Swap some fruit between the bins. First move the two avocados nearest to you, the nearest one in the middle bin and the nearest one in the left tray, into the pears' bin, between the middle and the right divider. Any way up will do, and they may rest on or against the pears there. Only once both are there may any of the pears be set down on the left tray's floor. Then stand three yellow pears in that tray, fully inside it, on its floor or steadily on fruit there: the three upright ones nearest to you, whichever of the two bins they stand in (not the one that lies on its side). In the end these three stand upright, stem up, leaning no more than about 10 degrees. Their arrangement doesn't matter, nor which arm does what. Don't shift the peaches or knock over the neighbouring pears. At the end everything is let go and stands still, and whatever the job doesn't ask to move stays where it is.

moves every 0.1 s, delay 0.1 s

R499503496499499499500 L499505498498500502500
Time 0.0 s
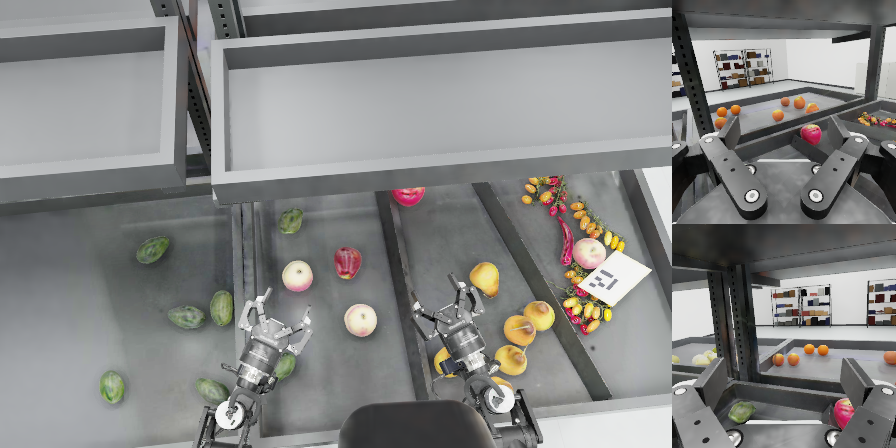C565 R548780354457487589589506544087e586771238 L476784348542490590409493541088e439771230

R498505491499497499500 L498509495497501505500
R497510483498494497500e521494493 L495517491495501508500e478493495
R497513479497493496500e527492492 L493523488493502511500e473491494
R496517474497491495500 L493529484491503514500
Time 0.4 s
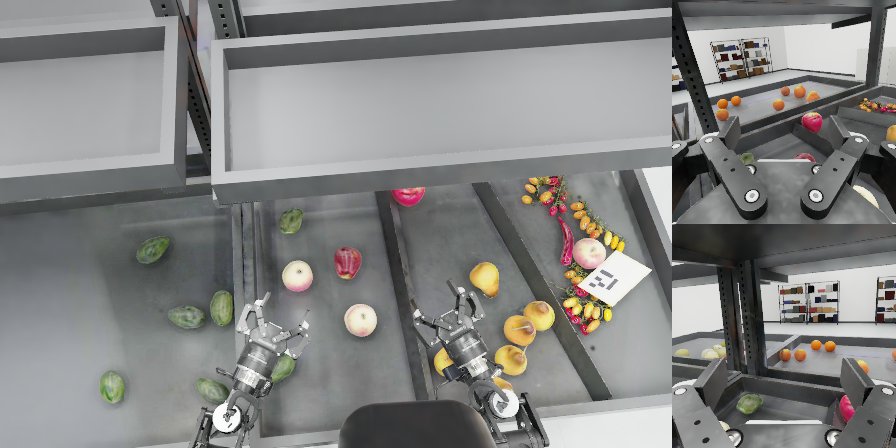C565 R547782349451489587587505549087e590770236 L474789345543499590410488542088e435769229

R495517471497490495500 L492529483490502514500
R495518470496490495500 L492530483490502514500
R495518470496490495500 L492530483490503514500e483491495
R495518470496490495500e523488493 L491530483490503514500e483491496
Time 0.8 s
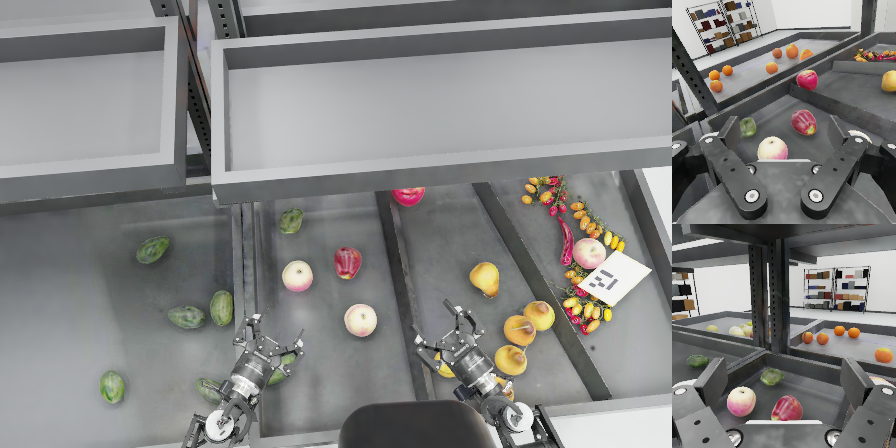C565 R545789338439497579579501561087e598766232 L471802339544522587416477548088e429766225

R496518470496491495500e524487495 L492529483491503515500
R496518469496490495500 L492529483491503515500
R495517469496490496500 L492530483490503514500
R496518470496490495500 L492530483490502514500
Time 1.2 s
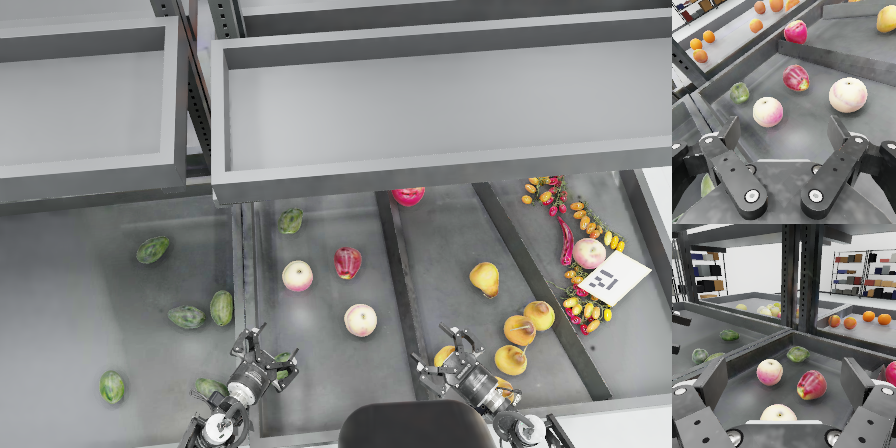C565 R544796326429505570570499572087e607762230 L468815332540543581424468556088e424763224

R496519470496490495500e519487502 L493529483490502515500
R496518470496491495500e521486505 L492528483491503514500
R496518471496490495500 L492528485491503514500
R496515474497491496500 L493527486491503513500
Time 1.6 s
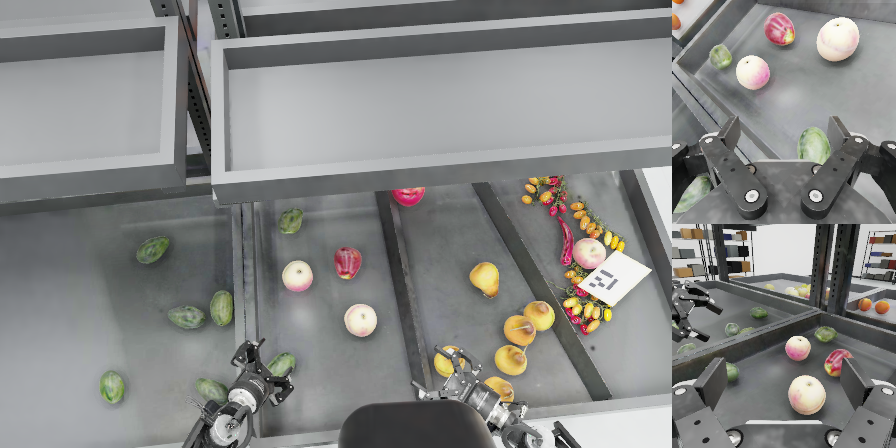C565 R542804312419515557557499582087e613757231 L464829324530565570434461565088e422763225

R497514477497492496500 L495523487492503511500
R497512480497494496500e512491508 L495520489493502510500
R498510484498495497500e513490510 L496517491495501508500
R498507487499495498500 L498513493496501506500
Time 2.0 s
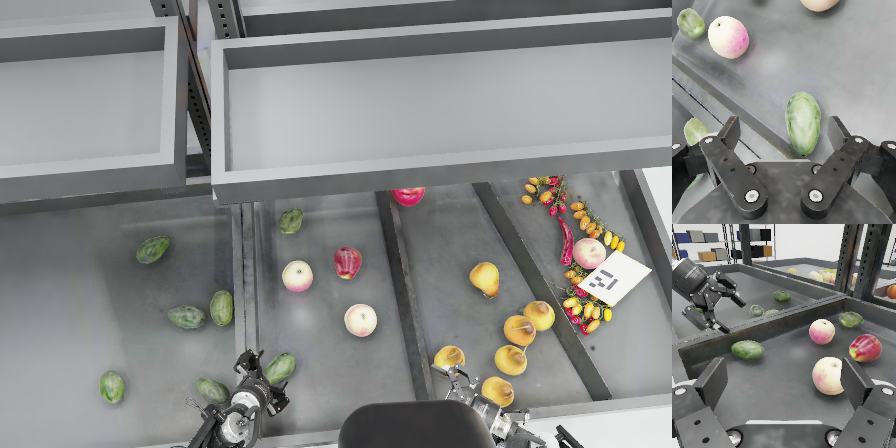C565 R541808304415520550550499586087e616755232 L462837319522575562441460570088e422763227

R499507489499496498500 L498512494496501506500
R499507489498496498500 L498510495496501505500
R499506490498497498500e507494508 L499509495497501504500
R500505493499497499500e508494510 L499507497498501503500
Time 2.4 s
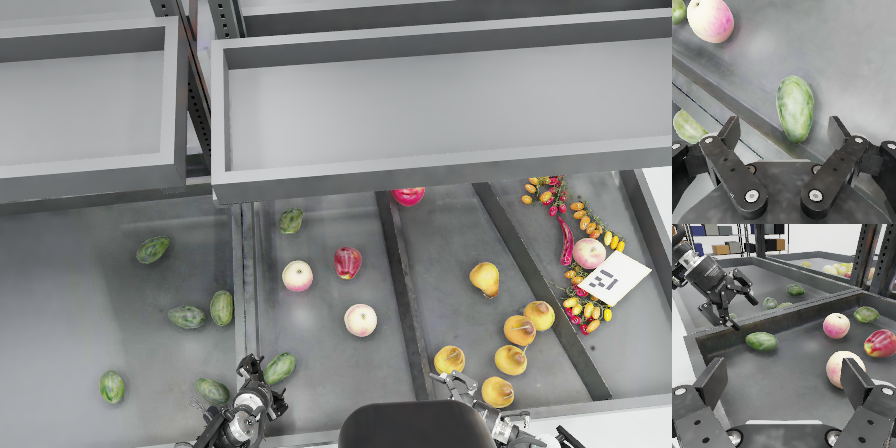C565 R541811299413524544545500589087e618753234 L460842316516581557446459573088e423764229

R499503494500497499500 L500506497498501503500
R500504495500498498500 L499506497498501503500
R499504494 L500506497498501503500e507503498
R499503494499498499500 L499505497498501502500e508504497
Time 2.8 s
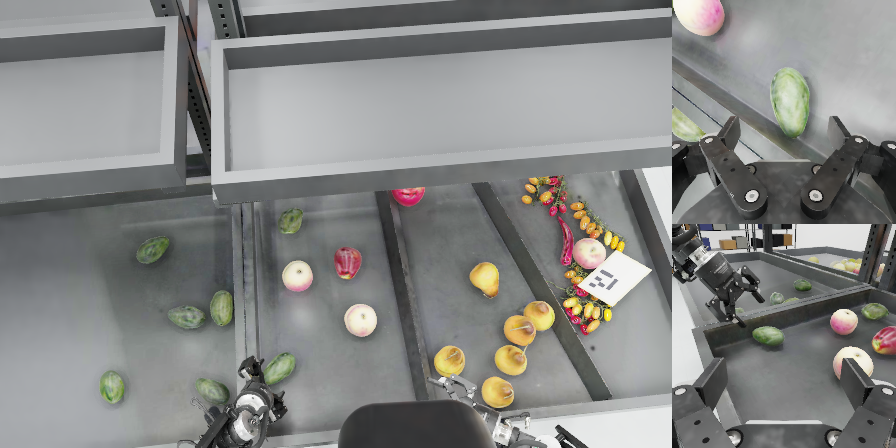C565 R540812297412525541543499590087e620752236 L460844315514583554448459575088e423764230

R499503494e505495507 L500505497498500501500
R500501497e505496507 L499503498
hold
hold
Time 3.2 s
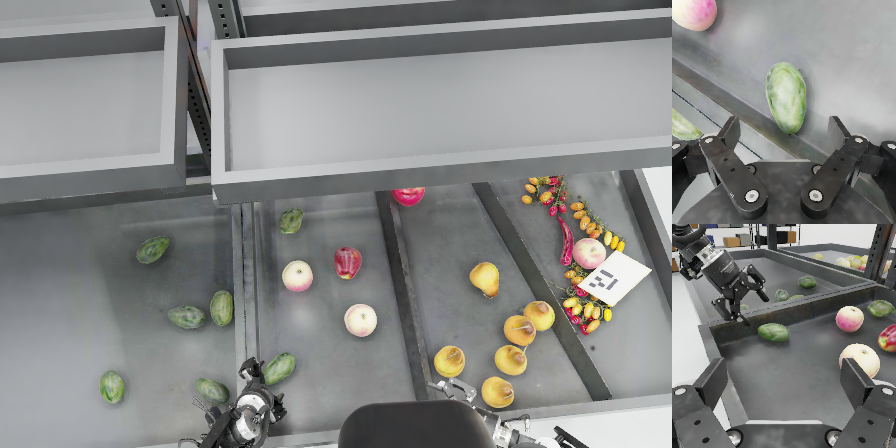C565 R540813295412526540541500591087e621751237 L459846314513584553449460576088e425766230

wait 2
L501505502
L501509505
L502516509
L503520511
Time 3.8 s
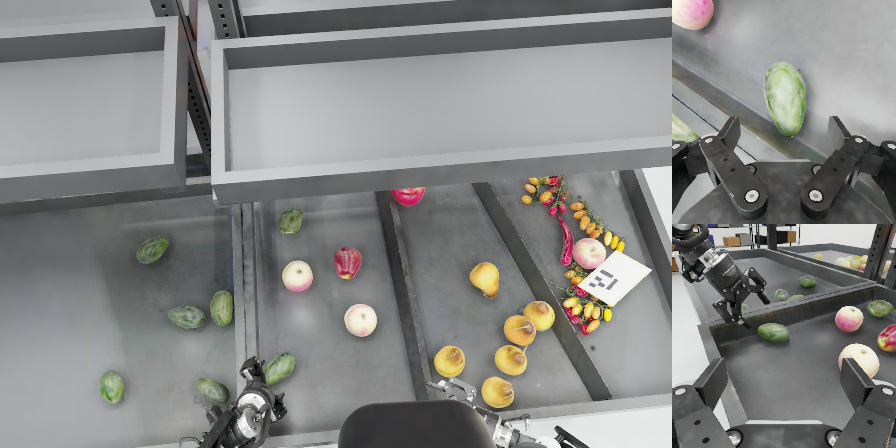C565 R540813296412526540541500591087e621751237 L460849316513584552449460576088e426766232

L504523512
L504524513
L504521512
L503518510
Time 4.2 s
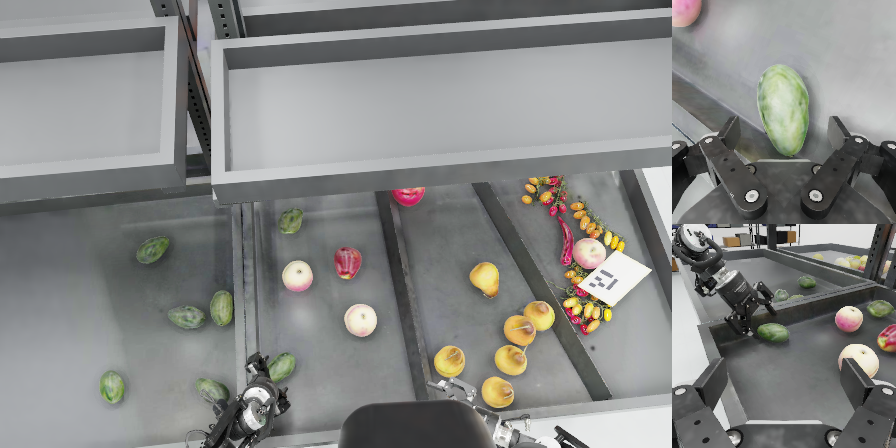C565 R540813296412526540541500591087e621751237 L461859321513584552449460576088e432769238

L502512507
L501508504
L501504502501500500493
L501501501500500500493e497499504
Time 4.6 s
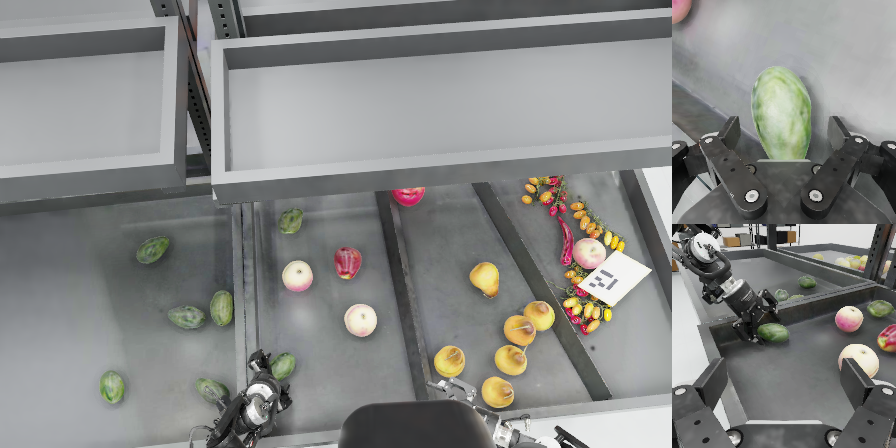C565 R540813296412526540541500591087e621751237 L461863323513584553449460576086e434770242

L501500500500501500487e496498504
L498499502501501501487
L498499501500500500487
L499500501500500500487
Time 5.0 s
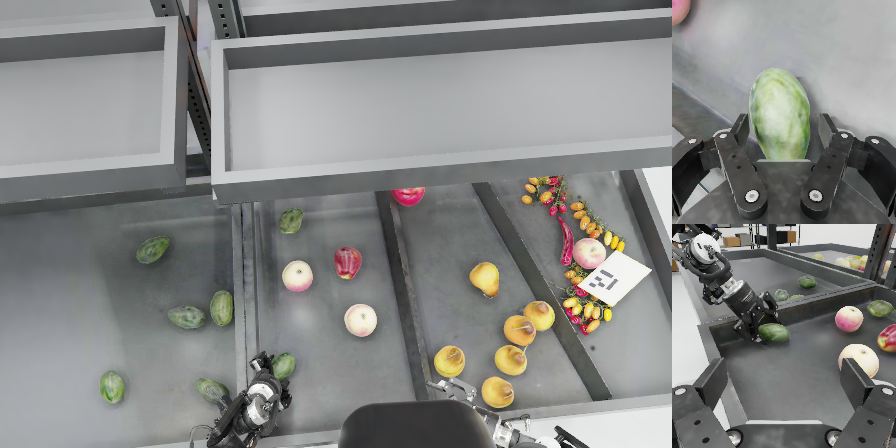C565 R540813296412526540541500591087e621751237 L462863323513584553450460577070e434770243

L499500501500500500487
L499500500500500500487
L500500500500500500487
L500500499500500500487
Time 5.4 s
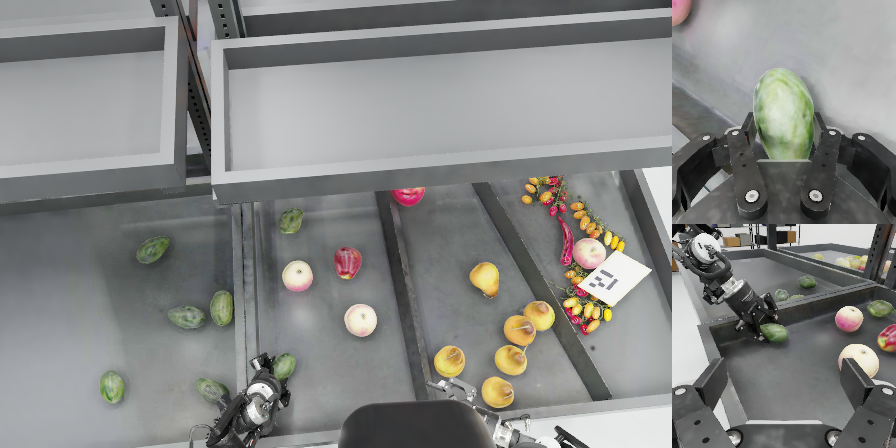C565 R540813296412526540541500591087e621751237 L462863323513584553450460577057e433770243

L500500499500500500493
L500500500500500500493
L500493500500500500493
L500485500
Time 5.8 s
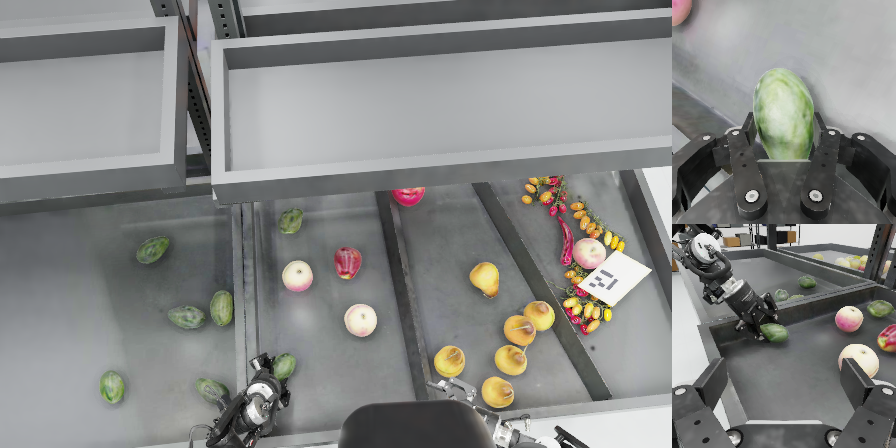C565 R540813296412526540541500591087e621751237 L461861323513584553450460577057e432769242

L500475499
L500467499
L500471500
L500479501
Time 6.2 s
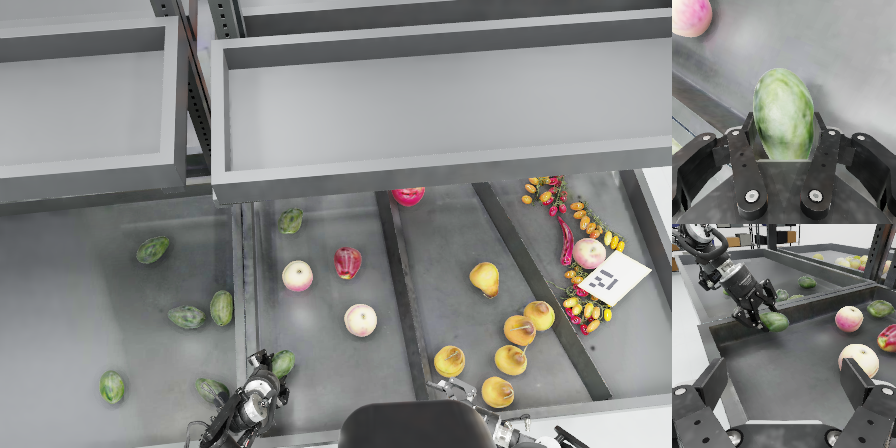C565 R540813296412526540541500591087e621751237 L462850323513584553450460577057e428768239

L499490499
L499496500
hold
hold
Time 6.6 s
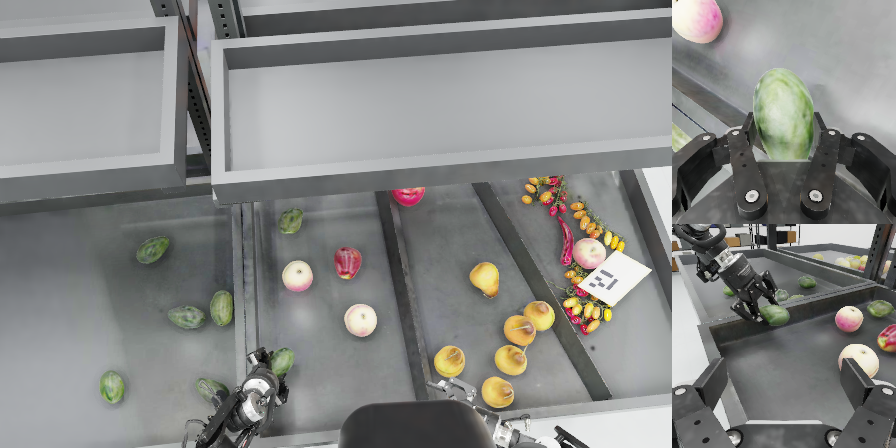C565 R540813296412526540541500591087e621751238 L462848323513584553450460577057e427767238

hold
R498501503499499499500 L504499500502502500490
R496502505498498497500 L509497500504504501490
R492501509497497495500 L517495499507508501490
R490502511496497494500 L524492499509512501490
R487502516495496492495 L528492498511514502490
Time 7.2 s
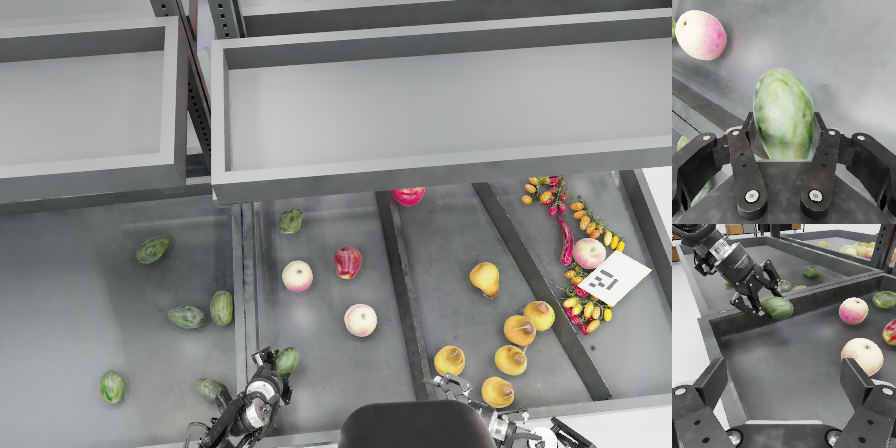C565 R537814299413534536538502592087e621750242 L468845323517579559459451577057e427767237

R486503518494495490495e502497527 L529491499512515502490
R484500520495494491500e500497532 L530491497512515502490
R484501520495494490500 L529491498512515503490
R482502521494494490500 L529492498512515503490
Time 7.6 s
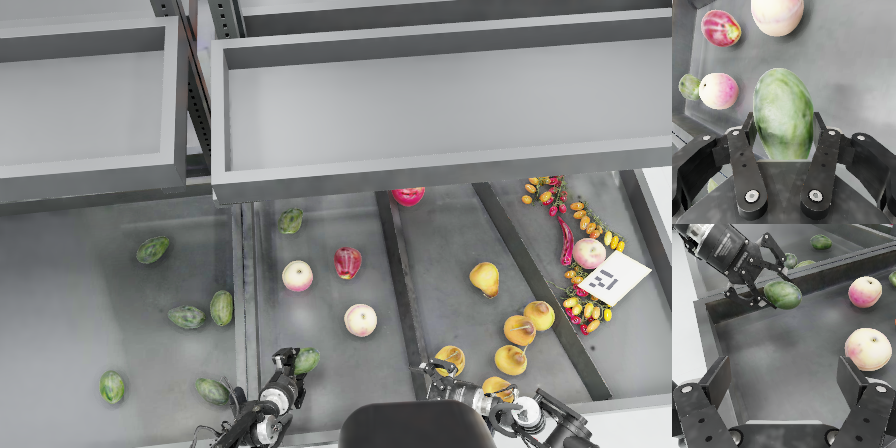C565 R532817306418551526532505594083e620750253 L480841323528568567479436574057e426767237

R481501521494494490500 L530490499512515502490
R482502521494495490500 L530490499512515502490
R483501521494495490500 L530490500513515502490
R483503520494494491500e480493542 L529491500512514502490
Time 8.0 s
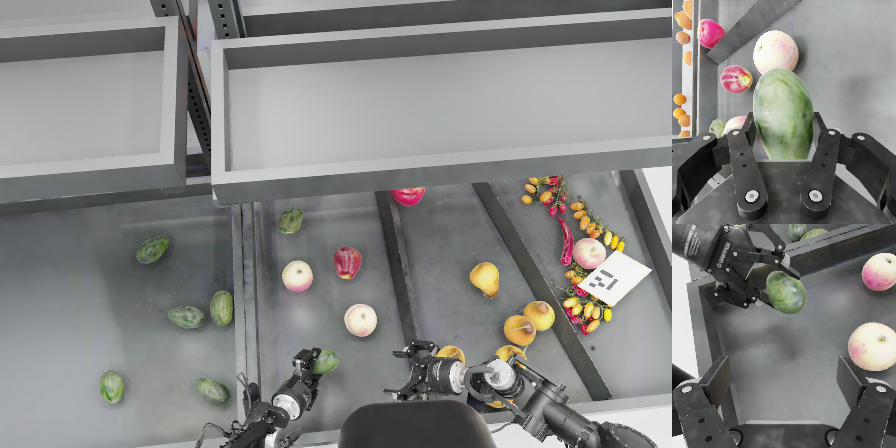C565 R526819312424563515527509596083e615750264 L490838324539559571495424565057e427767239

R482504520495495491500e477490543 L528491499511513502490
R485506517496496492500 L524491499509512501490
R484506514497496494500 L521493500508510501490
R487509509498497496500 L517494501507508501490
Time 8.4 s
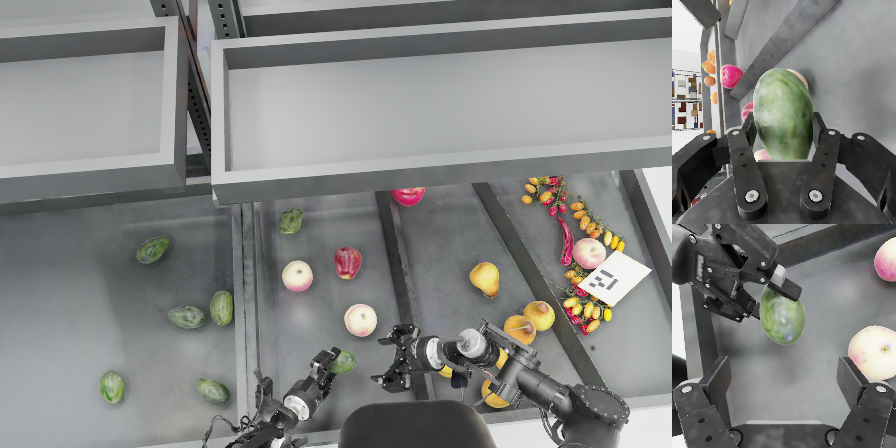C565 R518821320433574505522513597083e605748279 L501834324551549571510415552057e428768243

R488509506499498498500 L516495499506507501490
R491510502e488496512 L515494500506507501490
R491508501e491495511 L515494500505507500490
R494509501 L514495500505507500490
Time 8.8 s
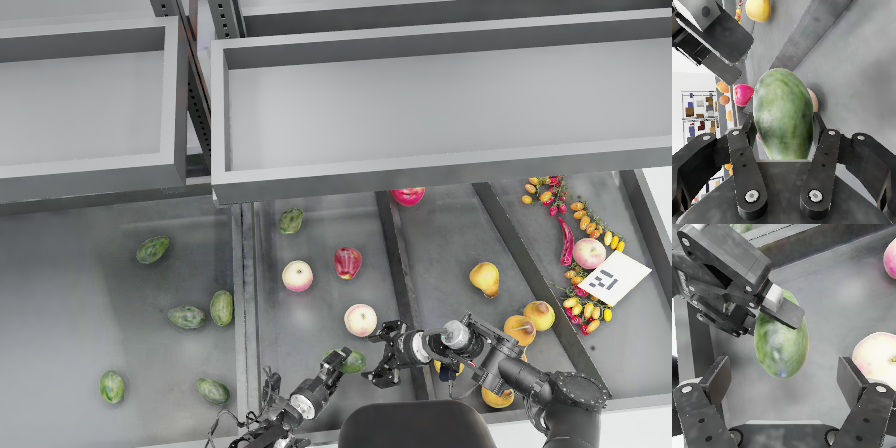C565 R514825321434575503521514597083e598748283 L506832324557544569515411544057e429768246

R493508501 L513496500505506501490
R493508500 L510496500504505501490
R494508500 L508496500503503500490
R496505500 L505498500
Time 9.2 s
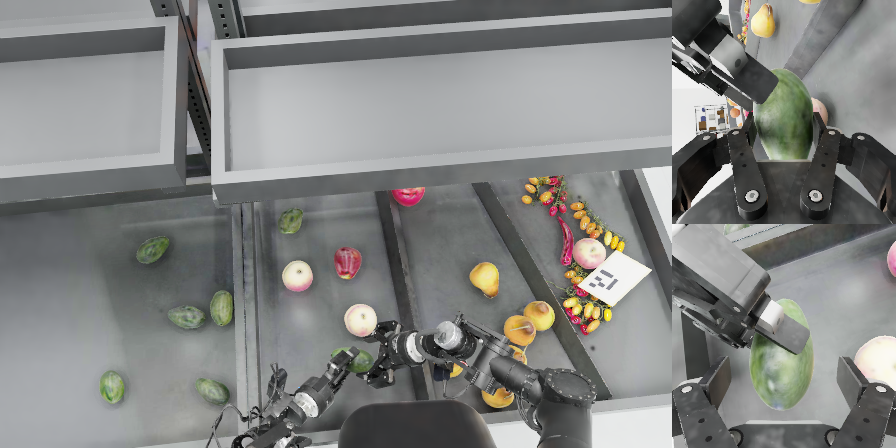C565 R511828321434575503520514597083e595748285 L510831324561541568519409538057e430768248

R497505499e495496506 L503499500e499499506
R496506499e494496507 L502499500e498498507
R497505501
R496504501
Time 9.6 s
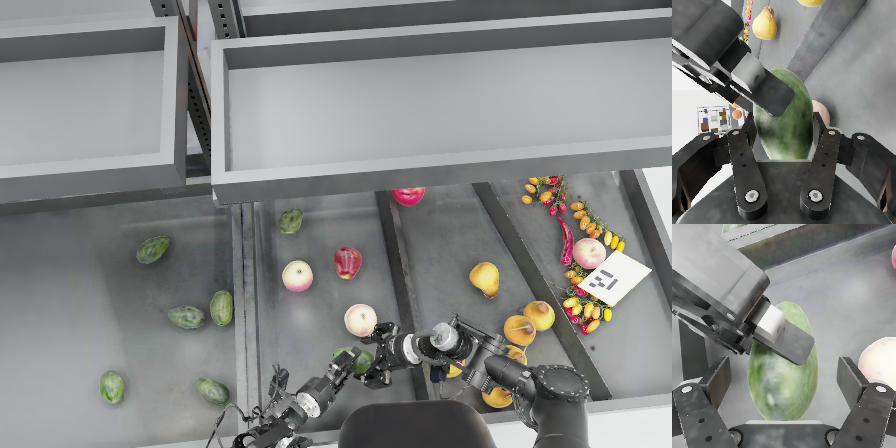C565 R510830321434575503520514597083e593748286 L511831324561541568519409537057e429768249

R496504500
R496504500
R497504500
R498503499500500500493
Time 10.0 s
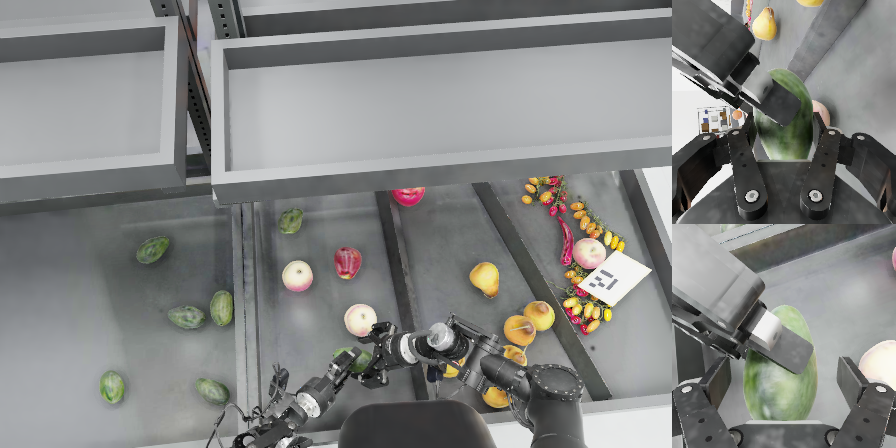C565 R509831322434575504521514597083e591748287 L510831324561541568519409537057e429768249

R499501498499500500493e499496503
R500501498499500500487e499496503
R501501501501500499487
R501501501501500499487
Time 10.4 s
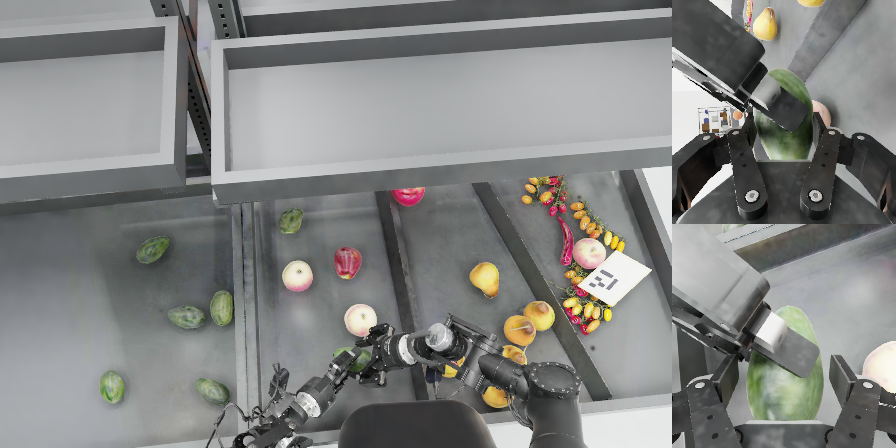C565 R508831321434575503521514597070e591747287 L511831324561541568519409537057e429768250

R500500499499500500487
R500500499499500500487
R500500501500500500487
R500500501501500500487
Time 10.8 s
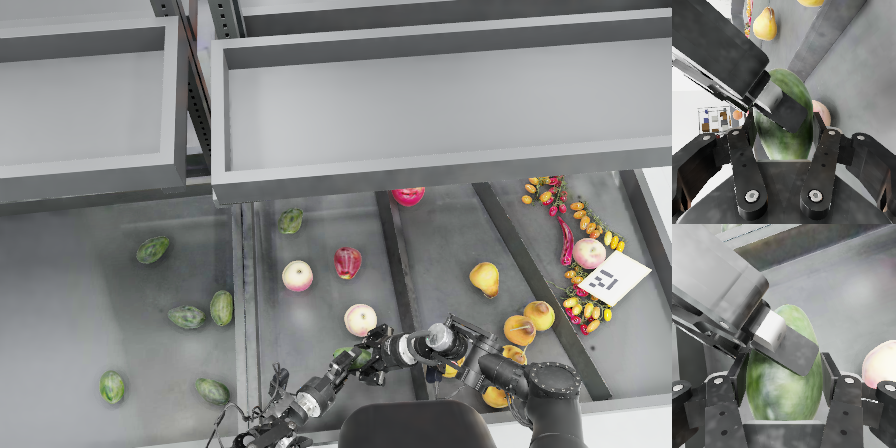C565 R508831321434575503521515597057e591747287 L511831324561541568519409537057e429768250

R500500501501500500493
R500500501500500500493
R501500501500500500493
hold
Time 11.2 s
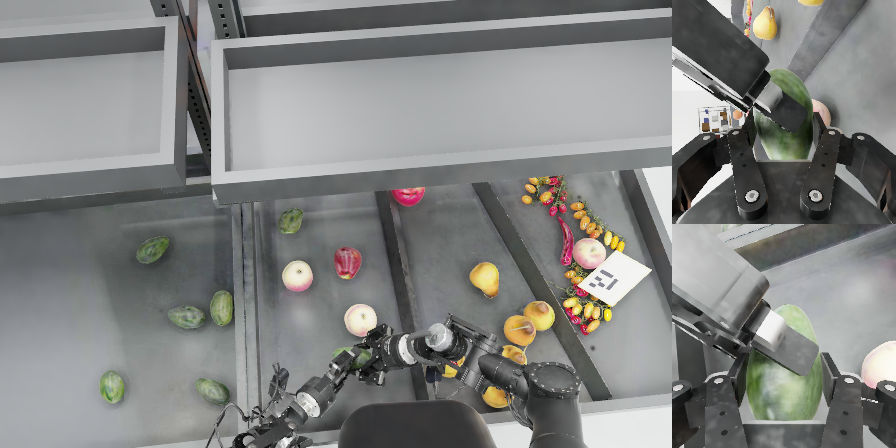C565 R508831321434575503520514597057e591747287 L510831324561541568519409537057e429768250

hold
hold
L500500500500501500525
L500500500500501500525
L499500500500500500518
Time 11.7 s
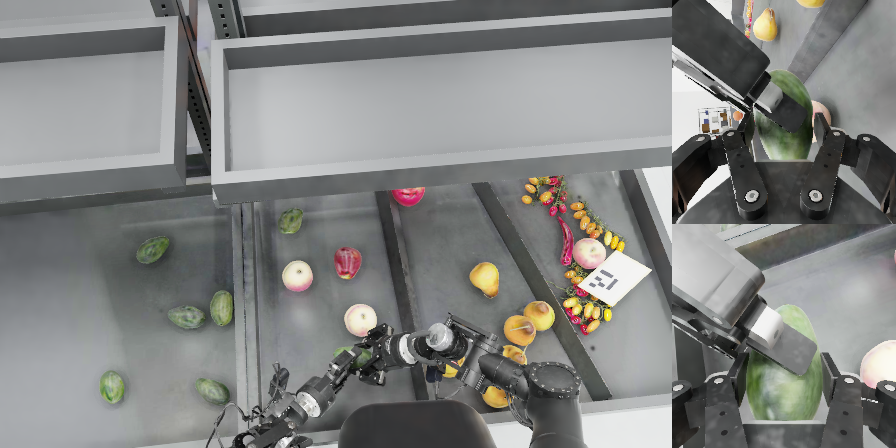C565 R509831322434575503521514597057e591747287 L511830324562541568519409537077e429768250

R498500498 L499501500
R498500498
R498500499
R498500499
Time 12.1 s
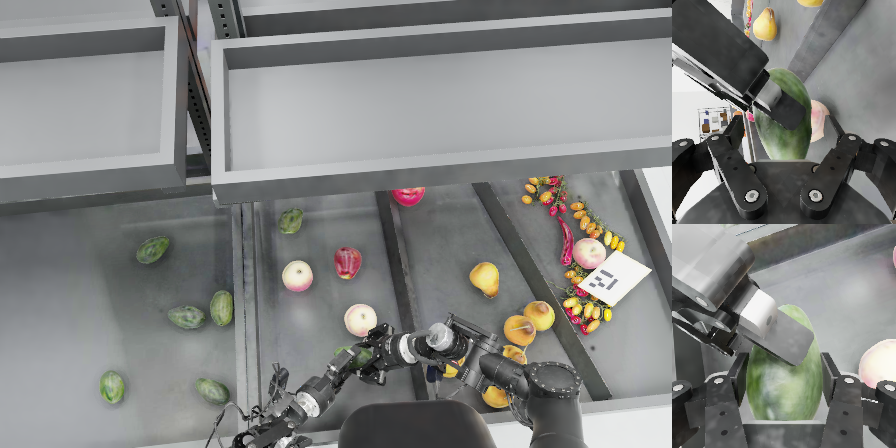C565 R509831322434575503521514597057e591747287 L510831324561541568519409537081e429767250

L497498497
L493496493
L487493487
L483491483
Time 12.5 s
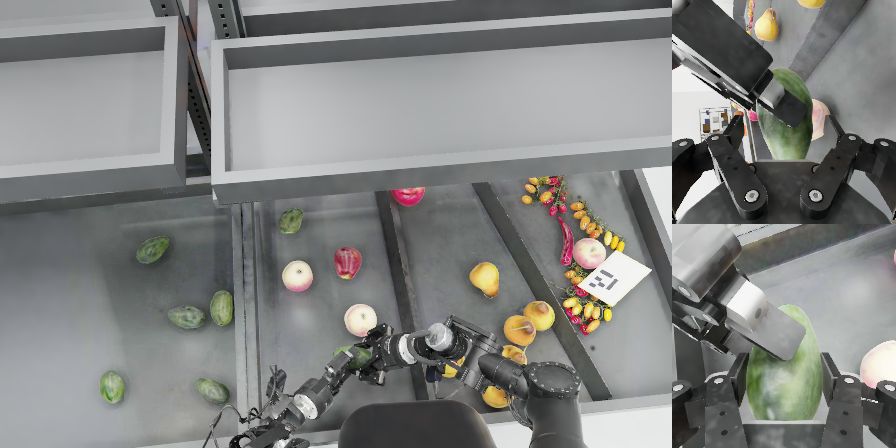C565 R508831322434575503521514597057e591747287 L508828321562540568519409537081e425766247

R505501503500503499490 L477493483498500502500
R509502506500506499490 L473496484497500503500
R516504511500510499490 L469500489495499504500
R522505513499513498490e512498496 L467504494493499505500
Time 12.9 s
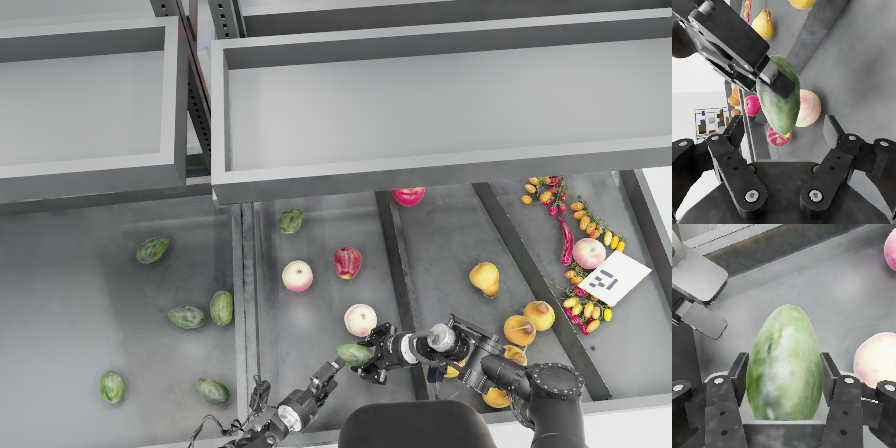C565 R511832324435576507527514595057e592747287 L500826315561544566521411540081e418762243

R528507515499515498490e514499494 L466505498492499505500
R530508515500516497490 L465507499491499506500
R532508515499518497490 L465507500491499506505
R531507513499517498490 L465506501492500506505
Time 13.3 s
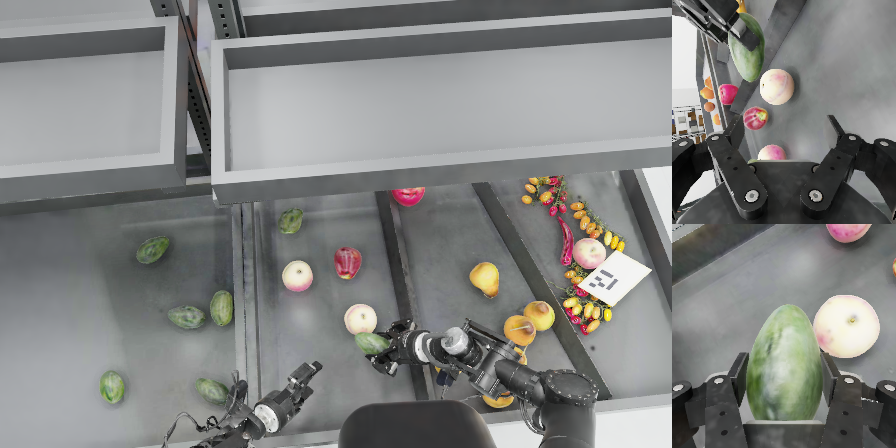C565 R522835331441578521548513587057e598748284 L486830313556557560527419552082e409755243

R531507514499517498490 L465506501493500506500
R531508514499518498490 L465506501492499507500
R531508515499518498490 L466507501492499507500
R532508514499518497490 L466506502492500506500
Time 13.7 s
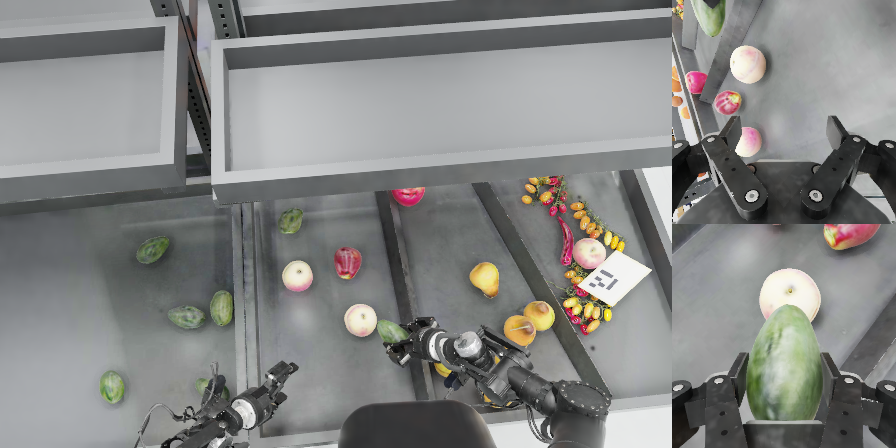C565 R536838338452580535571512569057e602750279 L470833311550570551534430563085e403748244

R533508514499518497490 L464507502492499506500
R532508514499518498490 L463506503492499506500
R533508514499518497490 L465506501492499506500
R532508514499518497490 L464506502492499507500
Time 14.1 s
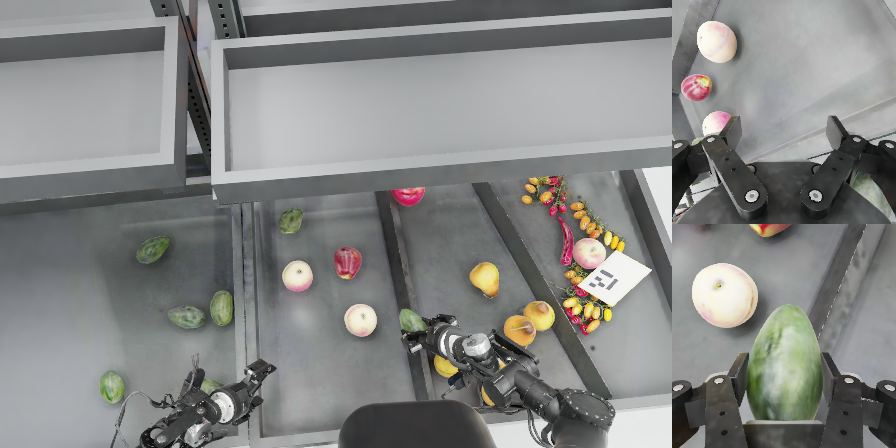C565 R549841345467583545588509548057e602752276 L456836310543580541538442572085e399742246

R531508513500517498490 L465507501492500506500
R531509511500517498490 L464506503492500506500
R533509507499518497490 L464507503492499507500
R532508504499517498490 L465506503493499507500
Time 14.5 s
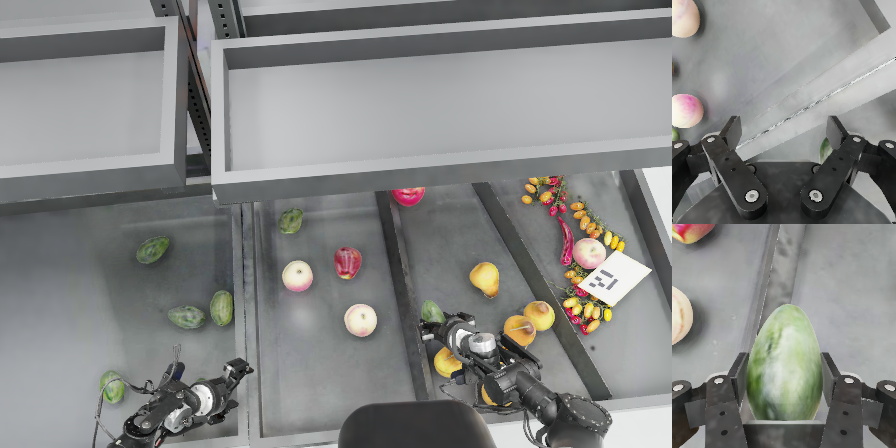C565 R562844351482584552597506524057e601755274 L441840309536588530542456579085e398739249

R531507500499516498490 L468506501493499506500
R530507497499515498490e497509489 L469506501493499505500
R524506497500512498490e496509490 L475505501494499504500
R520507496499511499490 L479504502495499504500
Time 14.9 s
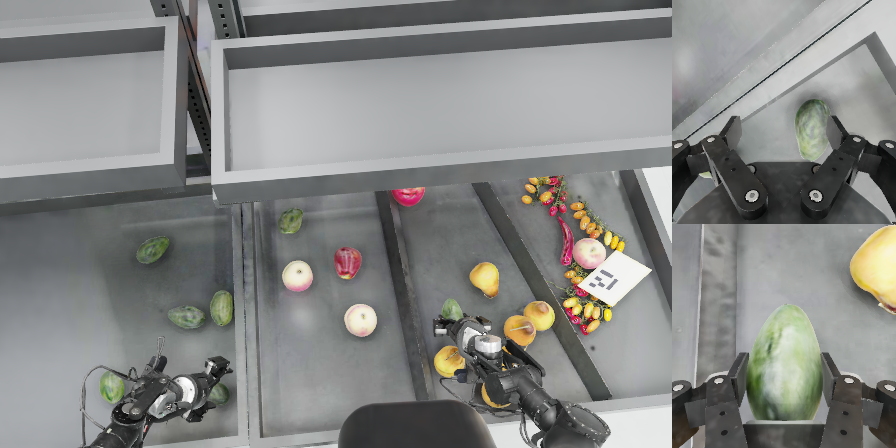C565 R574847351496584553600503503057e600757271 L429842308529593521544467584085e397738252

R516505497499509499490 L485503501496500503500
R514503498500508499490 L487503501497500502500
R513503498500507499490 L489503500497500502500
R511503498500505499490 L490502500497500502500e501495511
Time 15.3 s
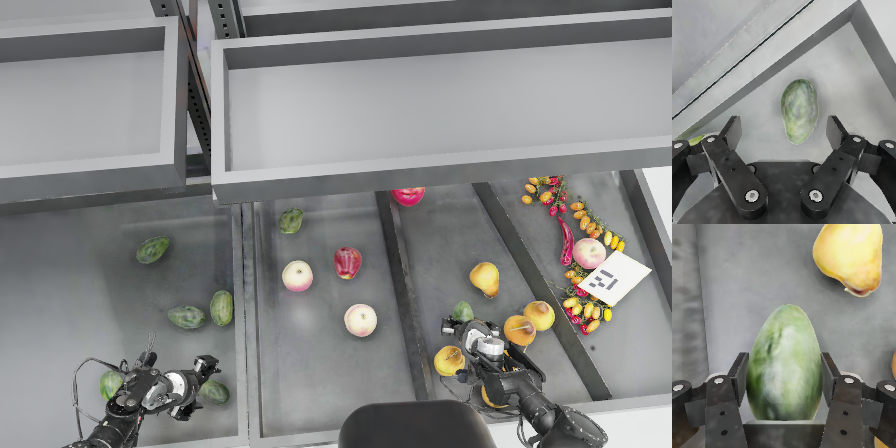C565 R580849350503585553600502491057e599758270 L423844308526595516544474586085e398737255

R509502499500504499490 L494501501e500493511
R508502499500504500490 L492500502499500502500
R507502499500504500490 L492501501498500502500
R508502498499504499490 L492502501
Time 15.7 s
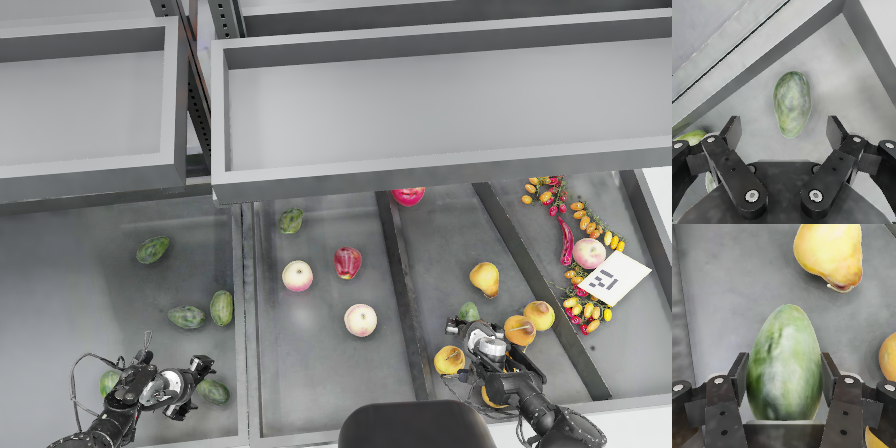C565 R583849350507585553599501486057e599759269 L420844307524596513545477586085e398736257

R506502499500503499490 L495501501499500501500
R506501499500503500490 L496501500e501496508
R504501499 Le501496508
R502501500 L497500502
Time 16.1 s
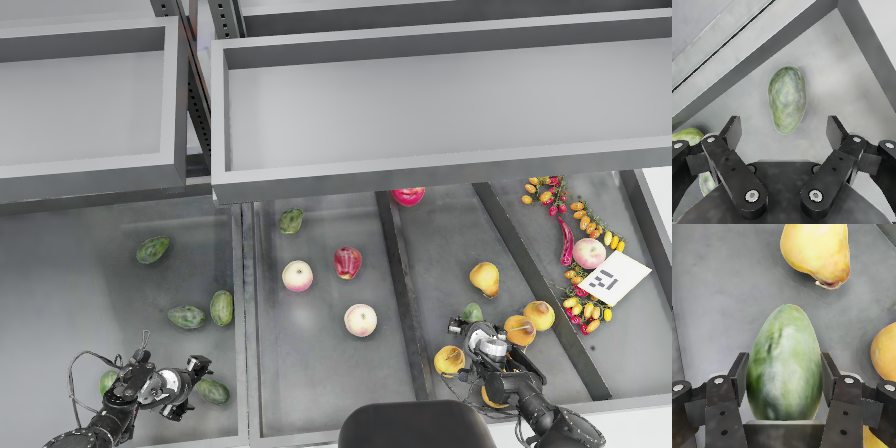C565 R585850350509585552598501483057e598759269 L419845307524596512545478587085e398735259

L499500502
hold
hold
hold
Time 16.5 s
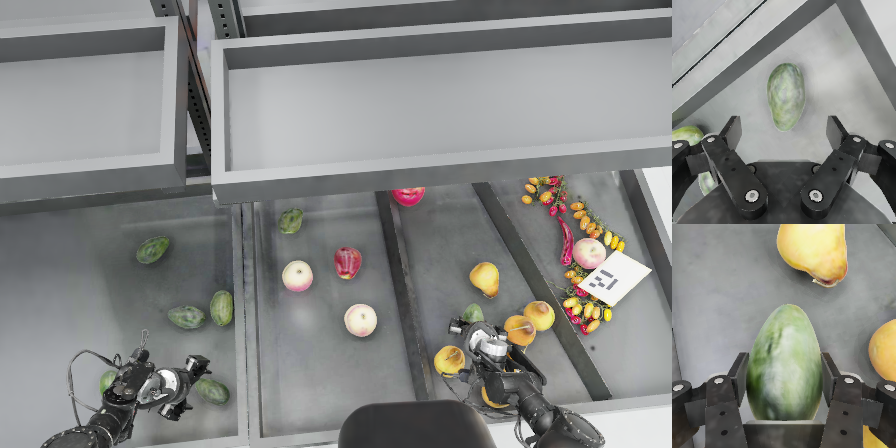C565 R585850350509585552598500482057e598759270 L418845307523597512545478587085e398736260

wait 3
R500503500 L501504501
R500507500 L503509501
R500512500 L505517501
R500515500 L506523501
R500516499 L507526500
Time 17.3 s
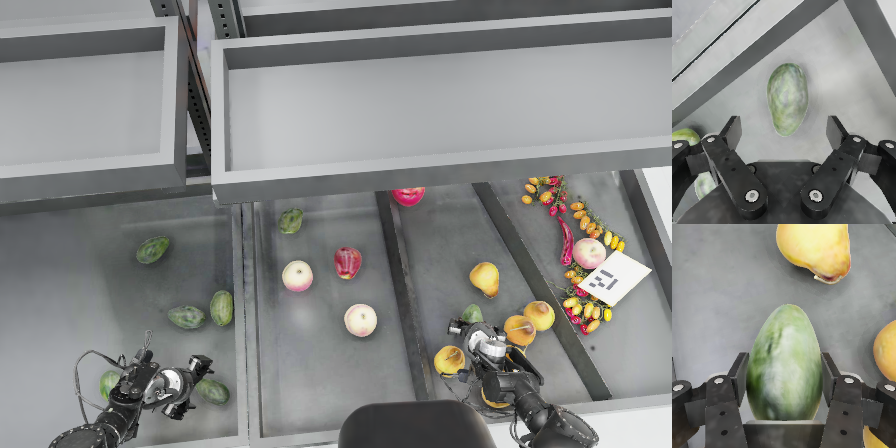C565 R585854350509585552598501482057e594760271 L419851308523597512545478587085e402740262

R500517500 L507526501
R500514500 L506523501e518516512
R500510500 L505519501e517513511
R500506500 L503513501
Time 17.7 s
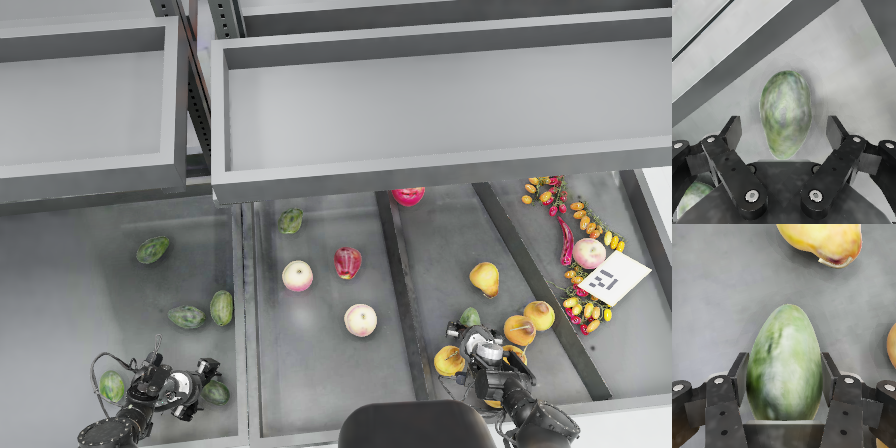C565 R585860350509585552598501482057e589760273 L421860309523596512545478587085e407746265

R500504500 L502509500
R500502500500499499528 L501504500499500500493
R500501500500500499528 L501501500499500500493
R500500500500500500519 L501500500499500500487
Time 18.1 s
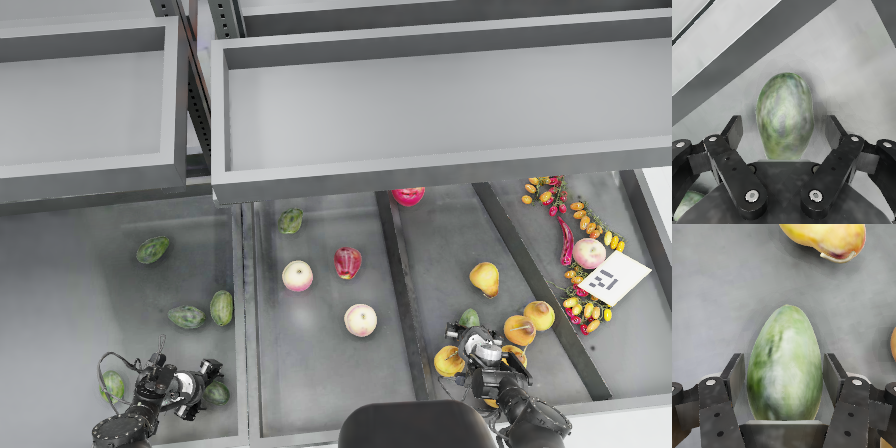C565 R585861350509585552598500482080e586760275 L422863309523597512545479587080e410749267

L500500499499500500487
L500500499500500500487
L500500500500500500487
L499500499500500500487
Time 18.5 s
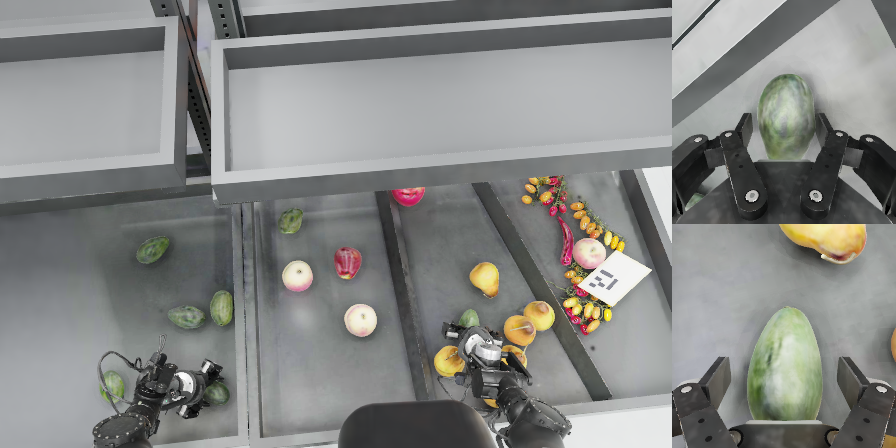C565 R585861350509585552598500482083e586760275 L422863309523597511545479587062e411749267

L499500499500500500487
L500500499500500500487
L500500500500500500487
L500500500500500500487
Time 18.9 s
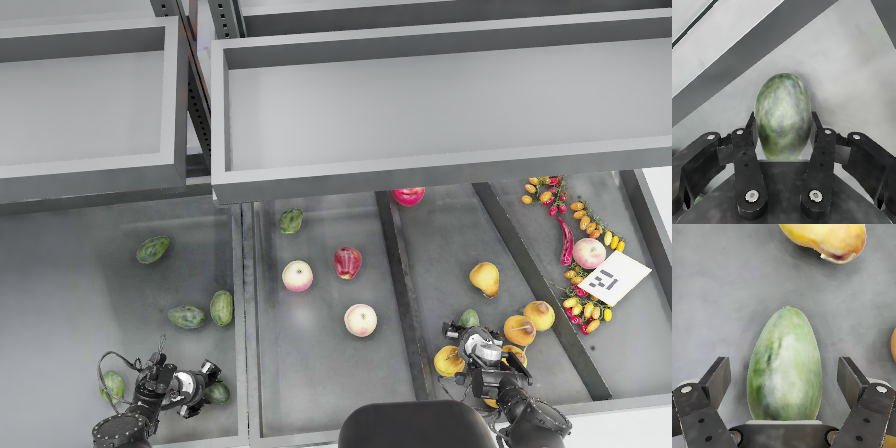C565 R585861350509585552598500482083e586760275 L422863309523597511545479587051e410749267

L500500500500500500487
L500500500500500500493
L500500500500500500493
R499495497 L500493500500500500493
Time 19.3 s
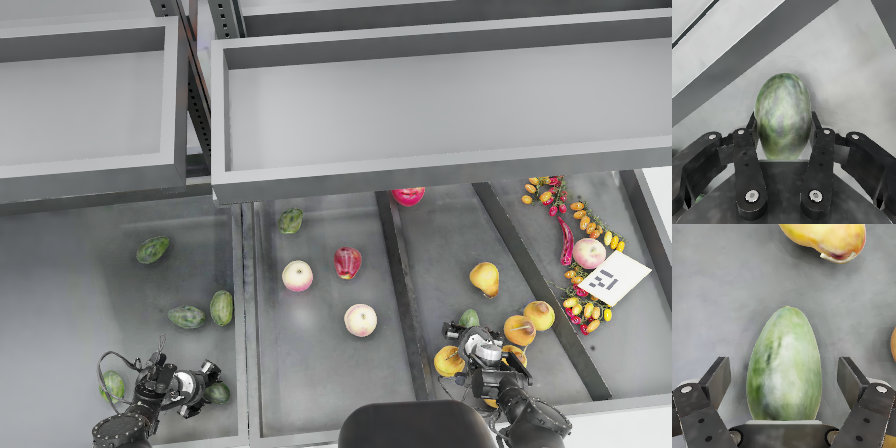C565 R585861350509585552598500482083e588760273 L422863309523597511545479587050e409747266

R499489495 L500485500
R498481491 L499474501
R497475488 L499466500
R497479489 L499470501
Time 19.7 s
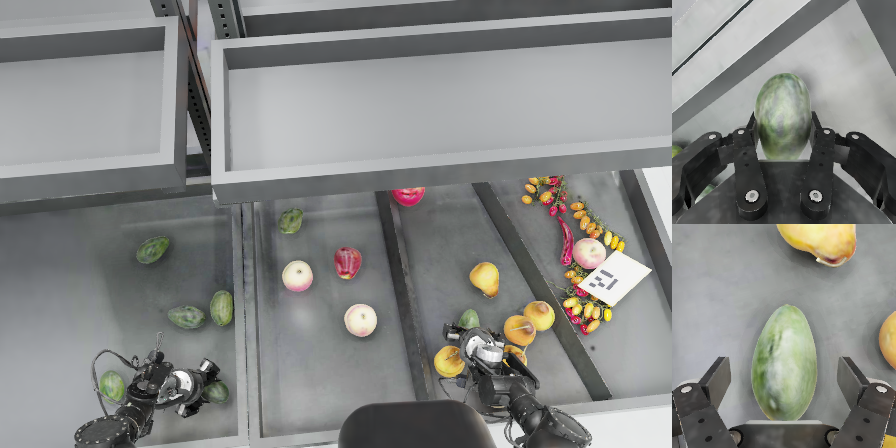C565 R585854346510585552598500482083e595761269 L422854308523597511545480587050e404742264

R498485492 L500477502
R499492496 L500488502
R500497499 L500495503
L500499502
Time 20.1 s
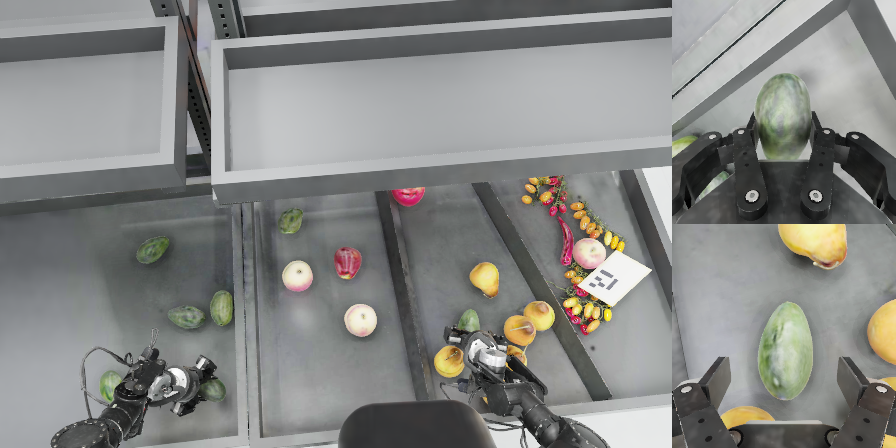C565 R584850344509585552598500483083e601760265 L422848309523597511545479587050e400737263

L500499502
L500499502
L500499502
hold
hold
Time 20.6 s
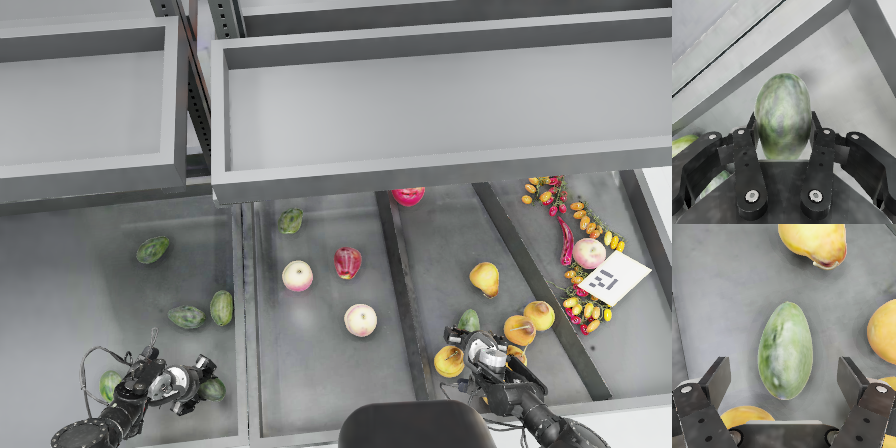C565 R584850344509585552598500482083e601760265 L422848309523597511545479587050e400737263

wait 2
R499498500500499501500 L505497500501501499490
R497497499501498501500 L510495501
R495494498501496502500 L518492502503501498490
R492492496501495503500 L524489502504502497490
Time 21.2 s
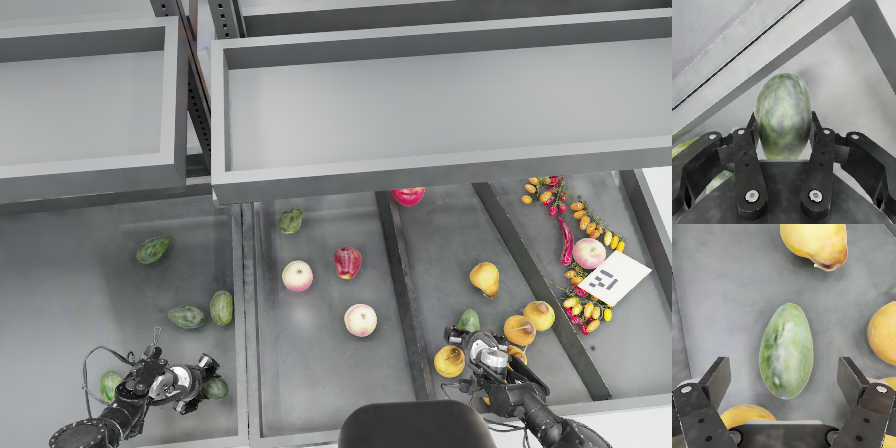C565 R583849344507585553599502484083e603760264 L425846310525596513545477586050e400736262

R491490495501493504500 L528488501504503497490
R489489493501492505500 L530487502504502497490
R489487493501491506495 L532486502505502496490e498493503
R487486492501490506495 L532486502505503496490e498493503
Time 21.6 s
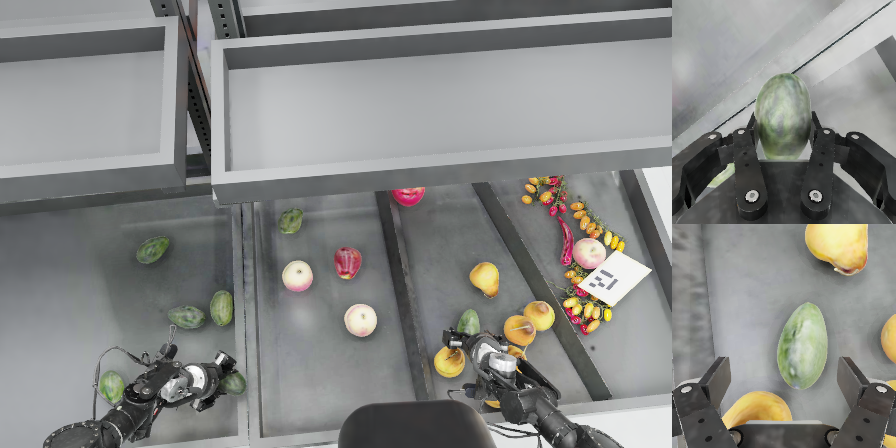C565 R579844342496584554599508494082e608757261 L437841312529594518546469583050e399735262

R487485492502490506494 L531486502505503497490
R486486492502490506500 L532485503505503496490
R487487491501491506500 L533487502505503496490
R486487491501491506500 L533489503505502496490
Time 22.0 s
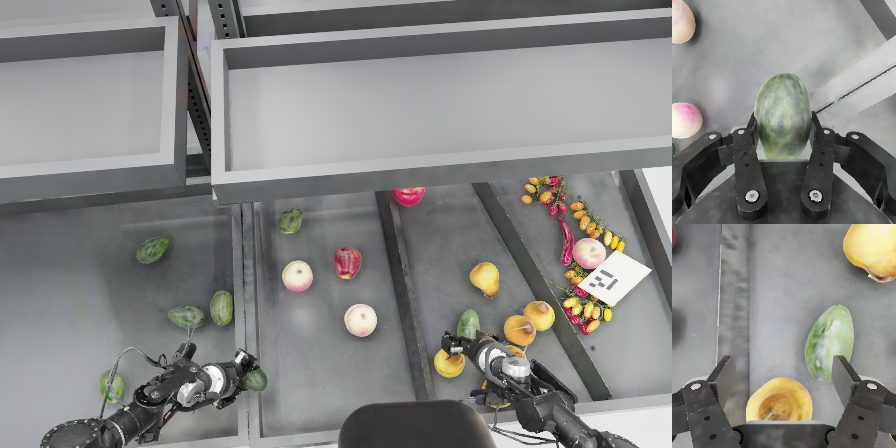C565 R574838339480582554598518509076e614753258 L450835313535591524548461579050e399734263

R485489491501490506500e508495492 L536493503505503495490
R484490490501490505500e506496493 L536496503505503496490
R484491490502491506500 L536499502505502496490
R483492490502490506500 L537500501505503496490
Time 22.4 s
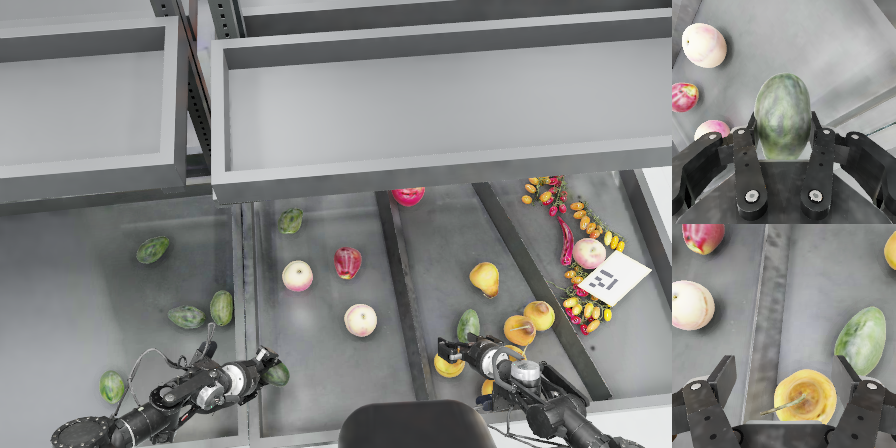C565 R567833335466579552594526523076e618751256 L464832316540586530548452574050e401737264

R483494489501490506500 L536501500504503496490
R482493490501490506500 L537500500504503496490
R483492491502491506500 L536501501504503496490
R483492491502491506500 L537501501505502496490
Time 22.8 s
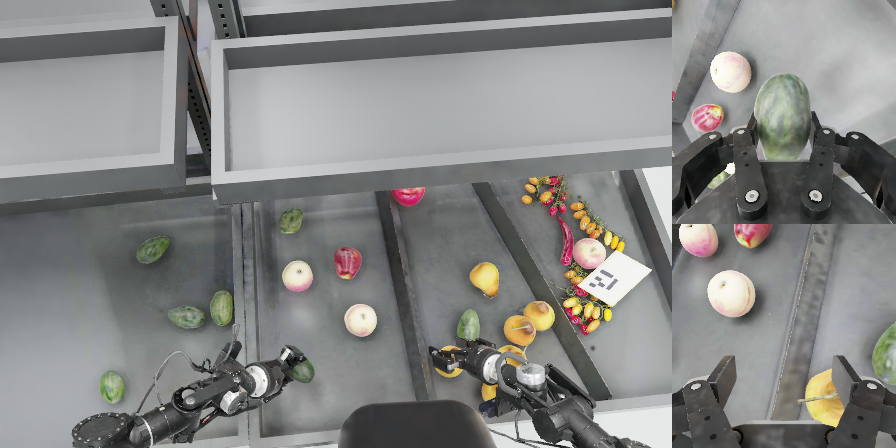C565 R560830330451574547587534536076e620749256 L478832318546582535548444568050e406743266

R483493490502490506500 L536501502505502496490
R483493491502490505500 L537501500504503496490
R484493491502491505500 L535501501504503497490
R483493491502490506500 L536500502505503496490
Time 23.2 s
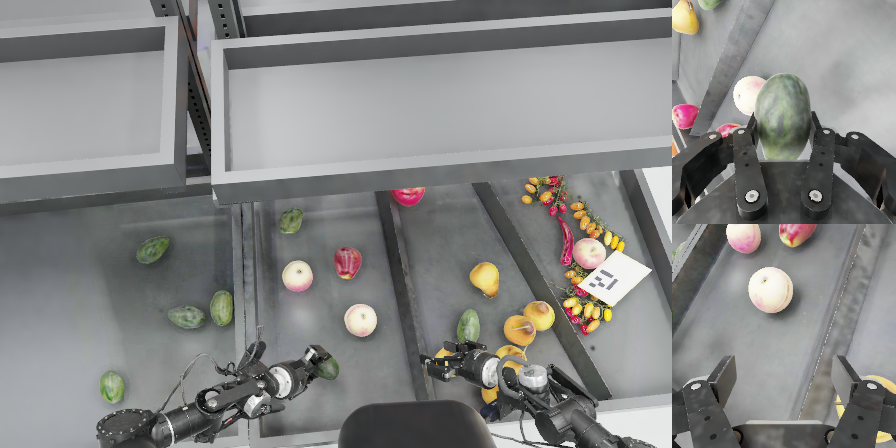C565 R552826325437567540576541550076e621748256 L495832320552576539547436561050e414750269

R484494491501491506500 L536500503505502496490
R483494493501492505500 L536500502505502496490
R483496494502492504500 L537499502505503496490
R484497496502493504500 L536500502505503496490
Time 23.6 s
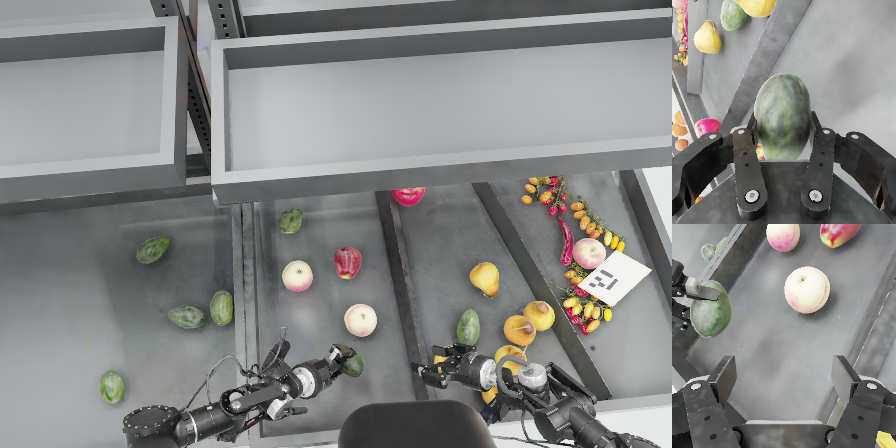C565 R546824321429562533567545559076e620748258 L507832322557570543545430555050e421755271

R485499498501495503500 L533499502505502497490
R486501500500496503500 L531499501504502497490
R488503501500497502500 L527499501503502497490
R490505503 L522500501503502498490
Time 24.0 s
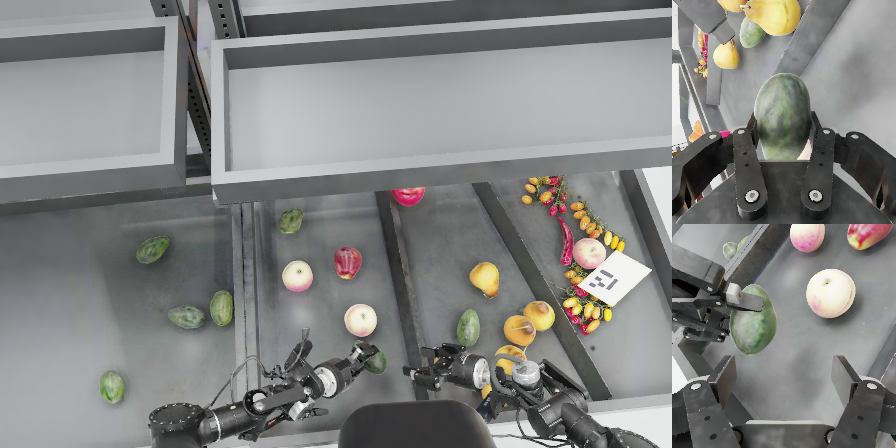C565 R540825320424559528561548563076e617750260 L522831324562564546543424549050e430759273

R491504503 L518500501503502498490
R492504503 L516499500502502498490
R493505504 L514500499
R493505504 L514499500502501499490
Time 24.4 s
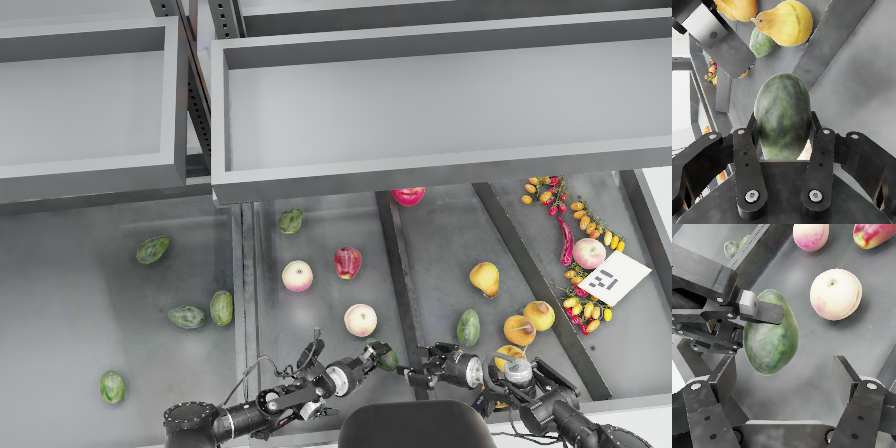C565 R537826321424558528560548564076e615752262 L527831325564562546542422546050e435761274

R493504503 L513499500502501499490
R493504503 L512500500502501499490
R496503502 L507500500
R496503503e498498507 L505500499
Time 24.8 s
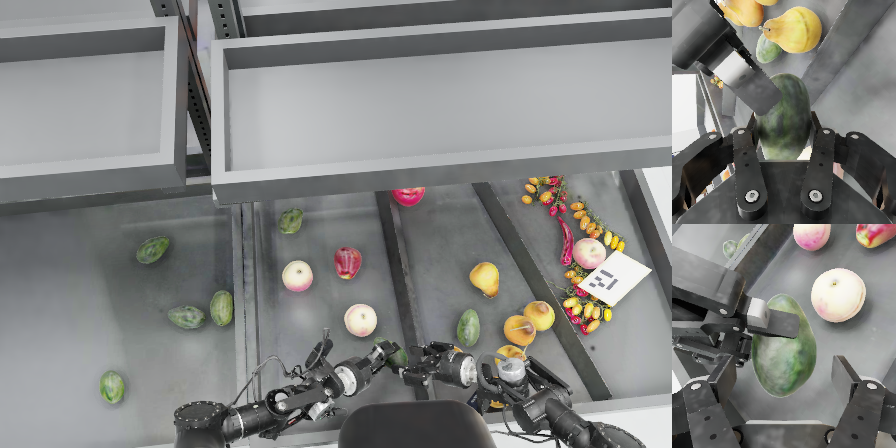C565 R535828322424558528560548564076e612753263 L532831326565559547541420544050e439762274

R495504503e497499508 L505500499
R495502502 L504500499
R496502502
R495503502
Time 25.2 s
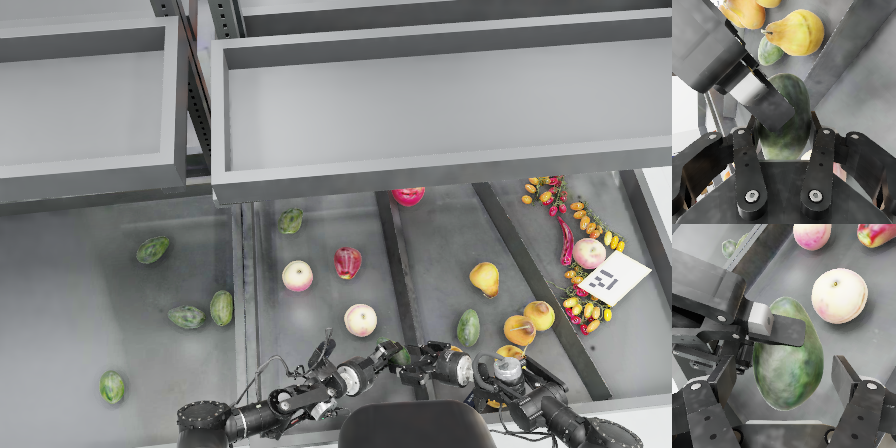C565 R533829322424558528560548564076e611753265 L533831326565559547541420543050e440762274

R495503502
R495502502
R496502502
R497501502
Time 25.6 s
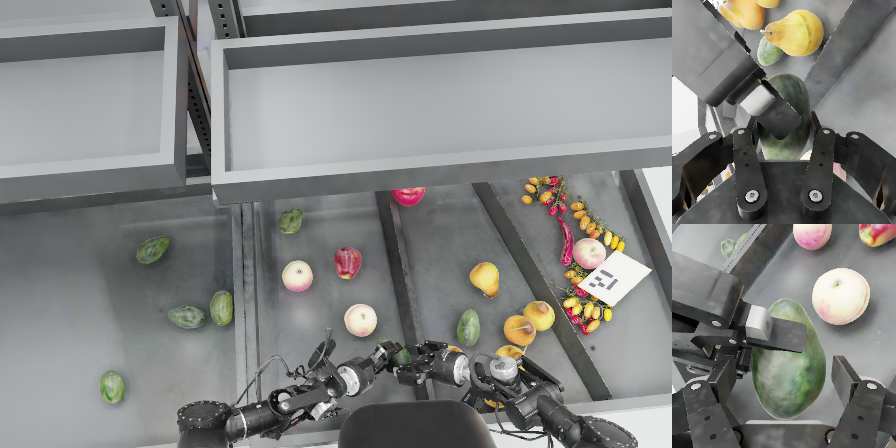C565 R531830323424558528560548564076e610754265 L533831326565559547541420543050e440762274

R498501501501500500493
R499500501501500500493
R499500500500500500487e501497504
R499500499500499500487
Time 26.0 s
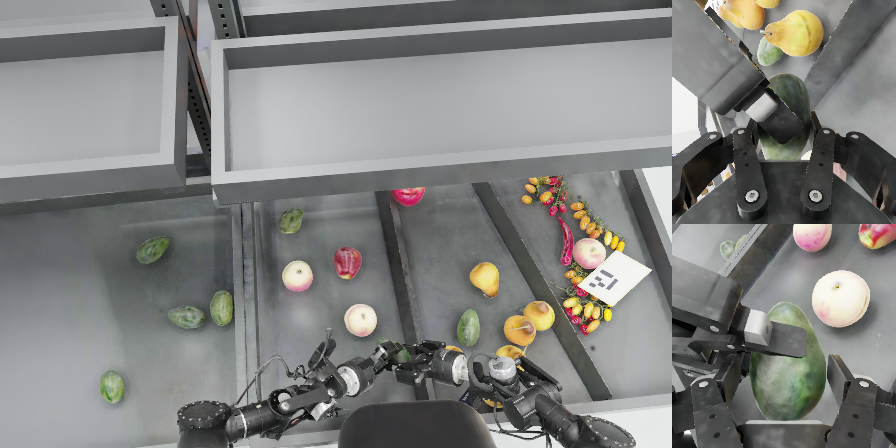C565 R531831323424558529560548563066e609754266 L533831326565559547541420543050e440762274

R500500500501499500487
R499499501500500500487
R498499499500500501487
R498499499500500501487
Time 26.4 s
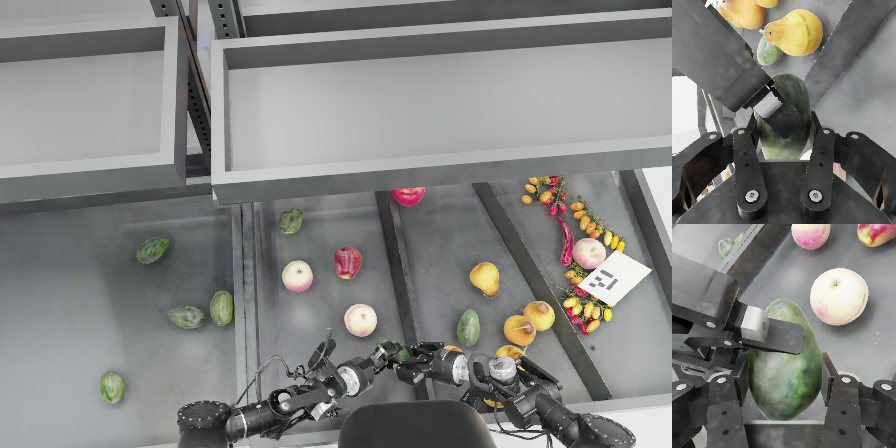C565 R532831323424559529561547564053e609754266 L533831326565559547542420543050e440762274

R498499499500499501487
R498499499500499501493
R498499500500500500493
R498499500500500500493
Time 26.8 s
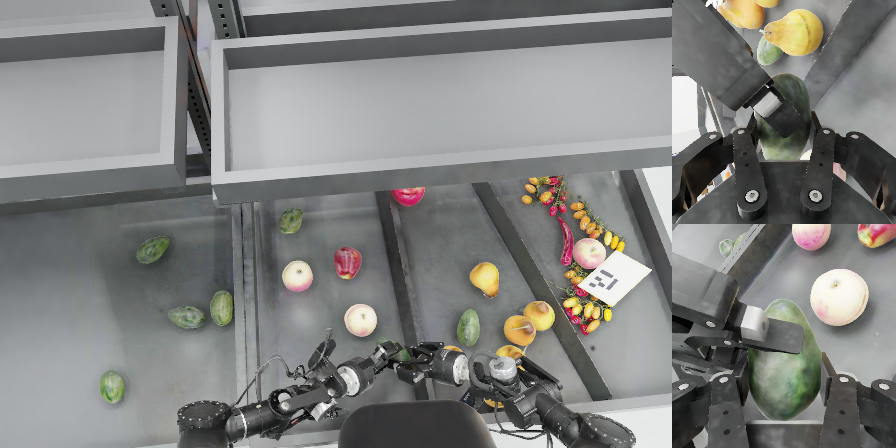C565 R532831323424559529561547564052e609754267 L533831326565559547542420543050e440762274

R498499499
R498499499
R498499499
R498499499
R498499499
R498499499
R498499499
R498499499
R498499499
R498499499
R498499499
R498499499
R498499499 L501500500501500499524
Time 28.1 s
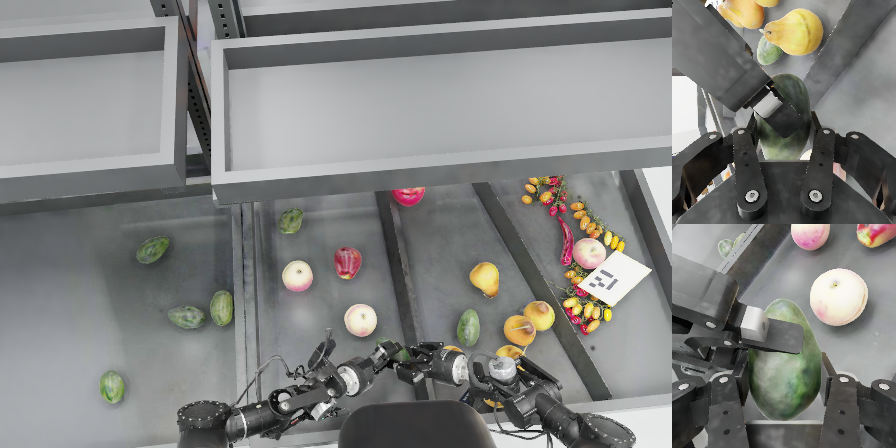C565 R532831323424559529561547564052e609754267 L533831326565559547542420543050e440762274

R498499499 L501500500501500499524
L500500499500500500516
R504502501
R504502501
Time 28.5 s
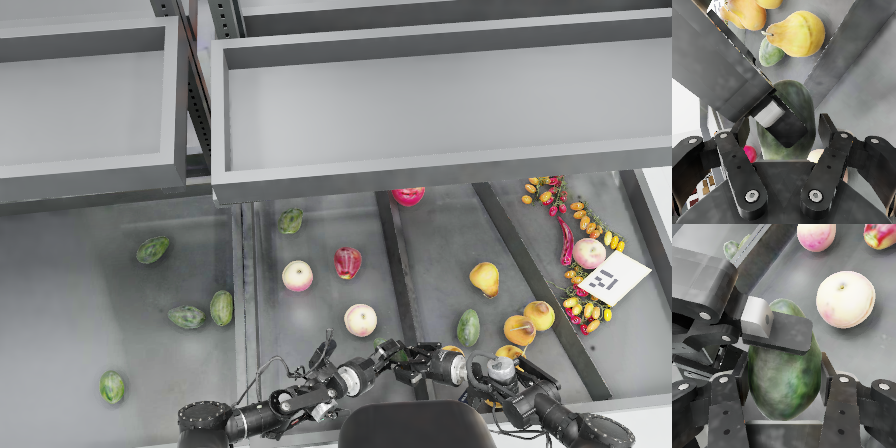C565 R530830323423558528560548564052e609754267 L534831326566558547541419543072e440762274

R503502501 L498501501
R502502501
L498500500
L498499499
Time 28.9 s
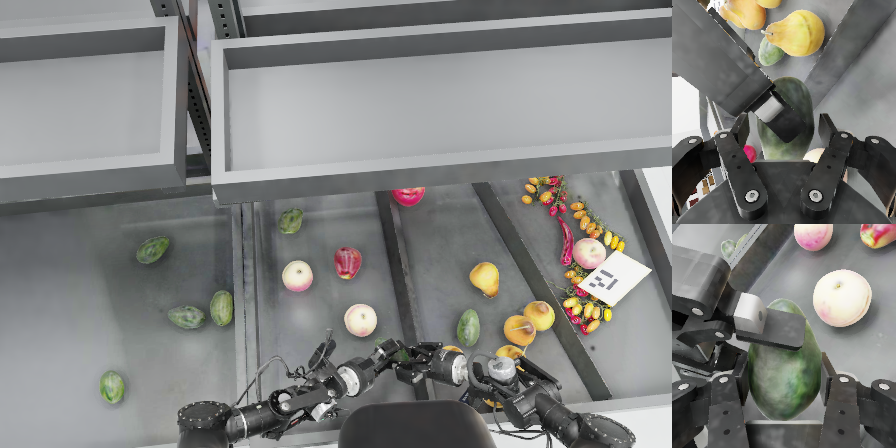C565 R531831323424558528560548564052e609754267 L533831326565559548541419543072e440762274

L498498498
L498498497
R505498499500501500490 L497497497
R509496498500502499490 L496497497
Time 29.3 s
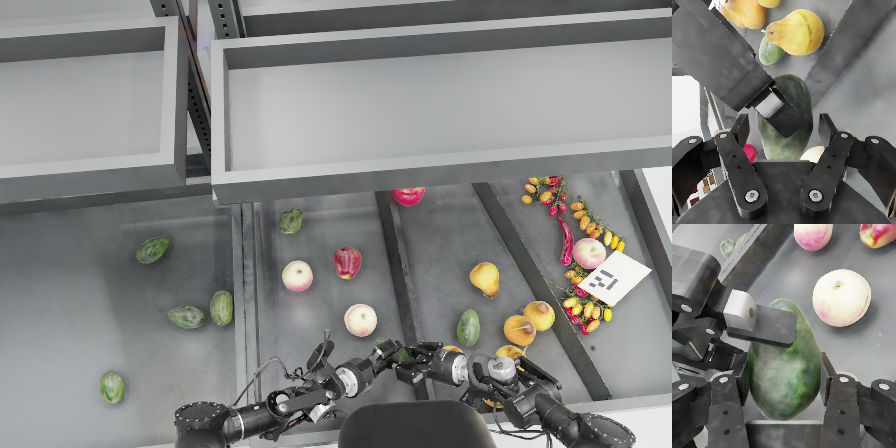C565 R532830323424558529560547564052e611753266 L532830325565559548541419543072e438762274

R518494495499505497490 L495496497
R523491493499506497490 L495496496
R529490491499507497490 L495495495
R531489491499508496490 L494495495
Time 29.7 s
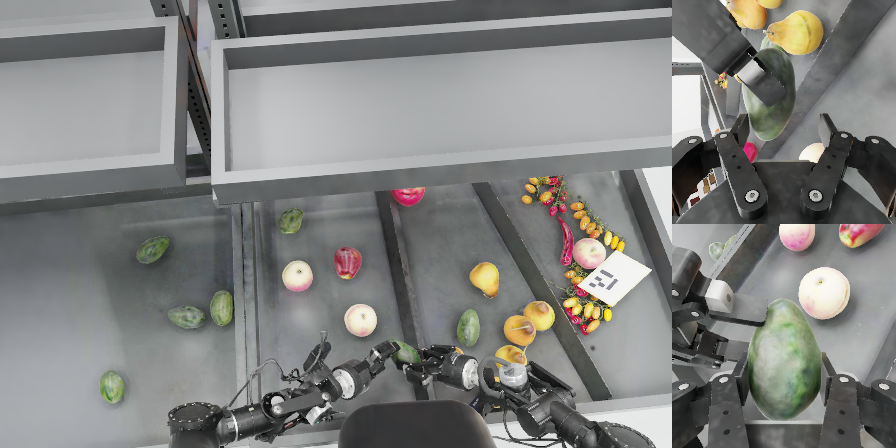C565 R541827321429562535568545558052e617749261 L530828324565558548541419543072e435761273

R532489490499508495490 L493495495
R531489490500507496490 L492495495
R531489490499507496490 L492494495
R532489490499508496490 L491494495
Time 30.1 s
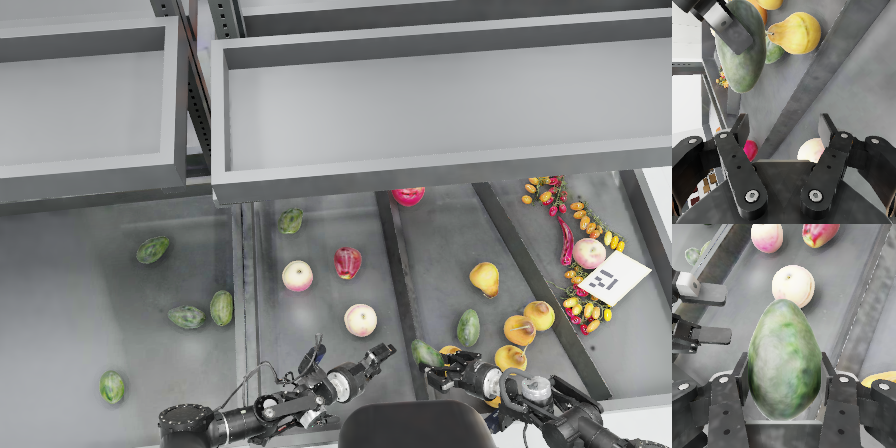C565 R552823319437566541576541551052e625743254 L528826322565558548541419543072e432760273

R532490491500508496490 L492494495500501500506
R533493491499508495490 L492495495500501500506
R533495494499508495490 L492495495500500500506
R533497496499508496490 L492496495
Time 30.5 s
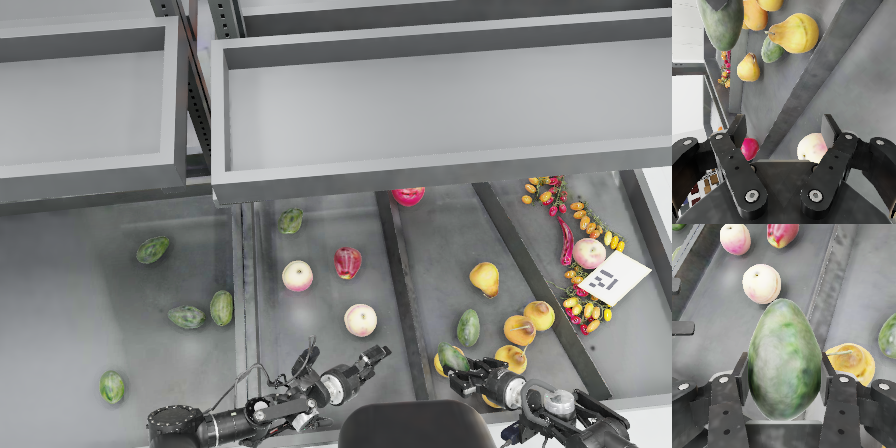C565 R568819316448570548585535540052e631734248 L524823320566558548541419542078e427759272

R534499497499508496490 L493497496
R535500497500508495490 L493497497
R535500497500508495490 L493497497
R535500497499508496490 L494497497
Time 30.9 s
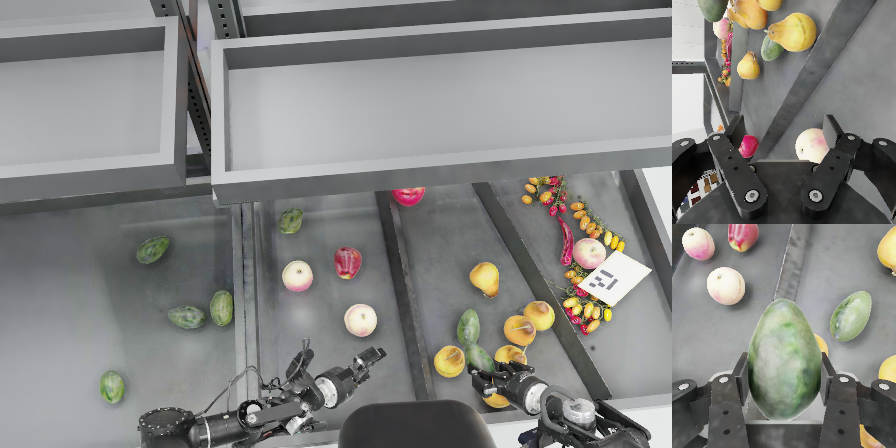C565 R580819316457573553590530531052e633729245 L522822319566558548541419542080e425758271

R535500498499508496490 L494497497499500500506
R536501498499508495490 L494498497499500500506
R536501498499508495490 L495498498500500500505
R536501498499508495490 L496498498
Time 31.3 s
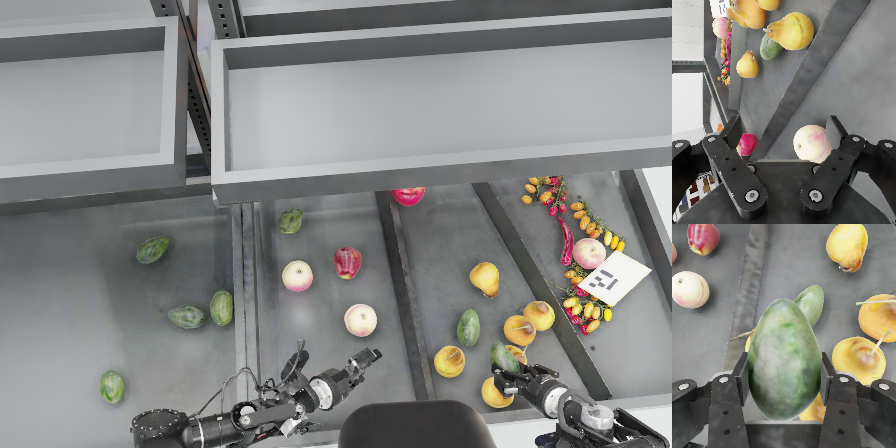C565 R596819316469576557595524519052e635724242 L519821317566559548541419543086e422757270

R535505499500508495490 L496497498
R533508500500508495490 L496498499
R530515501499508496490 L497498499
R527519503499508496490 L497498498
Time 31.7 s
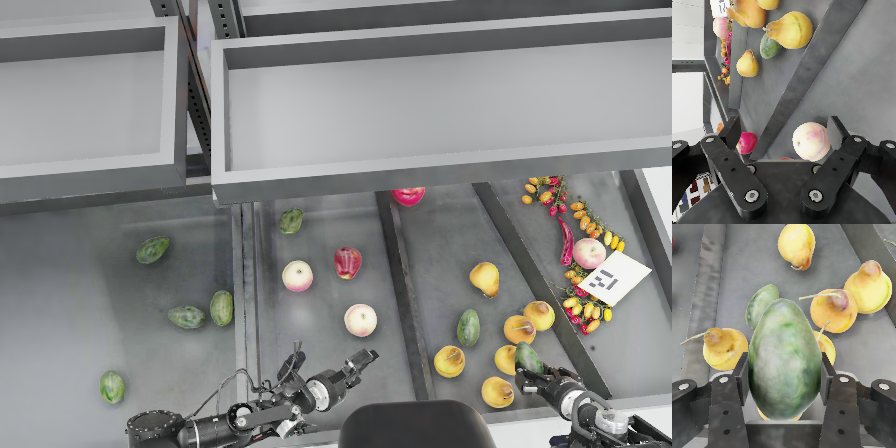C565 R608822316480578560598518509052e635723242 L518821317566559548541419543086e421756269

R525521505500508496490 L496498498
R524522506500508496490 L496498499
R524524505499508496490 L497498499
R524523505499508496490e490524501 L497498498
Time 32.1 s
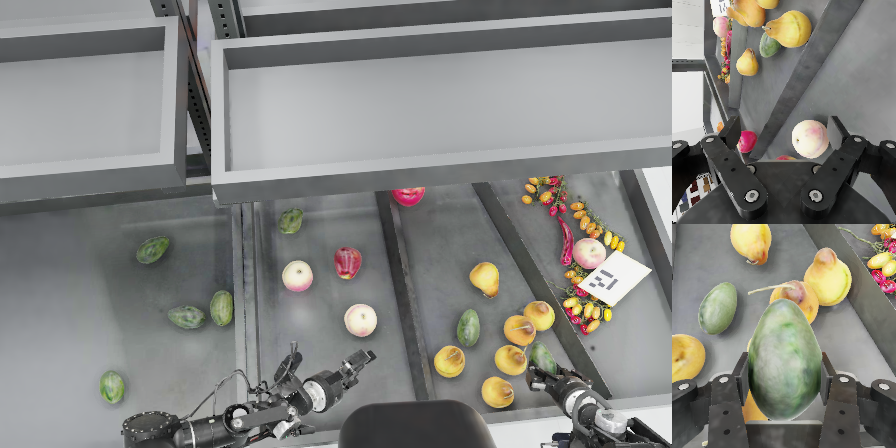C565 R619831318492579561599512497052e633731242 L516820316565559548541419542086e419755269

R524523506500508495490e489525501 L496498498
R525524505500509496490 L496498498
R524524505499508496490 L497497498
R524522506500508496490 L497497498
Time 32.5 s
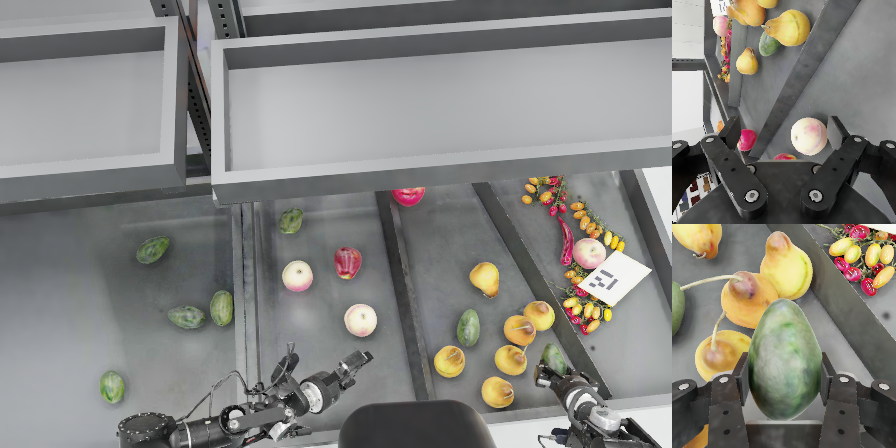C565 R629841321504579561599506485052e628740244 L514819316565559548541419543086e418754268

R519521505500507497490 L497498499
R516520504500505497490 L497498499
R510517504500503498490 L497498498
R506515503 L497498498
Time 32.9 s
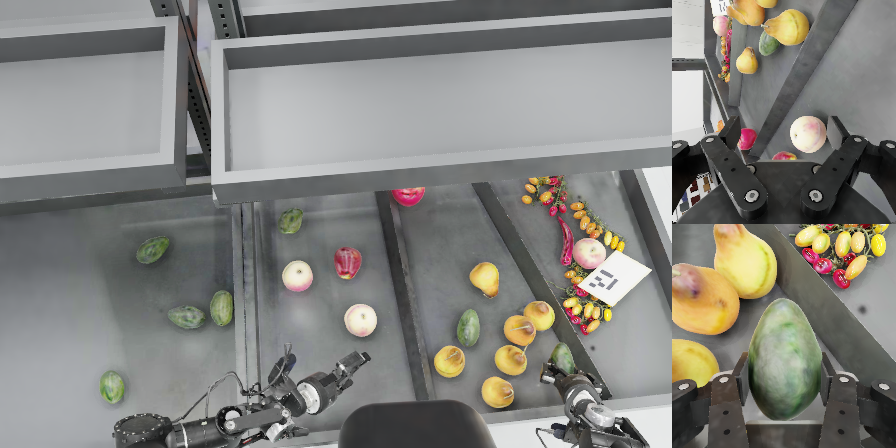C565 R638851322514579560597501476052e622749248 L513819315565559548541419543086e416754268

R502513502 L498498499
R501512501 L499498499
R499511501 L499498499
R499510501 L499498499
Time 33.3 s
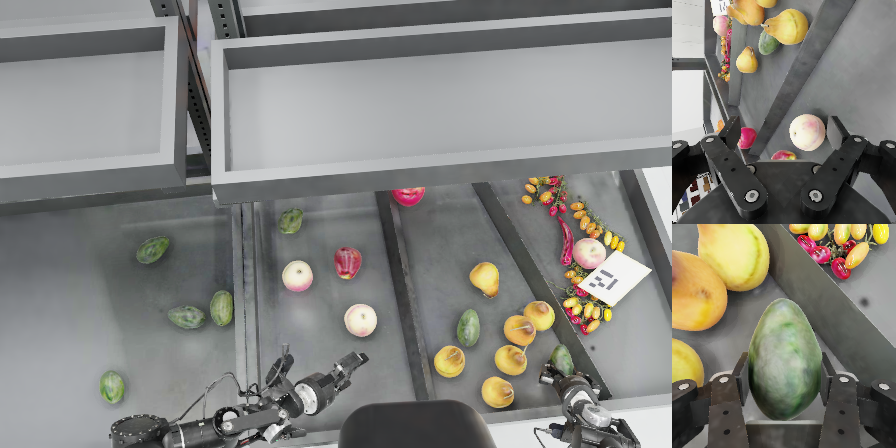C565 R638855323514579560597501476052e618753251 L512818315565559548541419543086e415753267

R500508501 L499498499
R500507501
R500506502
R499505502 L500498499
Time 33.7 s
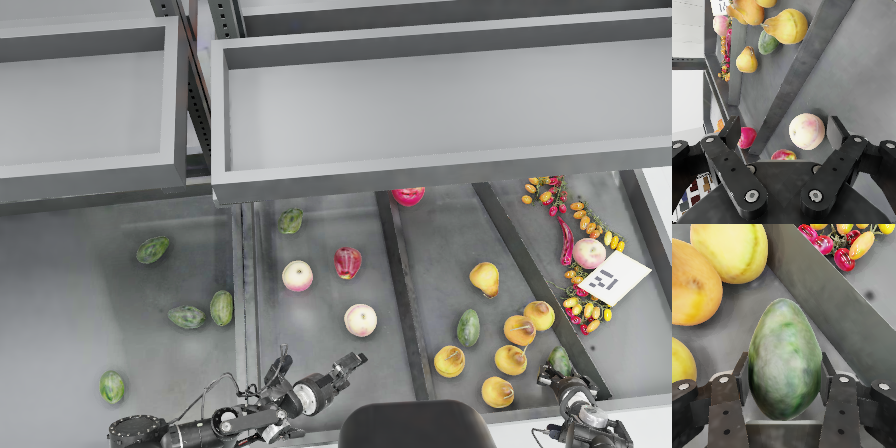C565 R638859323514579559597501476052e614756254 L511818315565559548541419543086e415753267

R499504501
R500504501
R500503501
hold
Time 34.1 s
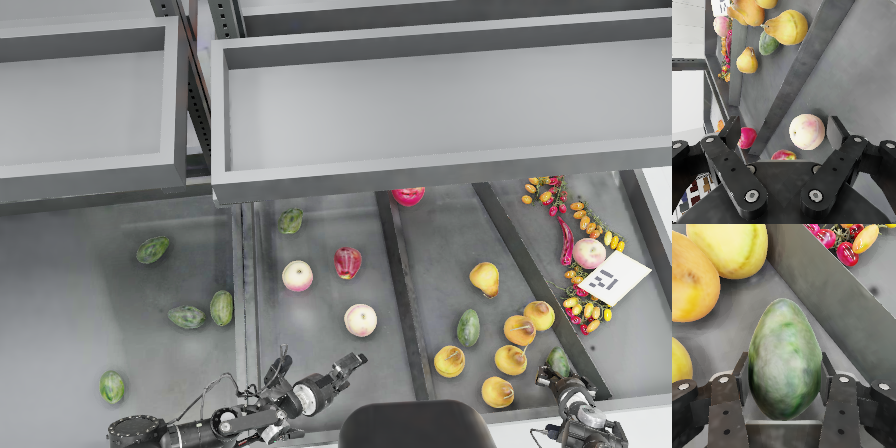C565 R638861323514579559597500476052e611757255 L511818314566559548541419542086e415753267

hold
hold
hold
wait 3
R500500500500501500524
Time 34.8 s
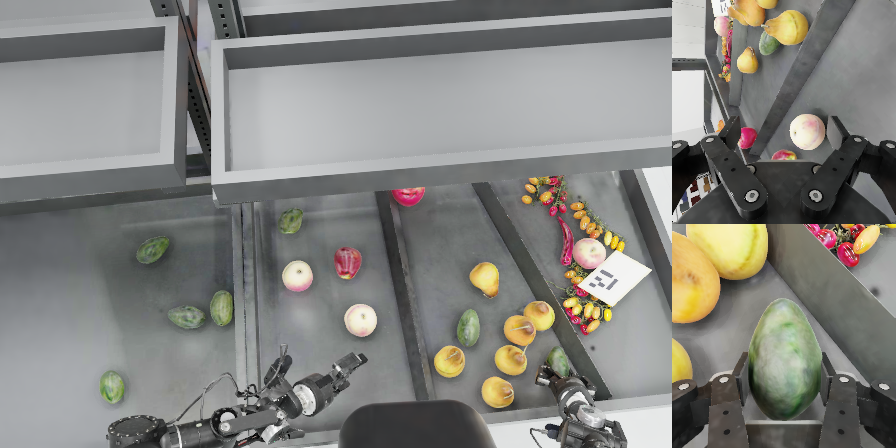C565 R638861323514579560597501476052e611758256 L511818314566558548541419542086e415753267

R500500500500501500524
R499500499500500500517
R501500499
hold
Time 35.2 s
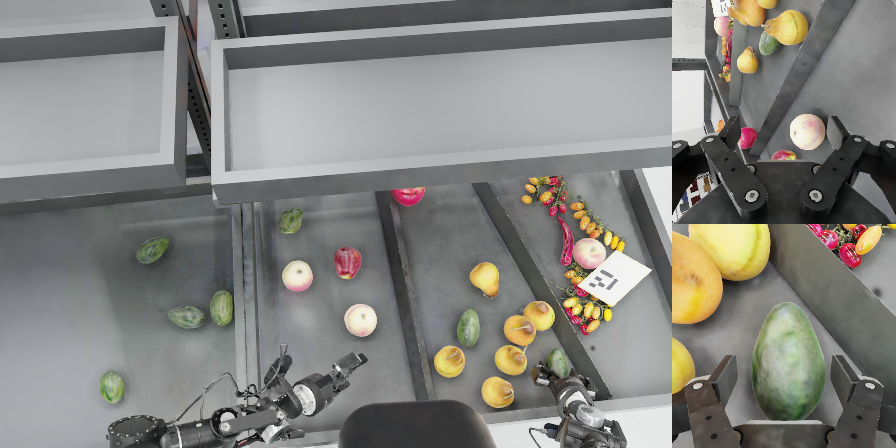C565 R638861323514579560597501476075e611757256 L511818314566558548541419542086e415753267

hold
hold
R499495498
R498491495
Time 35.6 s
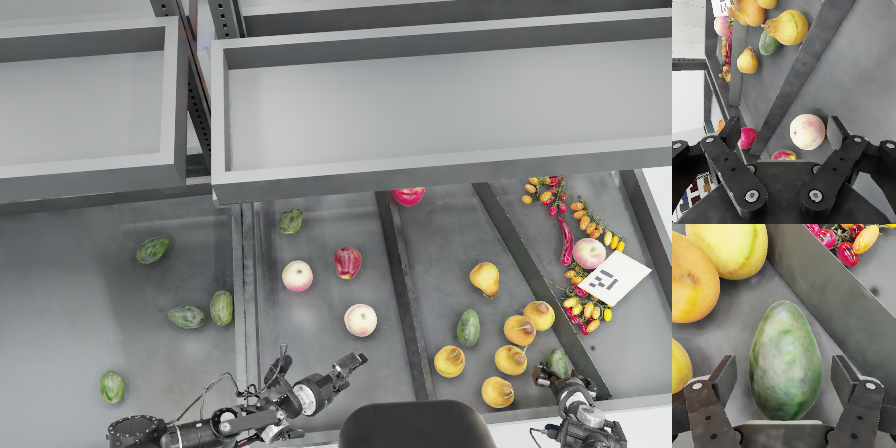C565 R638860323515579560597500476075e612757255 L511818314566558548541419542086e415753267

R497485489
R495481485
R490480483499496502500
R485481481498493504500
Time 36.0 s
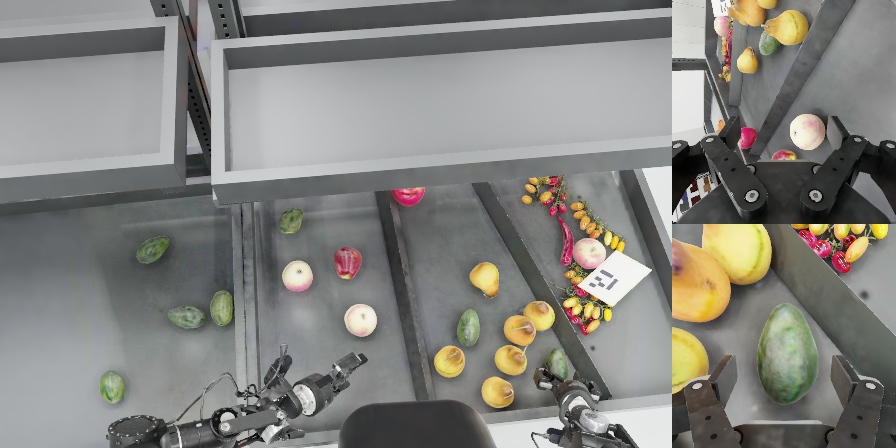C565 R636853319514579560597501477075e620750247 L511818314566558548541419542086e415753267

R480484481497490506510
R476487482496487507510
R472489483495485508509
R471490483495485509500
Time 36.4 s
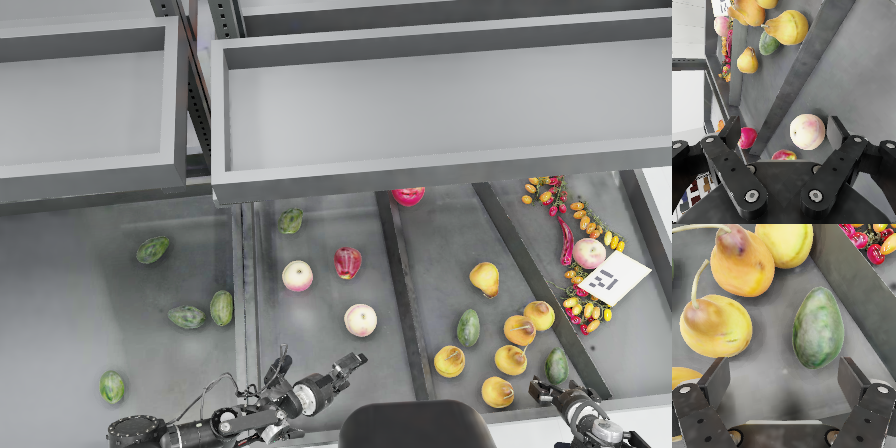C565 R626846311494583556599511495086e628741242 L511818314566558548541419542086e415753267

R474491484496486508500
R477492485496487507500
R481493487497489506500
R484494491498491505500
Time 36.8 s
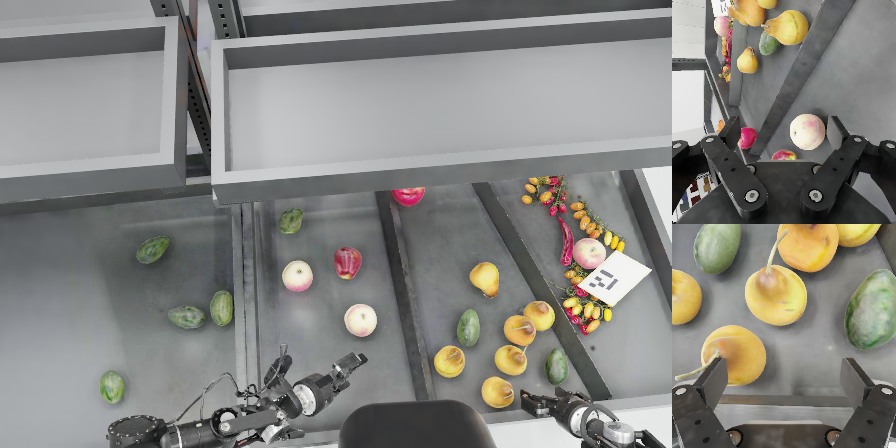C565 R616843305477584549597521511087e631736242 L511818314566558548541419542086e415753267

R486495493498492504500
R488495494498493504500
R490496495498494503500
R492497496499495502500
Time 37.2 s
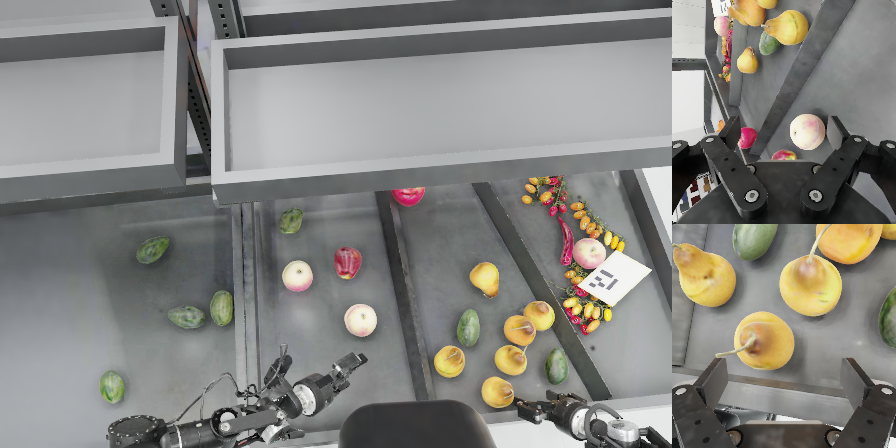C565 R611841302466584543594527522087e632734243 L511818314566558548541419542086e415753267

R493497497499496502500
R494497497499497502500
R494497497499497502500
R494498497499497502500
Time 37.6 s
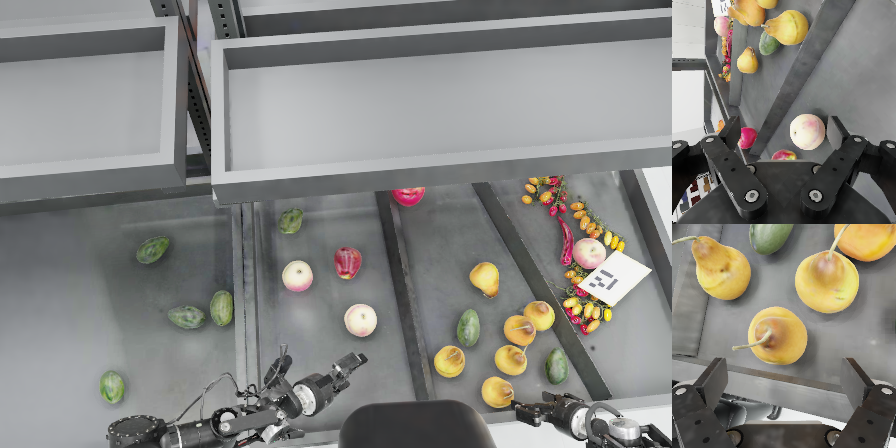C565 R608840300461583540592530526087e632733243 L511818314566558548541419542086e415753267

R495498498499497502500
R496499498499497501500
R499500499
R500500499
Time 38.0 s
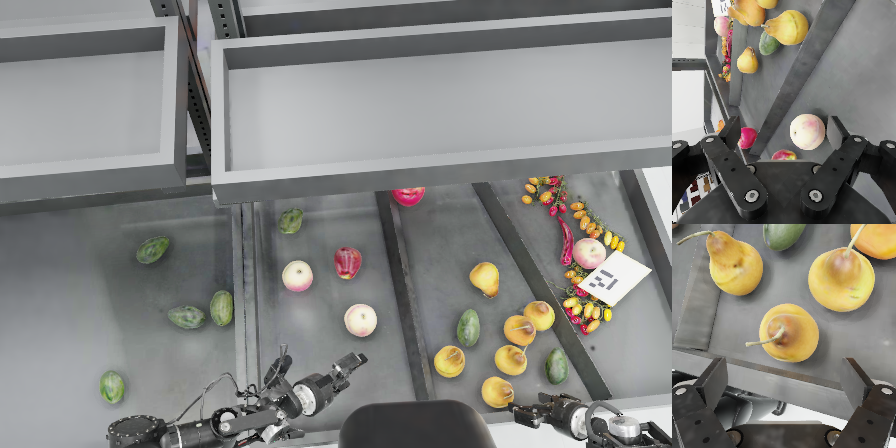C565 R606840300459583537590532528087e632733244 L511818314566558548541419542086e415753267

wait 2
R498504501
R496508503
R493515506
R491520508
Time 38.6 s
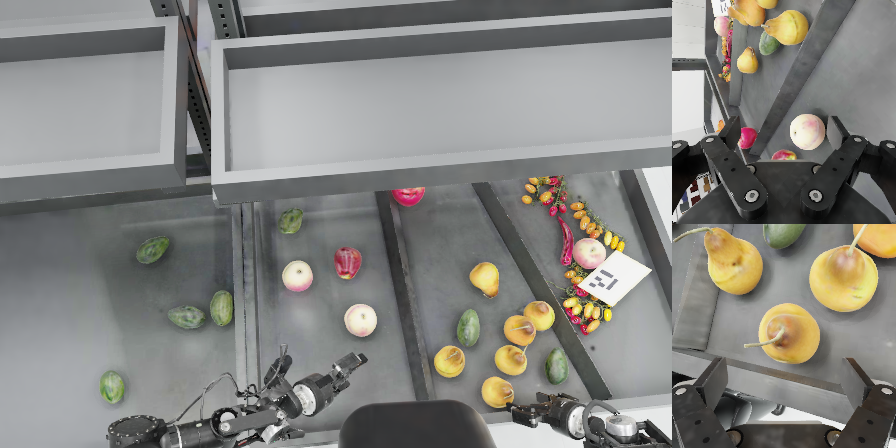C565 R605842300459583537590532529087e631735245 L511818314566558548541419542086e415753267

R489525510
R488527512
R488526512
R489524511
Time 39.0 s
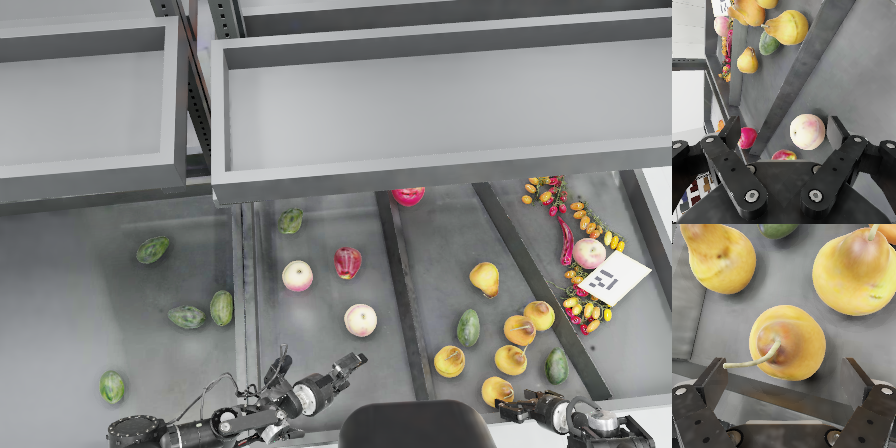C565 R600854304459583537590532529087e624746249 L511818314566558548541419542086e415753267

R491520509
R493516507
R495511506
R497508504
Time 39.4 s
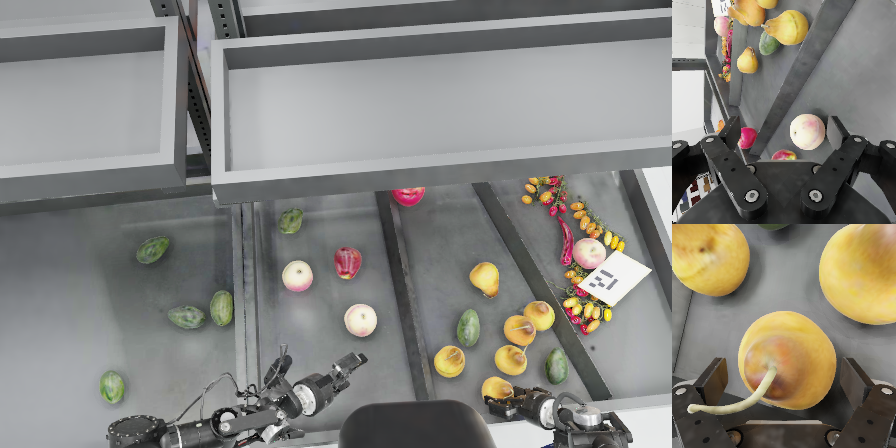C565 R598860307459583537590532529087e618752253 L511818314566558548541419542086e415753267

R498504502501500500493
R499501501501500500493
R500500500500500500487
R500501499500500500487
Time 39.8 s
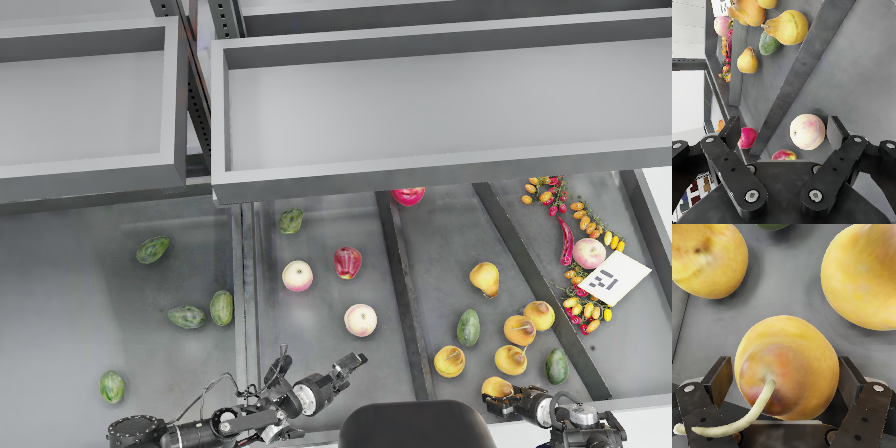C565 R597861308458583538590532529079e615754254 L511818314566558548541419542086e415753267

R500501499500500500487
R500501499499500500487
R500501499499500500487
R500501499499500500487
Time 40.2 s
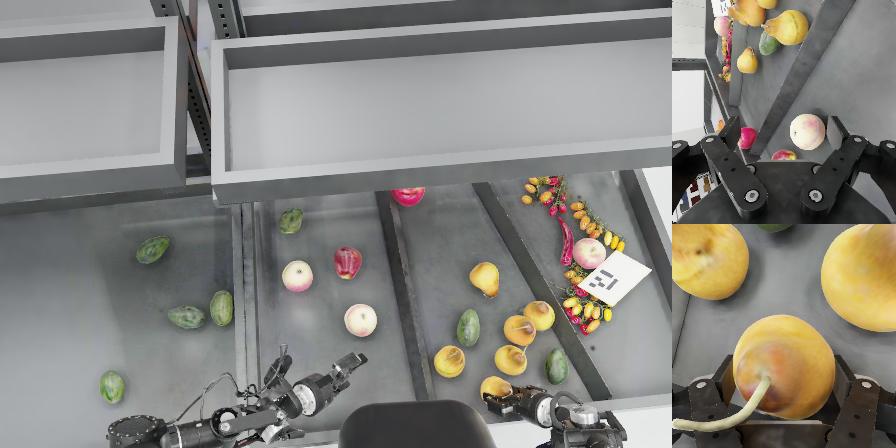C565 R597861308458583538590532529072e615754254 L511818314566558548541419542086e415753267

R500501499500500500493
R500501499500500500493
R500494498500500500493
R500486498
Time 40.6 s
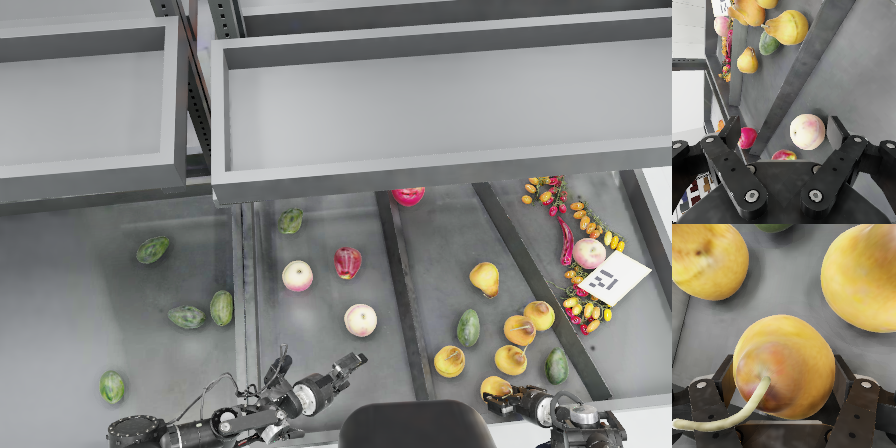C565 R597861308458583538590532529072e616753254 L511818314566558548541419542086e415753267

R501474500
R500466501
R500470500
R500477500
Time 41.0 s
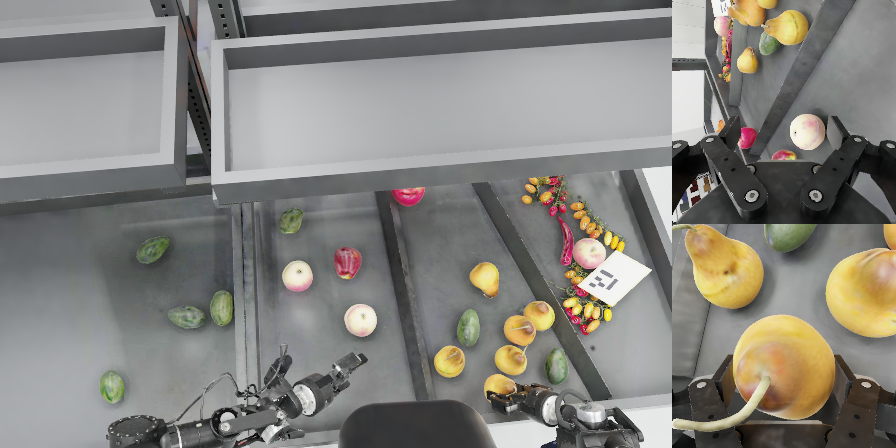C565 R597851308458583538590532529072e624745250 L511818314566558548541419542086e415753267

R500488500
R500496501
hold
hold
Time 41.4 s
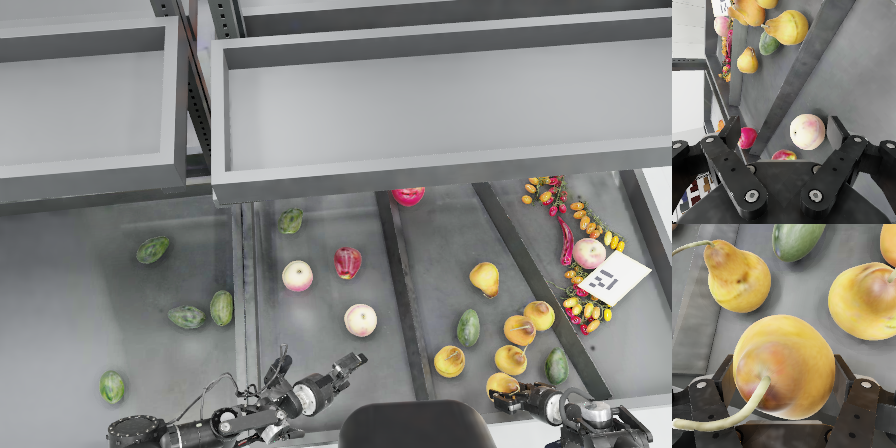C565 R597847307458583537590532529072e627741249 L511818314566558548541419542086e415753267

hold
R495498499500498500490 L501501500498500500500
R490496497500496499490 L503501500497500499500
R482494495501493498490 L506501501496500498500
R476492494502490498490 L509502500494500497500
R471491492502488498490 L511503500492501496500
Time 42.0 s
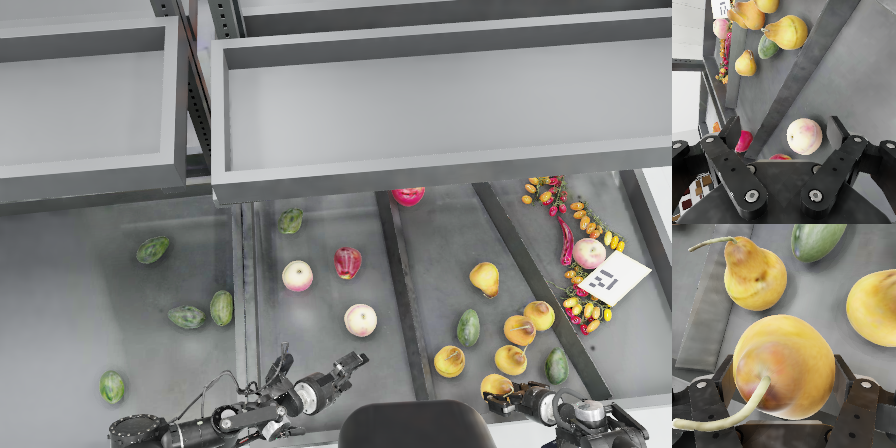C565 R590845305457583535588530538072e628740249 L513819314567559544539421548086e416753268

R469491493503487498490 L513504500490501496500
R467490499503486498490 L514504502489500496500
R468490502502486498490 L515503501489500495500
R467490508503487498490 L515504501489500495500
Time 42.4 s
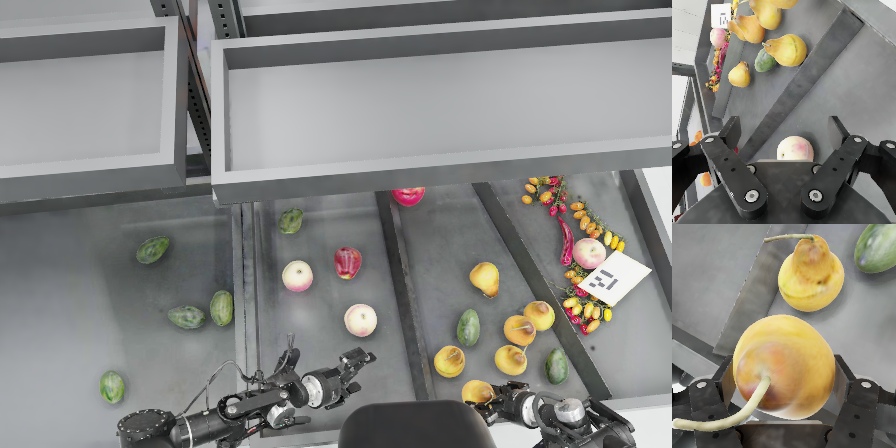C565 R578841303454584528579525556072e628739251 L519820314572560534533427559086e419755270

R466491511503487498490 L515504501489500495500
R465491512503486498490 L516503501489501495500
R466491514503486498490 L516504501489501495500
R466491513503486498490 L516504501490500496500
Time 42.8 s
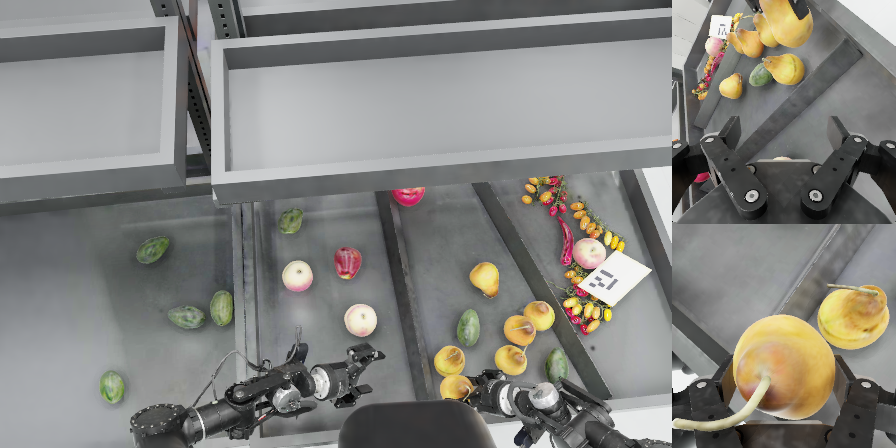C565 R565839306452585522568520571072e625741257 L525822314577559523528435571086e425757272

R465491513503486499490 L516505501490500496500
R468492511503487499490 L516505501492500496500
R472492511503489498490 L514506502494500498500
R477494509502491498490 L514506501495501498500
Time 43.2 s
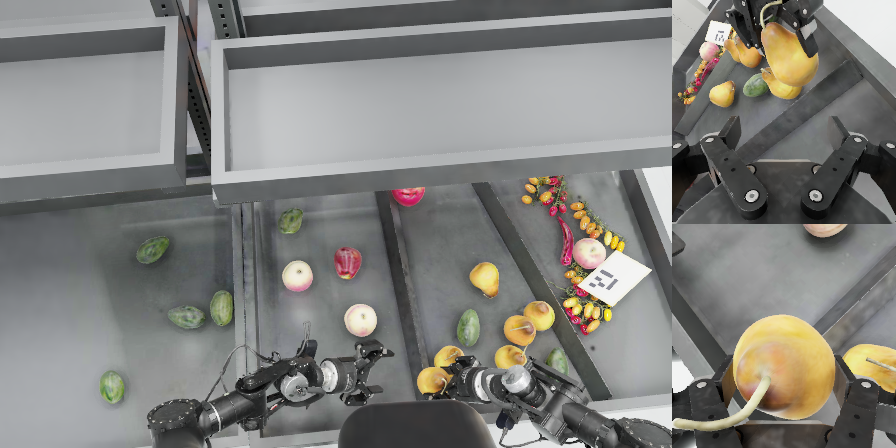C565 R554836309451586517556516581072e621743264 L530825314580557517525442577086e430758274

R479494508502492500490 L514505502497500498500
R484496506501493499490 L511505502
R487497505501494499490 L511504501
R487496506502495499490 L510504501
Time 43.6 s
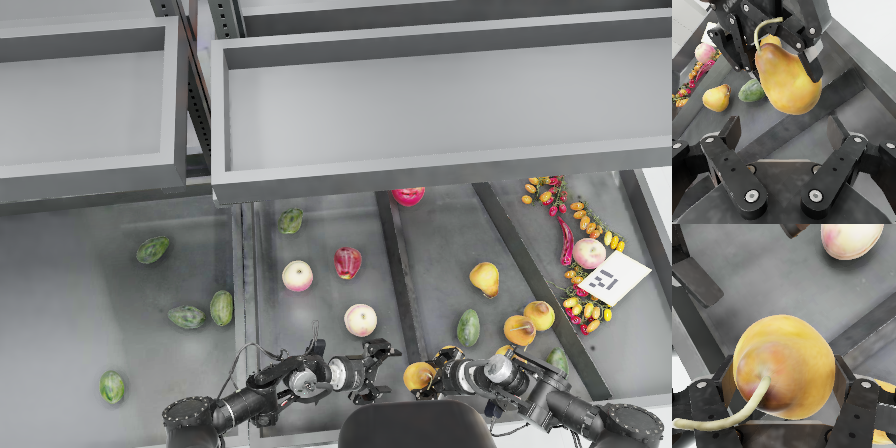C565 R545834312451586513546513588072e617744270 L535828315581556515524444579086e436760275

R489497506501495499490 L509504500
R489497506501495499490 L508504500
R491497507501496499490 L508504501
R493498505501497500490 L509504501
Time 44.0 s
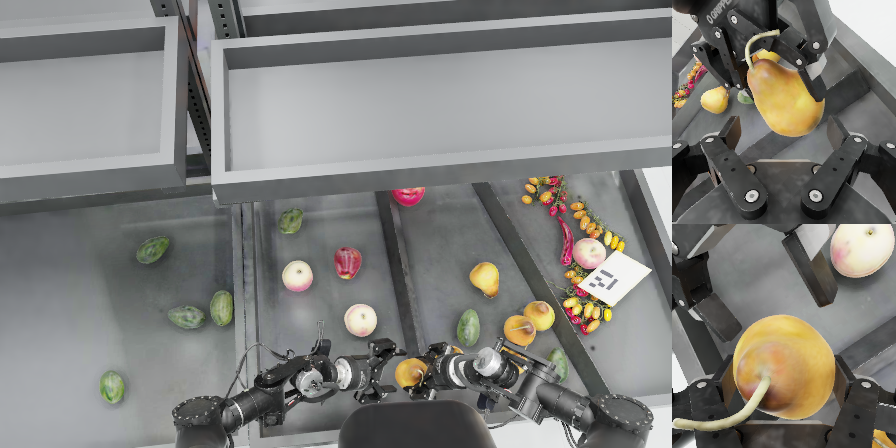C565 R541833313451587511540511591072e614744274 L538829315581556515524444579086e440761276

R495498504501497500490 L508504500
R498499502 L506502500
R499499502 L505502500e506497506
Re500494506 L506503500e508497506
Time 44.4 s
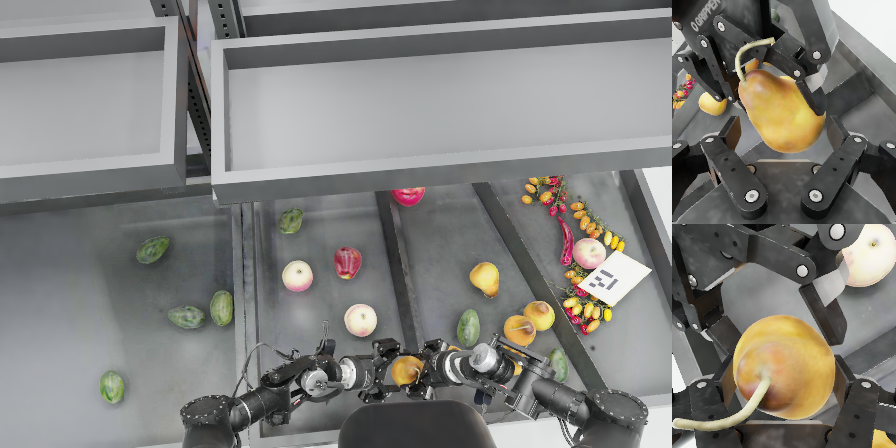C565 R540833314451587510538511592072e613744276 L540831316581556516523444580086e443761277

Re500494507 L505502500
R502500502 L504501500
L505501500
L505502500
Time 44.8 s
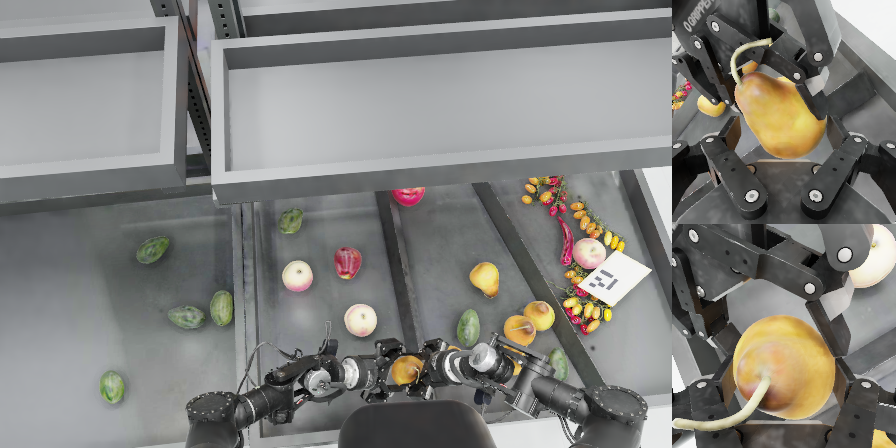C565 R540833314451587510538510592072e613743277 L542832316581556515524444579087e445761278

L504501500
L502500500500501500493
L502499500500501500493
L502499500500501500487
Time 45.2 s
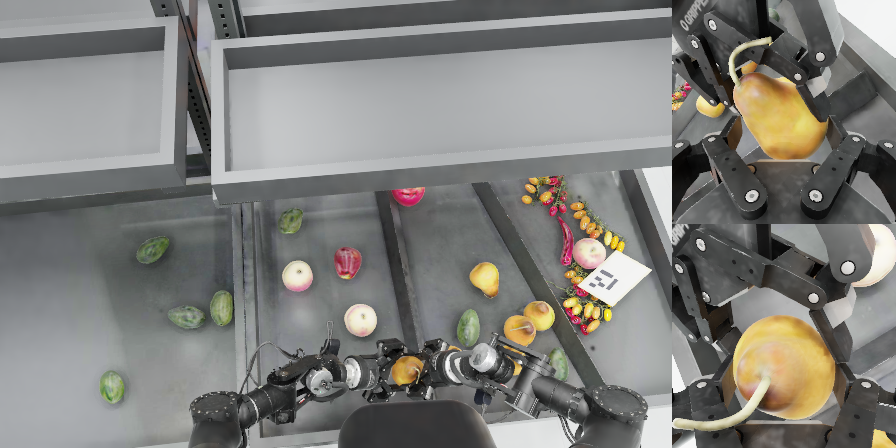C565 R540833315451587511538510592072e613742277 L542833316581556515524444579083e446761278

L502499499500500500487
R498499499 L502498500500500500487
R497499499 L502498500500500499487
R497499499 L501498500500500499487
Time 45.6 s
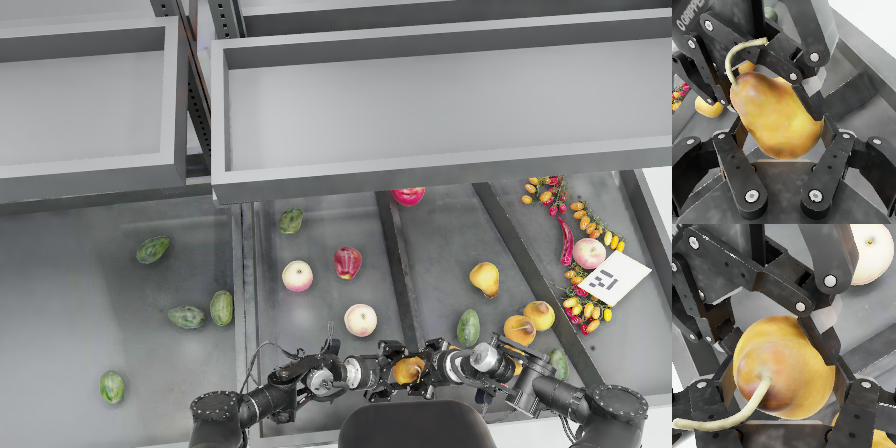C565 R541833315452587511539510592072e613742277 L542833316581557515525444579074e446761278

R497499498 L501499500500500499493
R497499498 L501499500500500500493
R497499499 L501499500500500500493
R497499499
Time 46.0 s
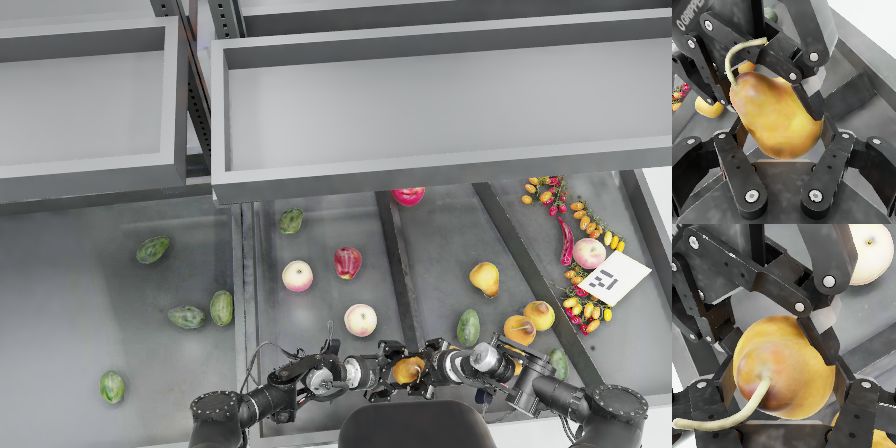C565 R541833315452587511539510592072e613742277 L542833316581557515525444579074e446761278

R497499499
R497499499
R497499499
R497499499
R497499499
R497499499
R497499499
R497499499
R497499499
R497499499
R497499499
R497499499500500501517
R497499499500500501517
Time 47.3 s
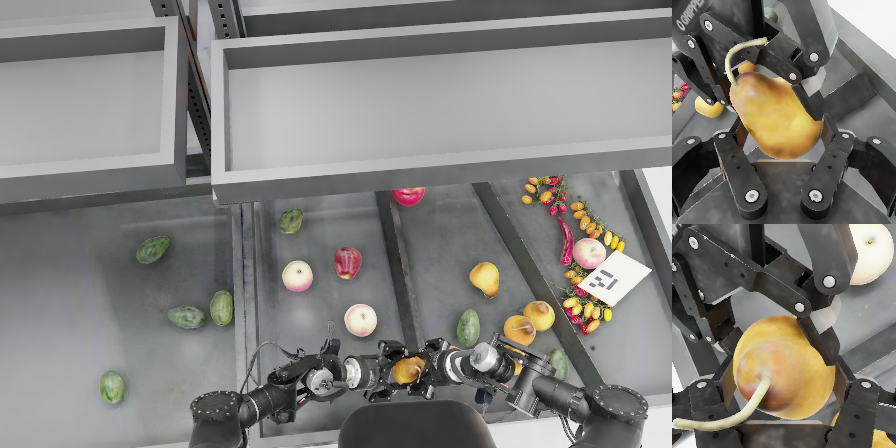C565 R540833315451587511539510592076e613742277 L542833316581557515525444579074e446761278

R498500499500500500512
R503501500
R504501501
R504501501
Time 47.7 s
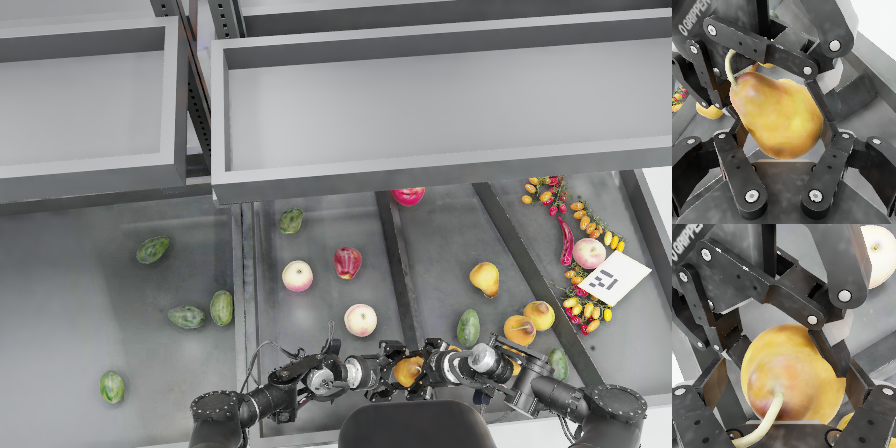C565 R539832314451586510538511592088e612742277 L543832316581556515525444579074e446761278

R503501501
R503500501
R503498501
R503496500
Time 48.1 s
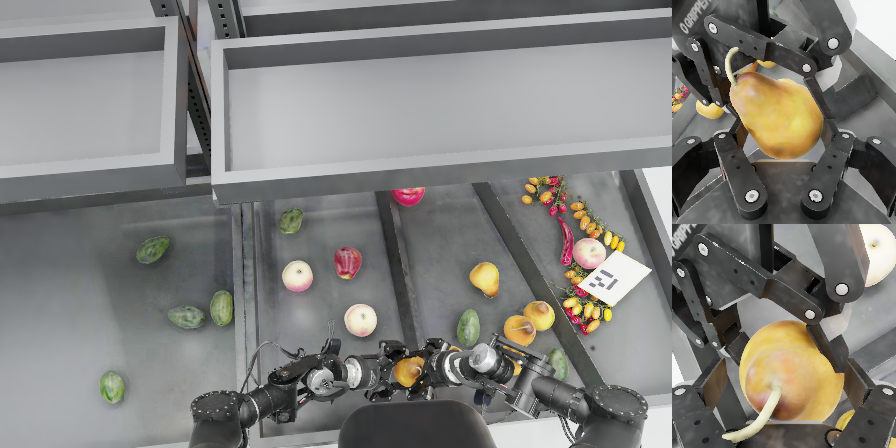C565 R540832314451587510538511592088e613742277 L543832316581556515525444579074e446761278

R503495500
R504493500 L494500501499498500490
R504492500 L489501502499496500490
R505490501e506488503 L481502502499492500490
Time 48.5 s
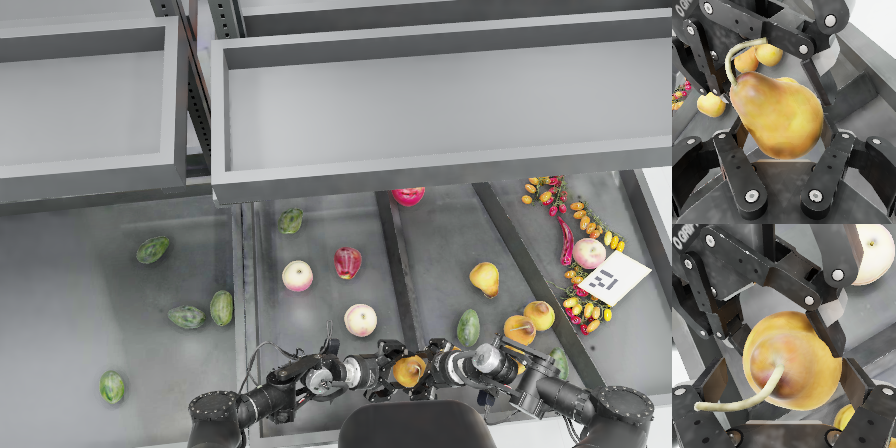C565 R541830313451587510538511592088e615740276 L541832317581557516522445580073e443761277

R505489500e506487504 L475501503499489499490
R507489501 L469502503498488499490
R507490500 L466503504497487499490
R508491499501501500500 L465502504497486499490
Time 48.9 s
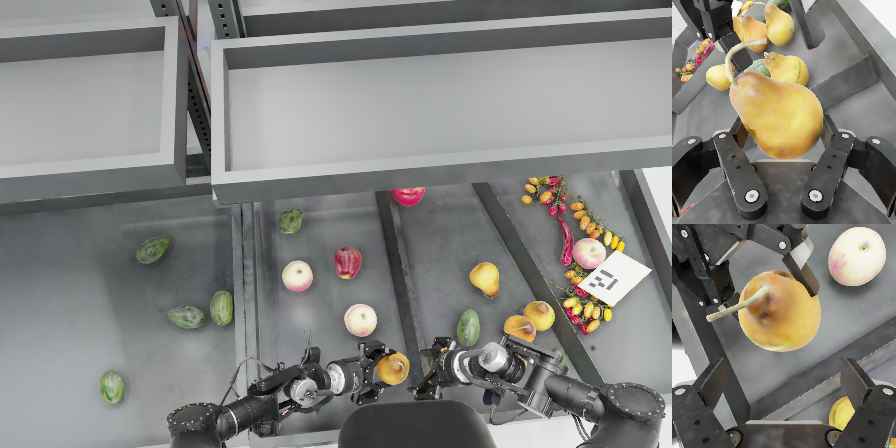C565 R543827313451587511539510592088e617737276 L531832318578556527510446583073e435762272

R508492499 L465502503498486499490
R509495499502502499500 L465502503498486499490
R509497499503502499500 L465503503497486500490
R510499498503502500500 L465503503497486500490
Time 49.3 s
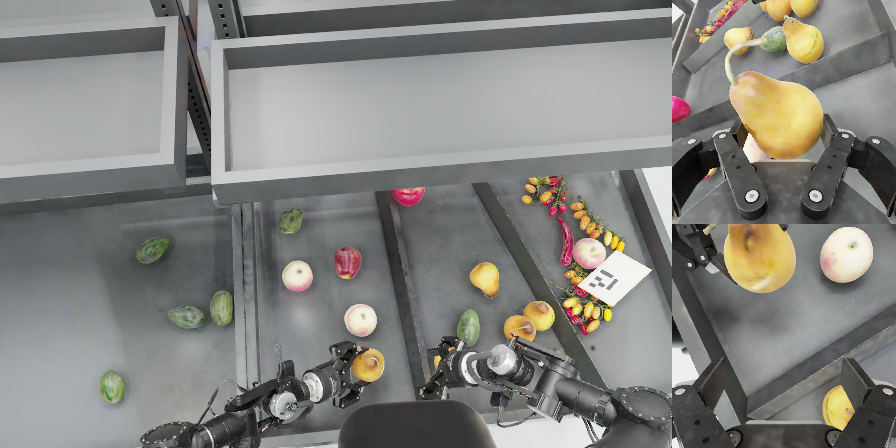C565 R547824313452587514541507591088e621734274 L514833320571556543489449585073e425762263

R511501499504503500500e507493495 L465502503498486499490
R511504499504503499500e506495494 L465502503498486499490
R512505498504503499500 L465503503498486499490
R511506499505504499500 L465502504498486499490
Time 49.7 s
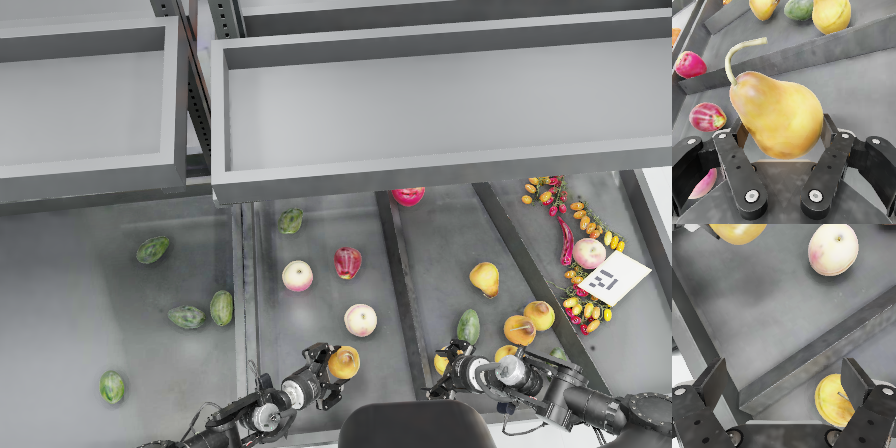C565 R551825313453586521544502590088e623733272 L502833322563556554473451583073e419761256

R512509498505504499500 L465502503497486500490
R511509497505504499500 L465501503498486500490
R513509497505504499500 L465500503498487499490
R512509497505504499500 L465501503497486499490
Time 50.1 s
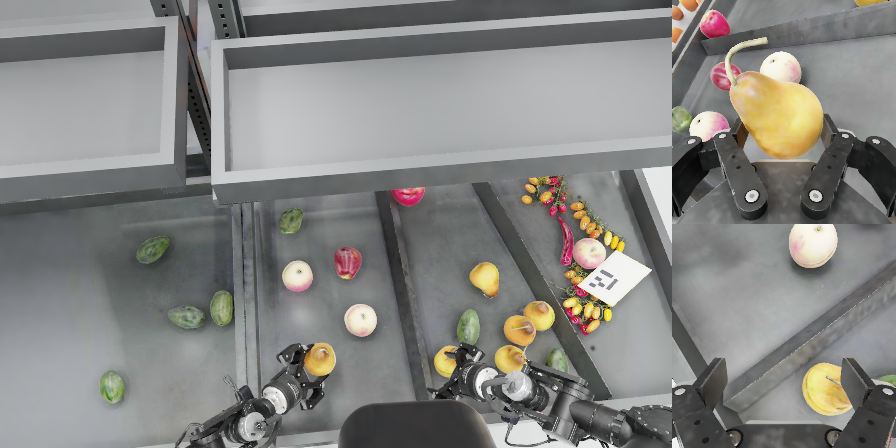C565 R556828314455584531549494587088e625734267 L487834323551557564456454577073e415759249

R513510497505504499500 L465501504498486500490
R513510497504504499500 L466501503498486500490
R514510497504505498500 L465501503498486499490
R512509498505504499500 L465500503498486499490
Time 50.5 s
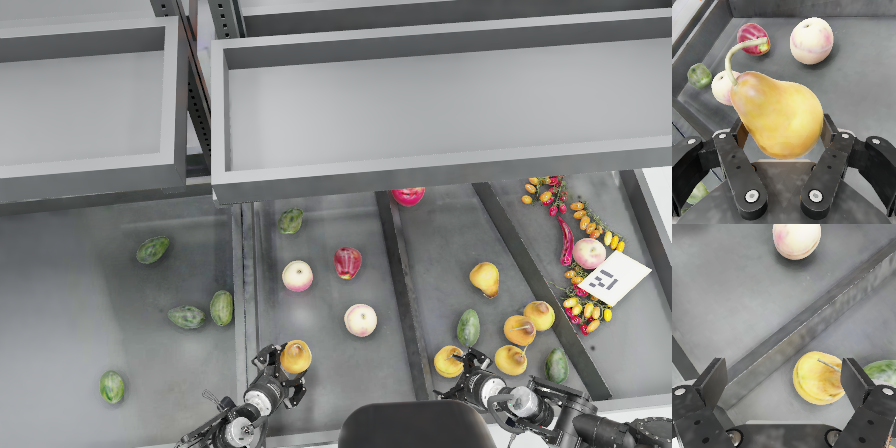C565 R561831314458582540554487583088e626735263 L473834325538559571440457568073e412758244

R511509497504503499500 L465501504498486500490
R511508498504504499500 L465501504498486500490
R509507499504503499500 L465500503498486499490
R508508498503503499500 L465500503498486499490
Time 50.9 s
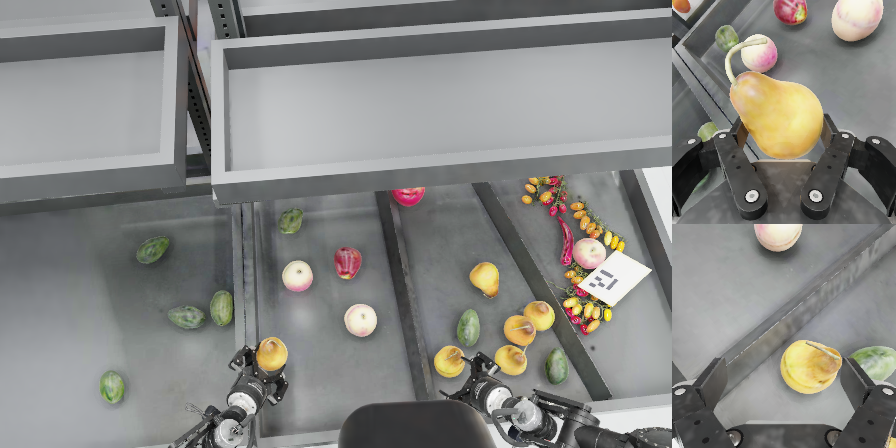C565 R566834314462579549559480578088e626738260 L456834327522561576425460553073e411756239

R508507498503503499500 L465500504498486500490
R506506498503502500500 L466501504498487500490
R506505498502502500500 L466502504498487499490
R506505499502502499500 L465506503498486500490
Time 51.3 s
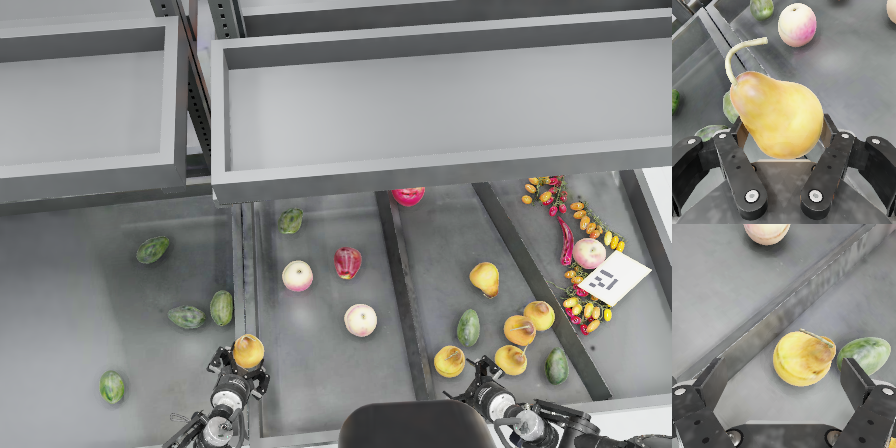C565 R569836313464576553562477575088e626739258 L442834328507563577415463538073e410756236

R505504499 L465508503498486500490
R504504499502502500500 L468510503498486499490
R505504499502502500500 L467511504498486500490
R504505498502501500500 L468512503498486500490
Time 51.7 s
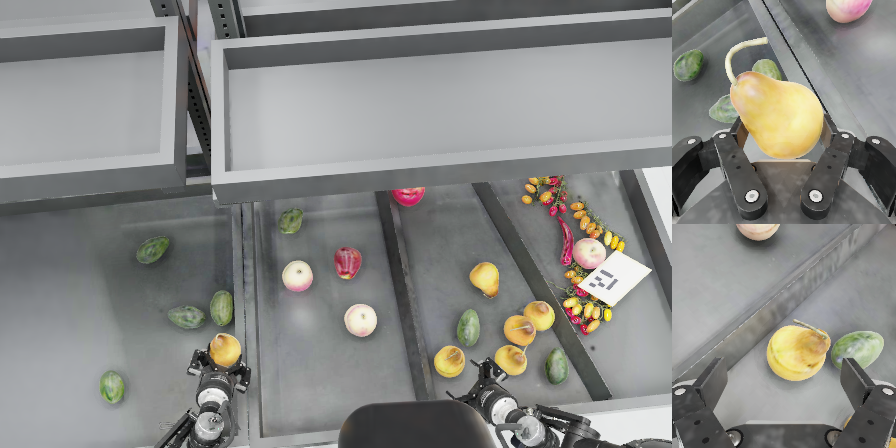C565 R571838313466575556563474573088e626740256 L428838329492565575409464521073e412757236

R505504500502501499500 L468511505498486499490
R504504499502502499500 L468511505498486499490
R504503499 L468510505498487500490e512509503
R504504499502502500500 L471510504498488500490e512509504
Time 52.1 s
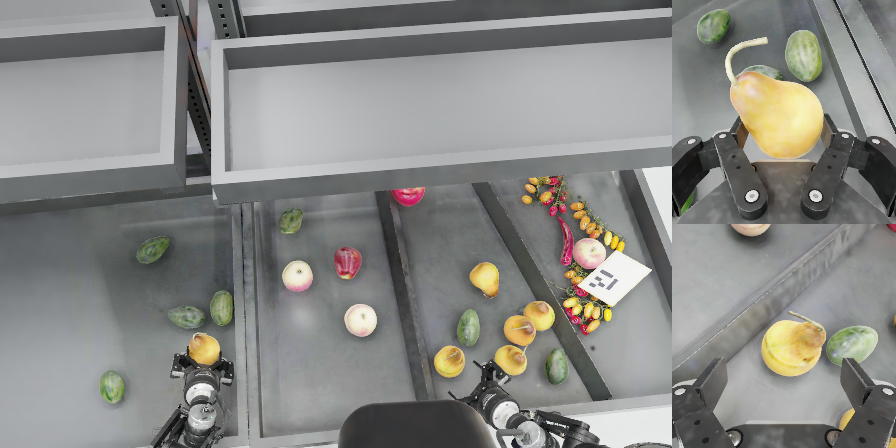C565 R572839313467573559565472571088e625742255 L414843330477568570406465503073e415760238

R505504500 L474510504499488499490
R504504498502501500500 L478508504499490499490
R504504499502501499500 L482505504499492500490
R504504499501502499500 L486504503499494500490
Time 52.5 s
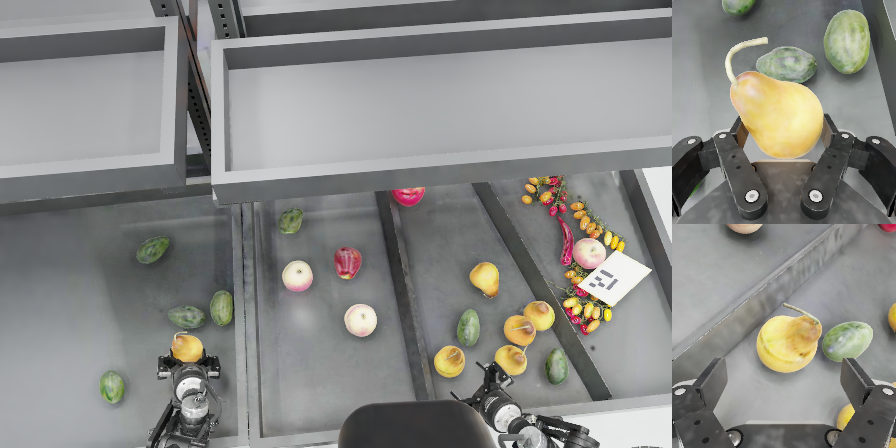C565 R574840313469572563566469568088e625743254 L404846331468569565406466490073e418762240

R503503500501502500500 L488504502499495500490
R503503500 L489504502499495500490
R503502500502501500500 L491503502500495500490
R502501500 L493502502500497500490
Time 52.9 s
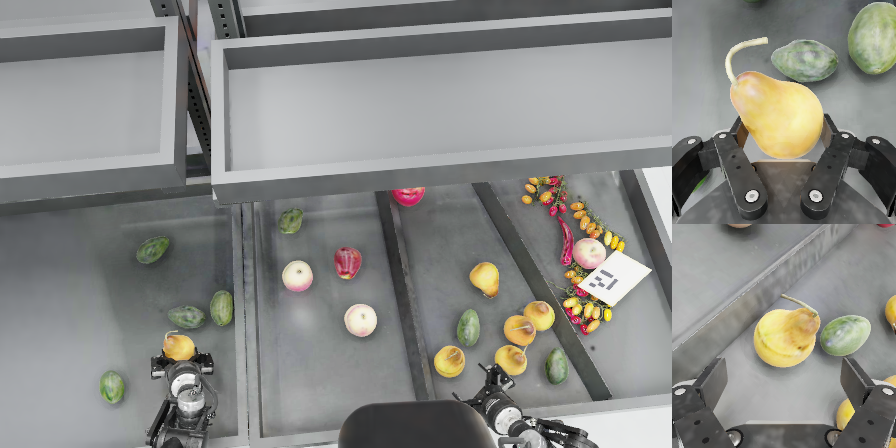C565 R575841313470571564567468567088e624744254 L400848331464570562407466484073e419763242

R501502499 L494502502500497500490
L494502502
R501501500 L494502502500497500490
Re499503494 L494501501
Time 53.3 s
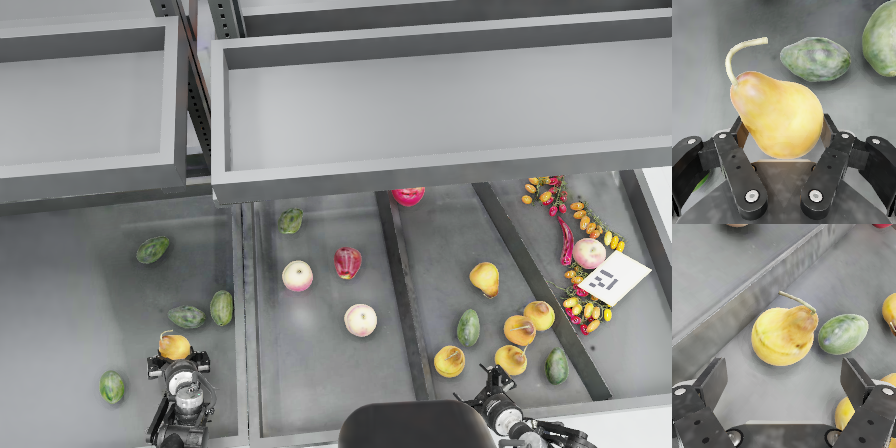C565 R576841313470570565568467566088e624745253 L397849331461570560408466480073e420764244

R501501500501500500500e499504493 L496501501500498499490
R501502499 L498501500
hold
hold
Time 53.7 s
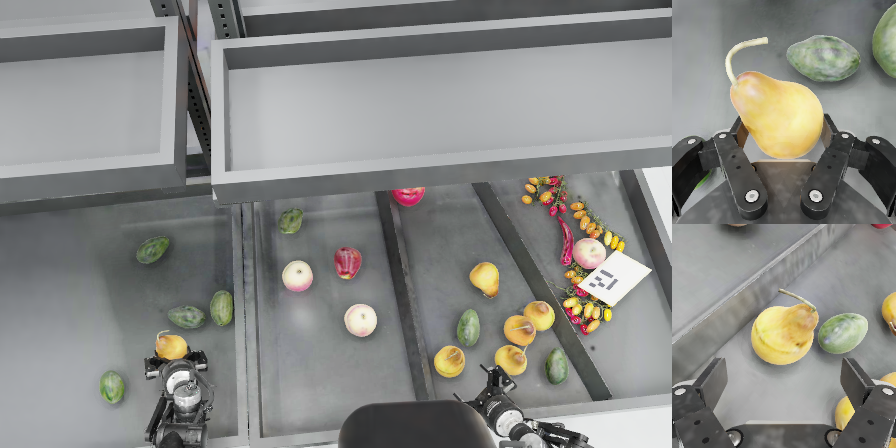C565 R576842313470570565568467566088e624745251 L395849331461571559408467478073e421764245

hold
R499503504 L501503501
R498507507 L501505501
R495513511 L500509500
R494518515 L501511500
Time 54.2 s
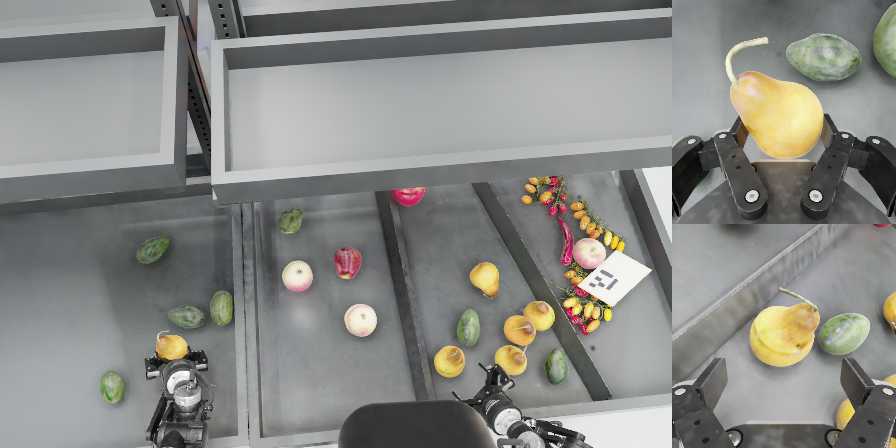C565 R576845315471570565568467566088e621748253 L395851332461571559408467478073e422764247

R492521518 L501514500
R492523520 L501514501
R492522519 L501514500
R493521518 L501513500
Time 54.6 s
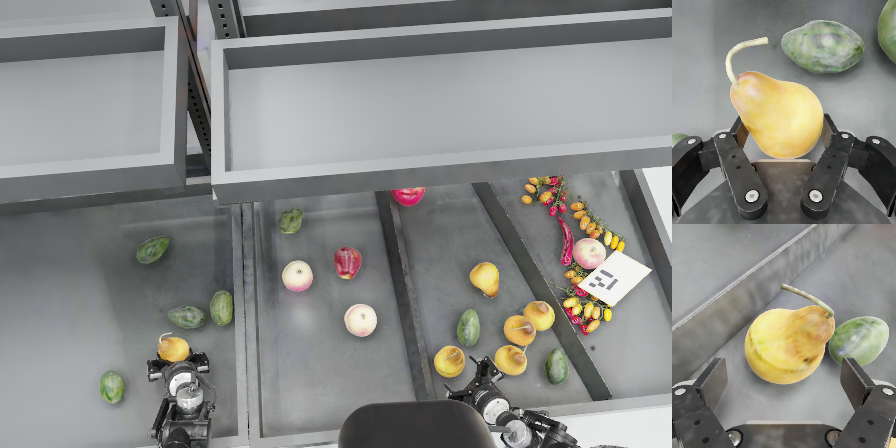C565 R572854322470570565568467566088e613755256 L395857332461571559408467478073e425765250

R495517515 L502510500
R496514513 L501507500
R497510509 L501504501
R497506507 L501503501
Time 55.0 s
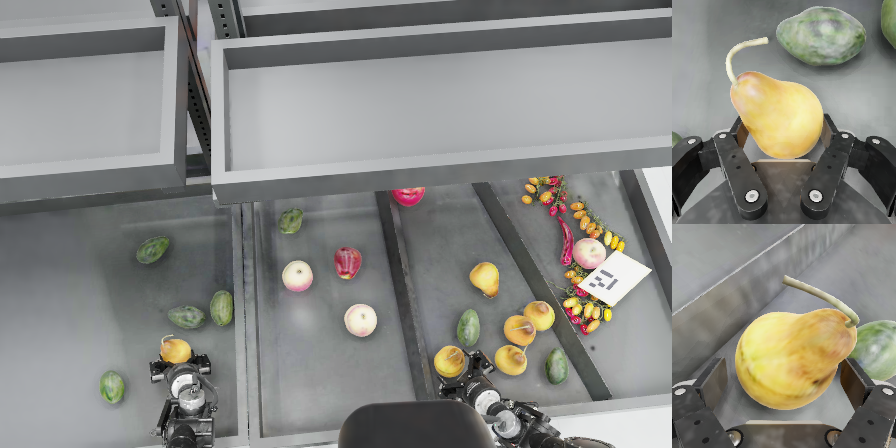C565 R570861327470570566568467566088e605760260 L395860331461571559408467478073e427766253

R499503504500500500493 L501501501500501501515
R499500502500500500493 L501500500500501501515
R499500501500500500487 L501500500500500500511
R499500501500500500487
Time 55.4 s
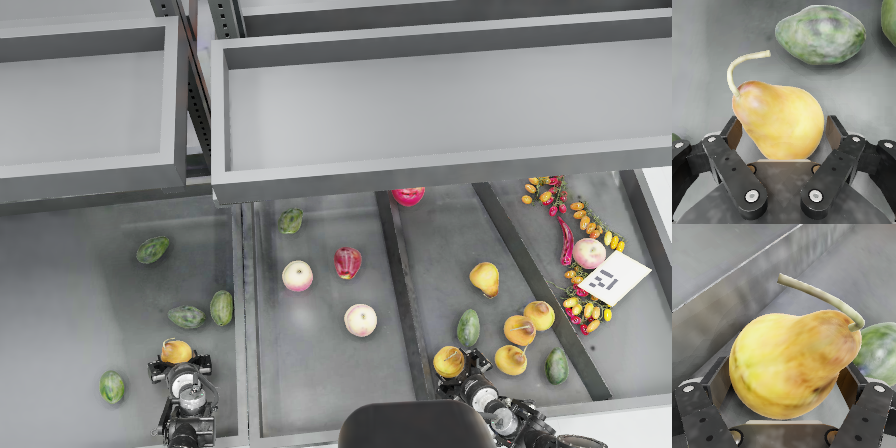C565 R570861328471570566568467566080e603761260 L396860332461571559408467478086e428766254

R500500501500500500487
R500500500500500500487
R500500500500500500487
R500500500500500500493
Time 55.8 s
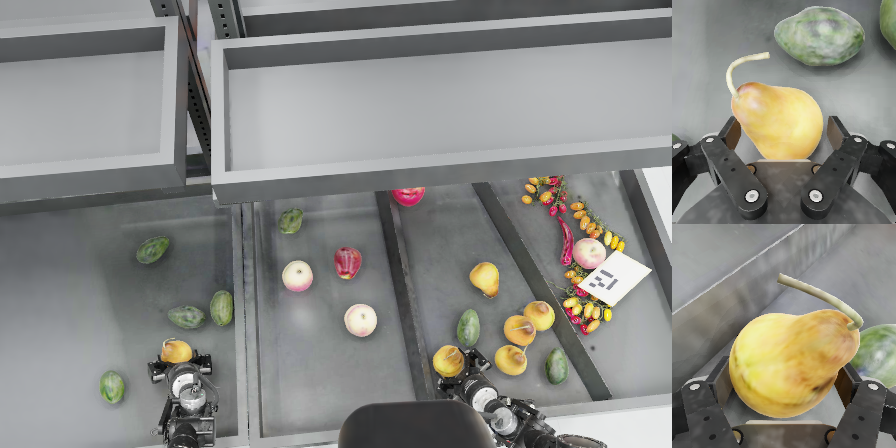C565 R570861328471569566568467566077e603761260 L396860332461571559408467478087e428766254

R500500500500500500493
R500493500500500500493 L501497497
R500485500 L503493494
R501473500 L504485490
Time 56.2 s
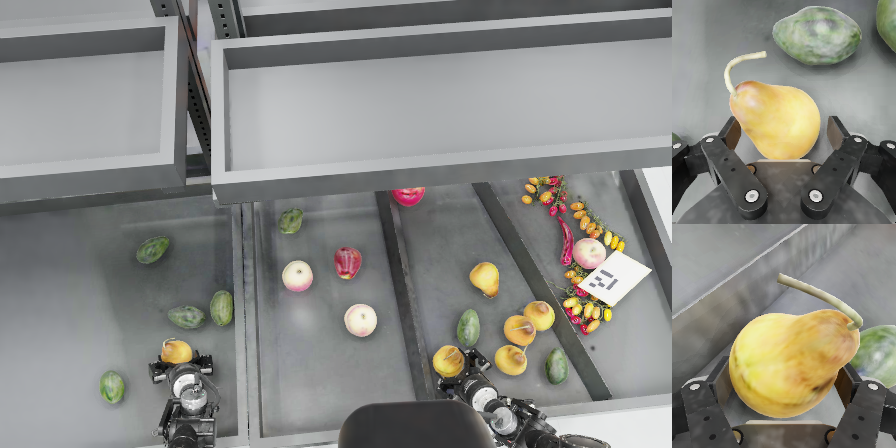C565 R570860328471570565568467566077e605760260 L397860331461571559408467478087e427766252

R500466500 L506480487
R500470501 L507478485
R499476502 L507479485
R500487502 L503485489
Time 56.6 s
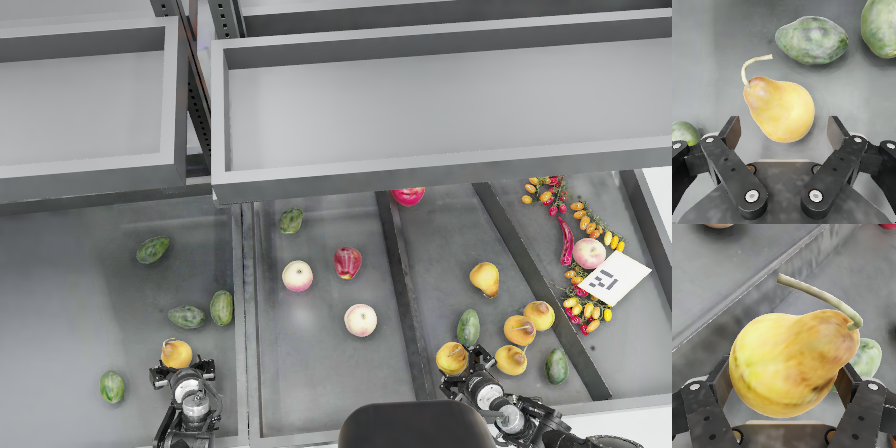C565 R570848327471570565568467566077e614753259 L401851326461571559408467478087e422765241

R500494502 L501491494
R500498502 L500493496
R500498502 L500495497e504502491
R500498502 L499497499e505502494
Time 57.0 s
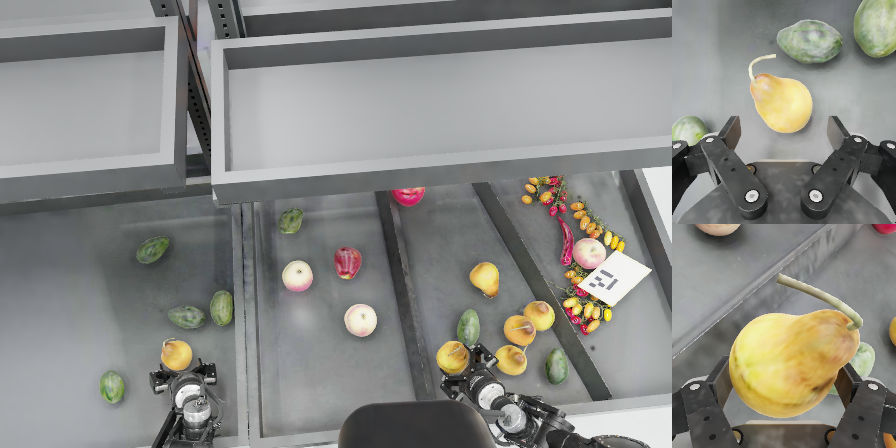C565 R570847327470570565568467566077e616752259 L401848324461571559408466479087e421764237

R500498502
hold
Re500502496
Re500502496
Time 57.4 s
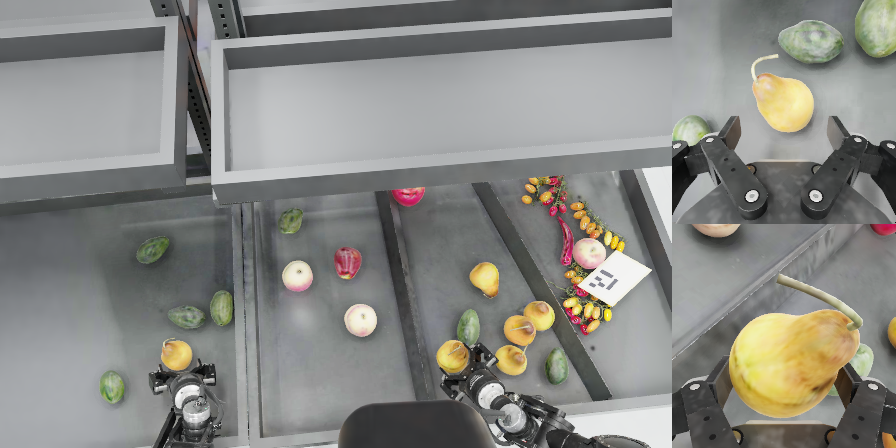C565 R570846328471569566568466565077e616752259 L401848323461571559408467478087e422764236

R500502498
R499501498
hold
hold
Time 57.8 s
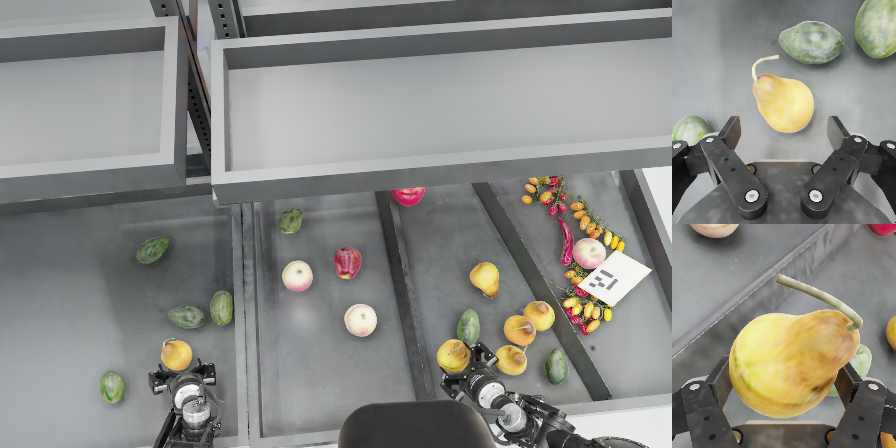C565 R570846328471569566568467566077e616752258 L401848324461571559408467478087e422764236

hold
hold
hold
R496499500500498499490 L505499499500503499500
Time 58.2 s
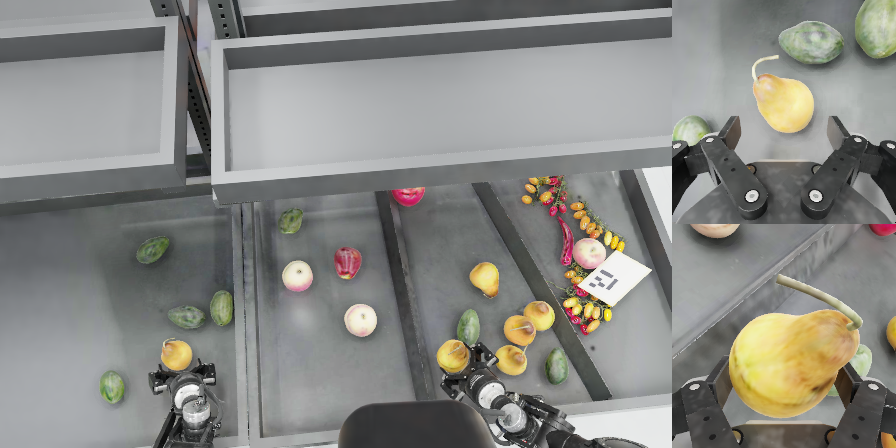C565 R570846328471569566568467566077e616752258 L401848324461571559408467478087e422764235

R491499500500496499490 L510497499500505499500
R484496500501493499490 L518495498499509498500
R479495500502490498490 L525494498499512496500
R473494501502487498490 L529492497499514495500
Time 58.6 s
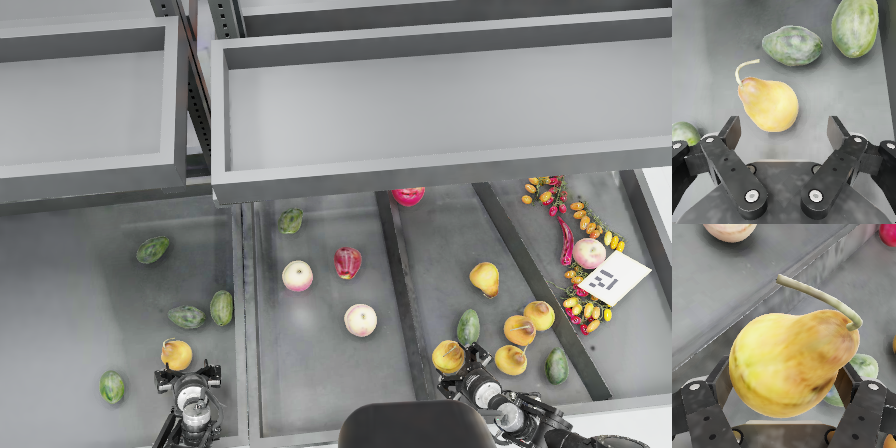C565 R566846327467570564562465570077e615752259 L408846324469572562405471487087e420763233

R470493501502486498490 L532492496498515495500
R468492501502486498490 L533491496499515495500
R468493500502486498490 L533491496499515495500
R468493501502485497490 L533491496499515495500
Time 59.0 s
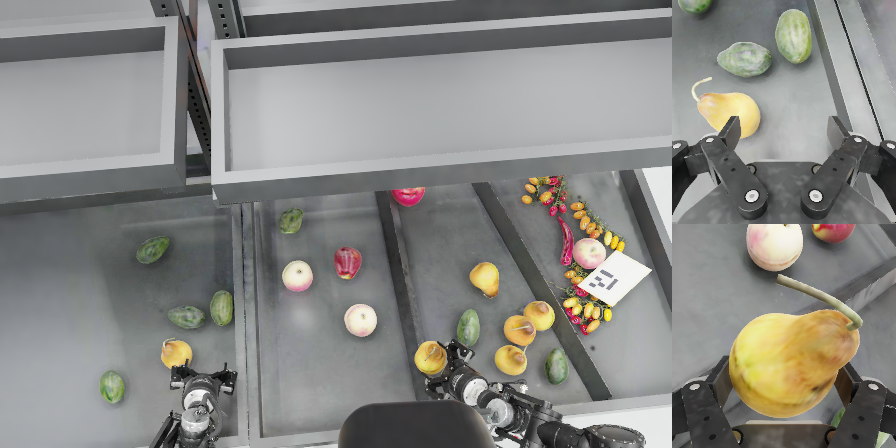C565 R552843326456569557543461581077e613751265 L423842323492575566403480511087e414758231

R469493501502485497490 L532490497499515495500
R469491502502486498490 L532491496499515495500
R469492501502486498490 L532491497499516495500e494495502
R468492501502485498490 L534490498499516494500
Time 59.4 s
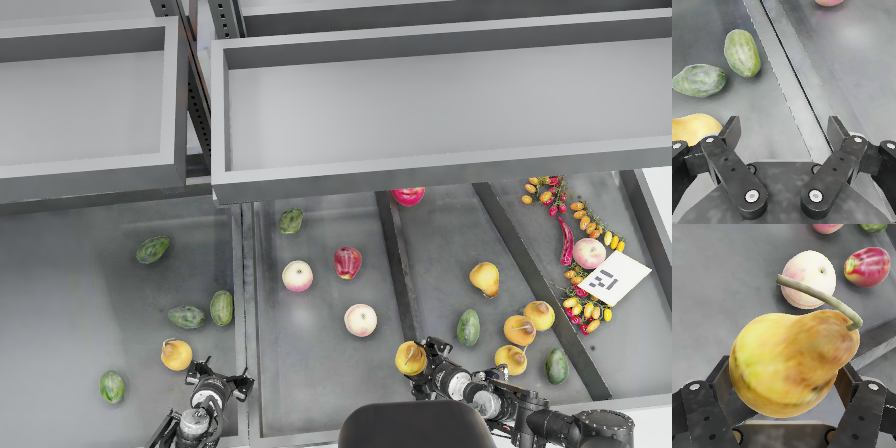C565 R540841325447570548523457587077e610750270 L438839321513576564406488533087e410755231

R469493501502485497490 L532490499499514494500
R470493502503486497490 L532490499499515495500
R470492501503486498490e487500513 L533490498500516495500
R470493500502485497490 L533489499500516495500
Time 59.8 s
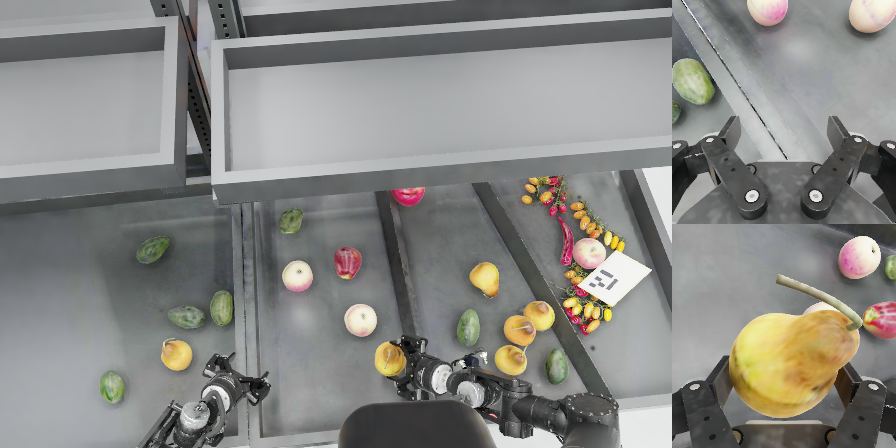C565 R527838324441571538502454589077e605750277 L452835321534575557415497553087e408754235

R470493502502486497490 L533490499500516494500
R470492503503486498490 L533490499500516494500
R473493501502487498490 L532491498499515495500
R477494501502489498490 L532490499500515495500
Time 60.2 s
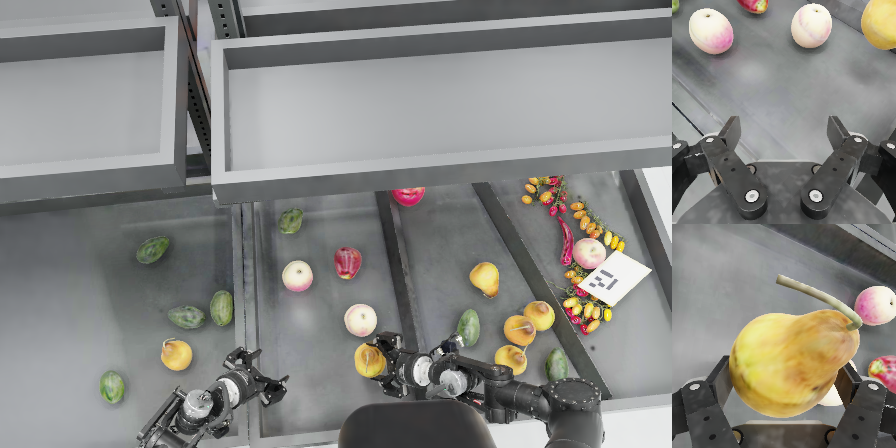C565 R517836323437572529485452587077e599749282 L465831320550572548428505569087e407753240

R479494502502490498490 L533490500500515495500
R484496501501492498490 L533490499499515495500
R487496502501494499490 L534489499500515494500
R488497501501494499490 L534491500500515494500
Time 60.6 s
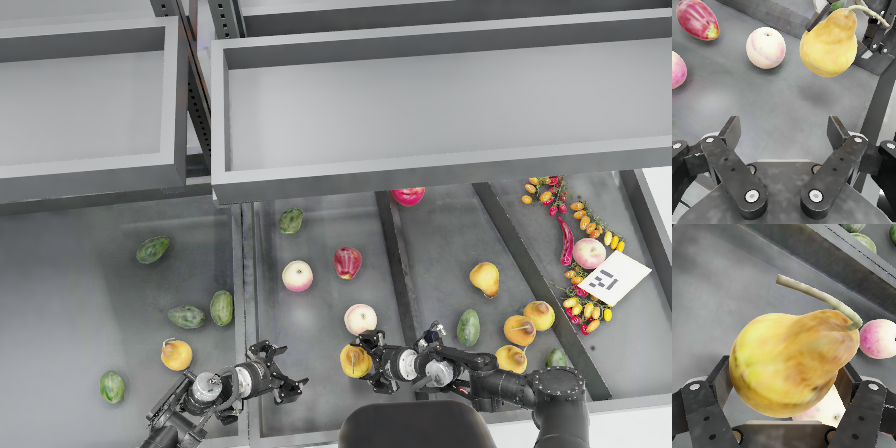C565 R508834322435573521472452583077e593748286 L481827318567567532448512585087e409754250

R488497501502494499490 L533493500500514495500
R488497501502495499490 L530496502500511496500e510498529
R489498501501495499490 L528500502500509497500e510497529
R490497501501495499490 L520506503501505499500
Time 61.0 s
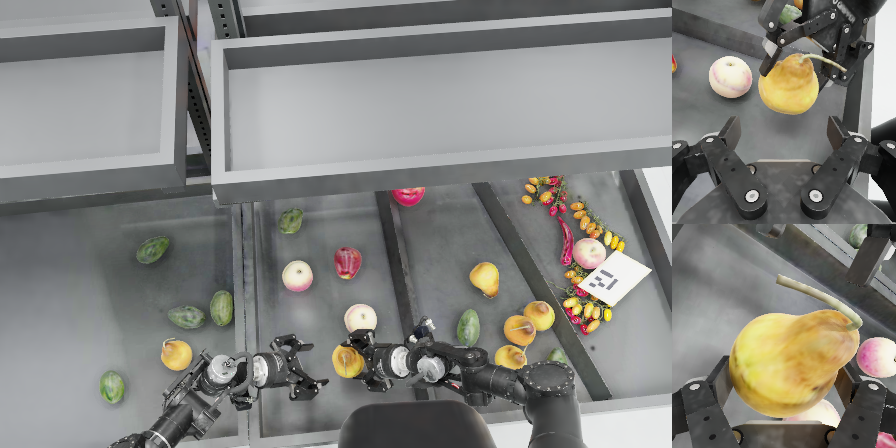C565 R504833322435574518466451580077e590747288 L492825318575562521462515591087e413755259

R492497501501496499490 L517508503
R493498501500496500490 L513509503
R495499501 L512508503e508498514
R498499502 L510508503e506496515
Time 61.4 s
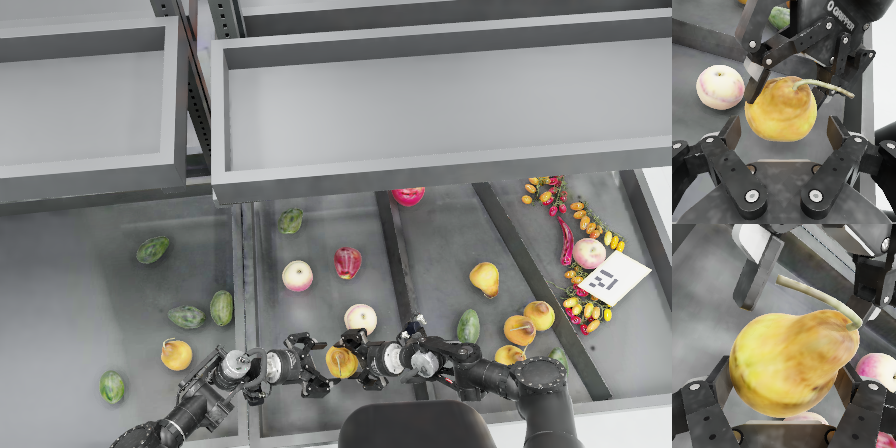C565 R501833322434574514461451578077e587746289 L499828319577561519465516592087e417757264

L507507503
L506504503
L505504502
L505505502
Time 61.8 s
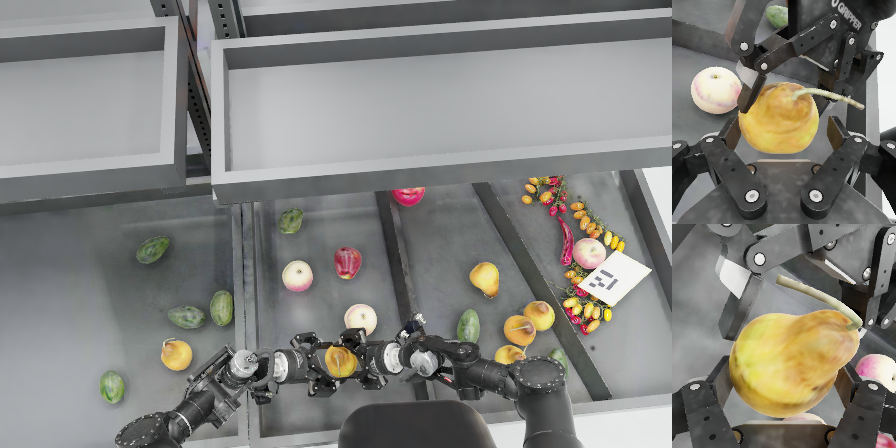C565 R501832322434574514461451578077e586746290 L502831320577562519465516592087e420756268

L506505502e505497510
L505504501e504496511
L504503501
L503502501500501500493
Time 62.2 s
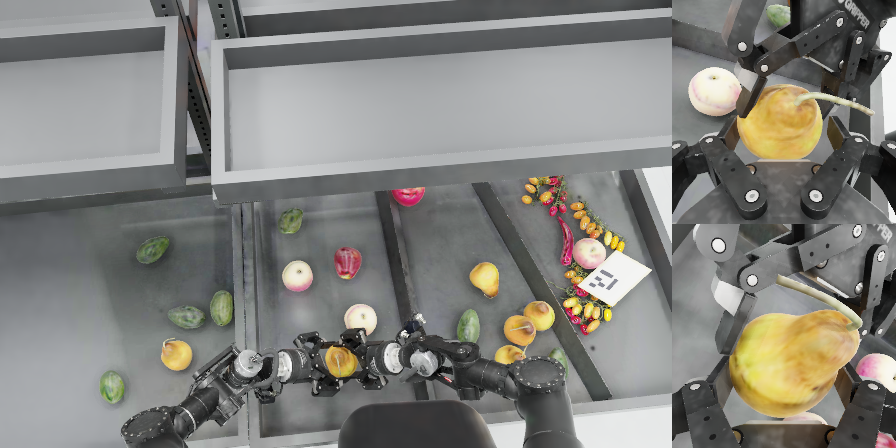C565 R501833322435574514460451578077e586746290 L504833321576562519465515592087e421756270

L502500500500501500493
L501499499500501500487
L501499498500501500487
L502500498500501500487
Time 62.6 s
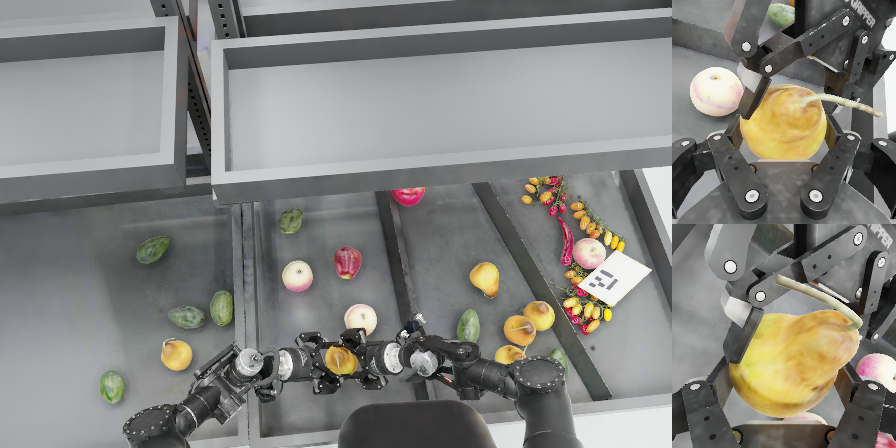C565 R501833322435575514460451578077e586746290 L504833322576562519465515592078e422756271

L502500498500501500487
L502500498500501500493
L502500497500501500493
L502500497500501499493
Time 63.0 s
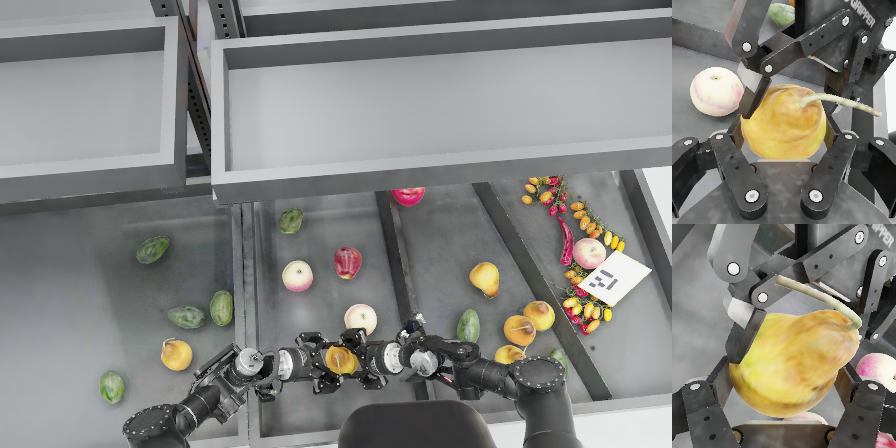C565 R501833322435575514460451578077e586746290 L503833322576562519465515592077e422756271

L502499498
L502500498
L502500498
L502500498
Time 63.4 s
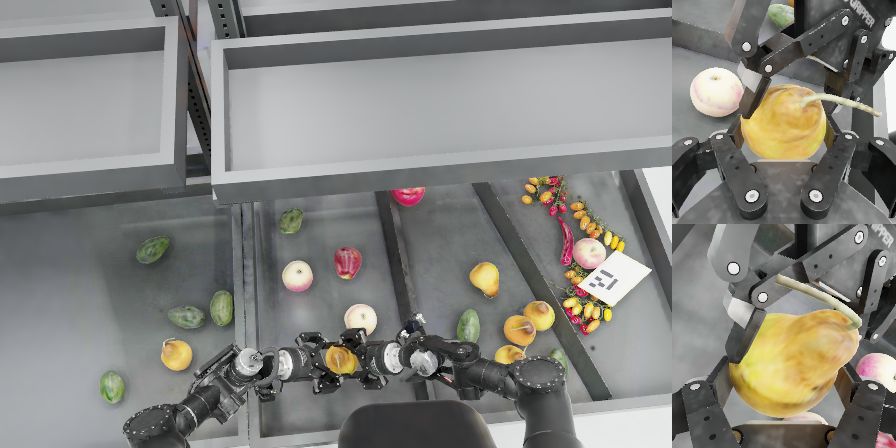C565 R501833322435575514460451578077e586746290 L504833322576562519465515592077e422756271

L502499498
L502499498
L502499498
L502499498
L502499498
L502499498
L502499498
L502499498
R499500500501500500514 L502499498
R499500500501500500512 L502499498
R500500500500500500508 L501500498
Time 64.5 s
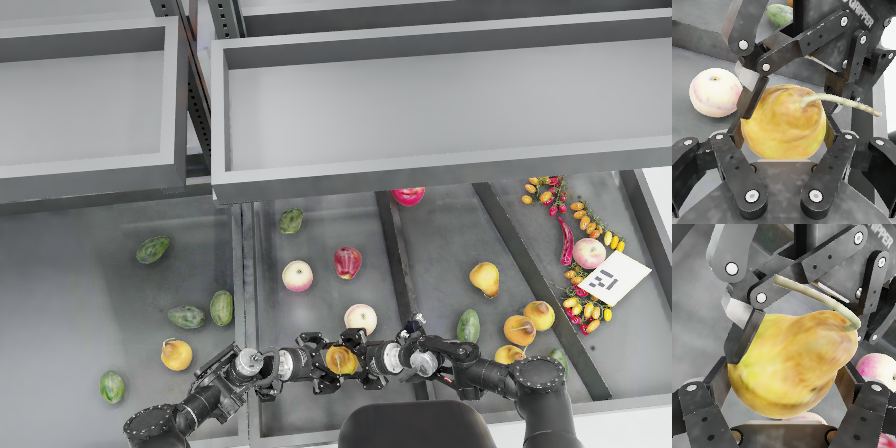C565 R501833322435574514460450577087e586746290 L504833321577561518466515593077e422756271

hold
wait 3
R504496499
R507492498
R514485498
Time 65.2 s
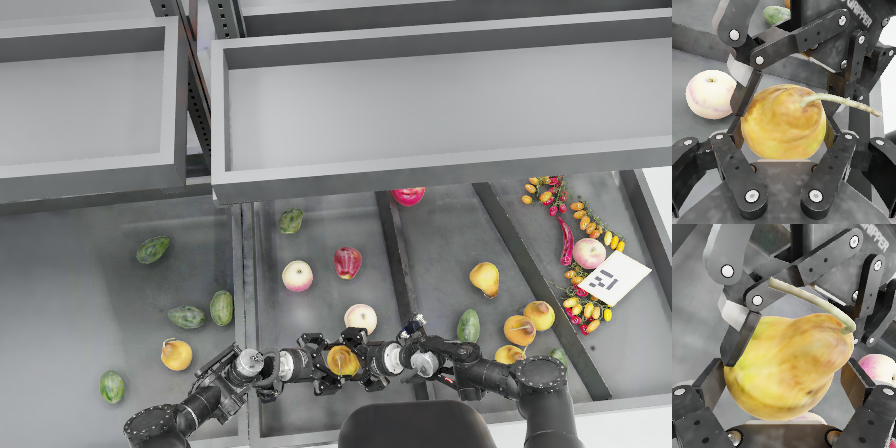C565 R502831321435574514460451577088e589745290 L505833321577561518466515593077e422756271

R519482497
R526485495500503500500 L495501502500498501490
R529488494499505500500 L490501502499496501490e493494501
R533496493499509501500 L482501503499493500490e488493497
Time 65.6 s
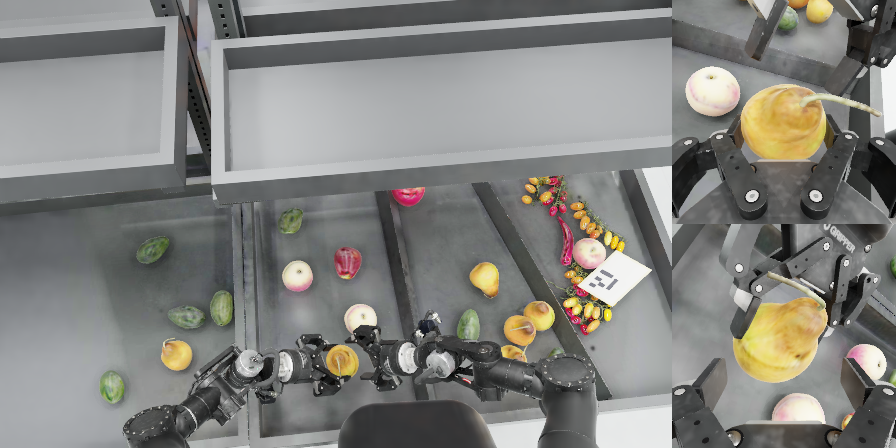C565 R509824321434574516463450578088e597741289 L503833321576562519464516592076e421756270

R534501494499513502500 L477502504499491500490
R537508492497515501500 L471503504497489500490
R537509493498515502500 L468502504497488500490
R537510492498515502500 L466502505498487501490
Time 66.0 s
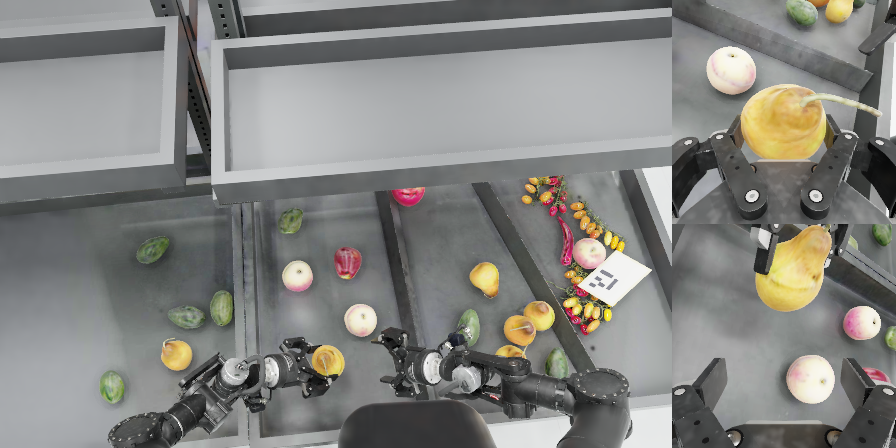C565 R522824321436572528480450584088e609740282 L494834321574562527452519586076e416754266

R537511491497516501500 L467502504497487501490
R536510492498516502500 L467502504497487500490
R537510492498515502500e517504471 L466502504497487500490
R538511491497515502500 L466502504497487501490
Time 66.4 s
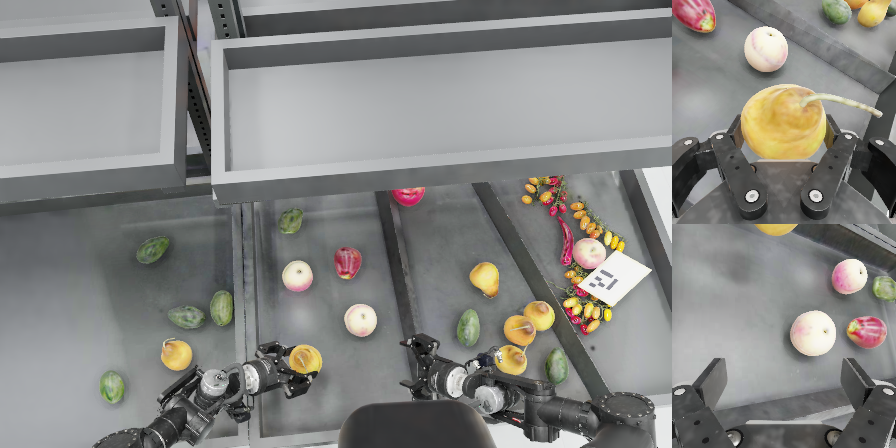C565 R539827320442570542504451587088e618741271 L479836322566564538436523573076e409751259

R537510492498516502500 L466501504497487501490
R536510491498516502500 L466502504497487500490
R536510491498515502500 L466502504497486500490
R537510491498515502500 L466502504497486501490
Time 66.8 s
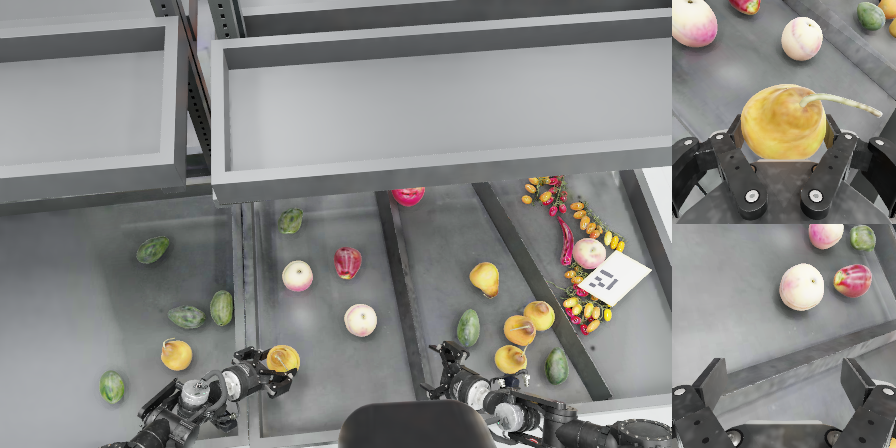C565 R551830319449568552524452585088e622742263 L467836323559566546424526560076e406749254

R538510491497516502500 L466502504497487501490
R537511491497516502500 L466502504497487501490
R537510492498515502500 L465502504498487501490
R537510492498515502500 L466501503497487500490
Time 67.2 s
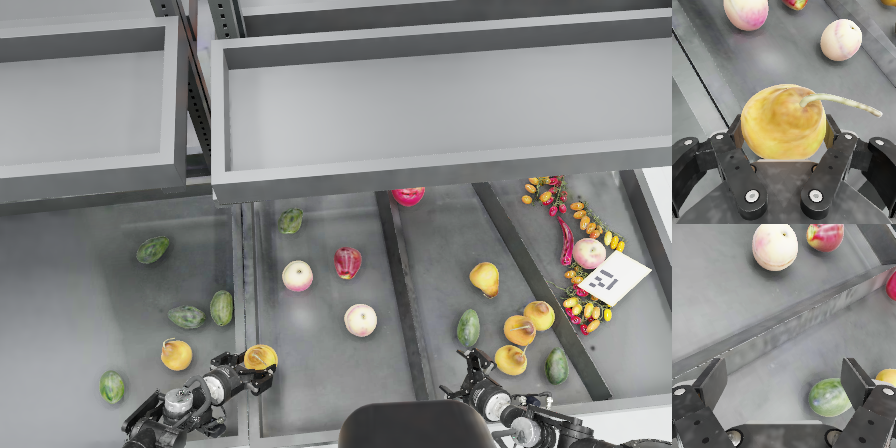C565 R566833318460568562545456578088e625741256 L453838323550569553414528543076e403747249

R538510492498515501500 L466501504497487500490
R537510491498515501500 L465502504497487501490
R537510491498515502500 L465503504497487501490
R537510492498515502500e501502482 L466502504497487501490
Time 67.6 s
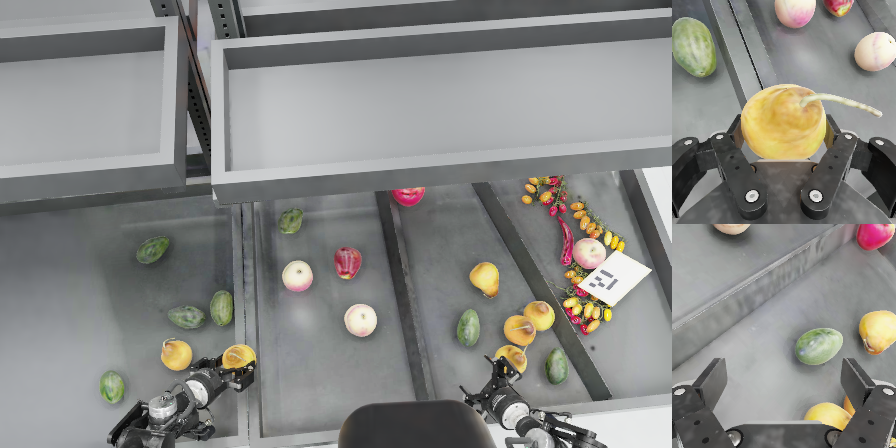C565 R580836317472568568563459566088e627741250 L440838324540571558408530525076e401746246

R537510492498516502500e500503482 L466502504498488501490
R534509491498515502500 L471503503498490501490
R530509491498513502500 L475505503498490501490
R526507493498511501500 L483506503498492501490e504506495
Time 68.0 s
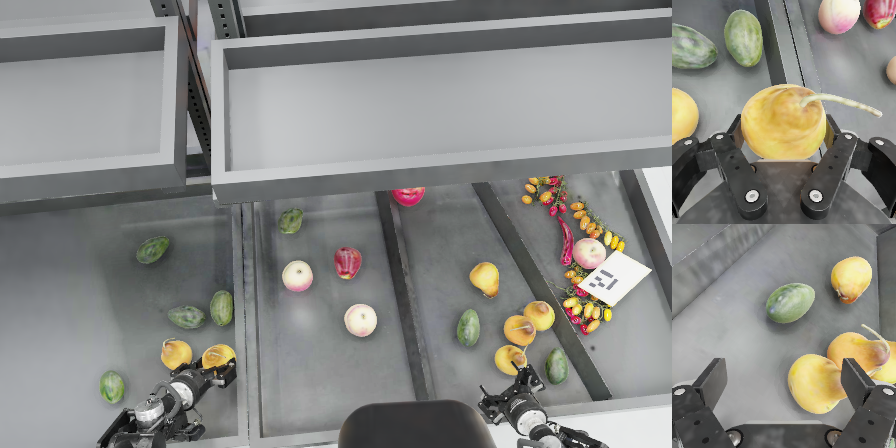C565 R595838315485568572577463551088e627742245 L428840324529574561405531509076e401745244

R522506494498509501500 L489508502499494500490e505508496
R517505495499507501500 L493509502499494500490
R514505495499505501500 L493510502499494500490
R512505495499505501500 L495509502500495500490
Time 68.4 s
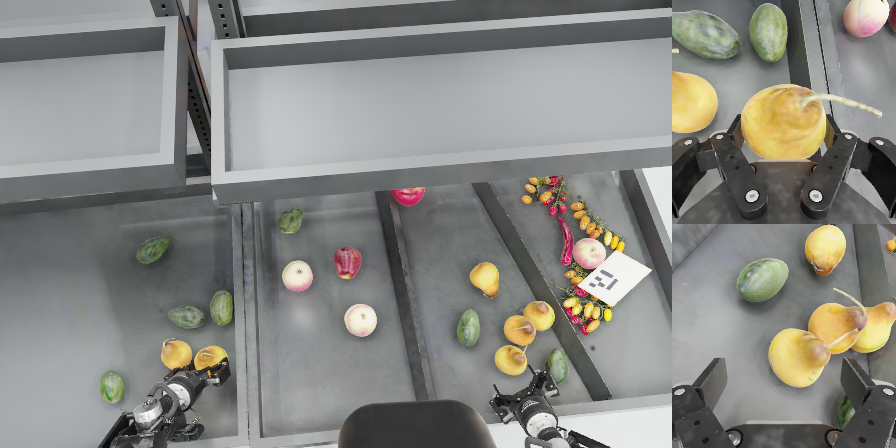C565 R604840315494569573584465540088e627743243 L423845324523576561405530498076e403748243

R511504496499505500500e498503492 L495507503500496500490
R508503496499503500500e498502492 L497505503500497500490
R507504495499503501500 L497504504500497500490
R507504495499503501500 L497503504500497500490
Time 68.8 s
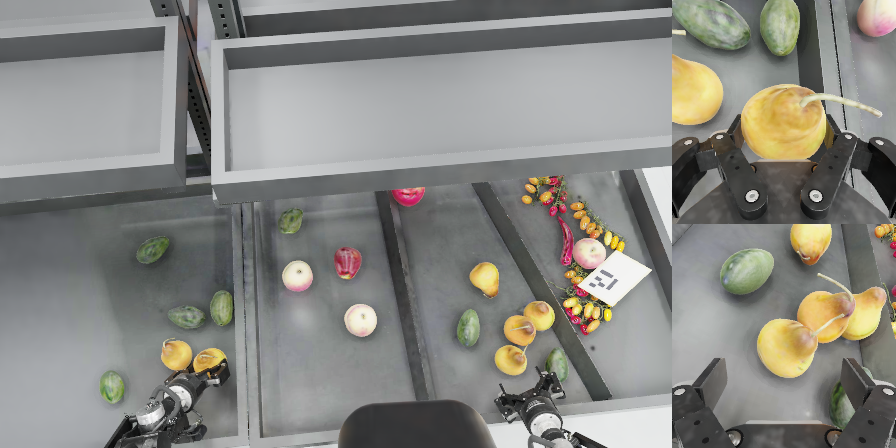C565 R608841315498569573587465535088e626743241 L422848324521577561405530494076e404750244

R506503496499503500500 L496503504500497500490
R506503496 L497503504
R505503496499502500500 L497502504500498501490
R503503496 L499500504
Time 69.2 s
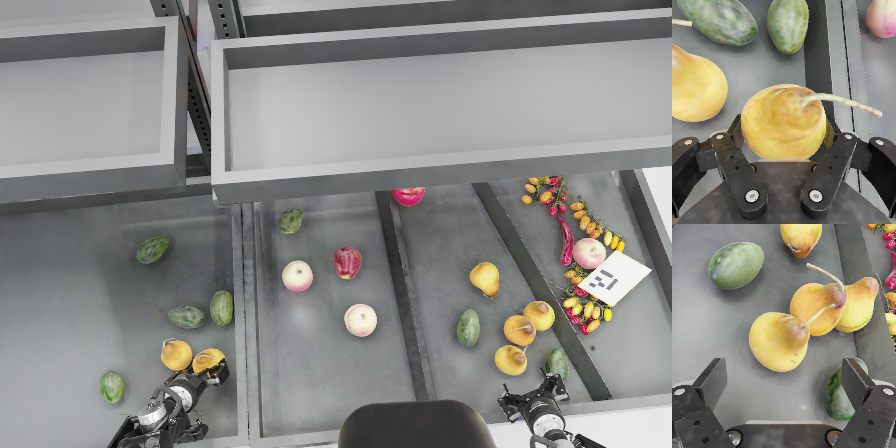C565 R610841314500569573588466532088e626744241 L421850324519577561405530491076e405751244

R501502497 L500499503
R501502497 L500498503
R501502497 L500498503
R501502497 L500498503
R500501497 L499498503
R500501498 L499499503
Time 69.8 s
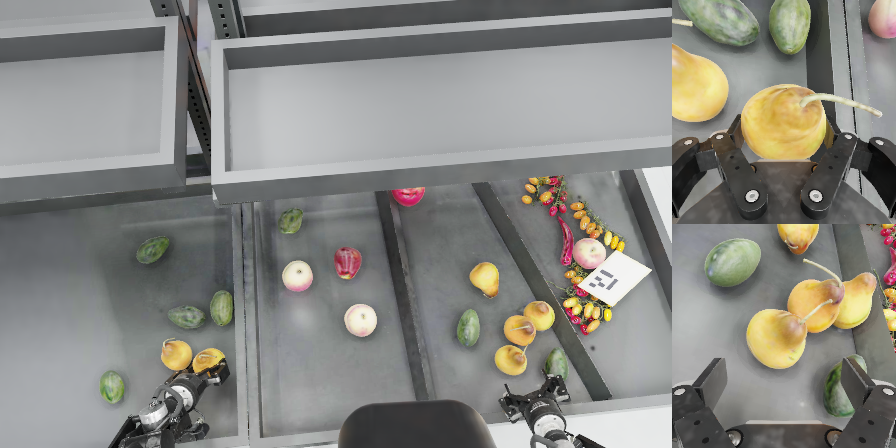C565 R610842314501569572589466532088e626744240 L421850324518577561405530490076e406752244

hold
hold
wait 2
R500504502 L500502500
R500508505 L500505500
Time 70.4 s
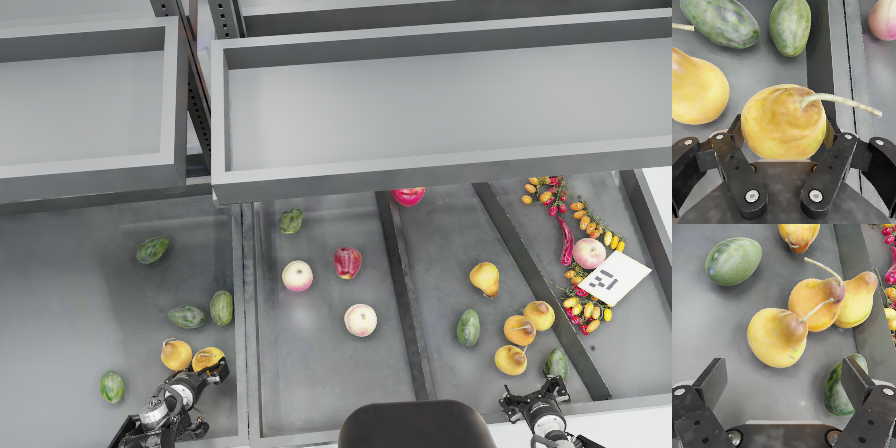C565 R611843314501570572588466532088e625745241 L421850325518577561405530490076e406752245

R499513513 L500509500
R499517517 L501512499
R499520521 L501514499
R499523522 L501515500
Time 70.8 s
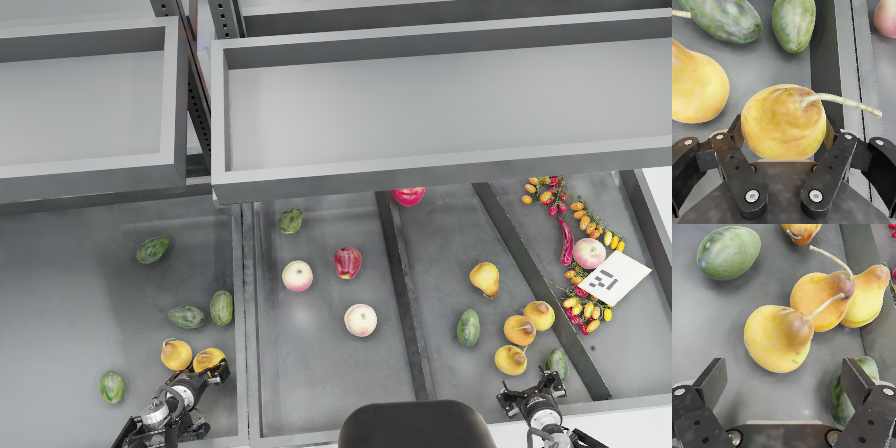C565 R611850319501570572588466532088e620751245 L421854325518577561405530490076e409755246

R499522522 L500514500
R500520521 L500513500
R500516518 L500510499
R499513515 L501508499
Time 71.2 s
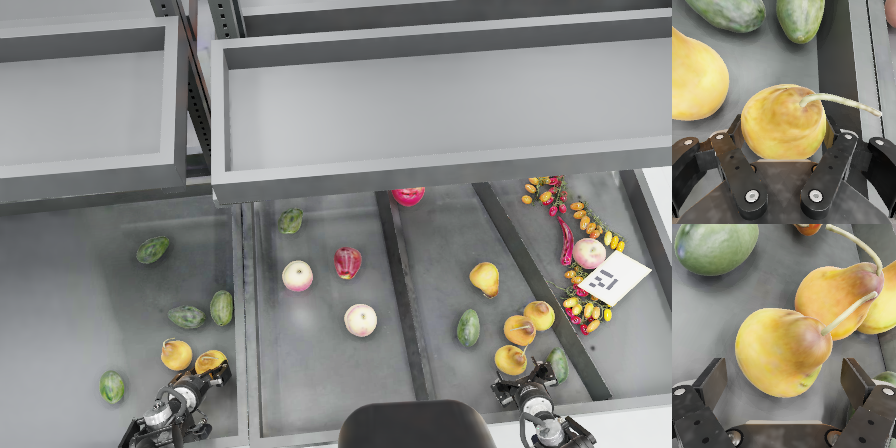C565 R611859326501570572588466532088e612758251 L421859325518577561405530490076e413758249

R499509511 L501505500
R499506509 L501503500
R500502505500500500493 L500501500500500500514
R499500503500500501493 L500501499500500500512
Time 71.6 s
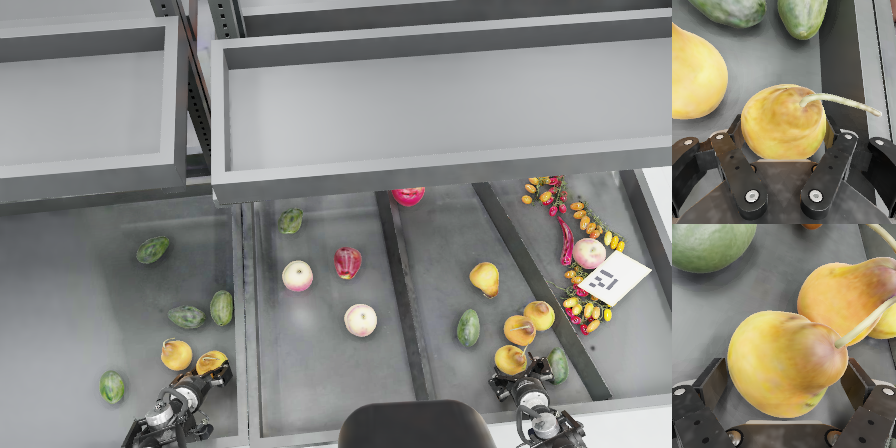C565 R611862328501570572588466532087e606761255 L421860325518577561405530490077e414759250

R499499502500500501487 L500501499500500500508
R499498503501500500487
R499498503501500500487
R499499502501500500487
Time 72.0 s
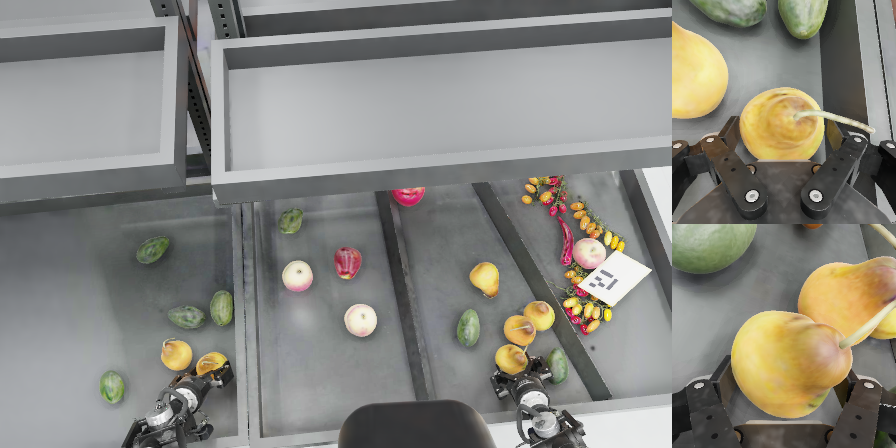C565 R611862329500570571589467532072e606761255 L421861325518577562405530490086e414759250

R499499502500500500487
R499499501500500500487
R500499501500500500493
R501500500500500500493
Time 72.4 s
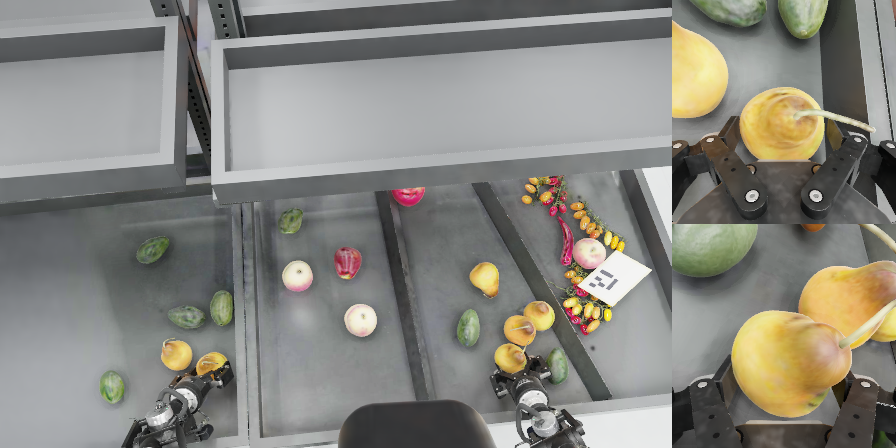C565 R610862329500570572589467532071e607761255 L421861325518577561405530490086e414758250

R501493500500500500493 L499496497
R500485500 L499492495
R500474499 L495485490
R500468498 L493480486
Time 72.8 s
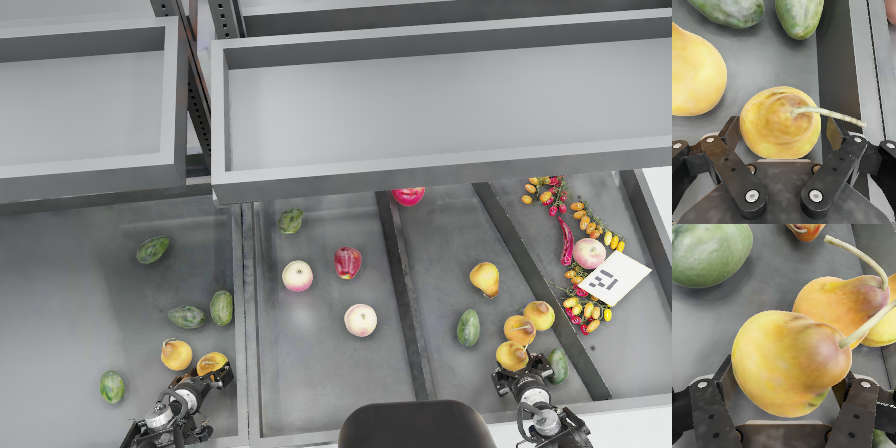C565 R610856329500570572589466532071e612757253 L421857323518577562405530490086e411756246

R500472499 L492478484
R499479498 L493478484
R499490498 L495484489
R500497498 L496491493
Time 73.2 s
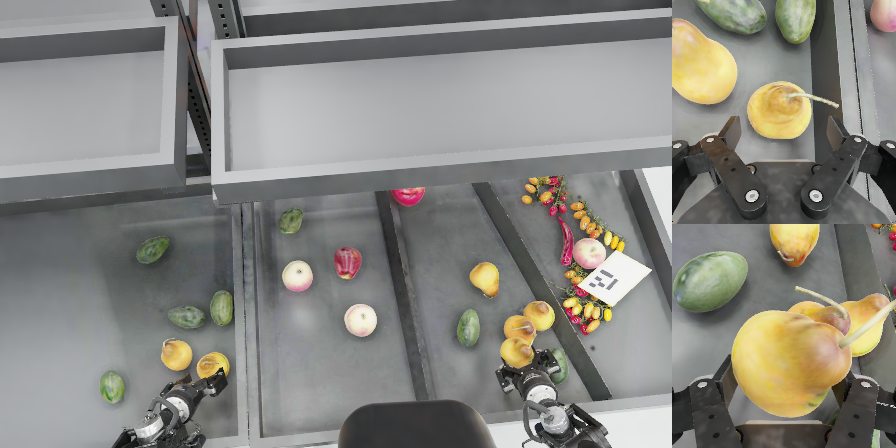C565 R610847330500570572589467532071e620751250 L419850318518577562405530490086e404750240

R500501498 L497494495
L497496496
L497498498
L498499500
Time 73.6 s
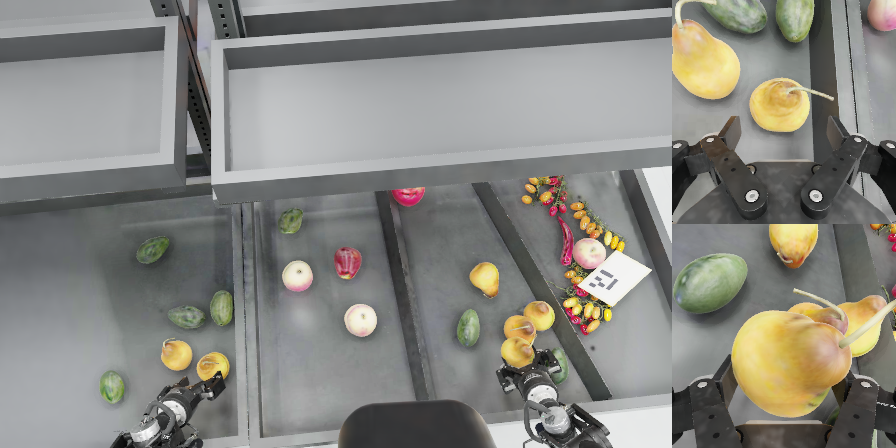C565 R610846330500570572589467532071e621750250 L419848316518577561405530490086e403748238

L498499500
hold
L498499500
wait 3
R494499499500498500490 L503499499501502500500
R489499499500495499490 L506498497501503500500
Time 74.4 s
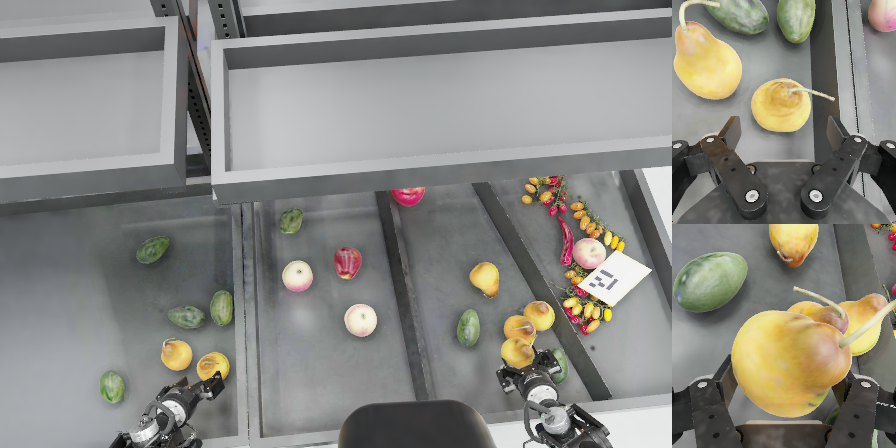C565 R610847329500570572588467533071e621750250 L419847316518577562405530491086e402747238

R480497498500491499490 L510497495501505499500
R474496498501489499490 L513496493501507499500
R467495499501487499490 L517495491501509500500
R464495498500486499490 L520494489501511500500
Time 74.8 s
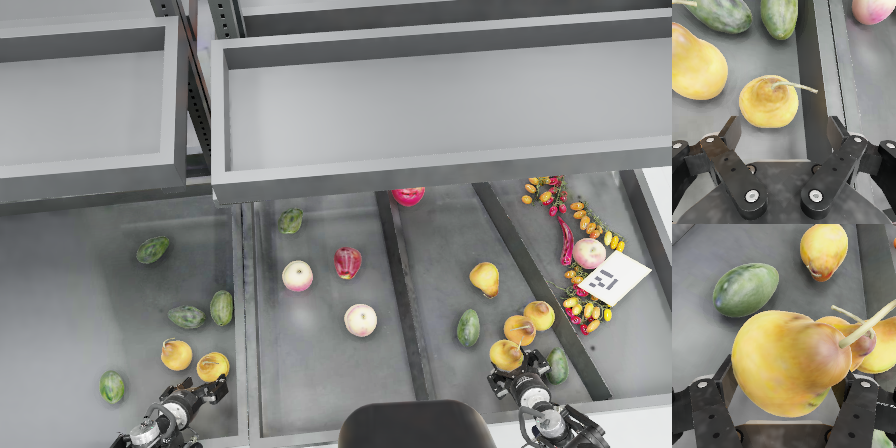C565 R599846327490570571582465546071e621749250 L424845314524575561405530500086e401746237

R464494498501486499490 L522493488501512499500
R464494498501486499490 L521493488502512499500
R464494498500486499490 L522493489502511499500
R464494499500485499490 L522493488501511499500
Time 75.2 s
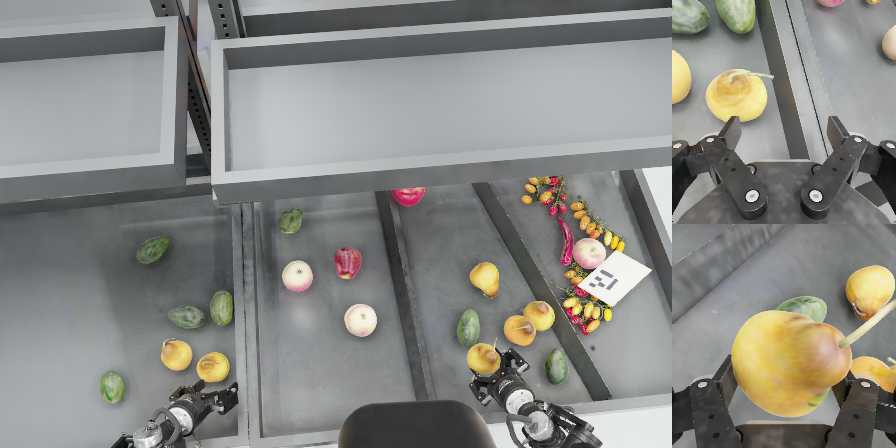C565 R587844325478570568572464560071e621749251 L432843310533574559406531515086e400744237

R464494498501485499490 L523492490502512499500
R464494498501486500490 L523492492502512499500
R462494498500486500490 L524492495502512499500
R462494498500486499490 L524491497502512499500
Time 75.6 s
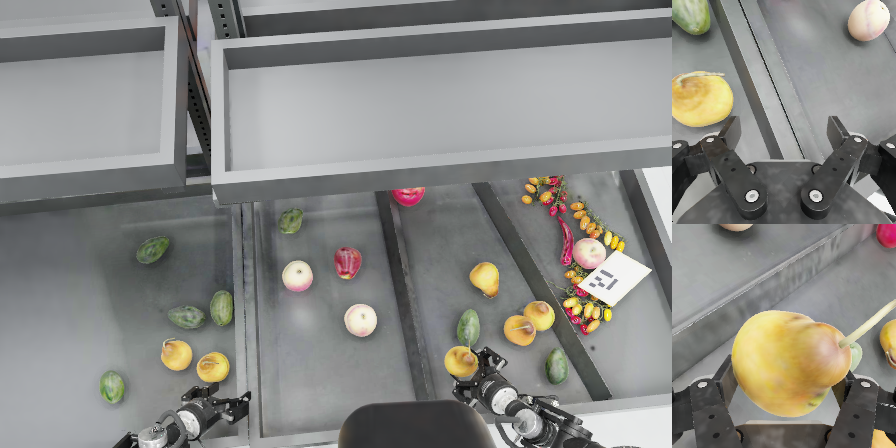C565 R572842323466570562557463573071e621748255 L441840307544572554410531531086e399742237

R462494498501485499490e495503507 L525491498501512499500
R462494498501485500490e494504508 L525491499502511499500
R463494499501486500490 L525491500502511499500
R462493498501485499490 L525491499502512499500
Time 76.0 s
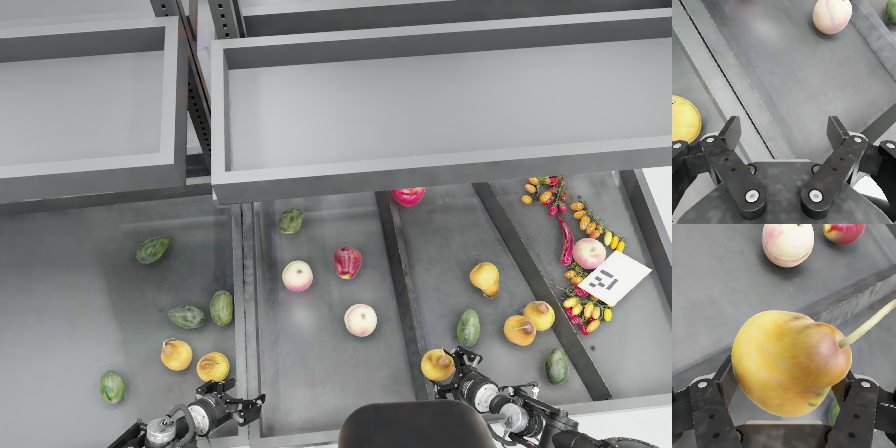C565 R556841321453571553537462584071e618749259 L452836306553570547418531547086e398742241

R462494498500485499490 L525490501502512499500
R463493498501486500490 L525491500502512499500
R463493498501486500490 L527491500502512499500
R463495497500485499490 L527491500502512499500
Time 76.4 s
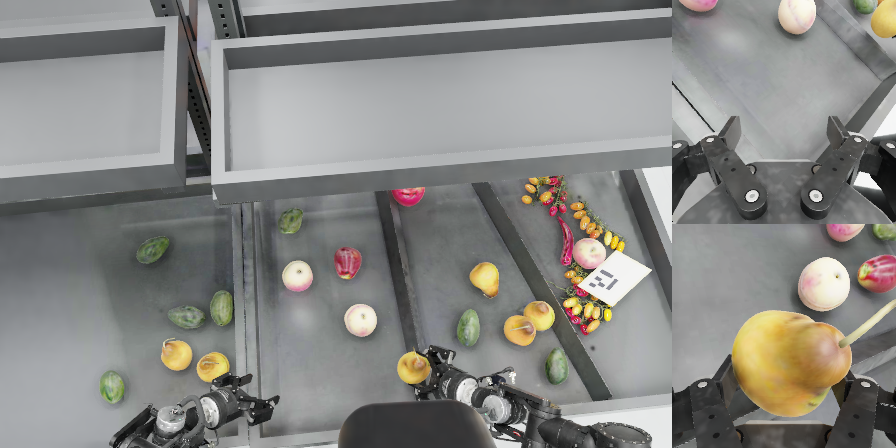C565 R541839318444572542518462590071e614750265 L461832306561569539427530561086e399742245

R463494499501485499490 L526490500502512498500
R464494499501486499490 L526490500502512498500
R464494498501486499490 L526491500502512499500
R463494498501485499490 L526491500502512499500
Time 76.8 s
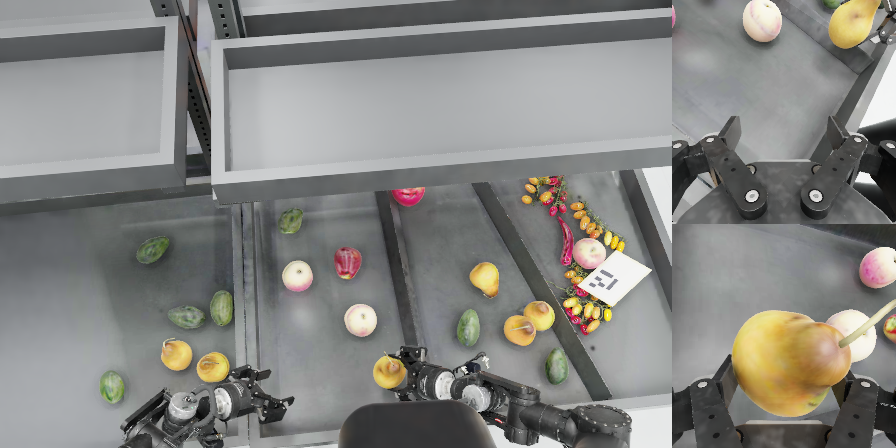C565 R526837316438572530499461592071e608751273 L471829307568567530439529574086e400743250

R463494498501485499490 L526491500502512499500
R463494498501485499490 L526490501502512499500
R466494498501486499490 L525492501502511499500
R468494499501487499490e477503513 L524495502502510499500
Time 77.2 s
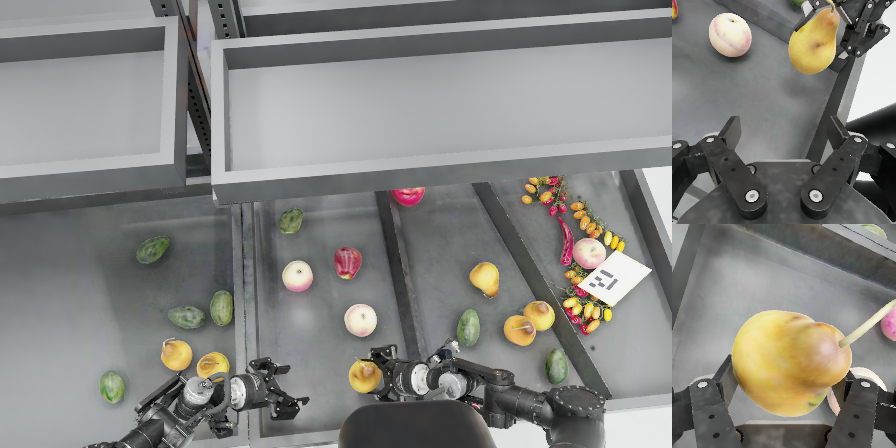C565 R511835313434573516479461590071e599751279 L481825307573566520452528583086e403745256

R473496499501489499490e479503510 L521500502501508499500
R476495500501492500490 L519501503501506500500
R482497500501493500490 L515504502500503500500
R485497500500494500490 L514506502500502499500
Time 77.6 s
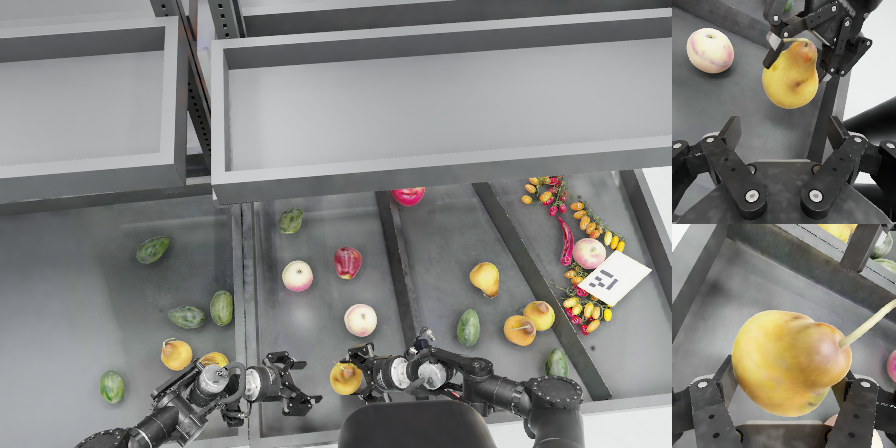C565 R502834312433574508467461586071e591752283 L489826309575565515459527587086e406747261

R487498500500494499490 L510508501e507502511
R486497499501494500490 L510506501e506500511
R487498499501495500490 L508506501
R489499499500495499490 L509505501
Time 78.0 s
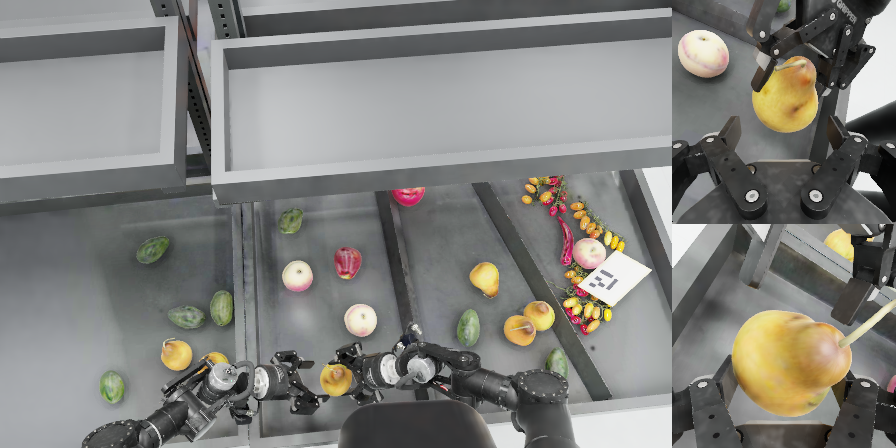C565 R497833311433574503461461583071e587751285 L492828309575565514460527587086e409749264

R491498500500496500490 L508506501
R493498501 L508506501
R497499501e496494507 L505504500
R498499500e497493507 L505503501
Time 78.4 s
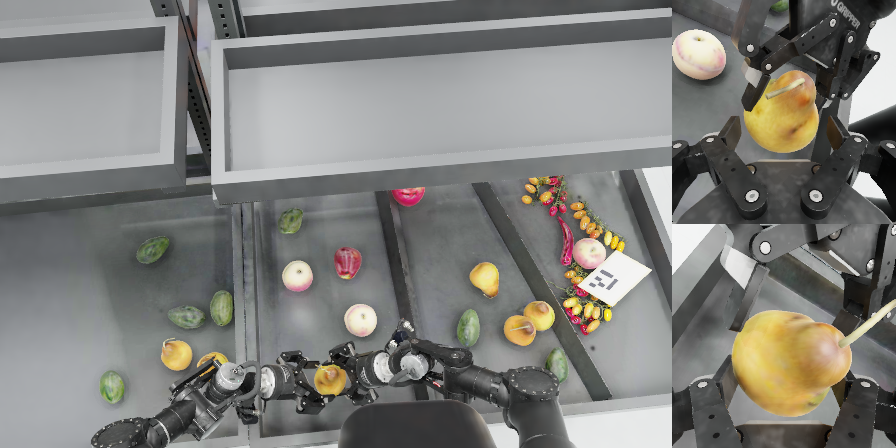C565 R494833311433574500458461582071e583751286 L495830309575565514460528587086e411750265

L505504501e504499508
L505503500e503498508
L504503501
L505504501
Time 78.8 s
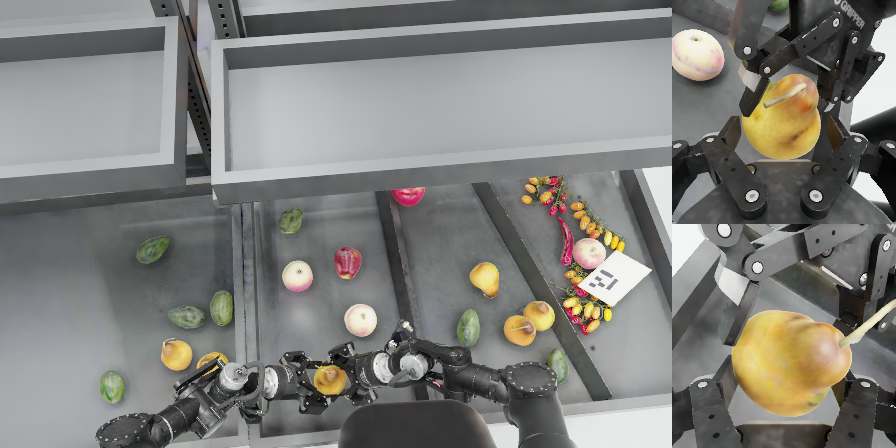C565 R494833311433574500457461582071e583749288 L496832310575565514460528587086e412751267

L505503500
L504502500
L502501500500501501493
L501501500501501501493
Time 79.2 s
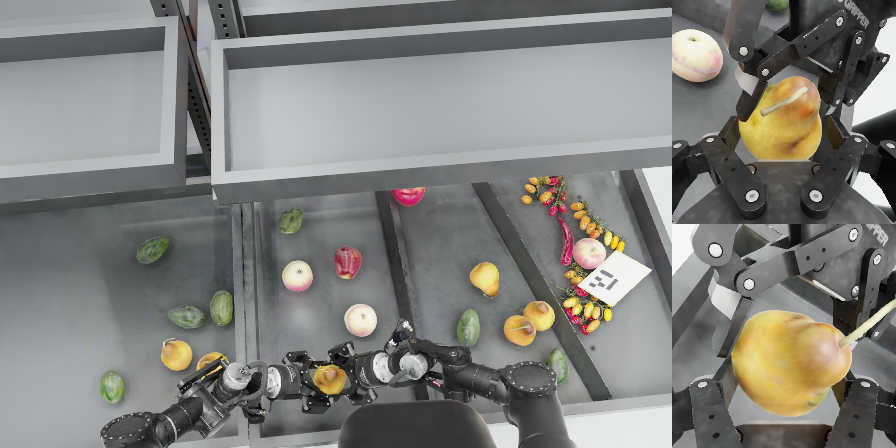C565 R494833311433574500457461582071e583749288 L497833310575565514460528587084e414751267

L501500500501500500487
L501500499500500499487
L502499498500501499487
L502500498500501500487
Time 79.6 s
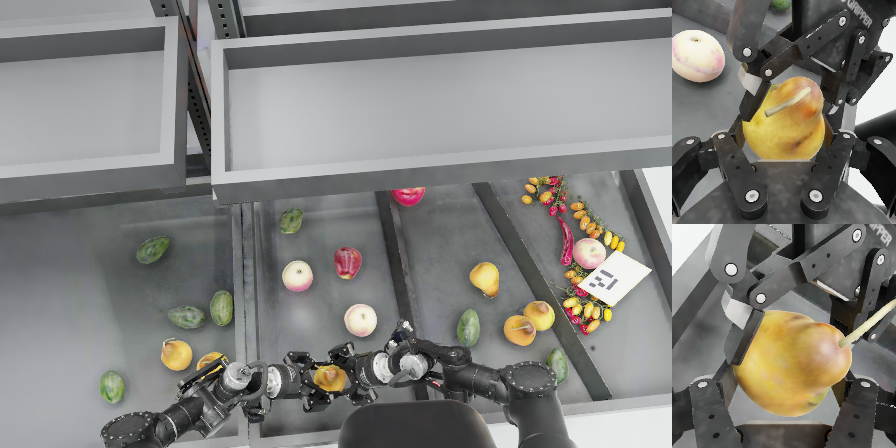C565 R494833311433574500457461582071e583749288 L497833310575565514460527588074e414751267

L502500498500500500487
L502499498500500500493
L501499498500501500493
L501499499500501499493
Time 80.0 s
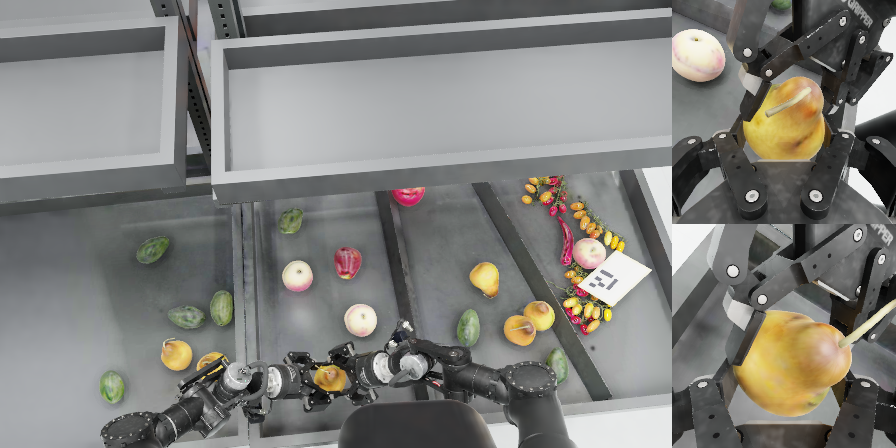C565 R494833311433574500457461581071e583749288 L497833310574565515460526588073e414751267

L501499499
L502500499
hold
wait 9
R499499501501499500518
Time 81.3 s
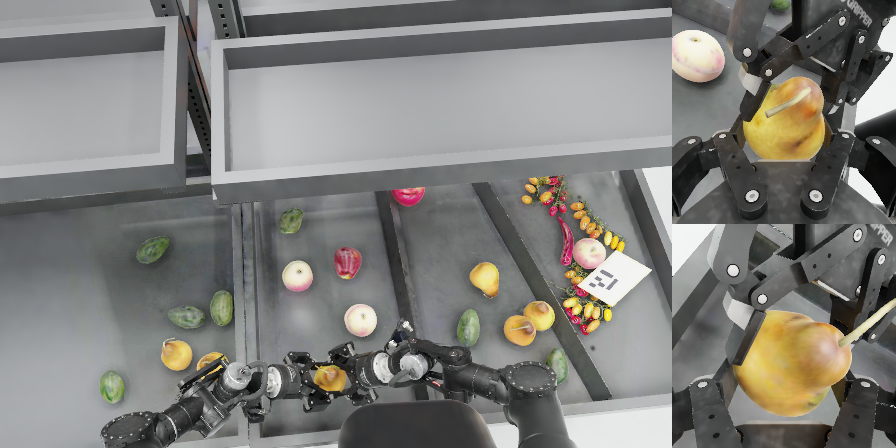C565 R494833311433575500457461582071e583749288 L497833310575565514460526588073e414751267

R499499501501499500518
R499499501500500500512
L497501502
L497501502
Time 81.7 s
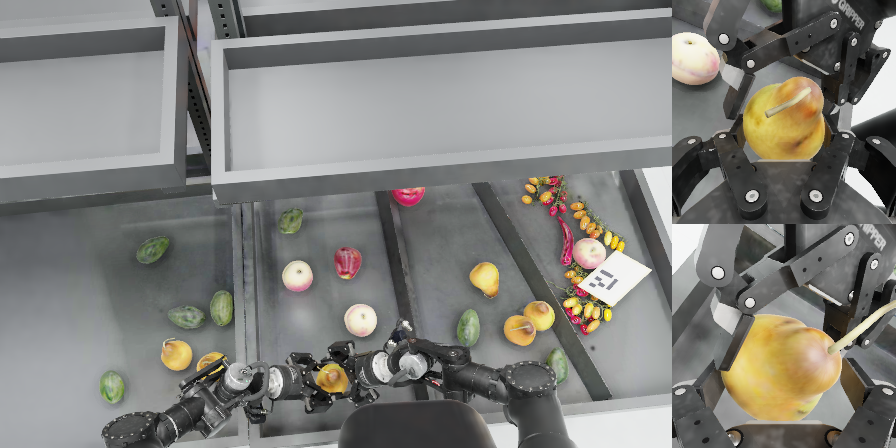C565 R494833311433574500457461581088e582749288 L498833310575564513461527588073e414752268

L497501502
L497501502
R503500500 L498501501
R504499499
R505498499
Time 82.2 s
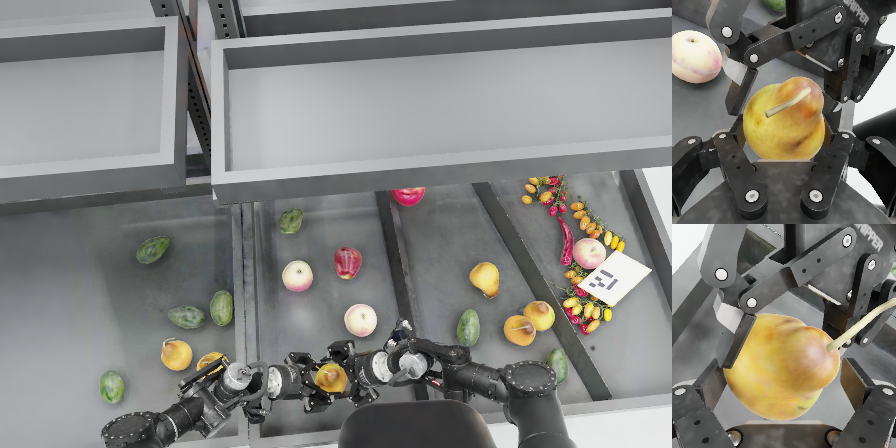C565 R494832311433574500457461581088e583749288 L498833310575565514461527588073e414751267

R505497499
R506495499 L495500500499498500490
R507495499 L490501499499496501490
R508494499 L481502499499493501490
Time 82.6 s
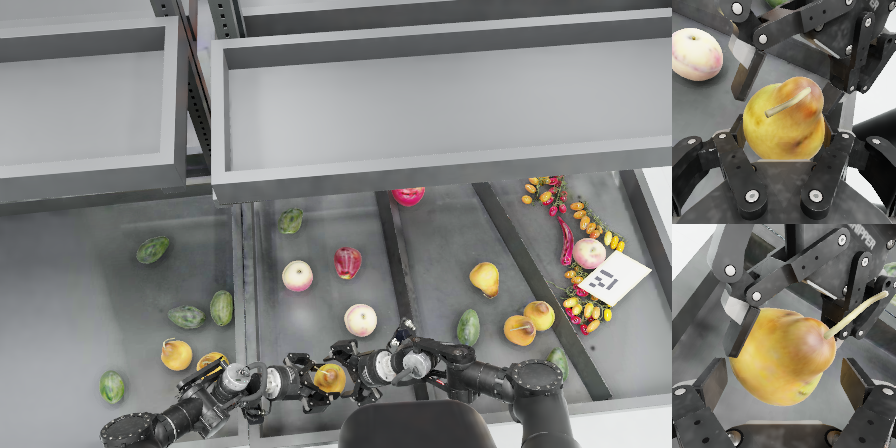C565 R496830311433574500457461581088e586747289 L496833310574565515458527587073e412751266

R509493499 L476503498498491500490
R510492499e511489505 L470504497498489501490
R510491499e511488505 L467503496498489501490
R512492499 L466503496498488501490
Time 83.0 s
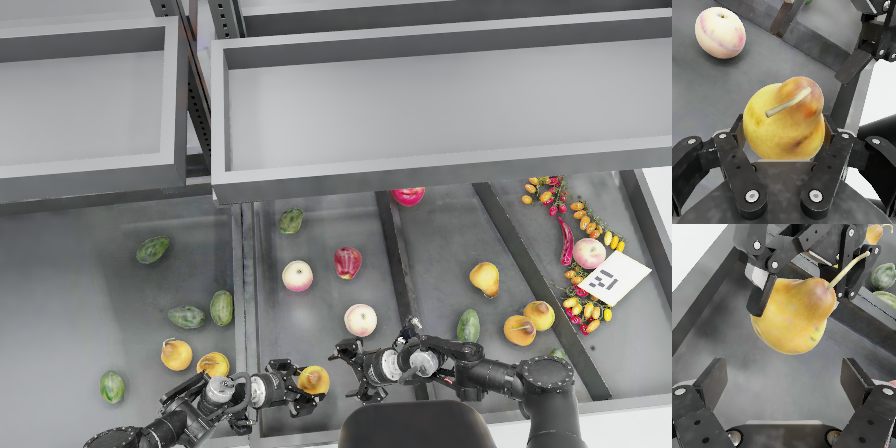C565 R499826311433574500457461581088e590744290 L484835308571566524446529579073e407748259

R512492499 L465503497498488501490
R512493499 L466503496498488501490
R511493499 L465503497498488501490
R510494499 L467503495498488501490
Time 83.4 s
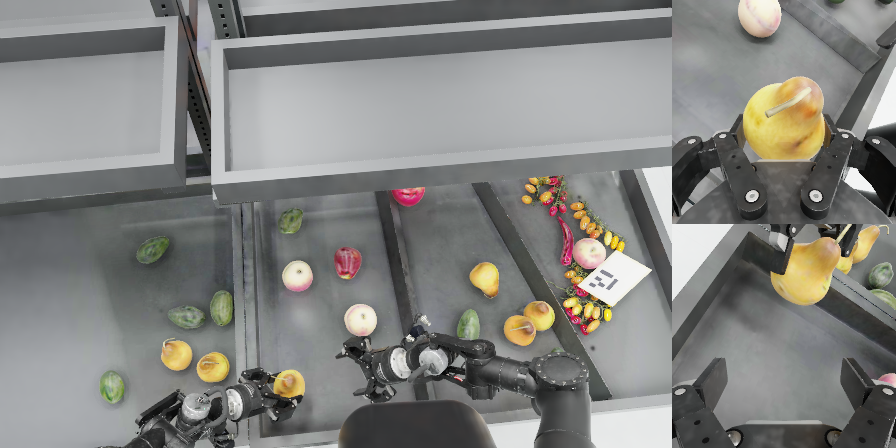C565 R503823311433574500457461581088e594742290 L472836307565568533434530569073e402745253

R510495499 L466503496498488502490
R509496499 L466503496497488501490
R509496499 L465503497498488501490
R508496499e506490503 L465504496498488501490
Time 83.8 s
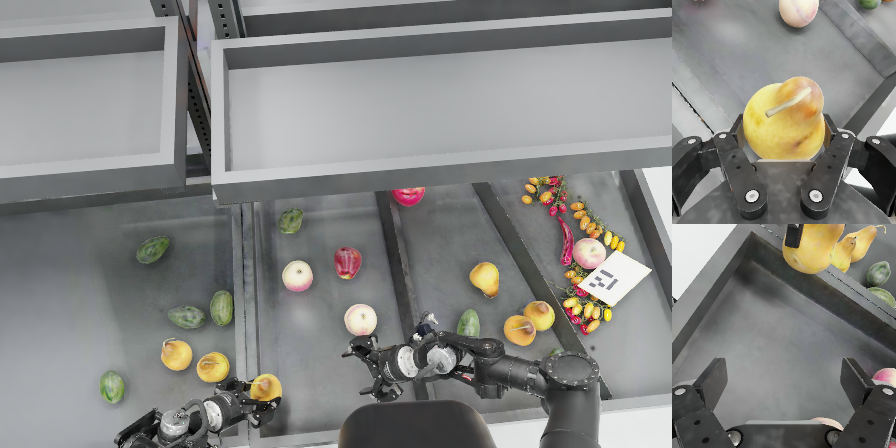C565 R507821312433574500457461581088e597739290 L456837305557570543421531553073e398741246

R508497499e505490503 L465504496498488501490
R508498499 L465503496498488502490
R507499498 L464503496498487502490
R506499498 L465503496498488501490
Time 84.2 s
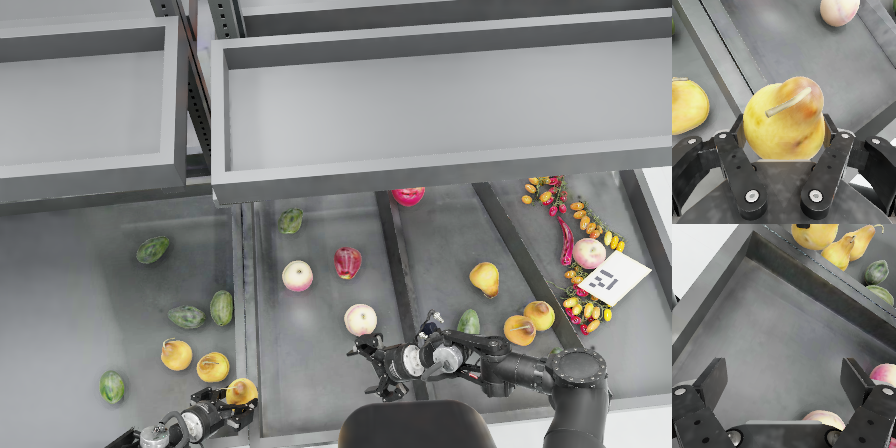C565 R509819312433574501457461581088e599737291 L442838303547572550413531537073e396738241

R506499499 L465504496498488501490
R506499499 L467505497498488501490
R506499498 L469507496498489501490
R507498498 L473512497498489501490
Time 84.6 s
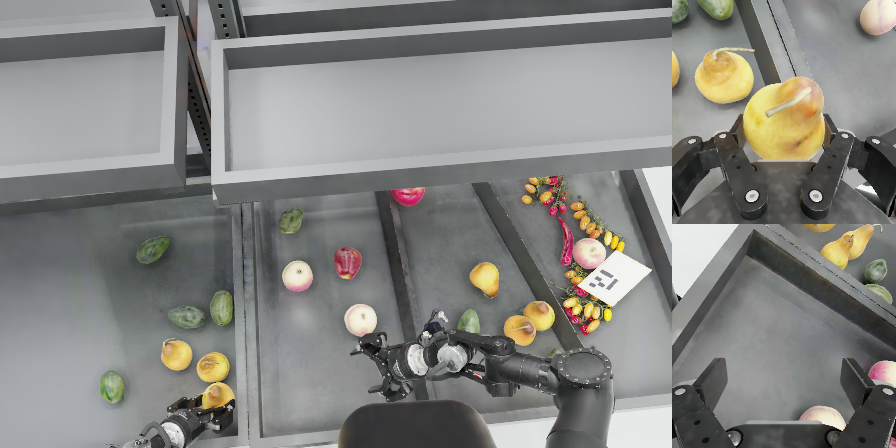C565 R511818312433574501457460581088e601736290 L428840301537574556407531521073e396737238

R507498498 L477518498498488501490
R506499498 L486522498498490501490
R506499498e502493502 L491523499499492501490
R506499498e502492502 L495520501500495500490
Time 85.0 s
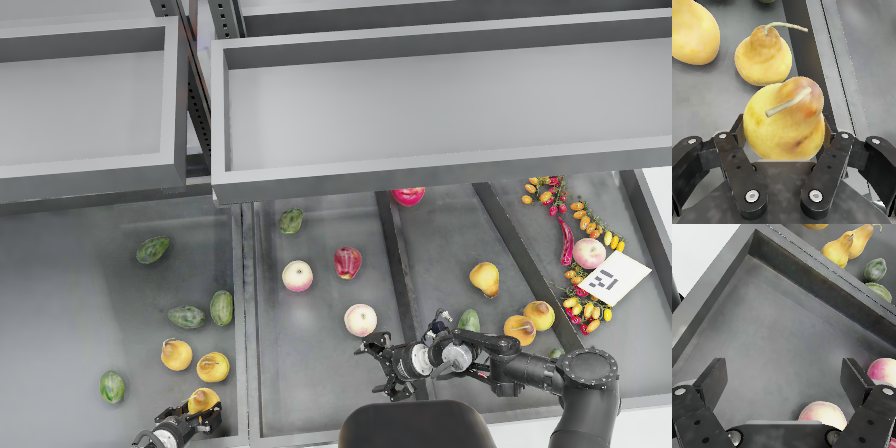C565 R513818312433574501457461581088e603734290 L421848299529576558405530508073e398740237

R507499499 L498517501500497500490
R506499499 L500514502
R505499499 L502512502
R504499498 L502511502
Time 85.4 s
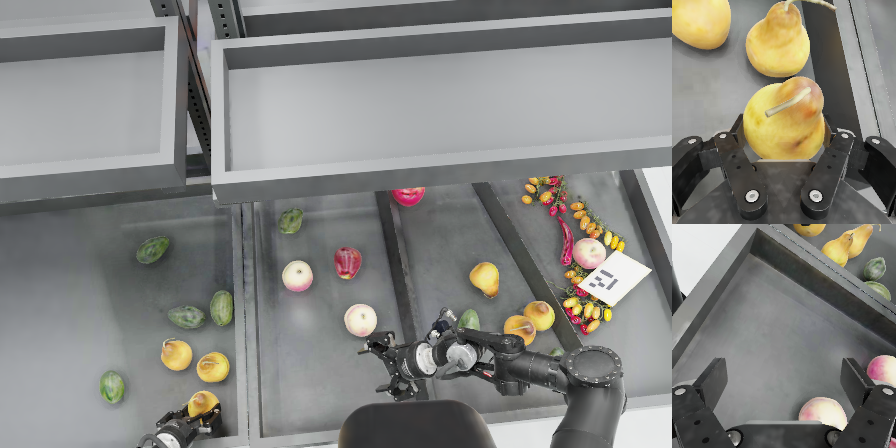C565 R515817312433574501457460581088e604732291 L420855299526577559404529503073e402747237

R504500498 L502510502
R503500498 L502508501
R503500498 L502507501
R503500498 L502507501
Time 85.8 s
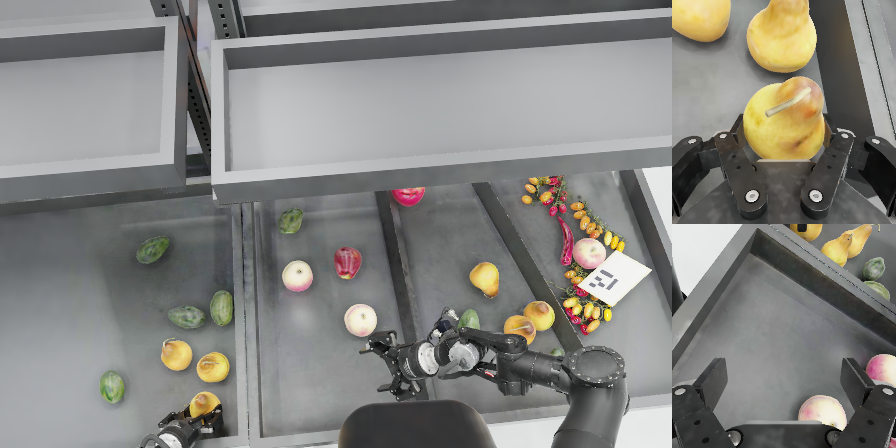C565 R515816312433574501457460581088e604732290 L420858299526577559404529503073e404750238

R503501498 L502506502
R503501498 L502504502
R503501498 L502504501
R502501498 L502502501
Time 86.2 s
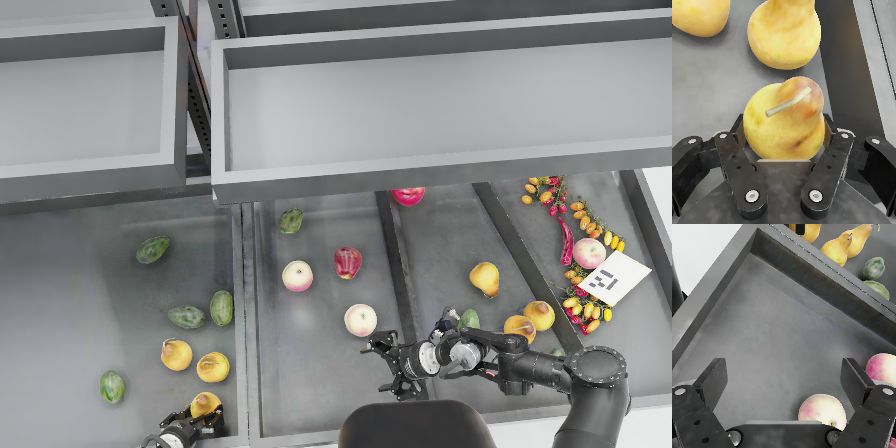C565 R516816312433574501457460581088e605731290 L420861299526577559404529503073e406752239

R502501498 L502501501
R501501498
R501501498
R501501498 L502499501
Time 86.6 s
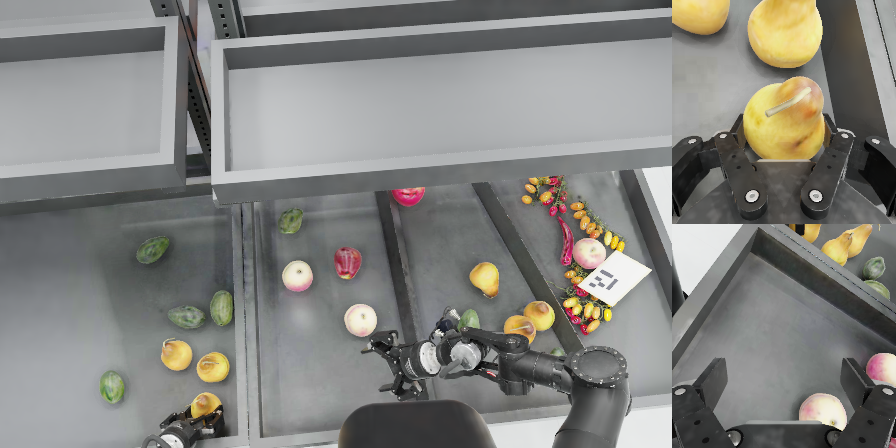C565 R516816312433574501457461581088e605731290 L420861299526577559404529503073e407753239

L502499501
hold
hold
hold
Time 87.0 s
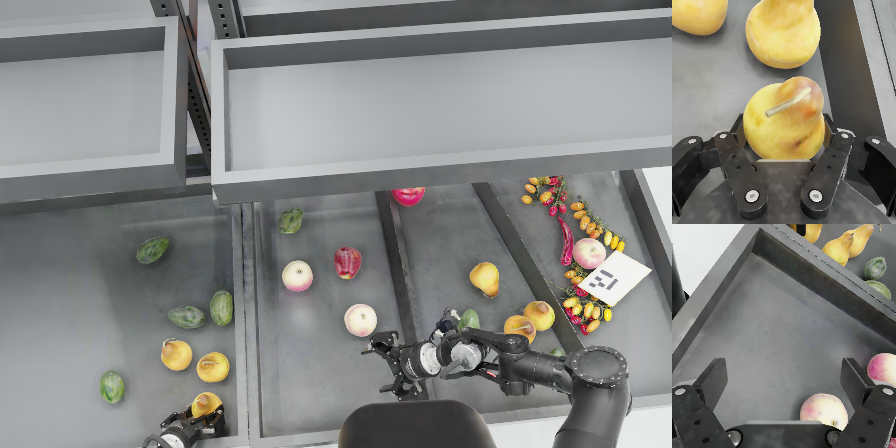C565 R516816312433574500457461581088e605731290 L420861299526577559405530504073e407753239

L500500500500500500515
L500500500500500500515
L500500500500500500511
hold
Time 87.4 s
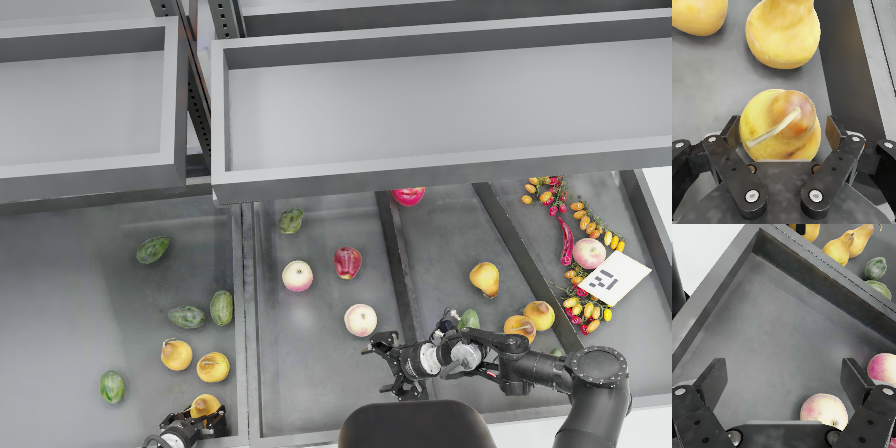C565 R517816312433574500457461581088e605731290 L420861299526577559405530504086e407753239

hold
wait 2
L499496498
L498492496
L494487490
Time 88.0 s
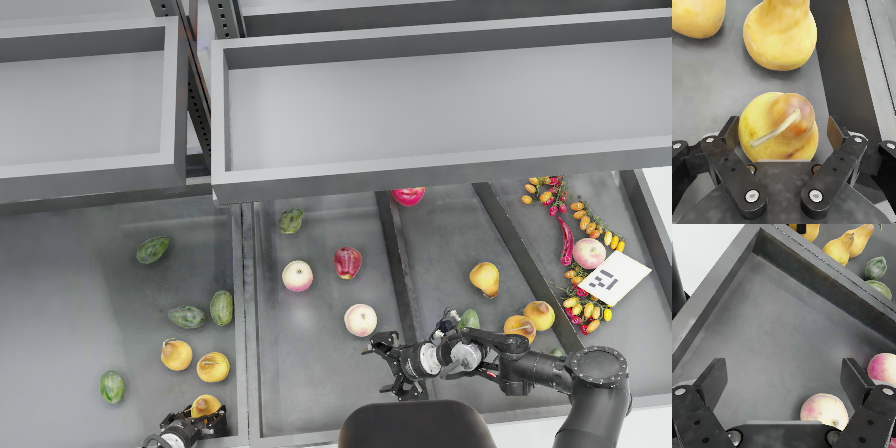C565 R517816312433574500457461581088e605731290 L421859299527576559405530504087e405750238

L492482487
L490478485
L489475484
L490477484
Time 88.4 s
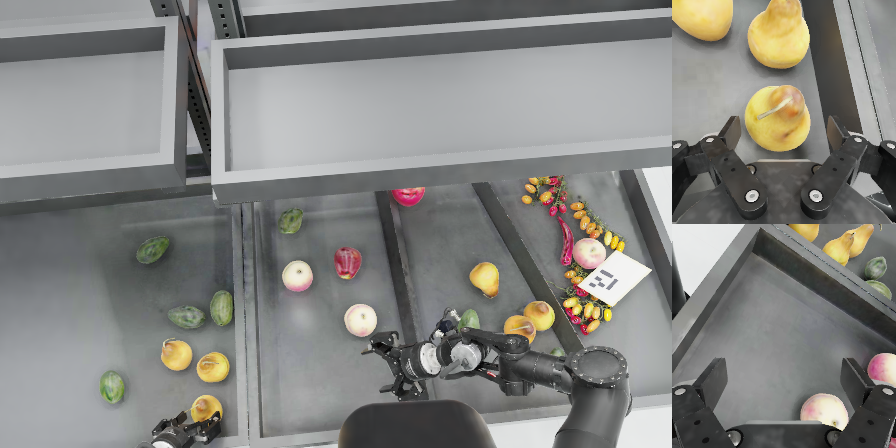C565 R517816312433574500457461581088e605731290 L418850294527576559405530504087e400742234

L491480485
L493483488
L493486491
L494489493
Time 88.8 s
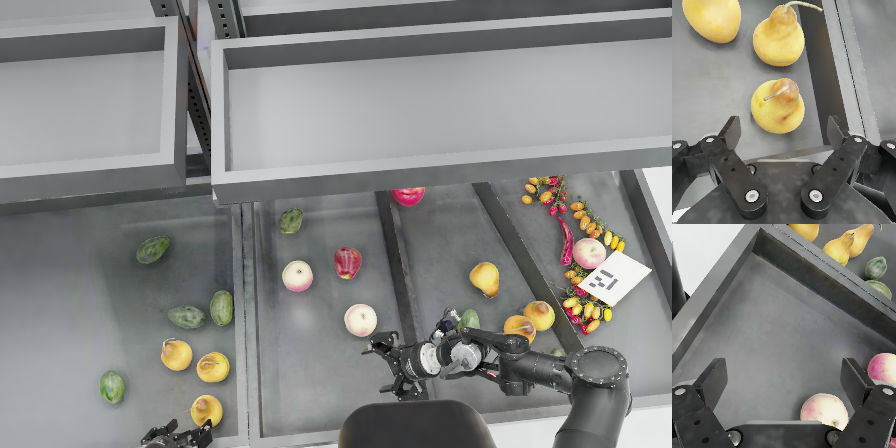C565 R517816312433574500457461581088e605731290 L416843289527576559405530504087e396734231

L494490493
L495490493
L495490493
L495491494
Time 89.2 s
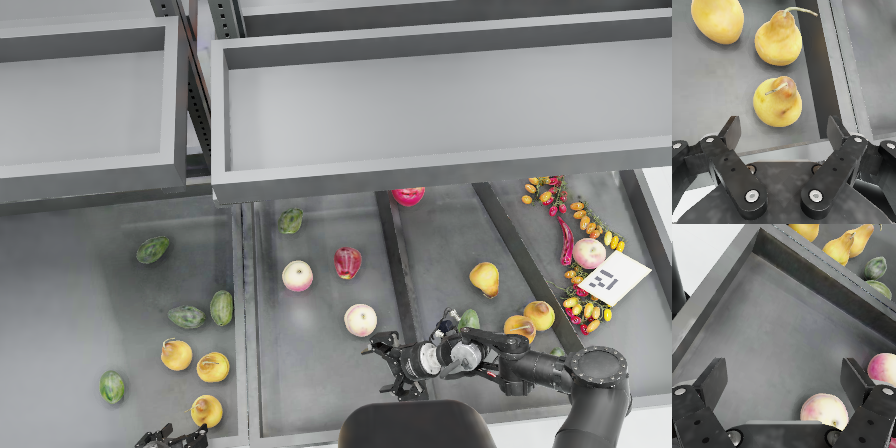C565 R517816312433574500457461581088e605731290 L415839286527576559405530504087e394730230

L495492495
L496494496
L497496497
L498498499
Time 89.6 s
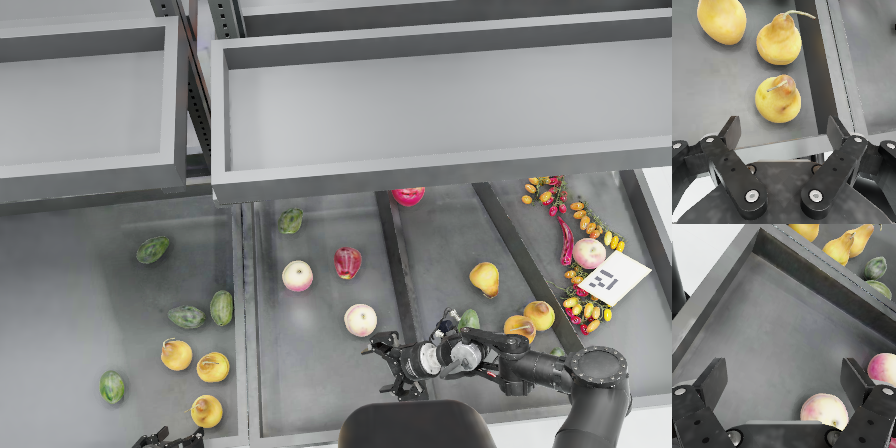C565 R517816312433574500457461581088e605731290 L414836284526577559405530504087e393727230

hold
hold
hold
hold
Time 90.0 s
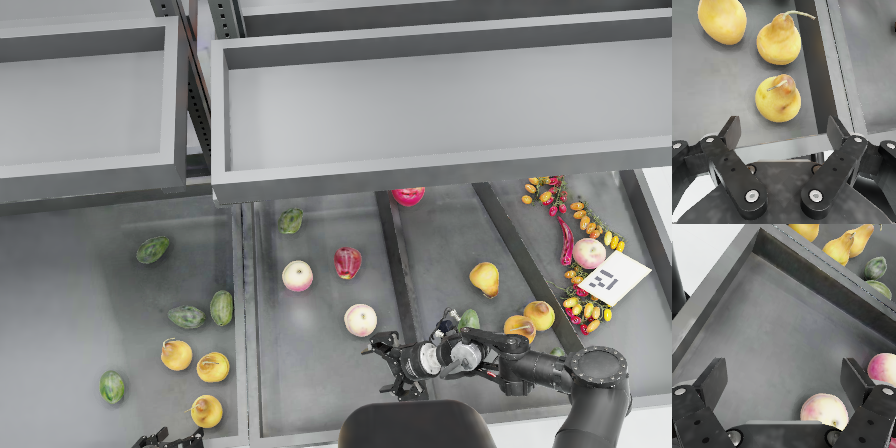C565 R517816312433574500457461581088e605731290 L414836284526577559405530504087e393726230

hold
hold
hold
hold
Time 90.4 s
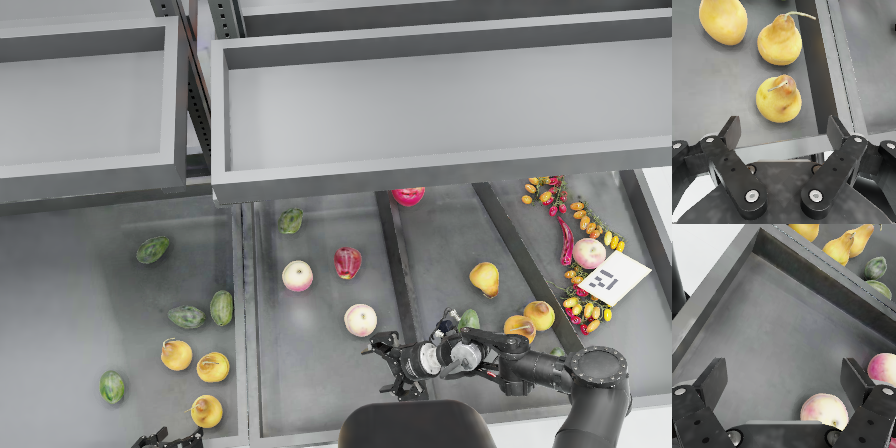C565 R517816312433574500457461581088e605731290 L414836285526577559405530504087e393726230

hold
hold
hold
hold
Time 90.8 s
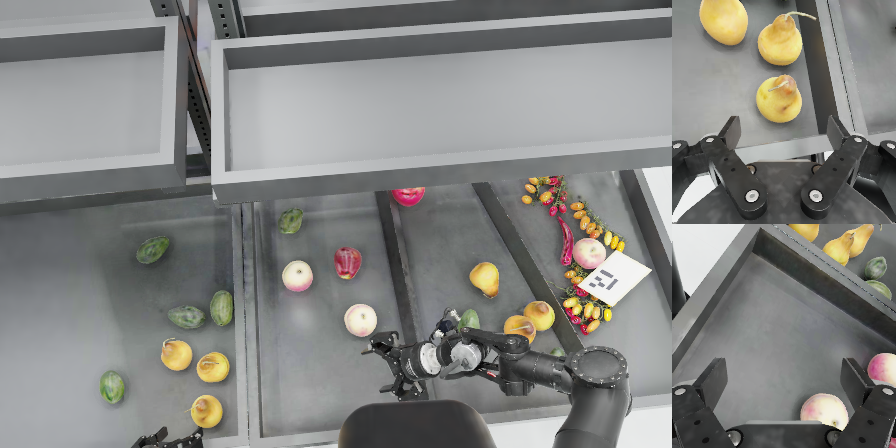C565 R517816312433574500457461581088e605731290 L414836285526577559405530504087e393726230

done
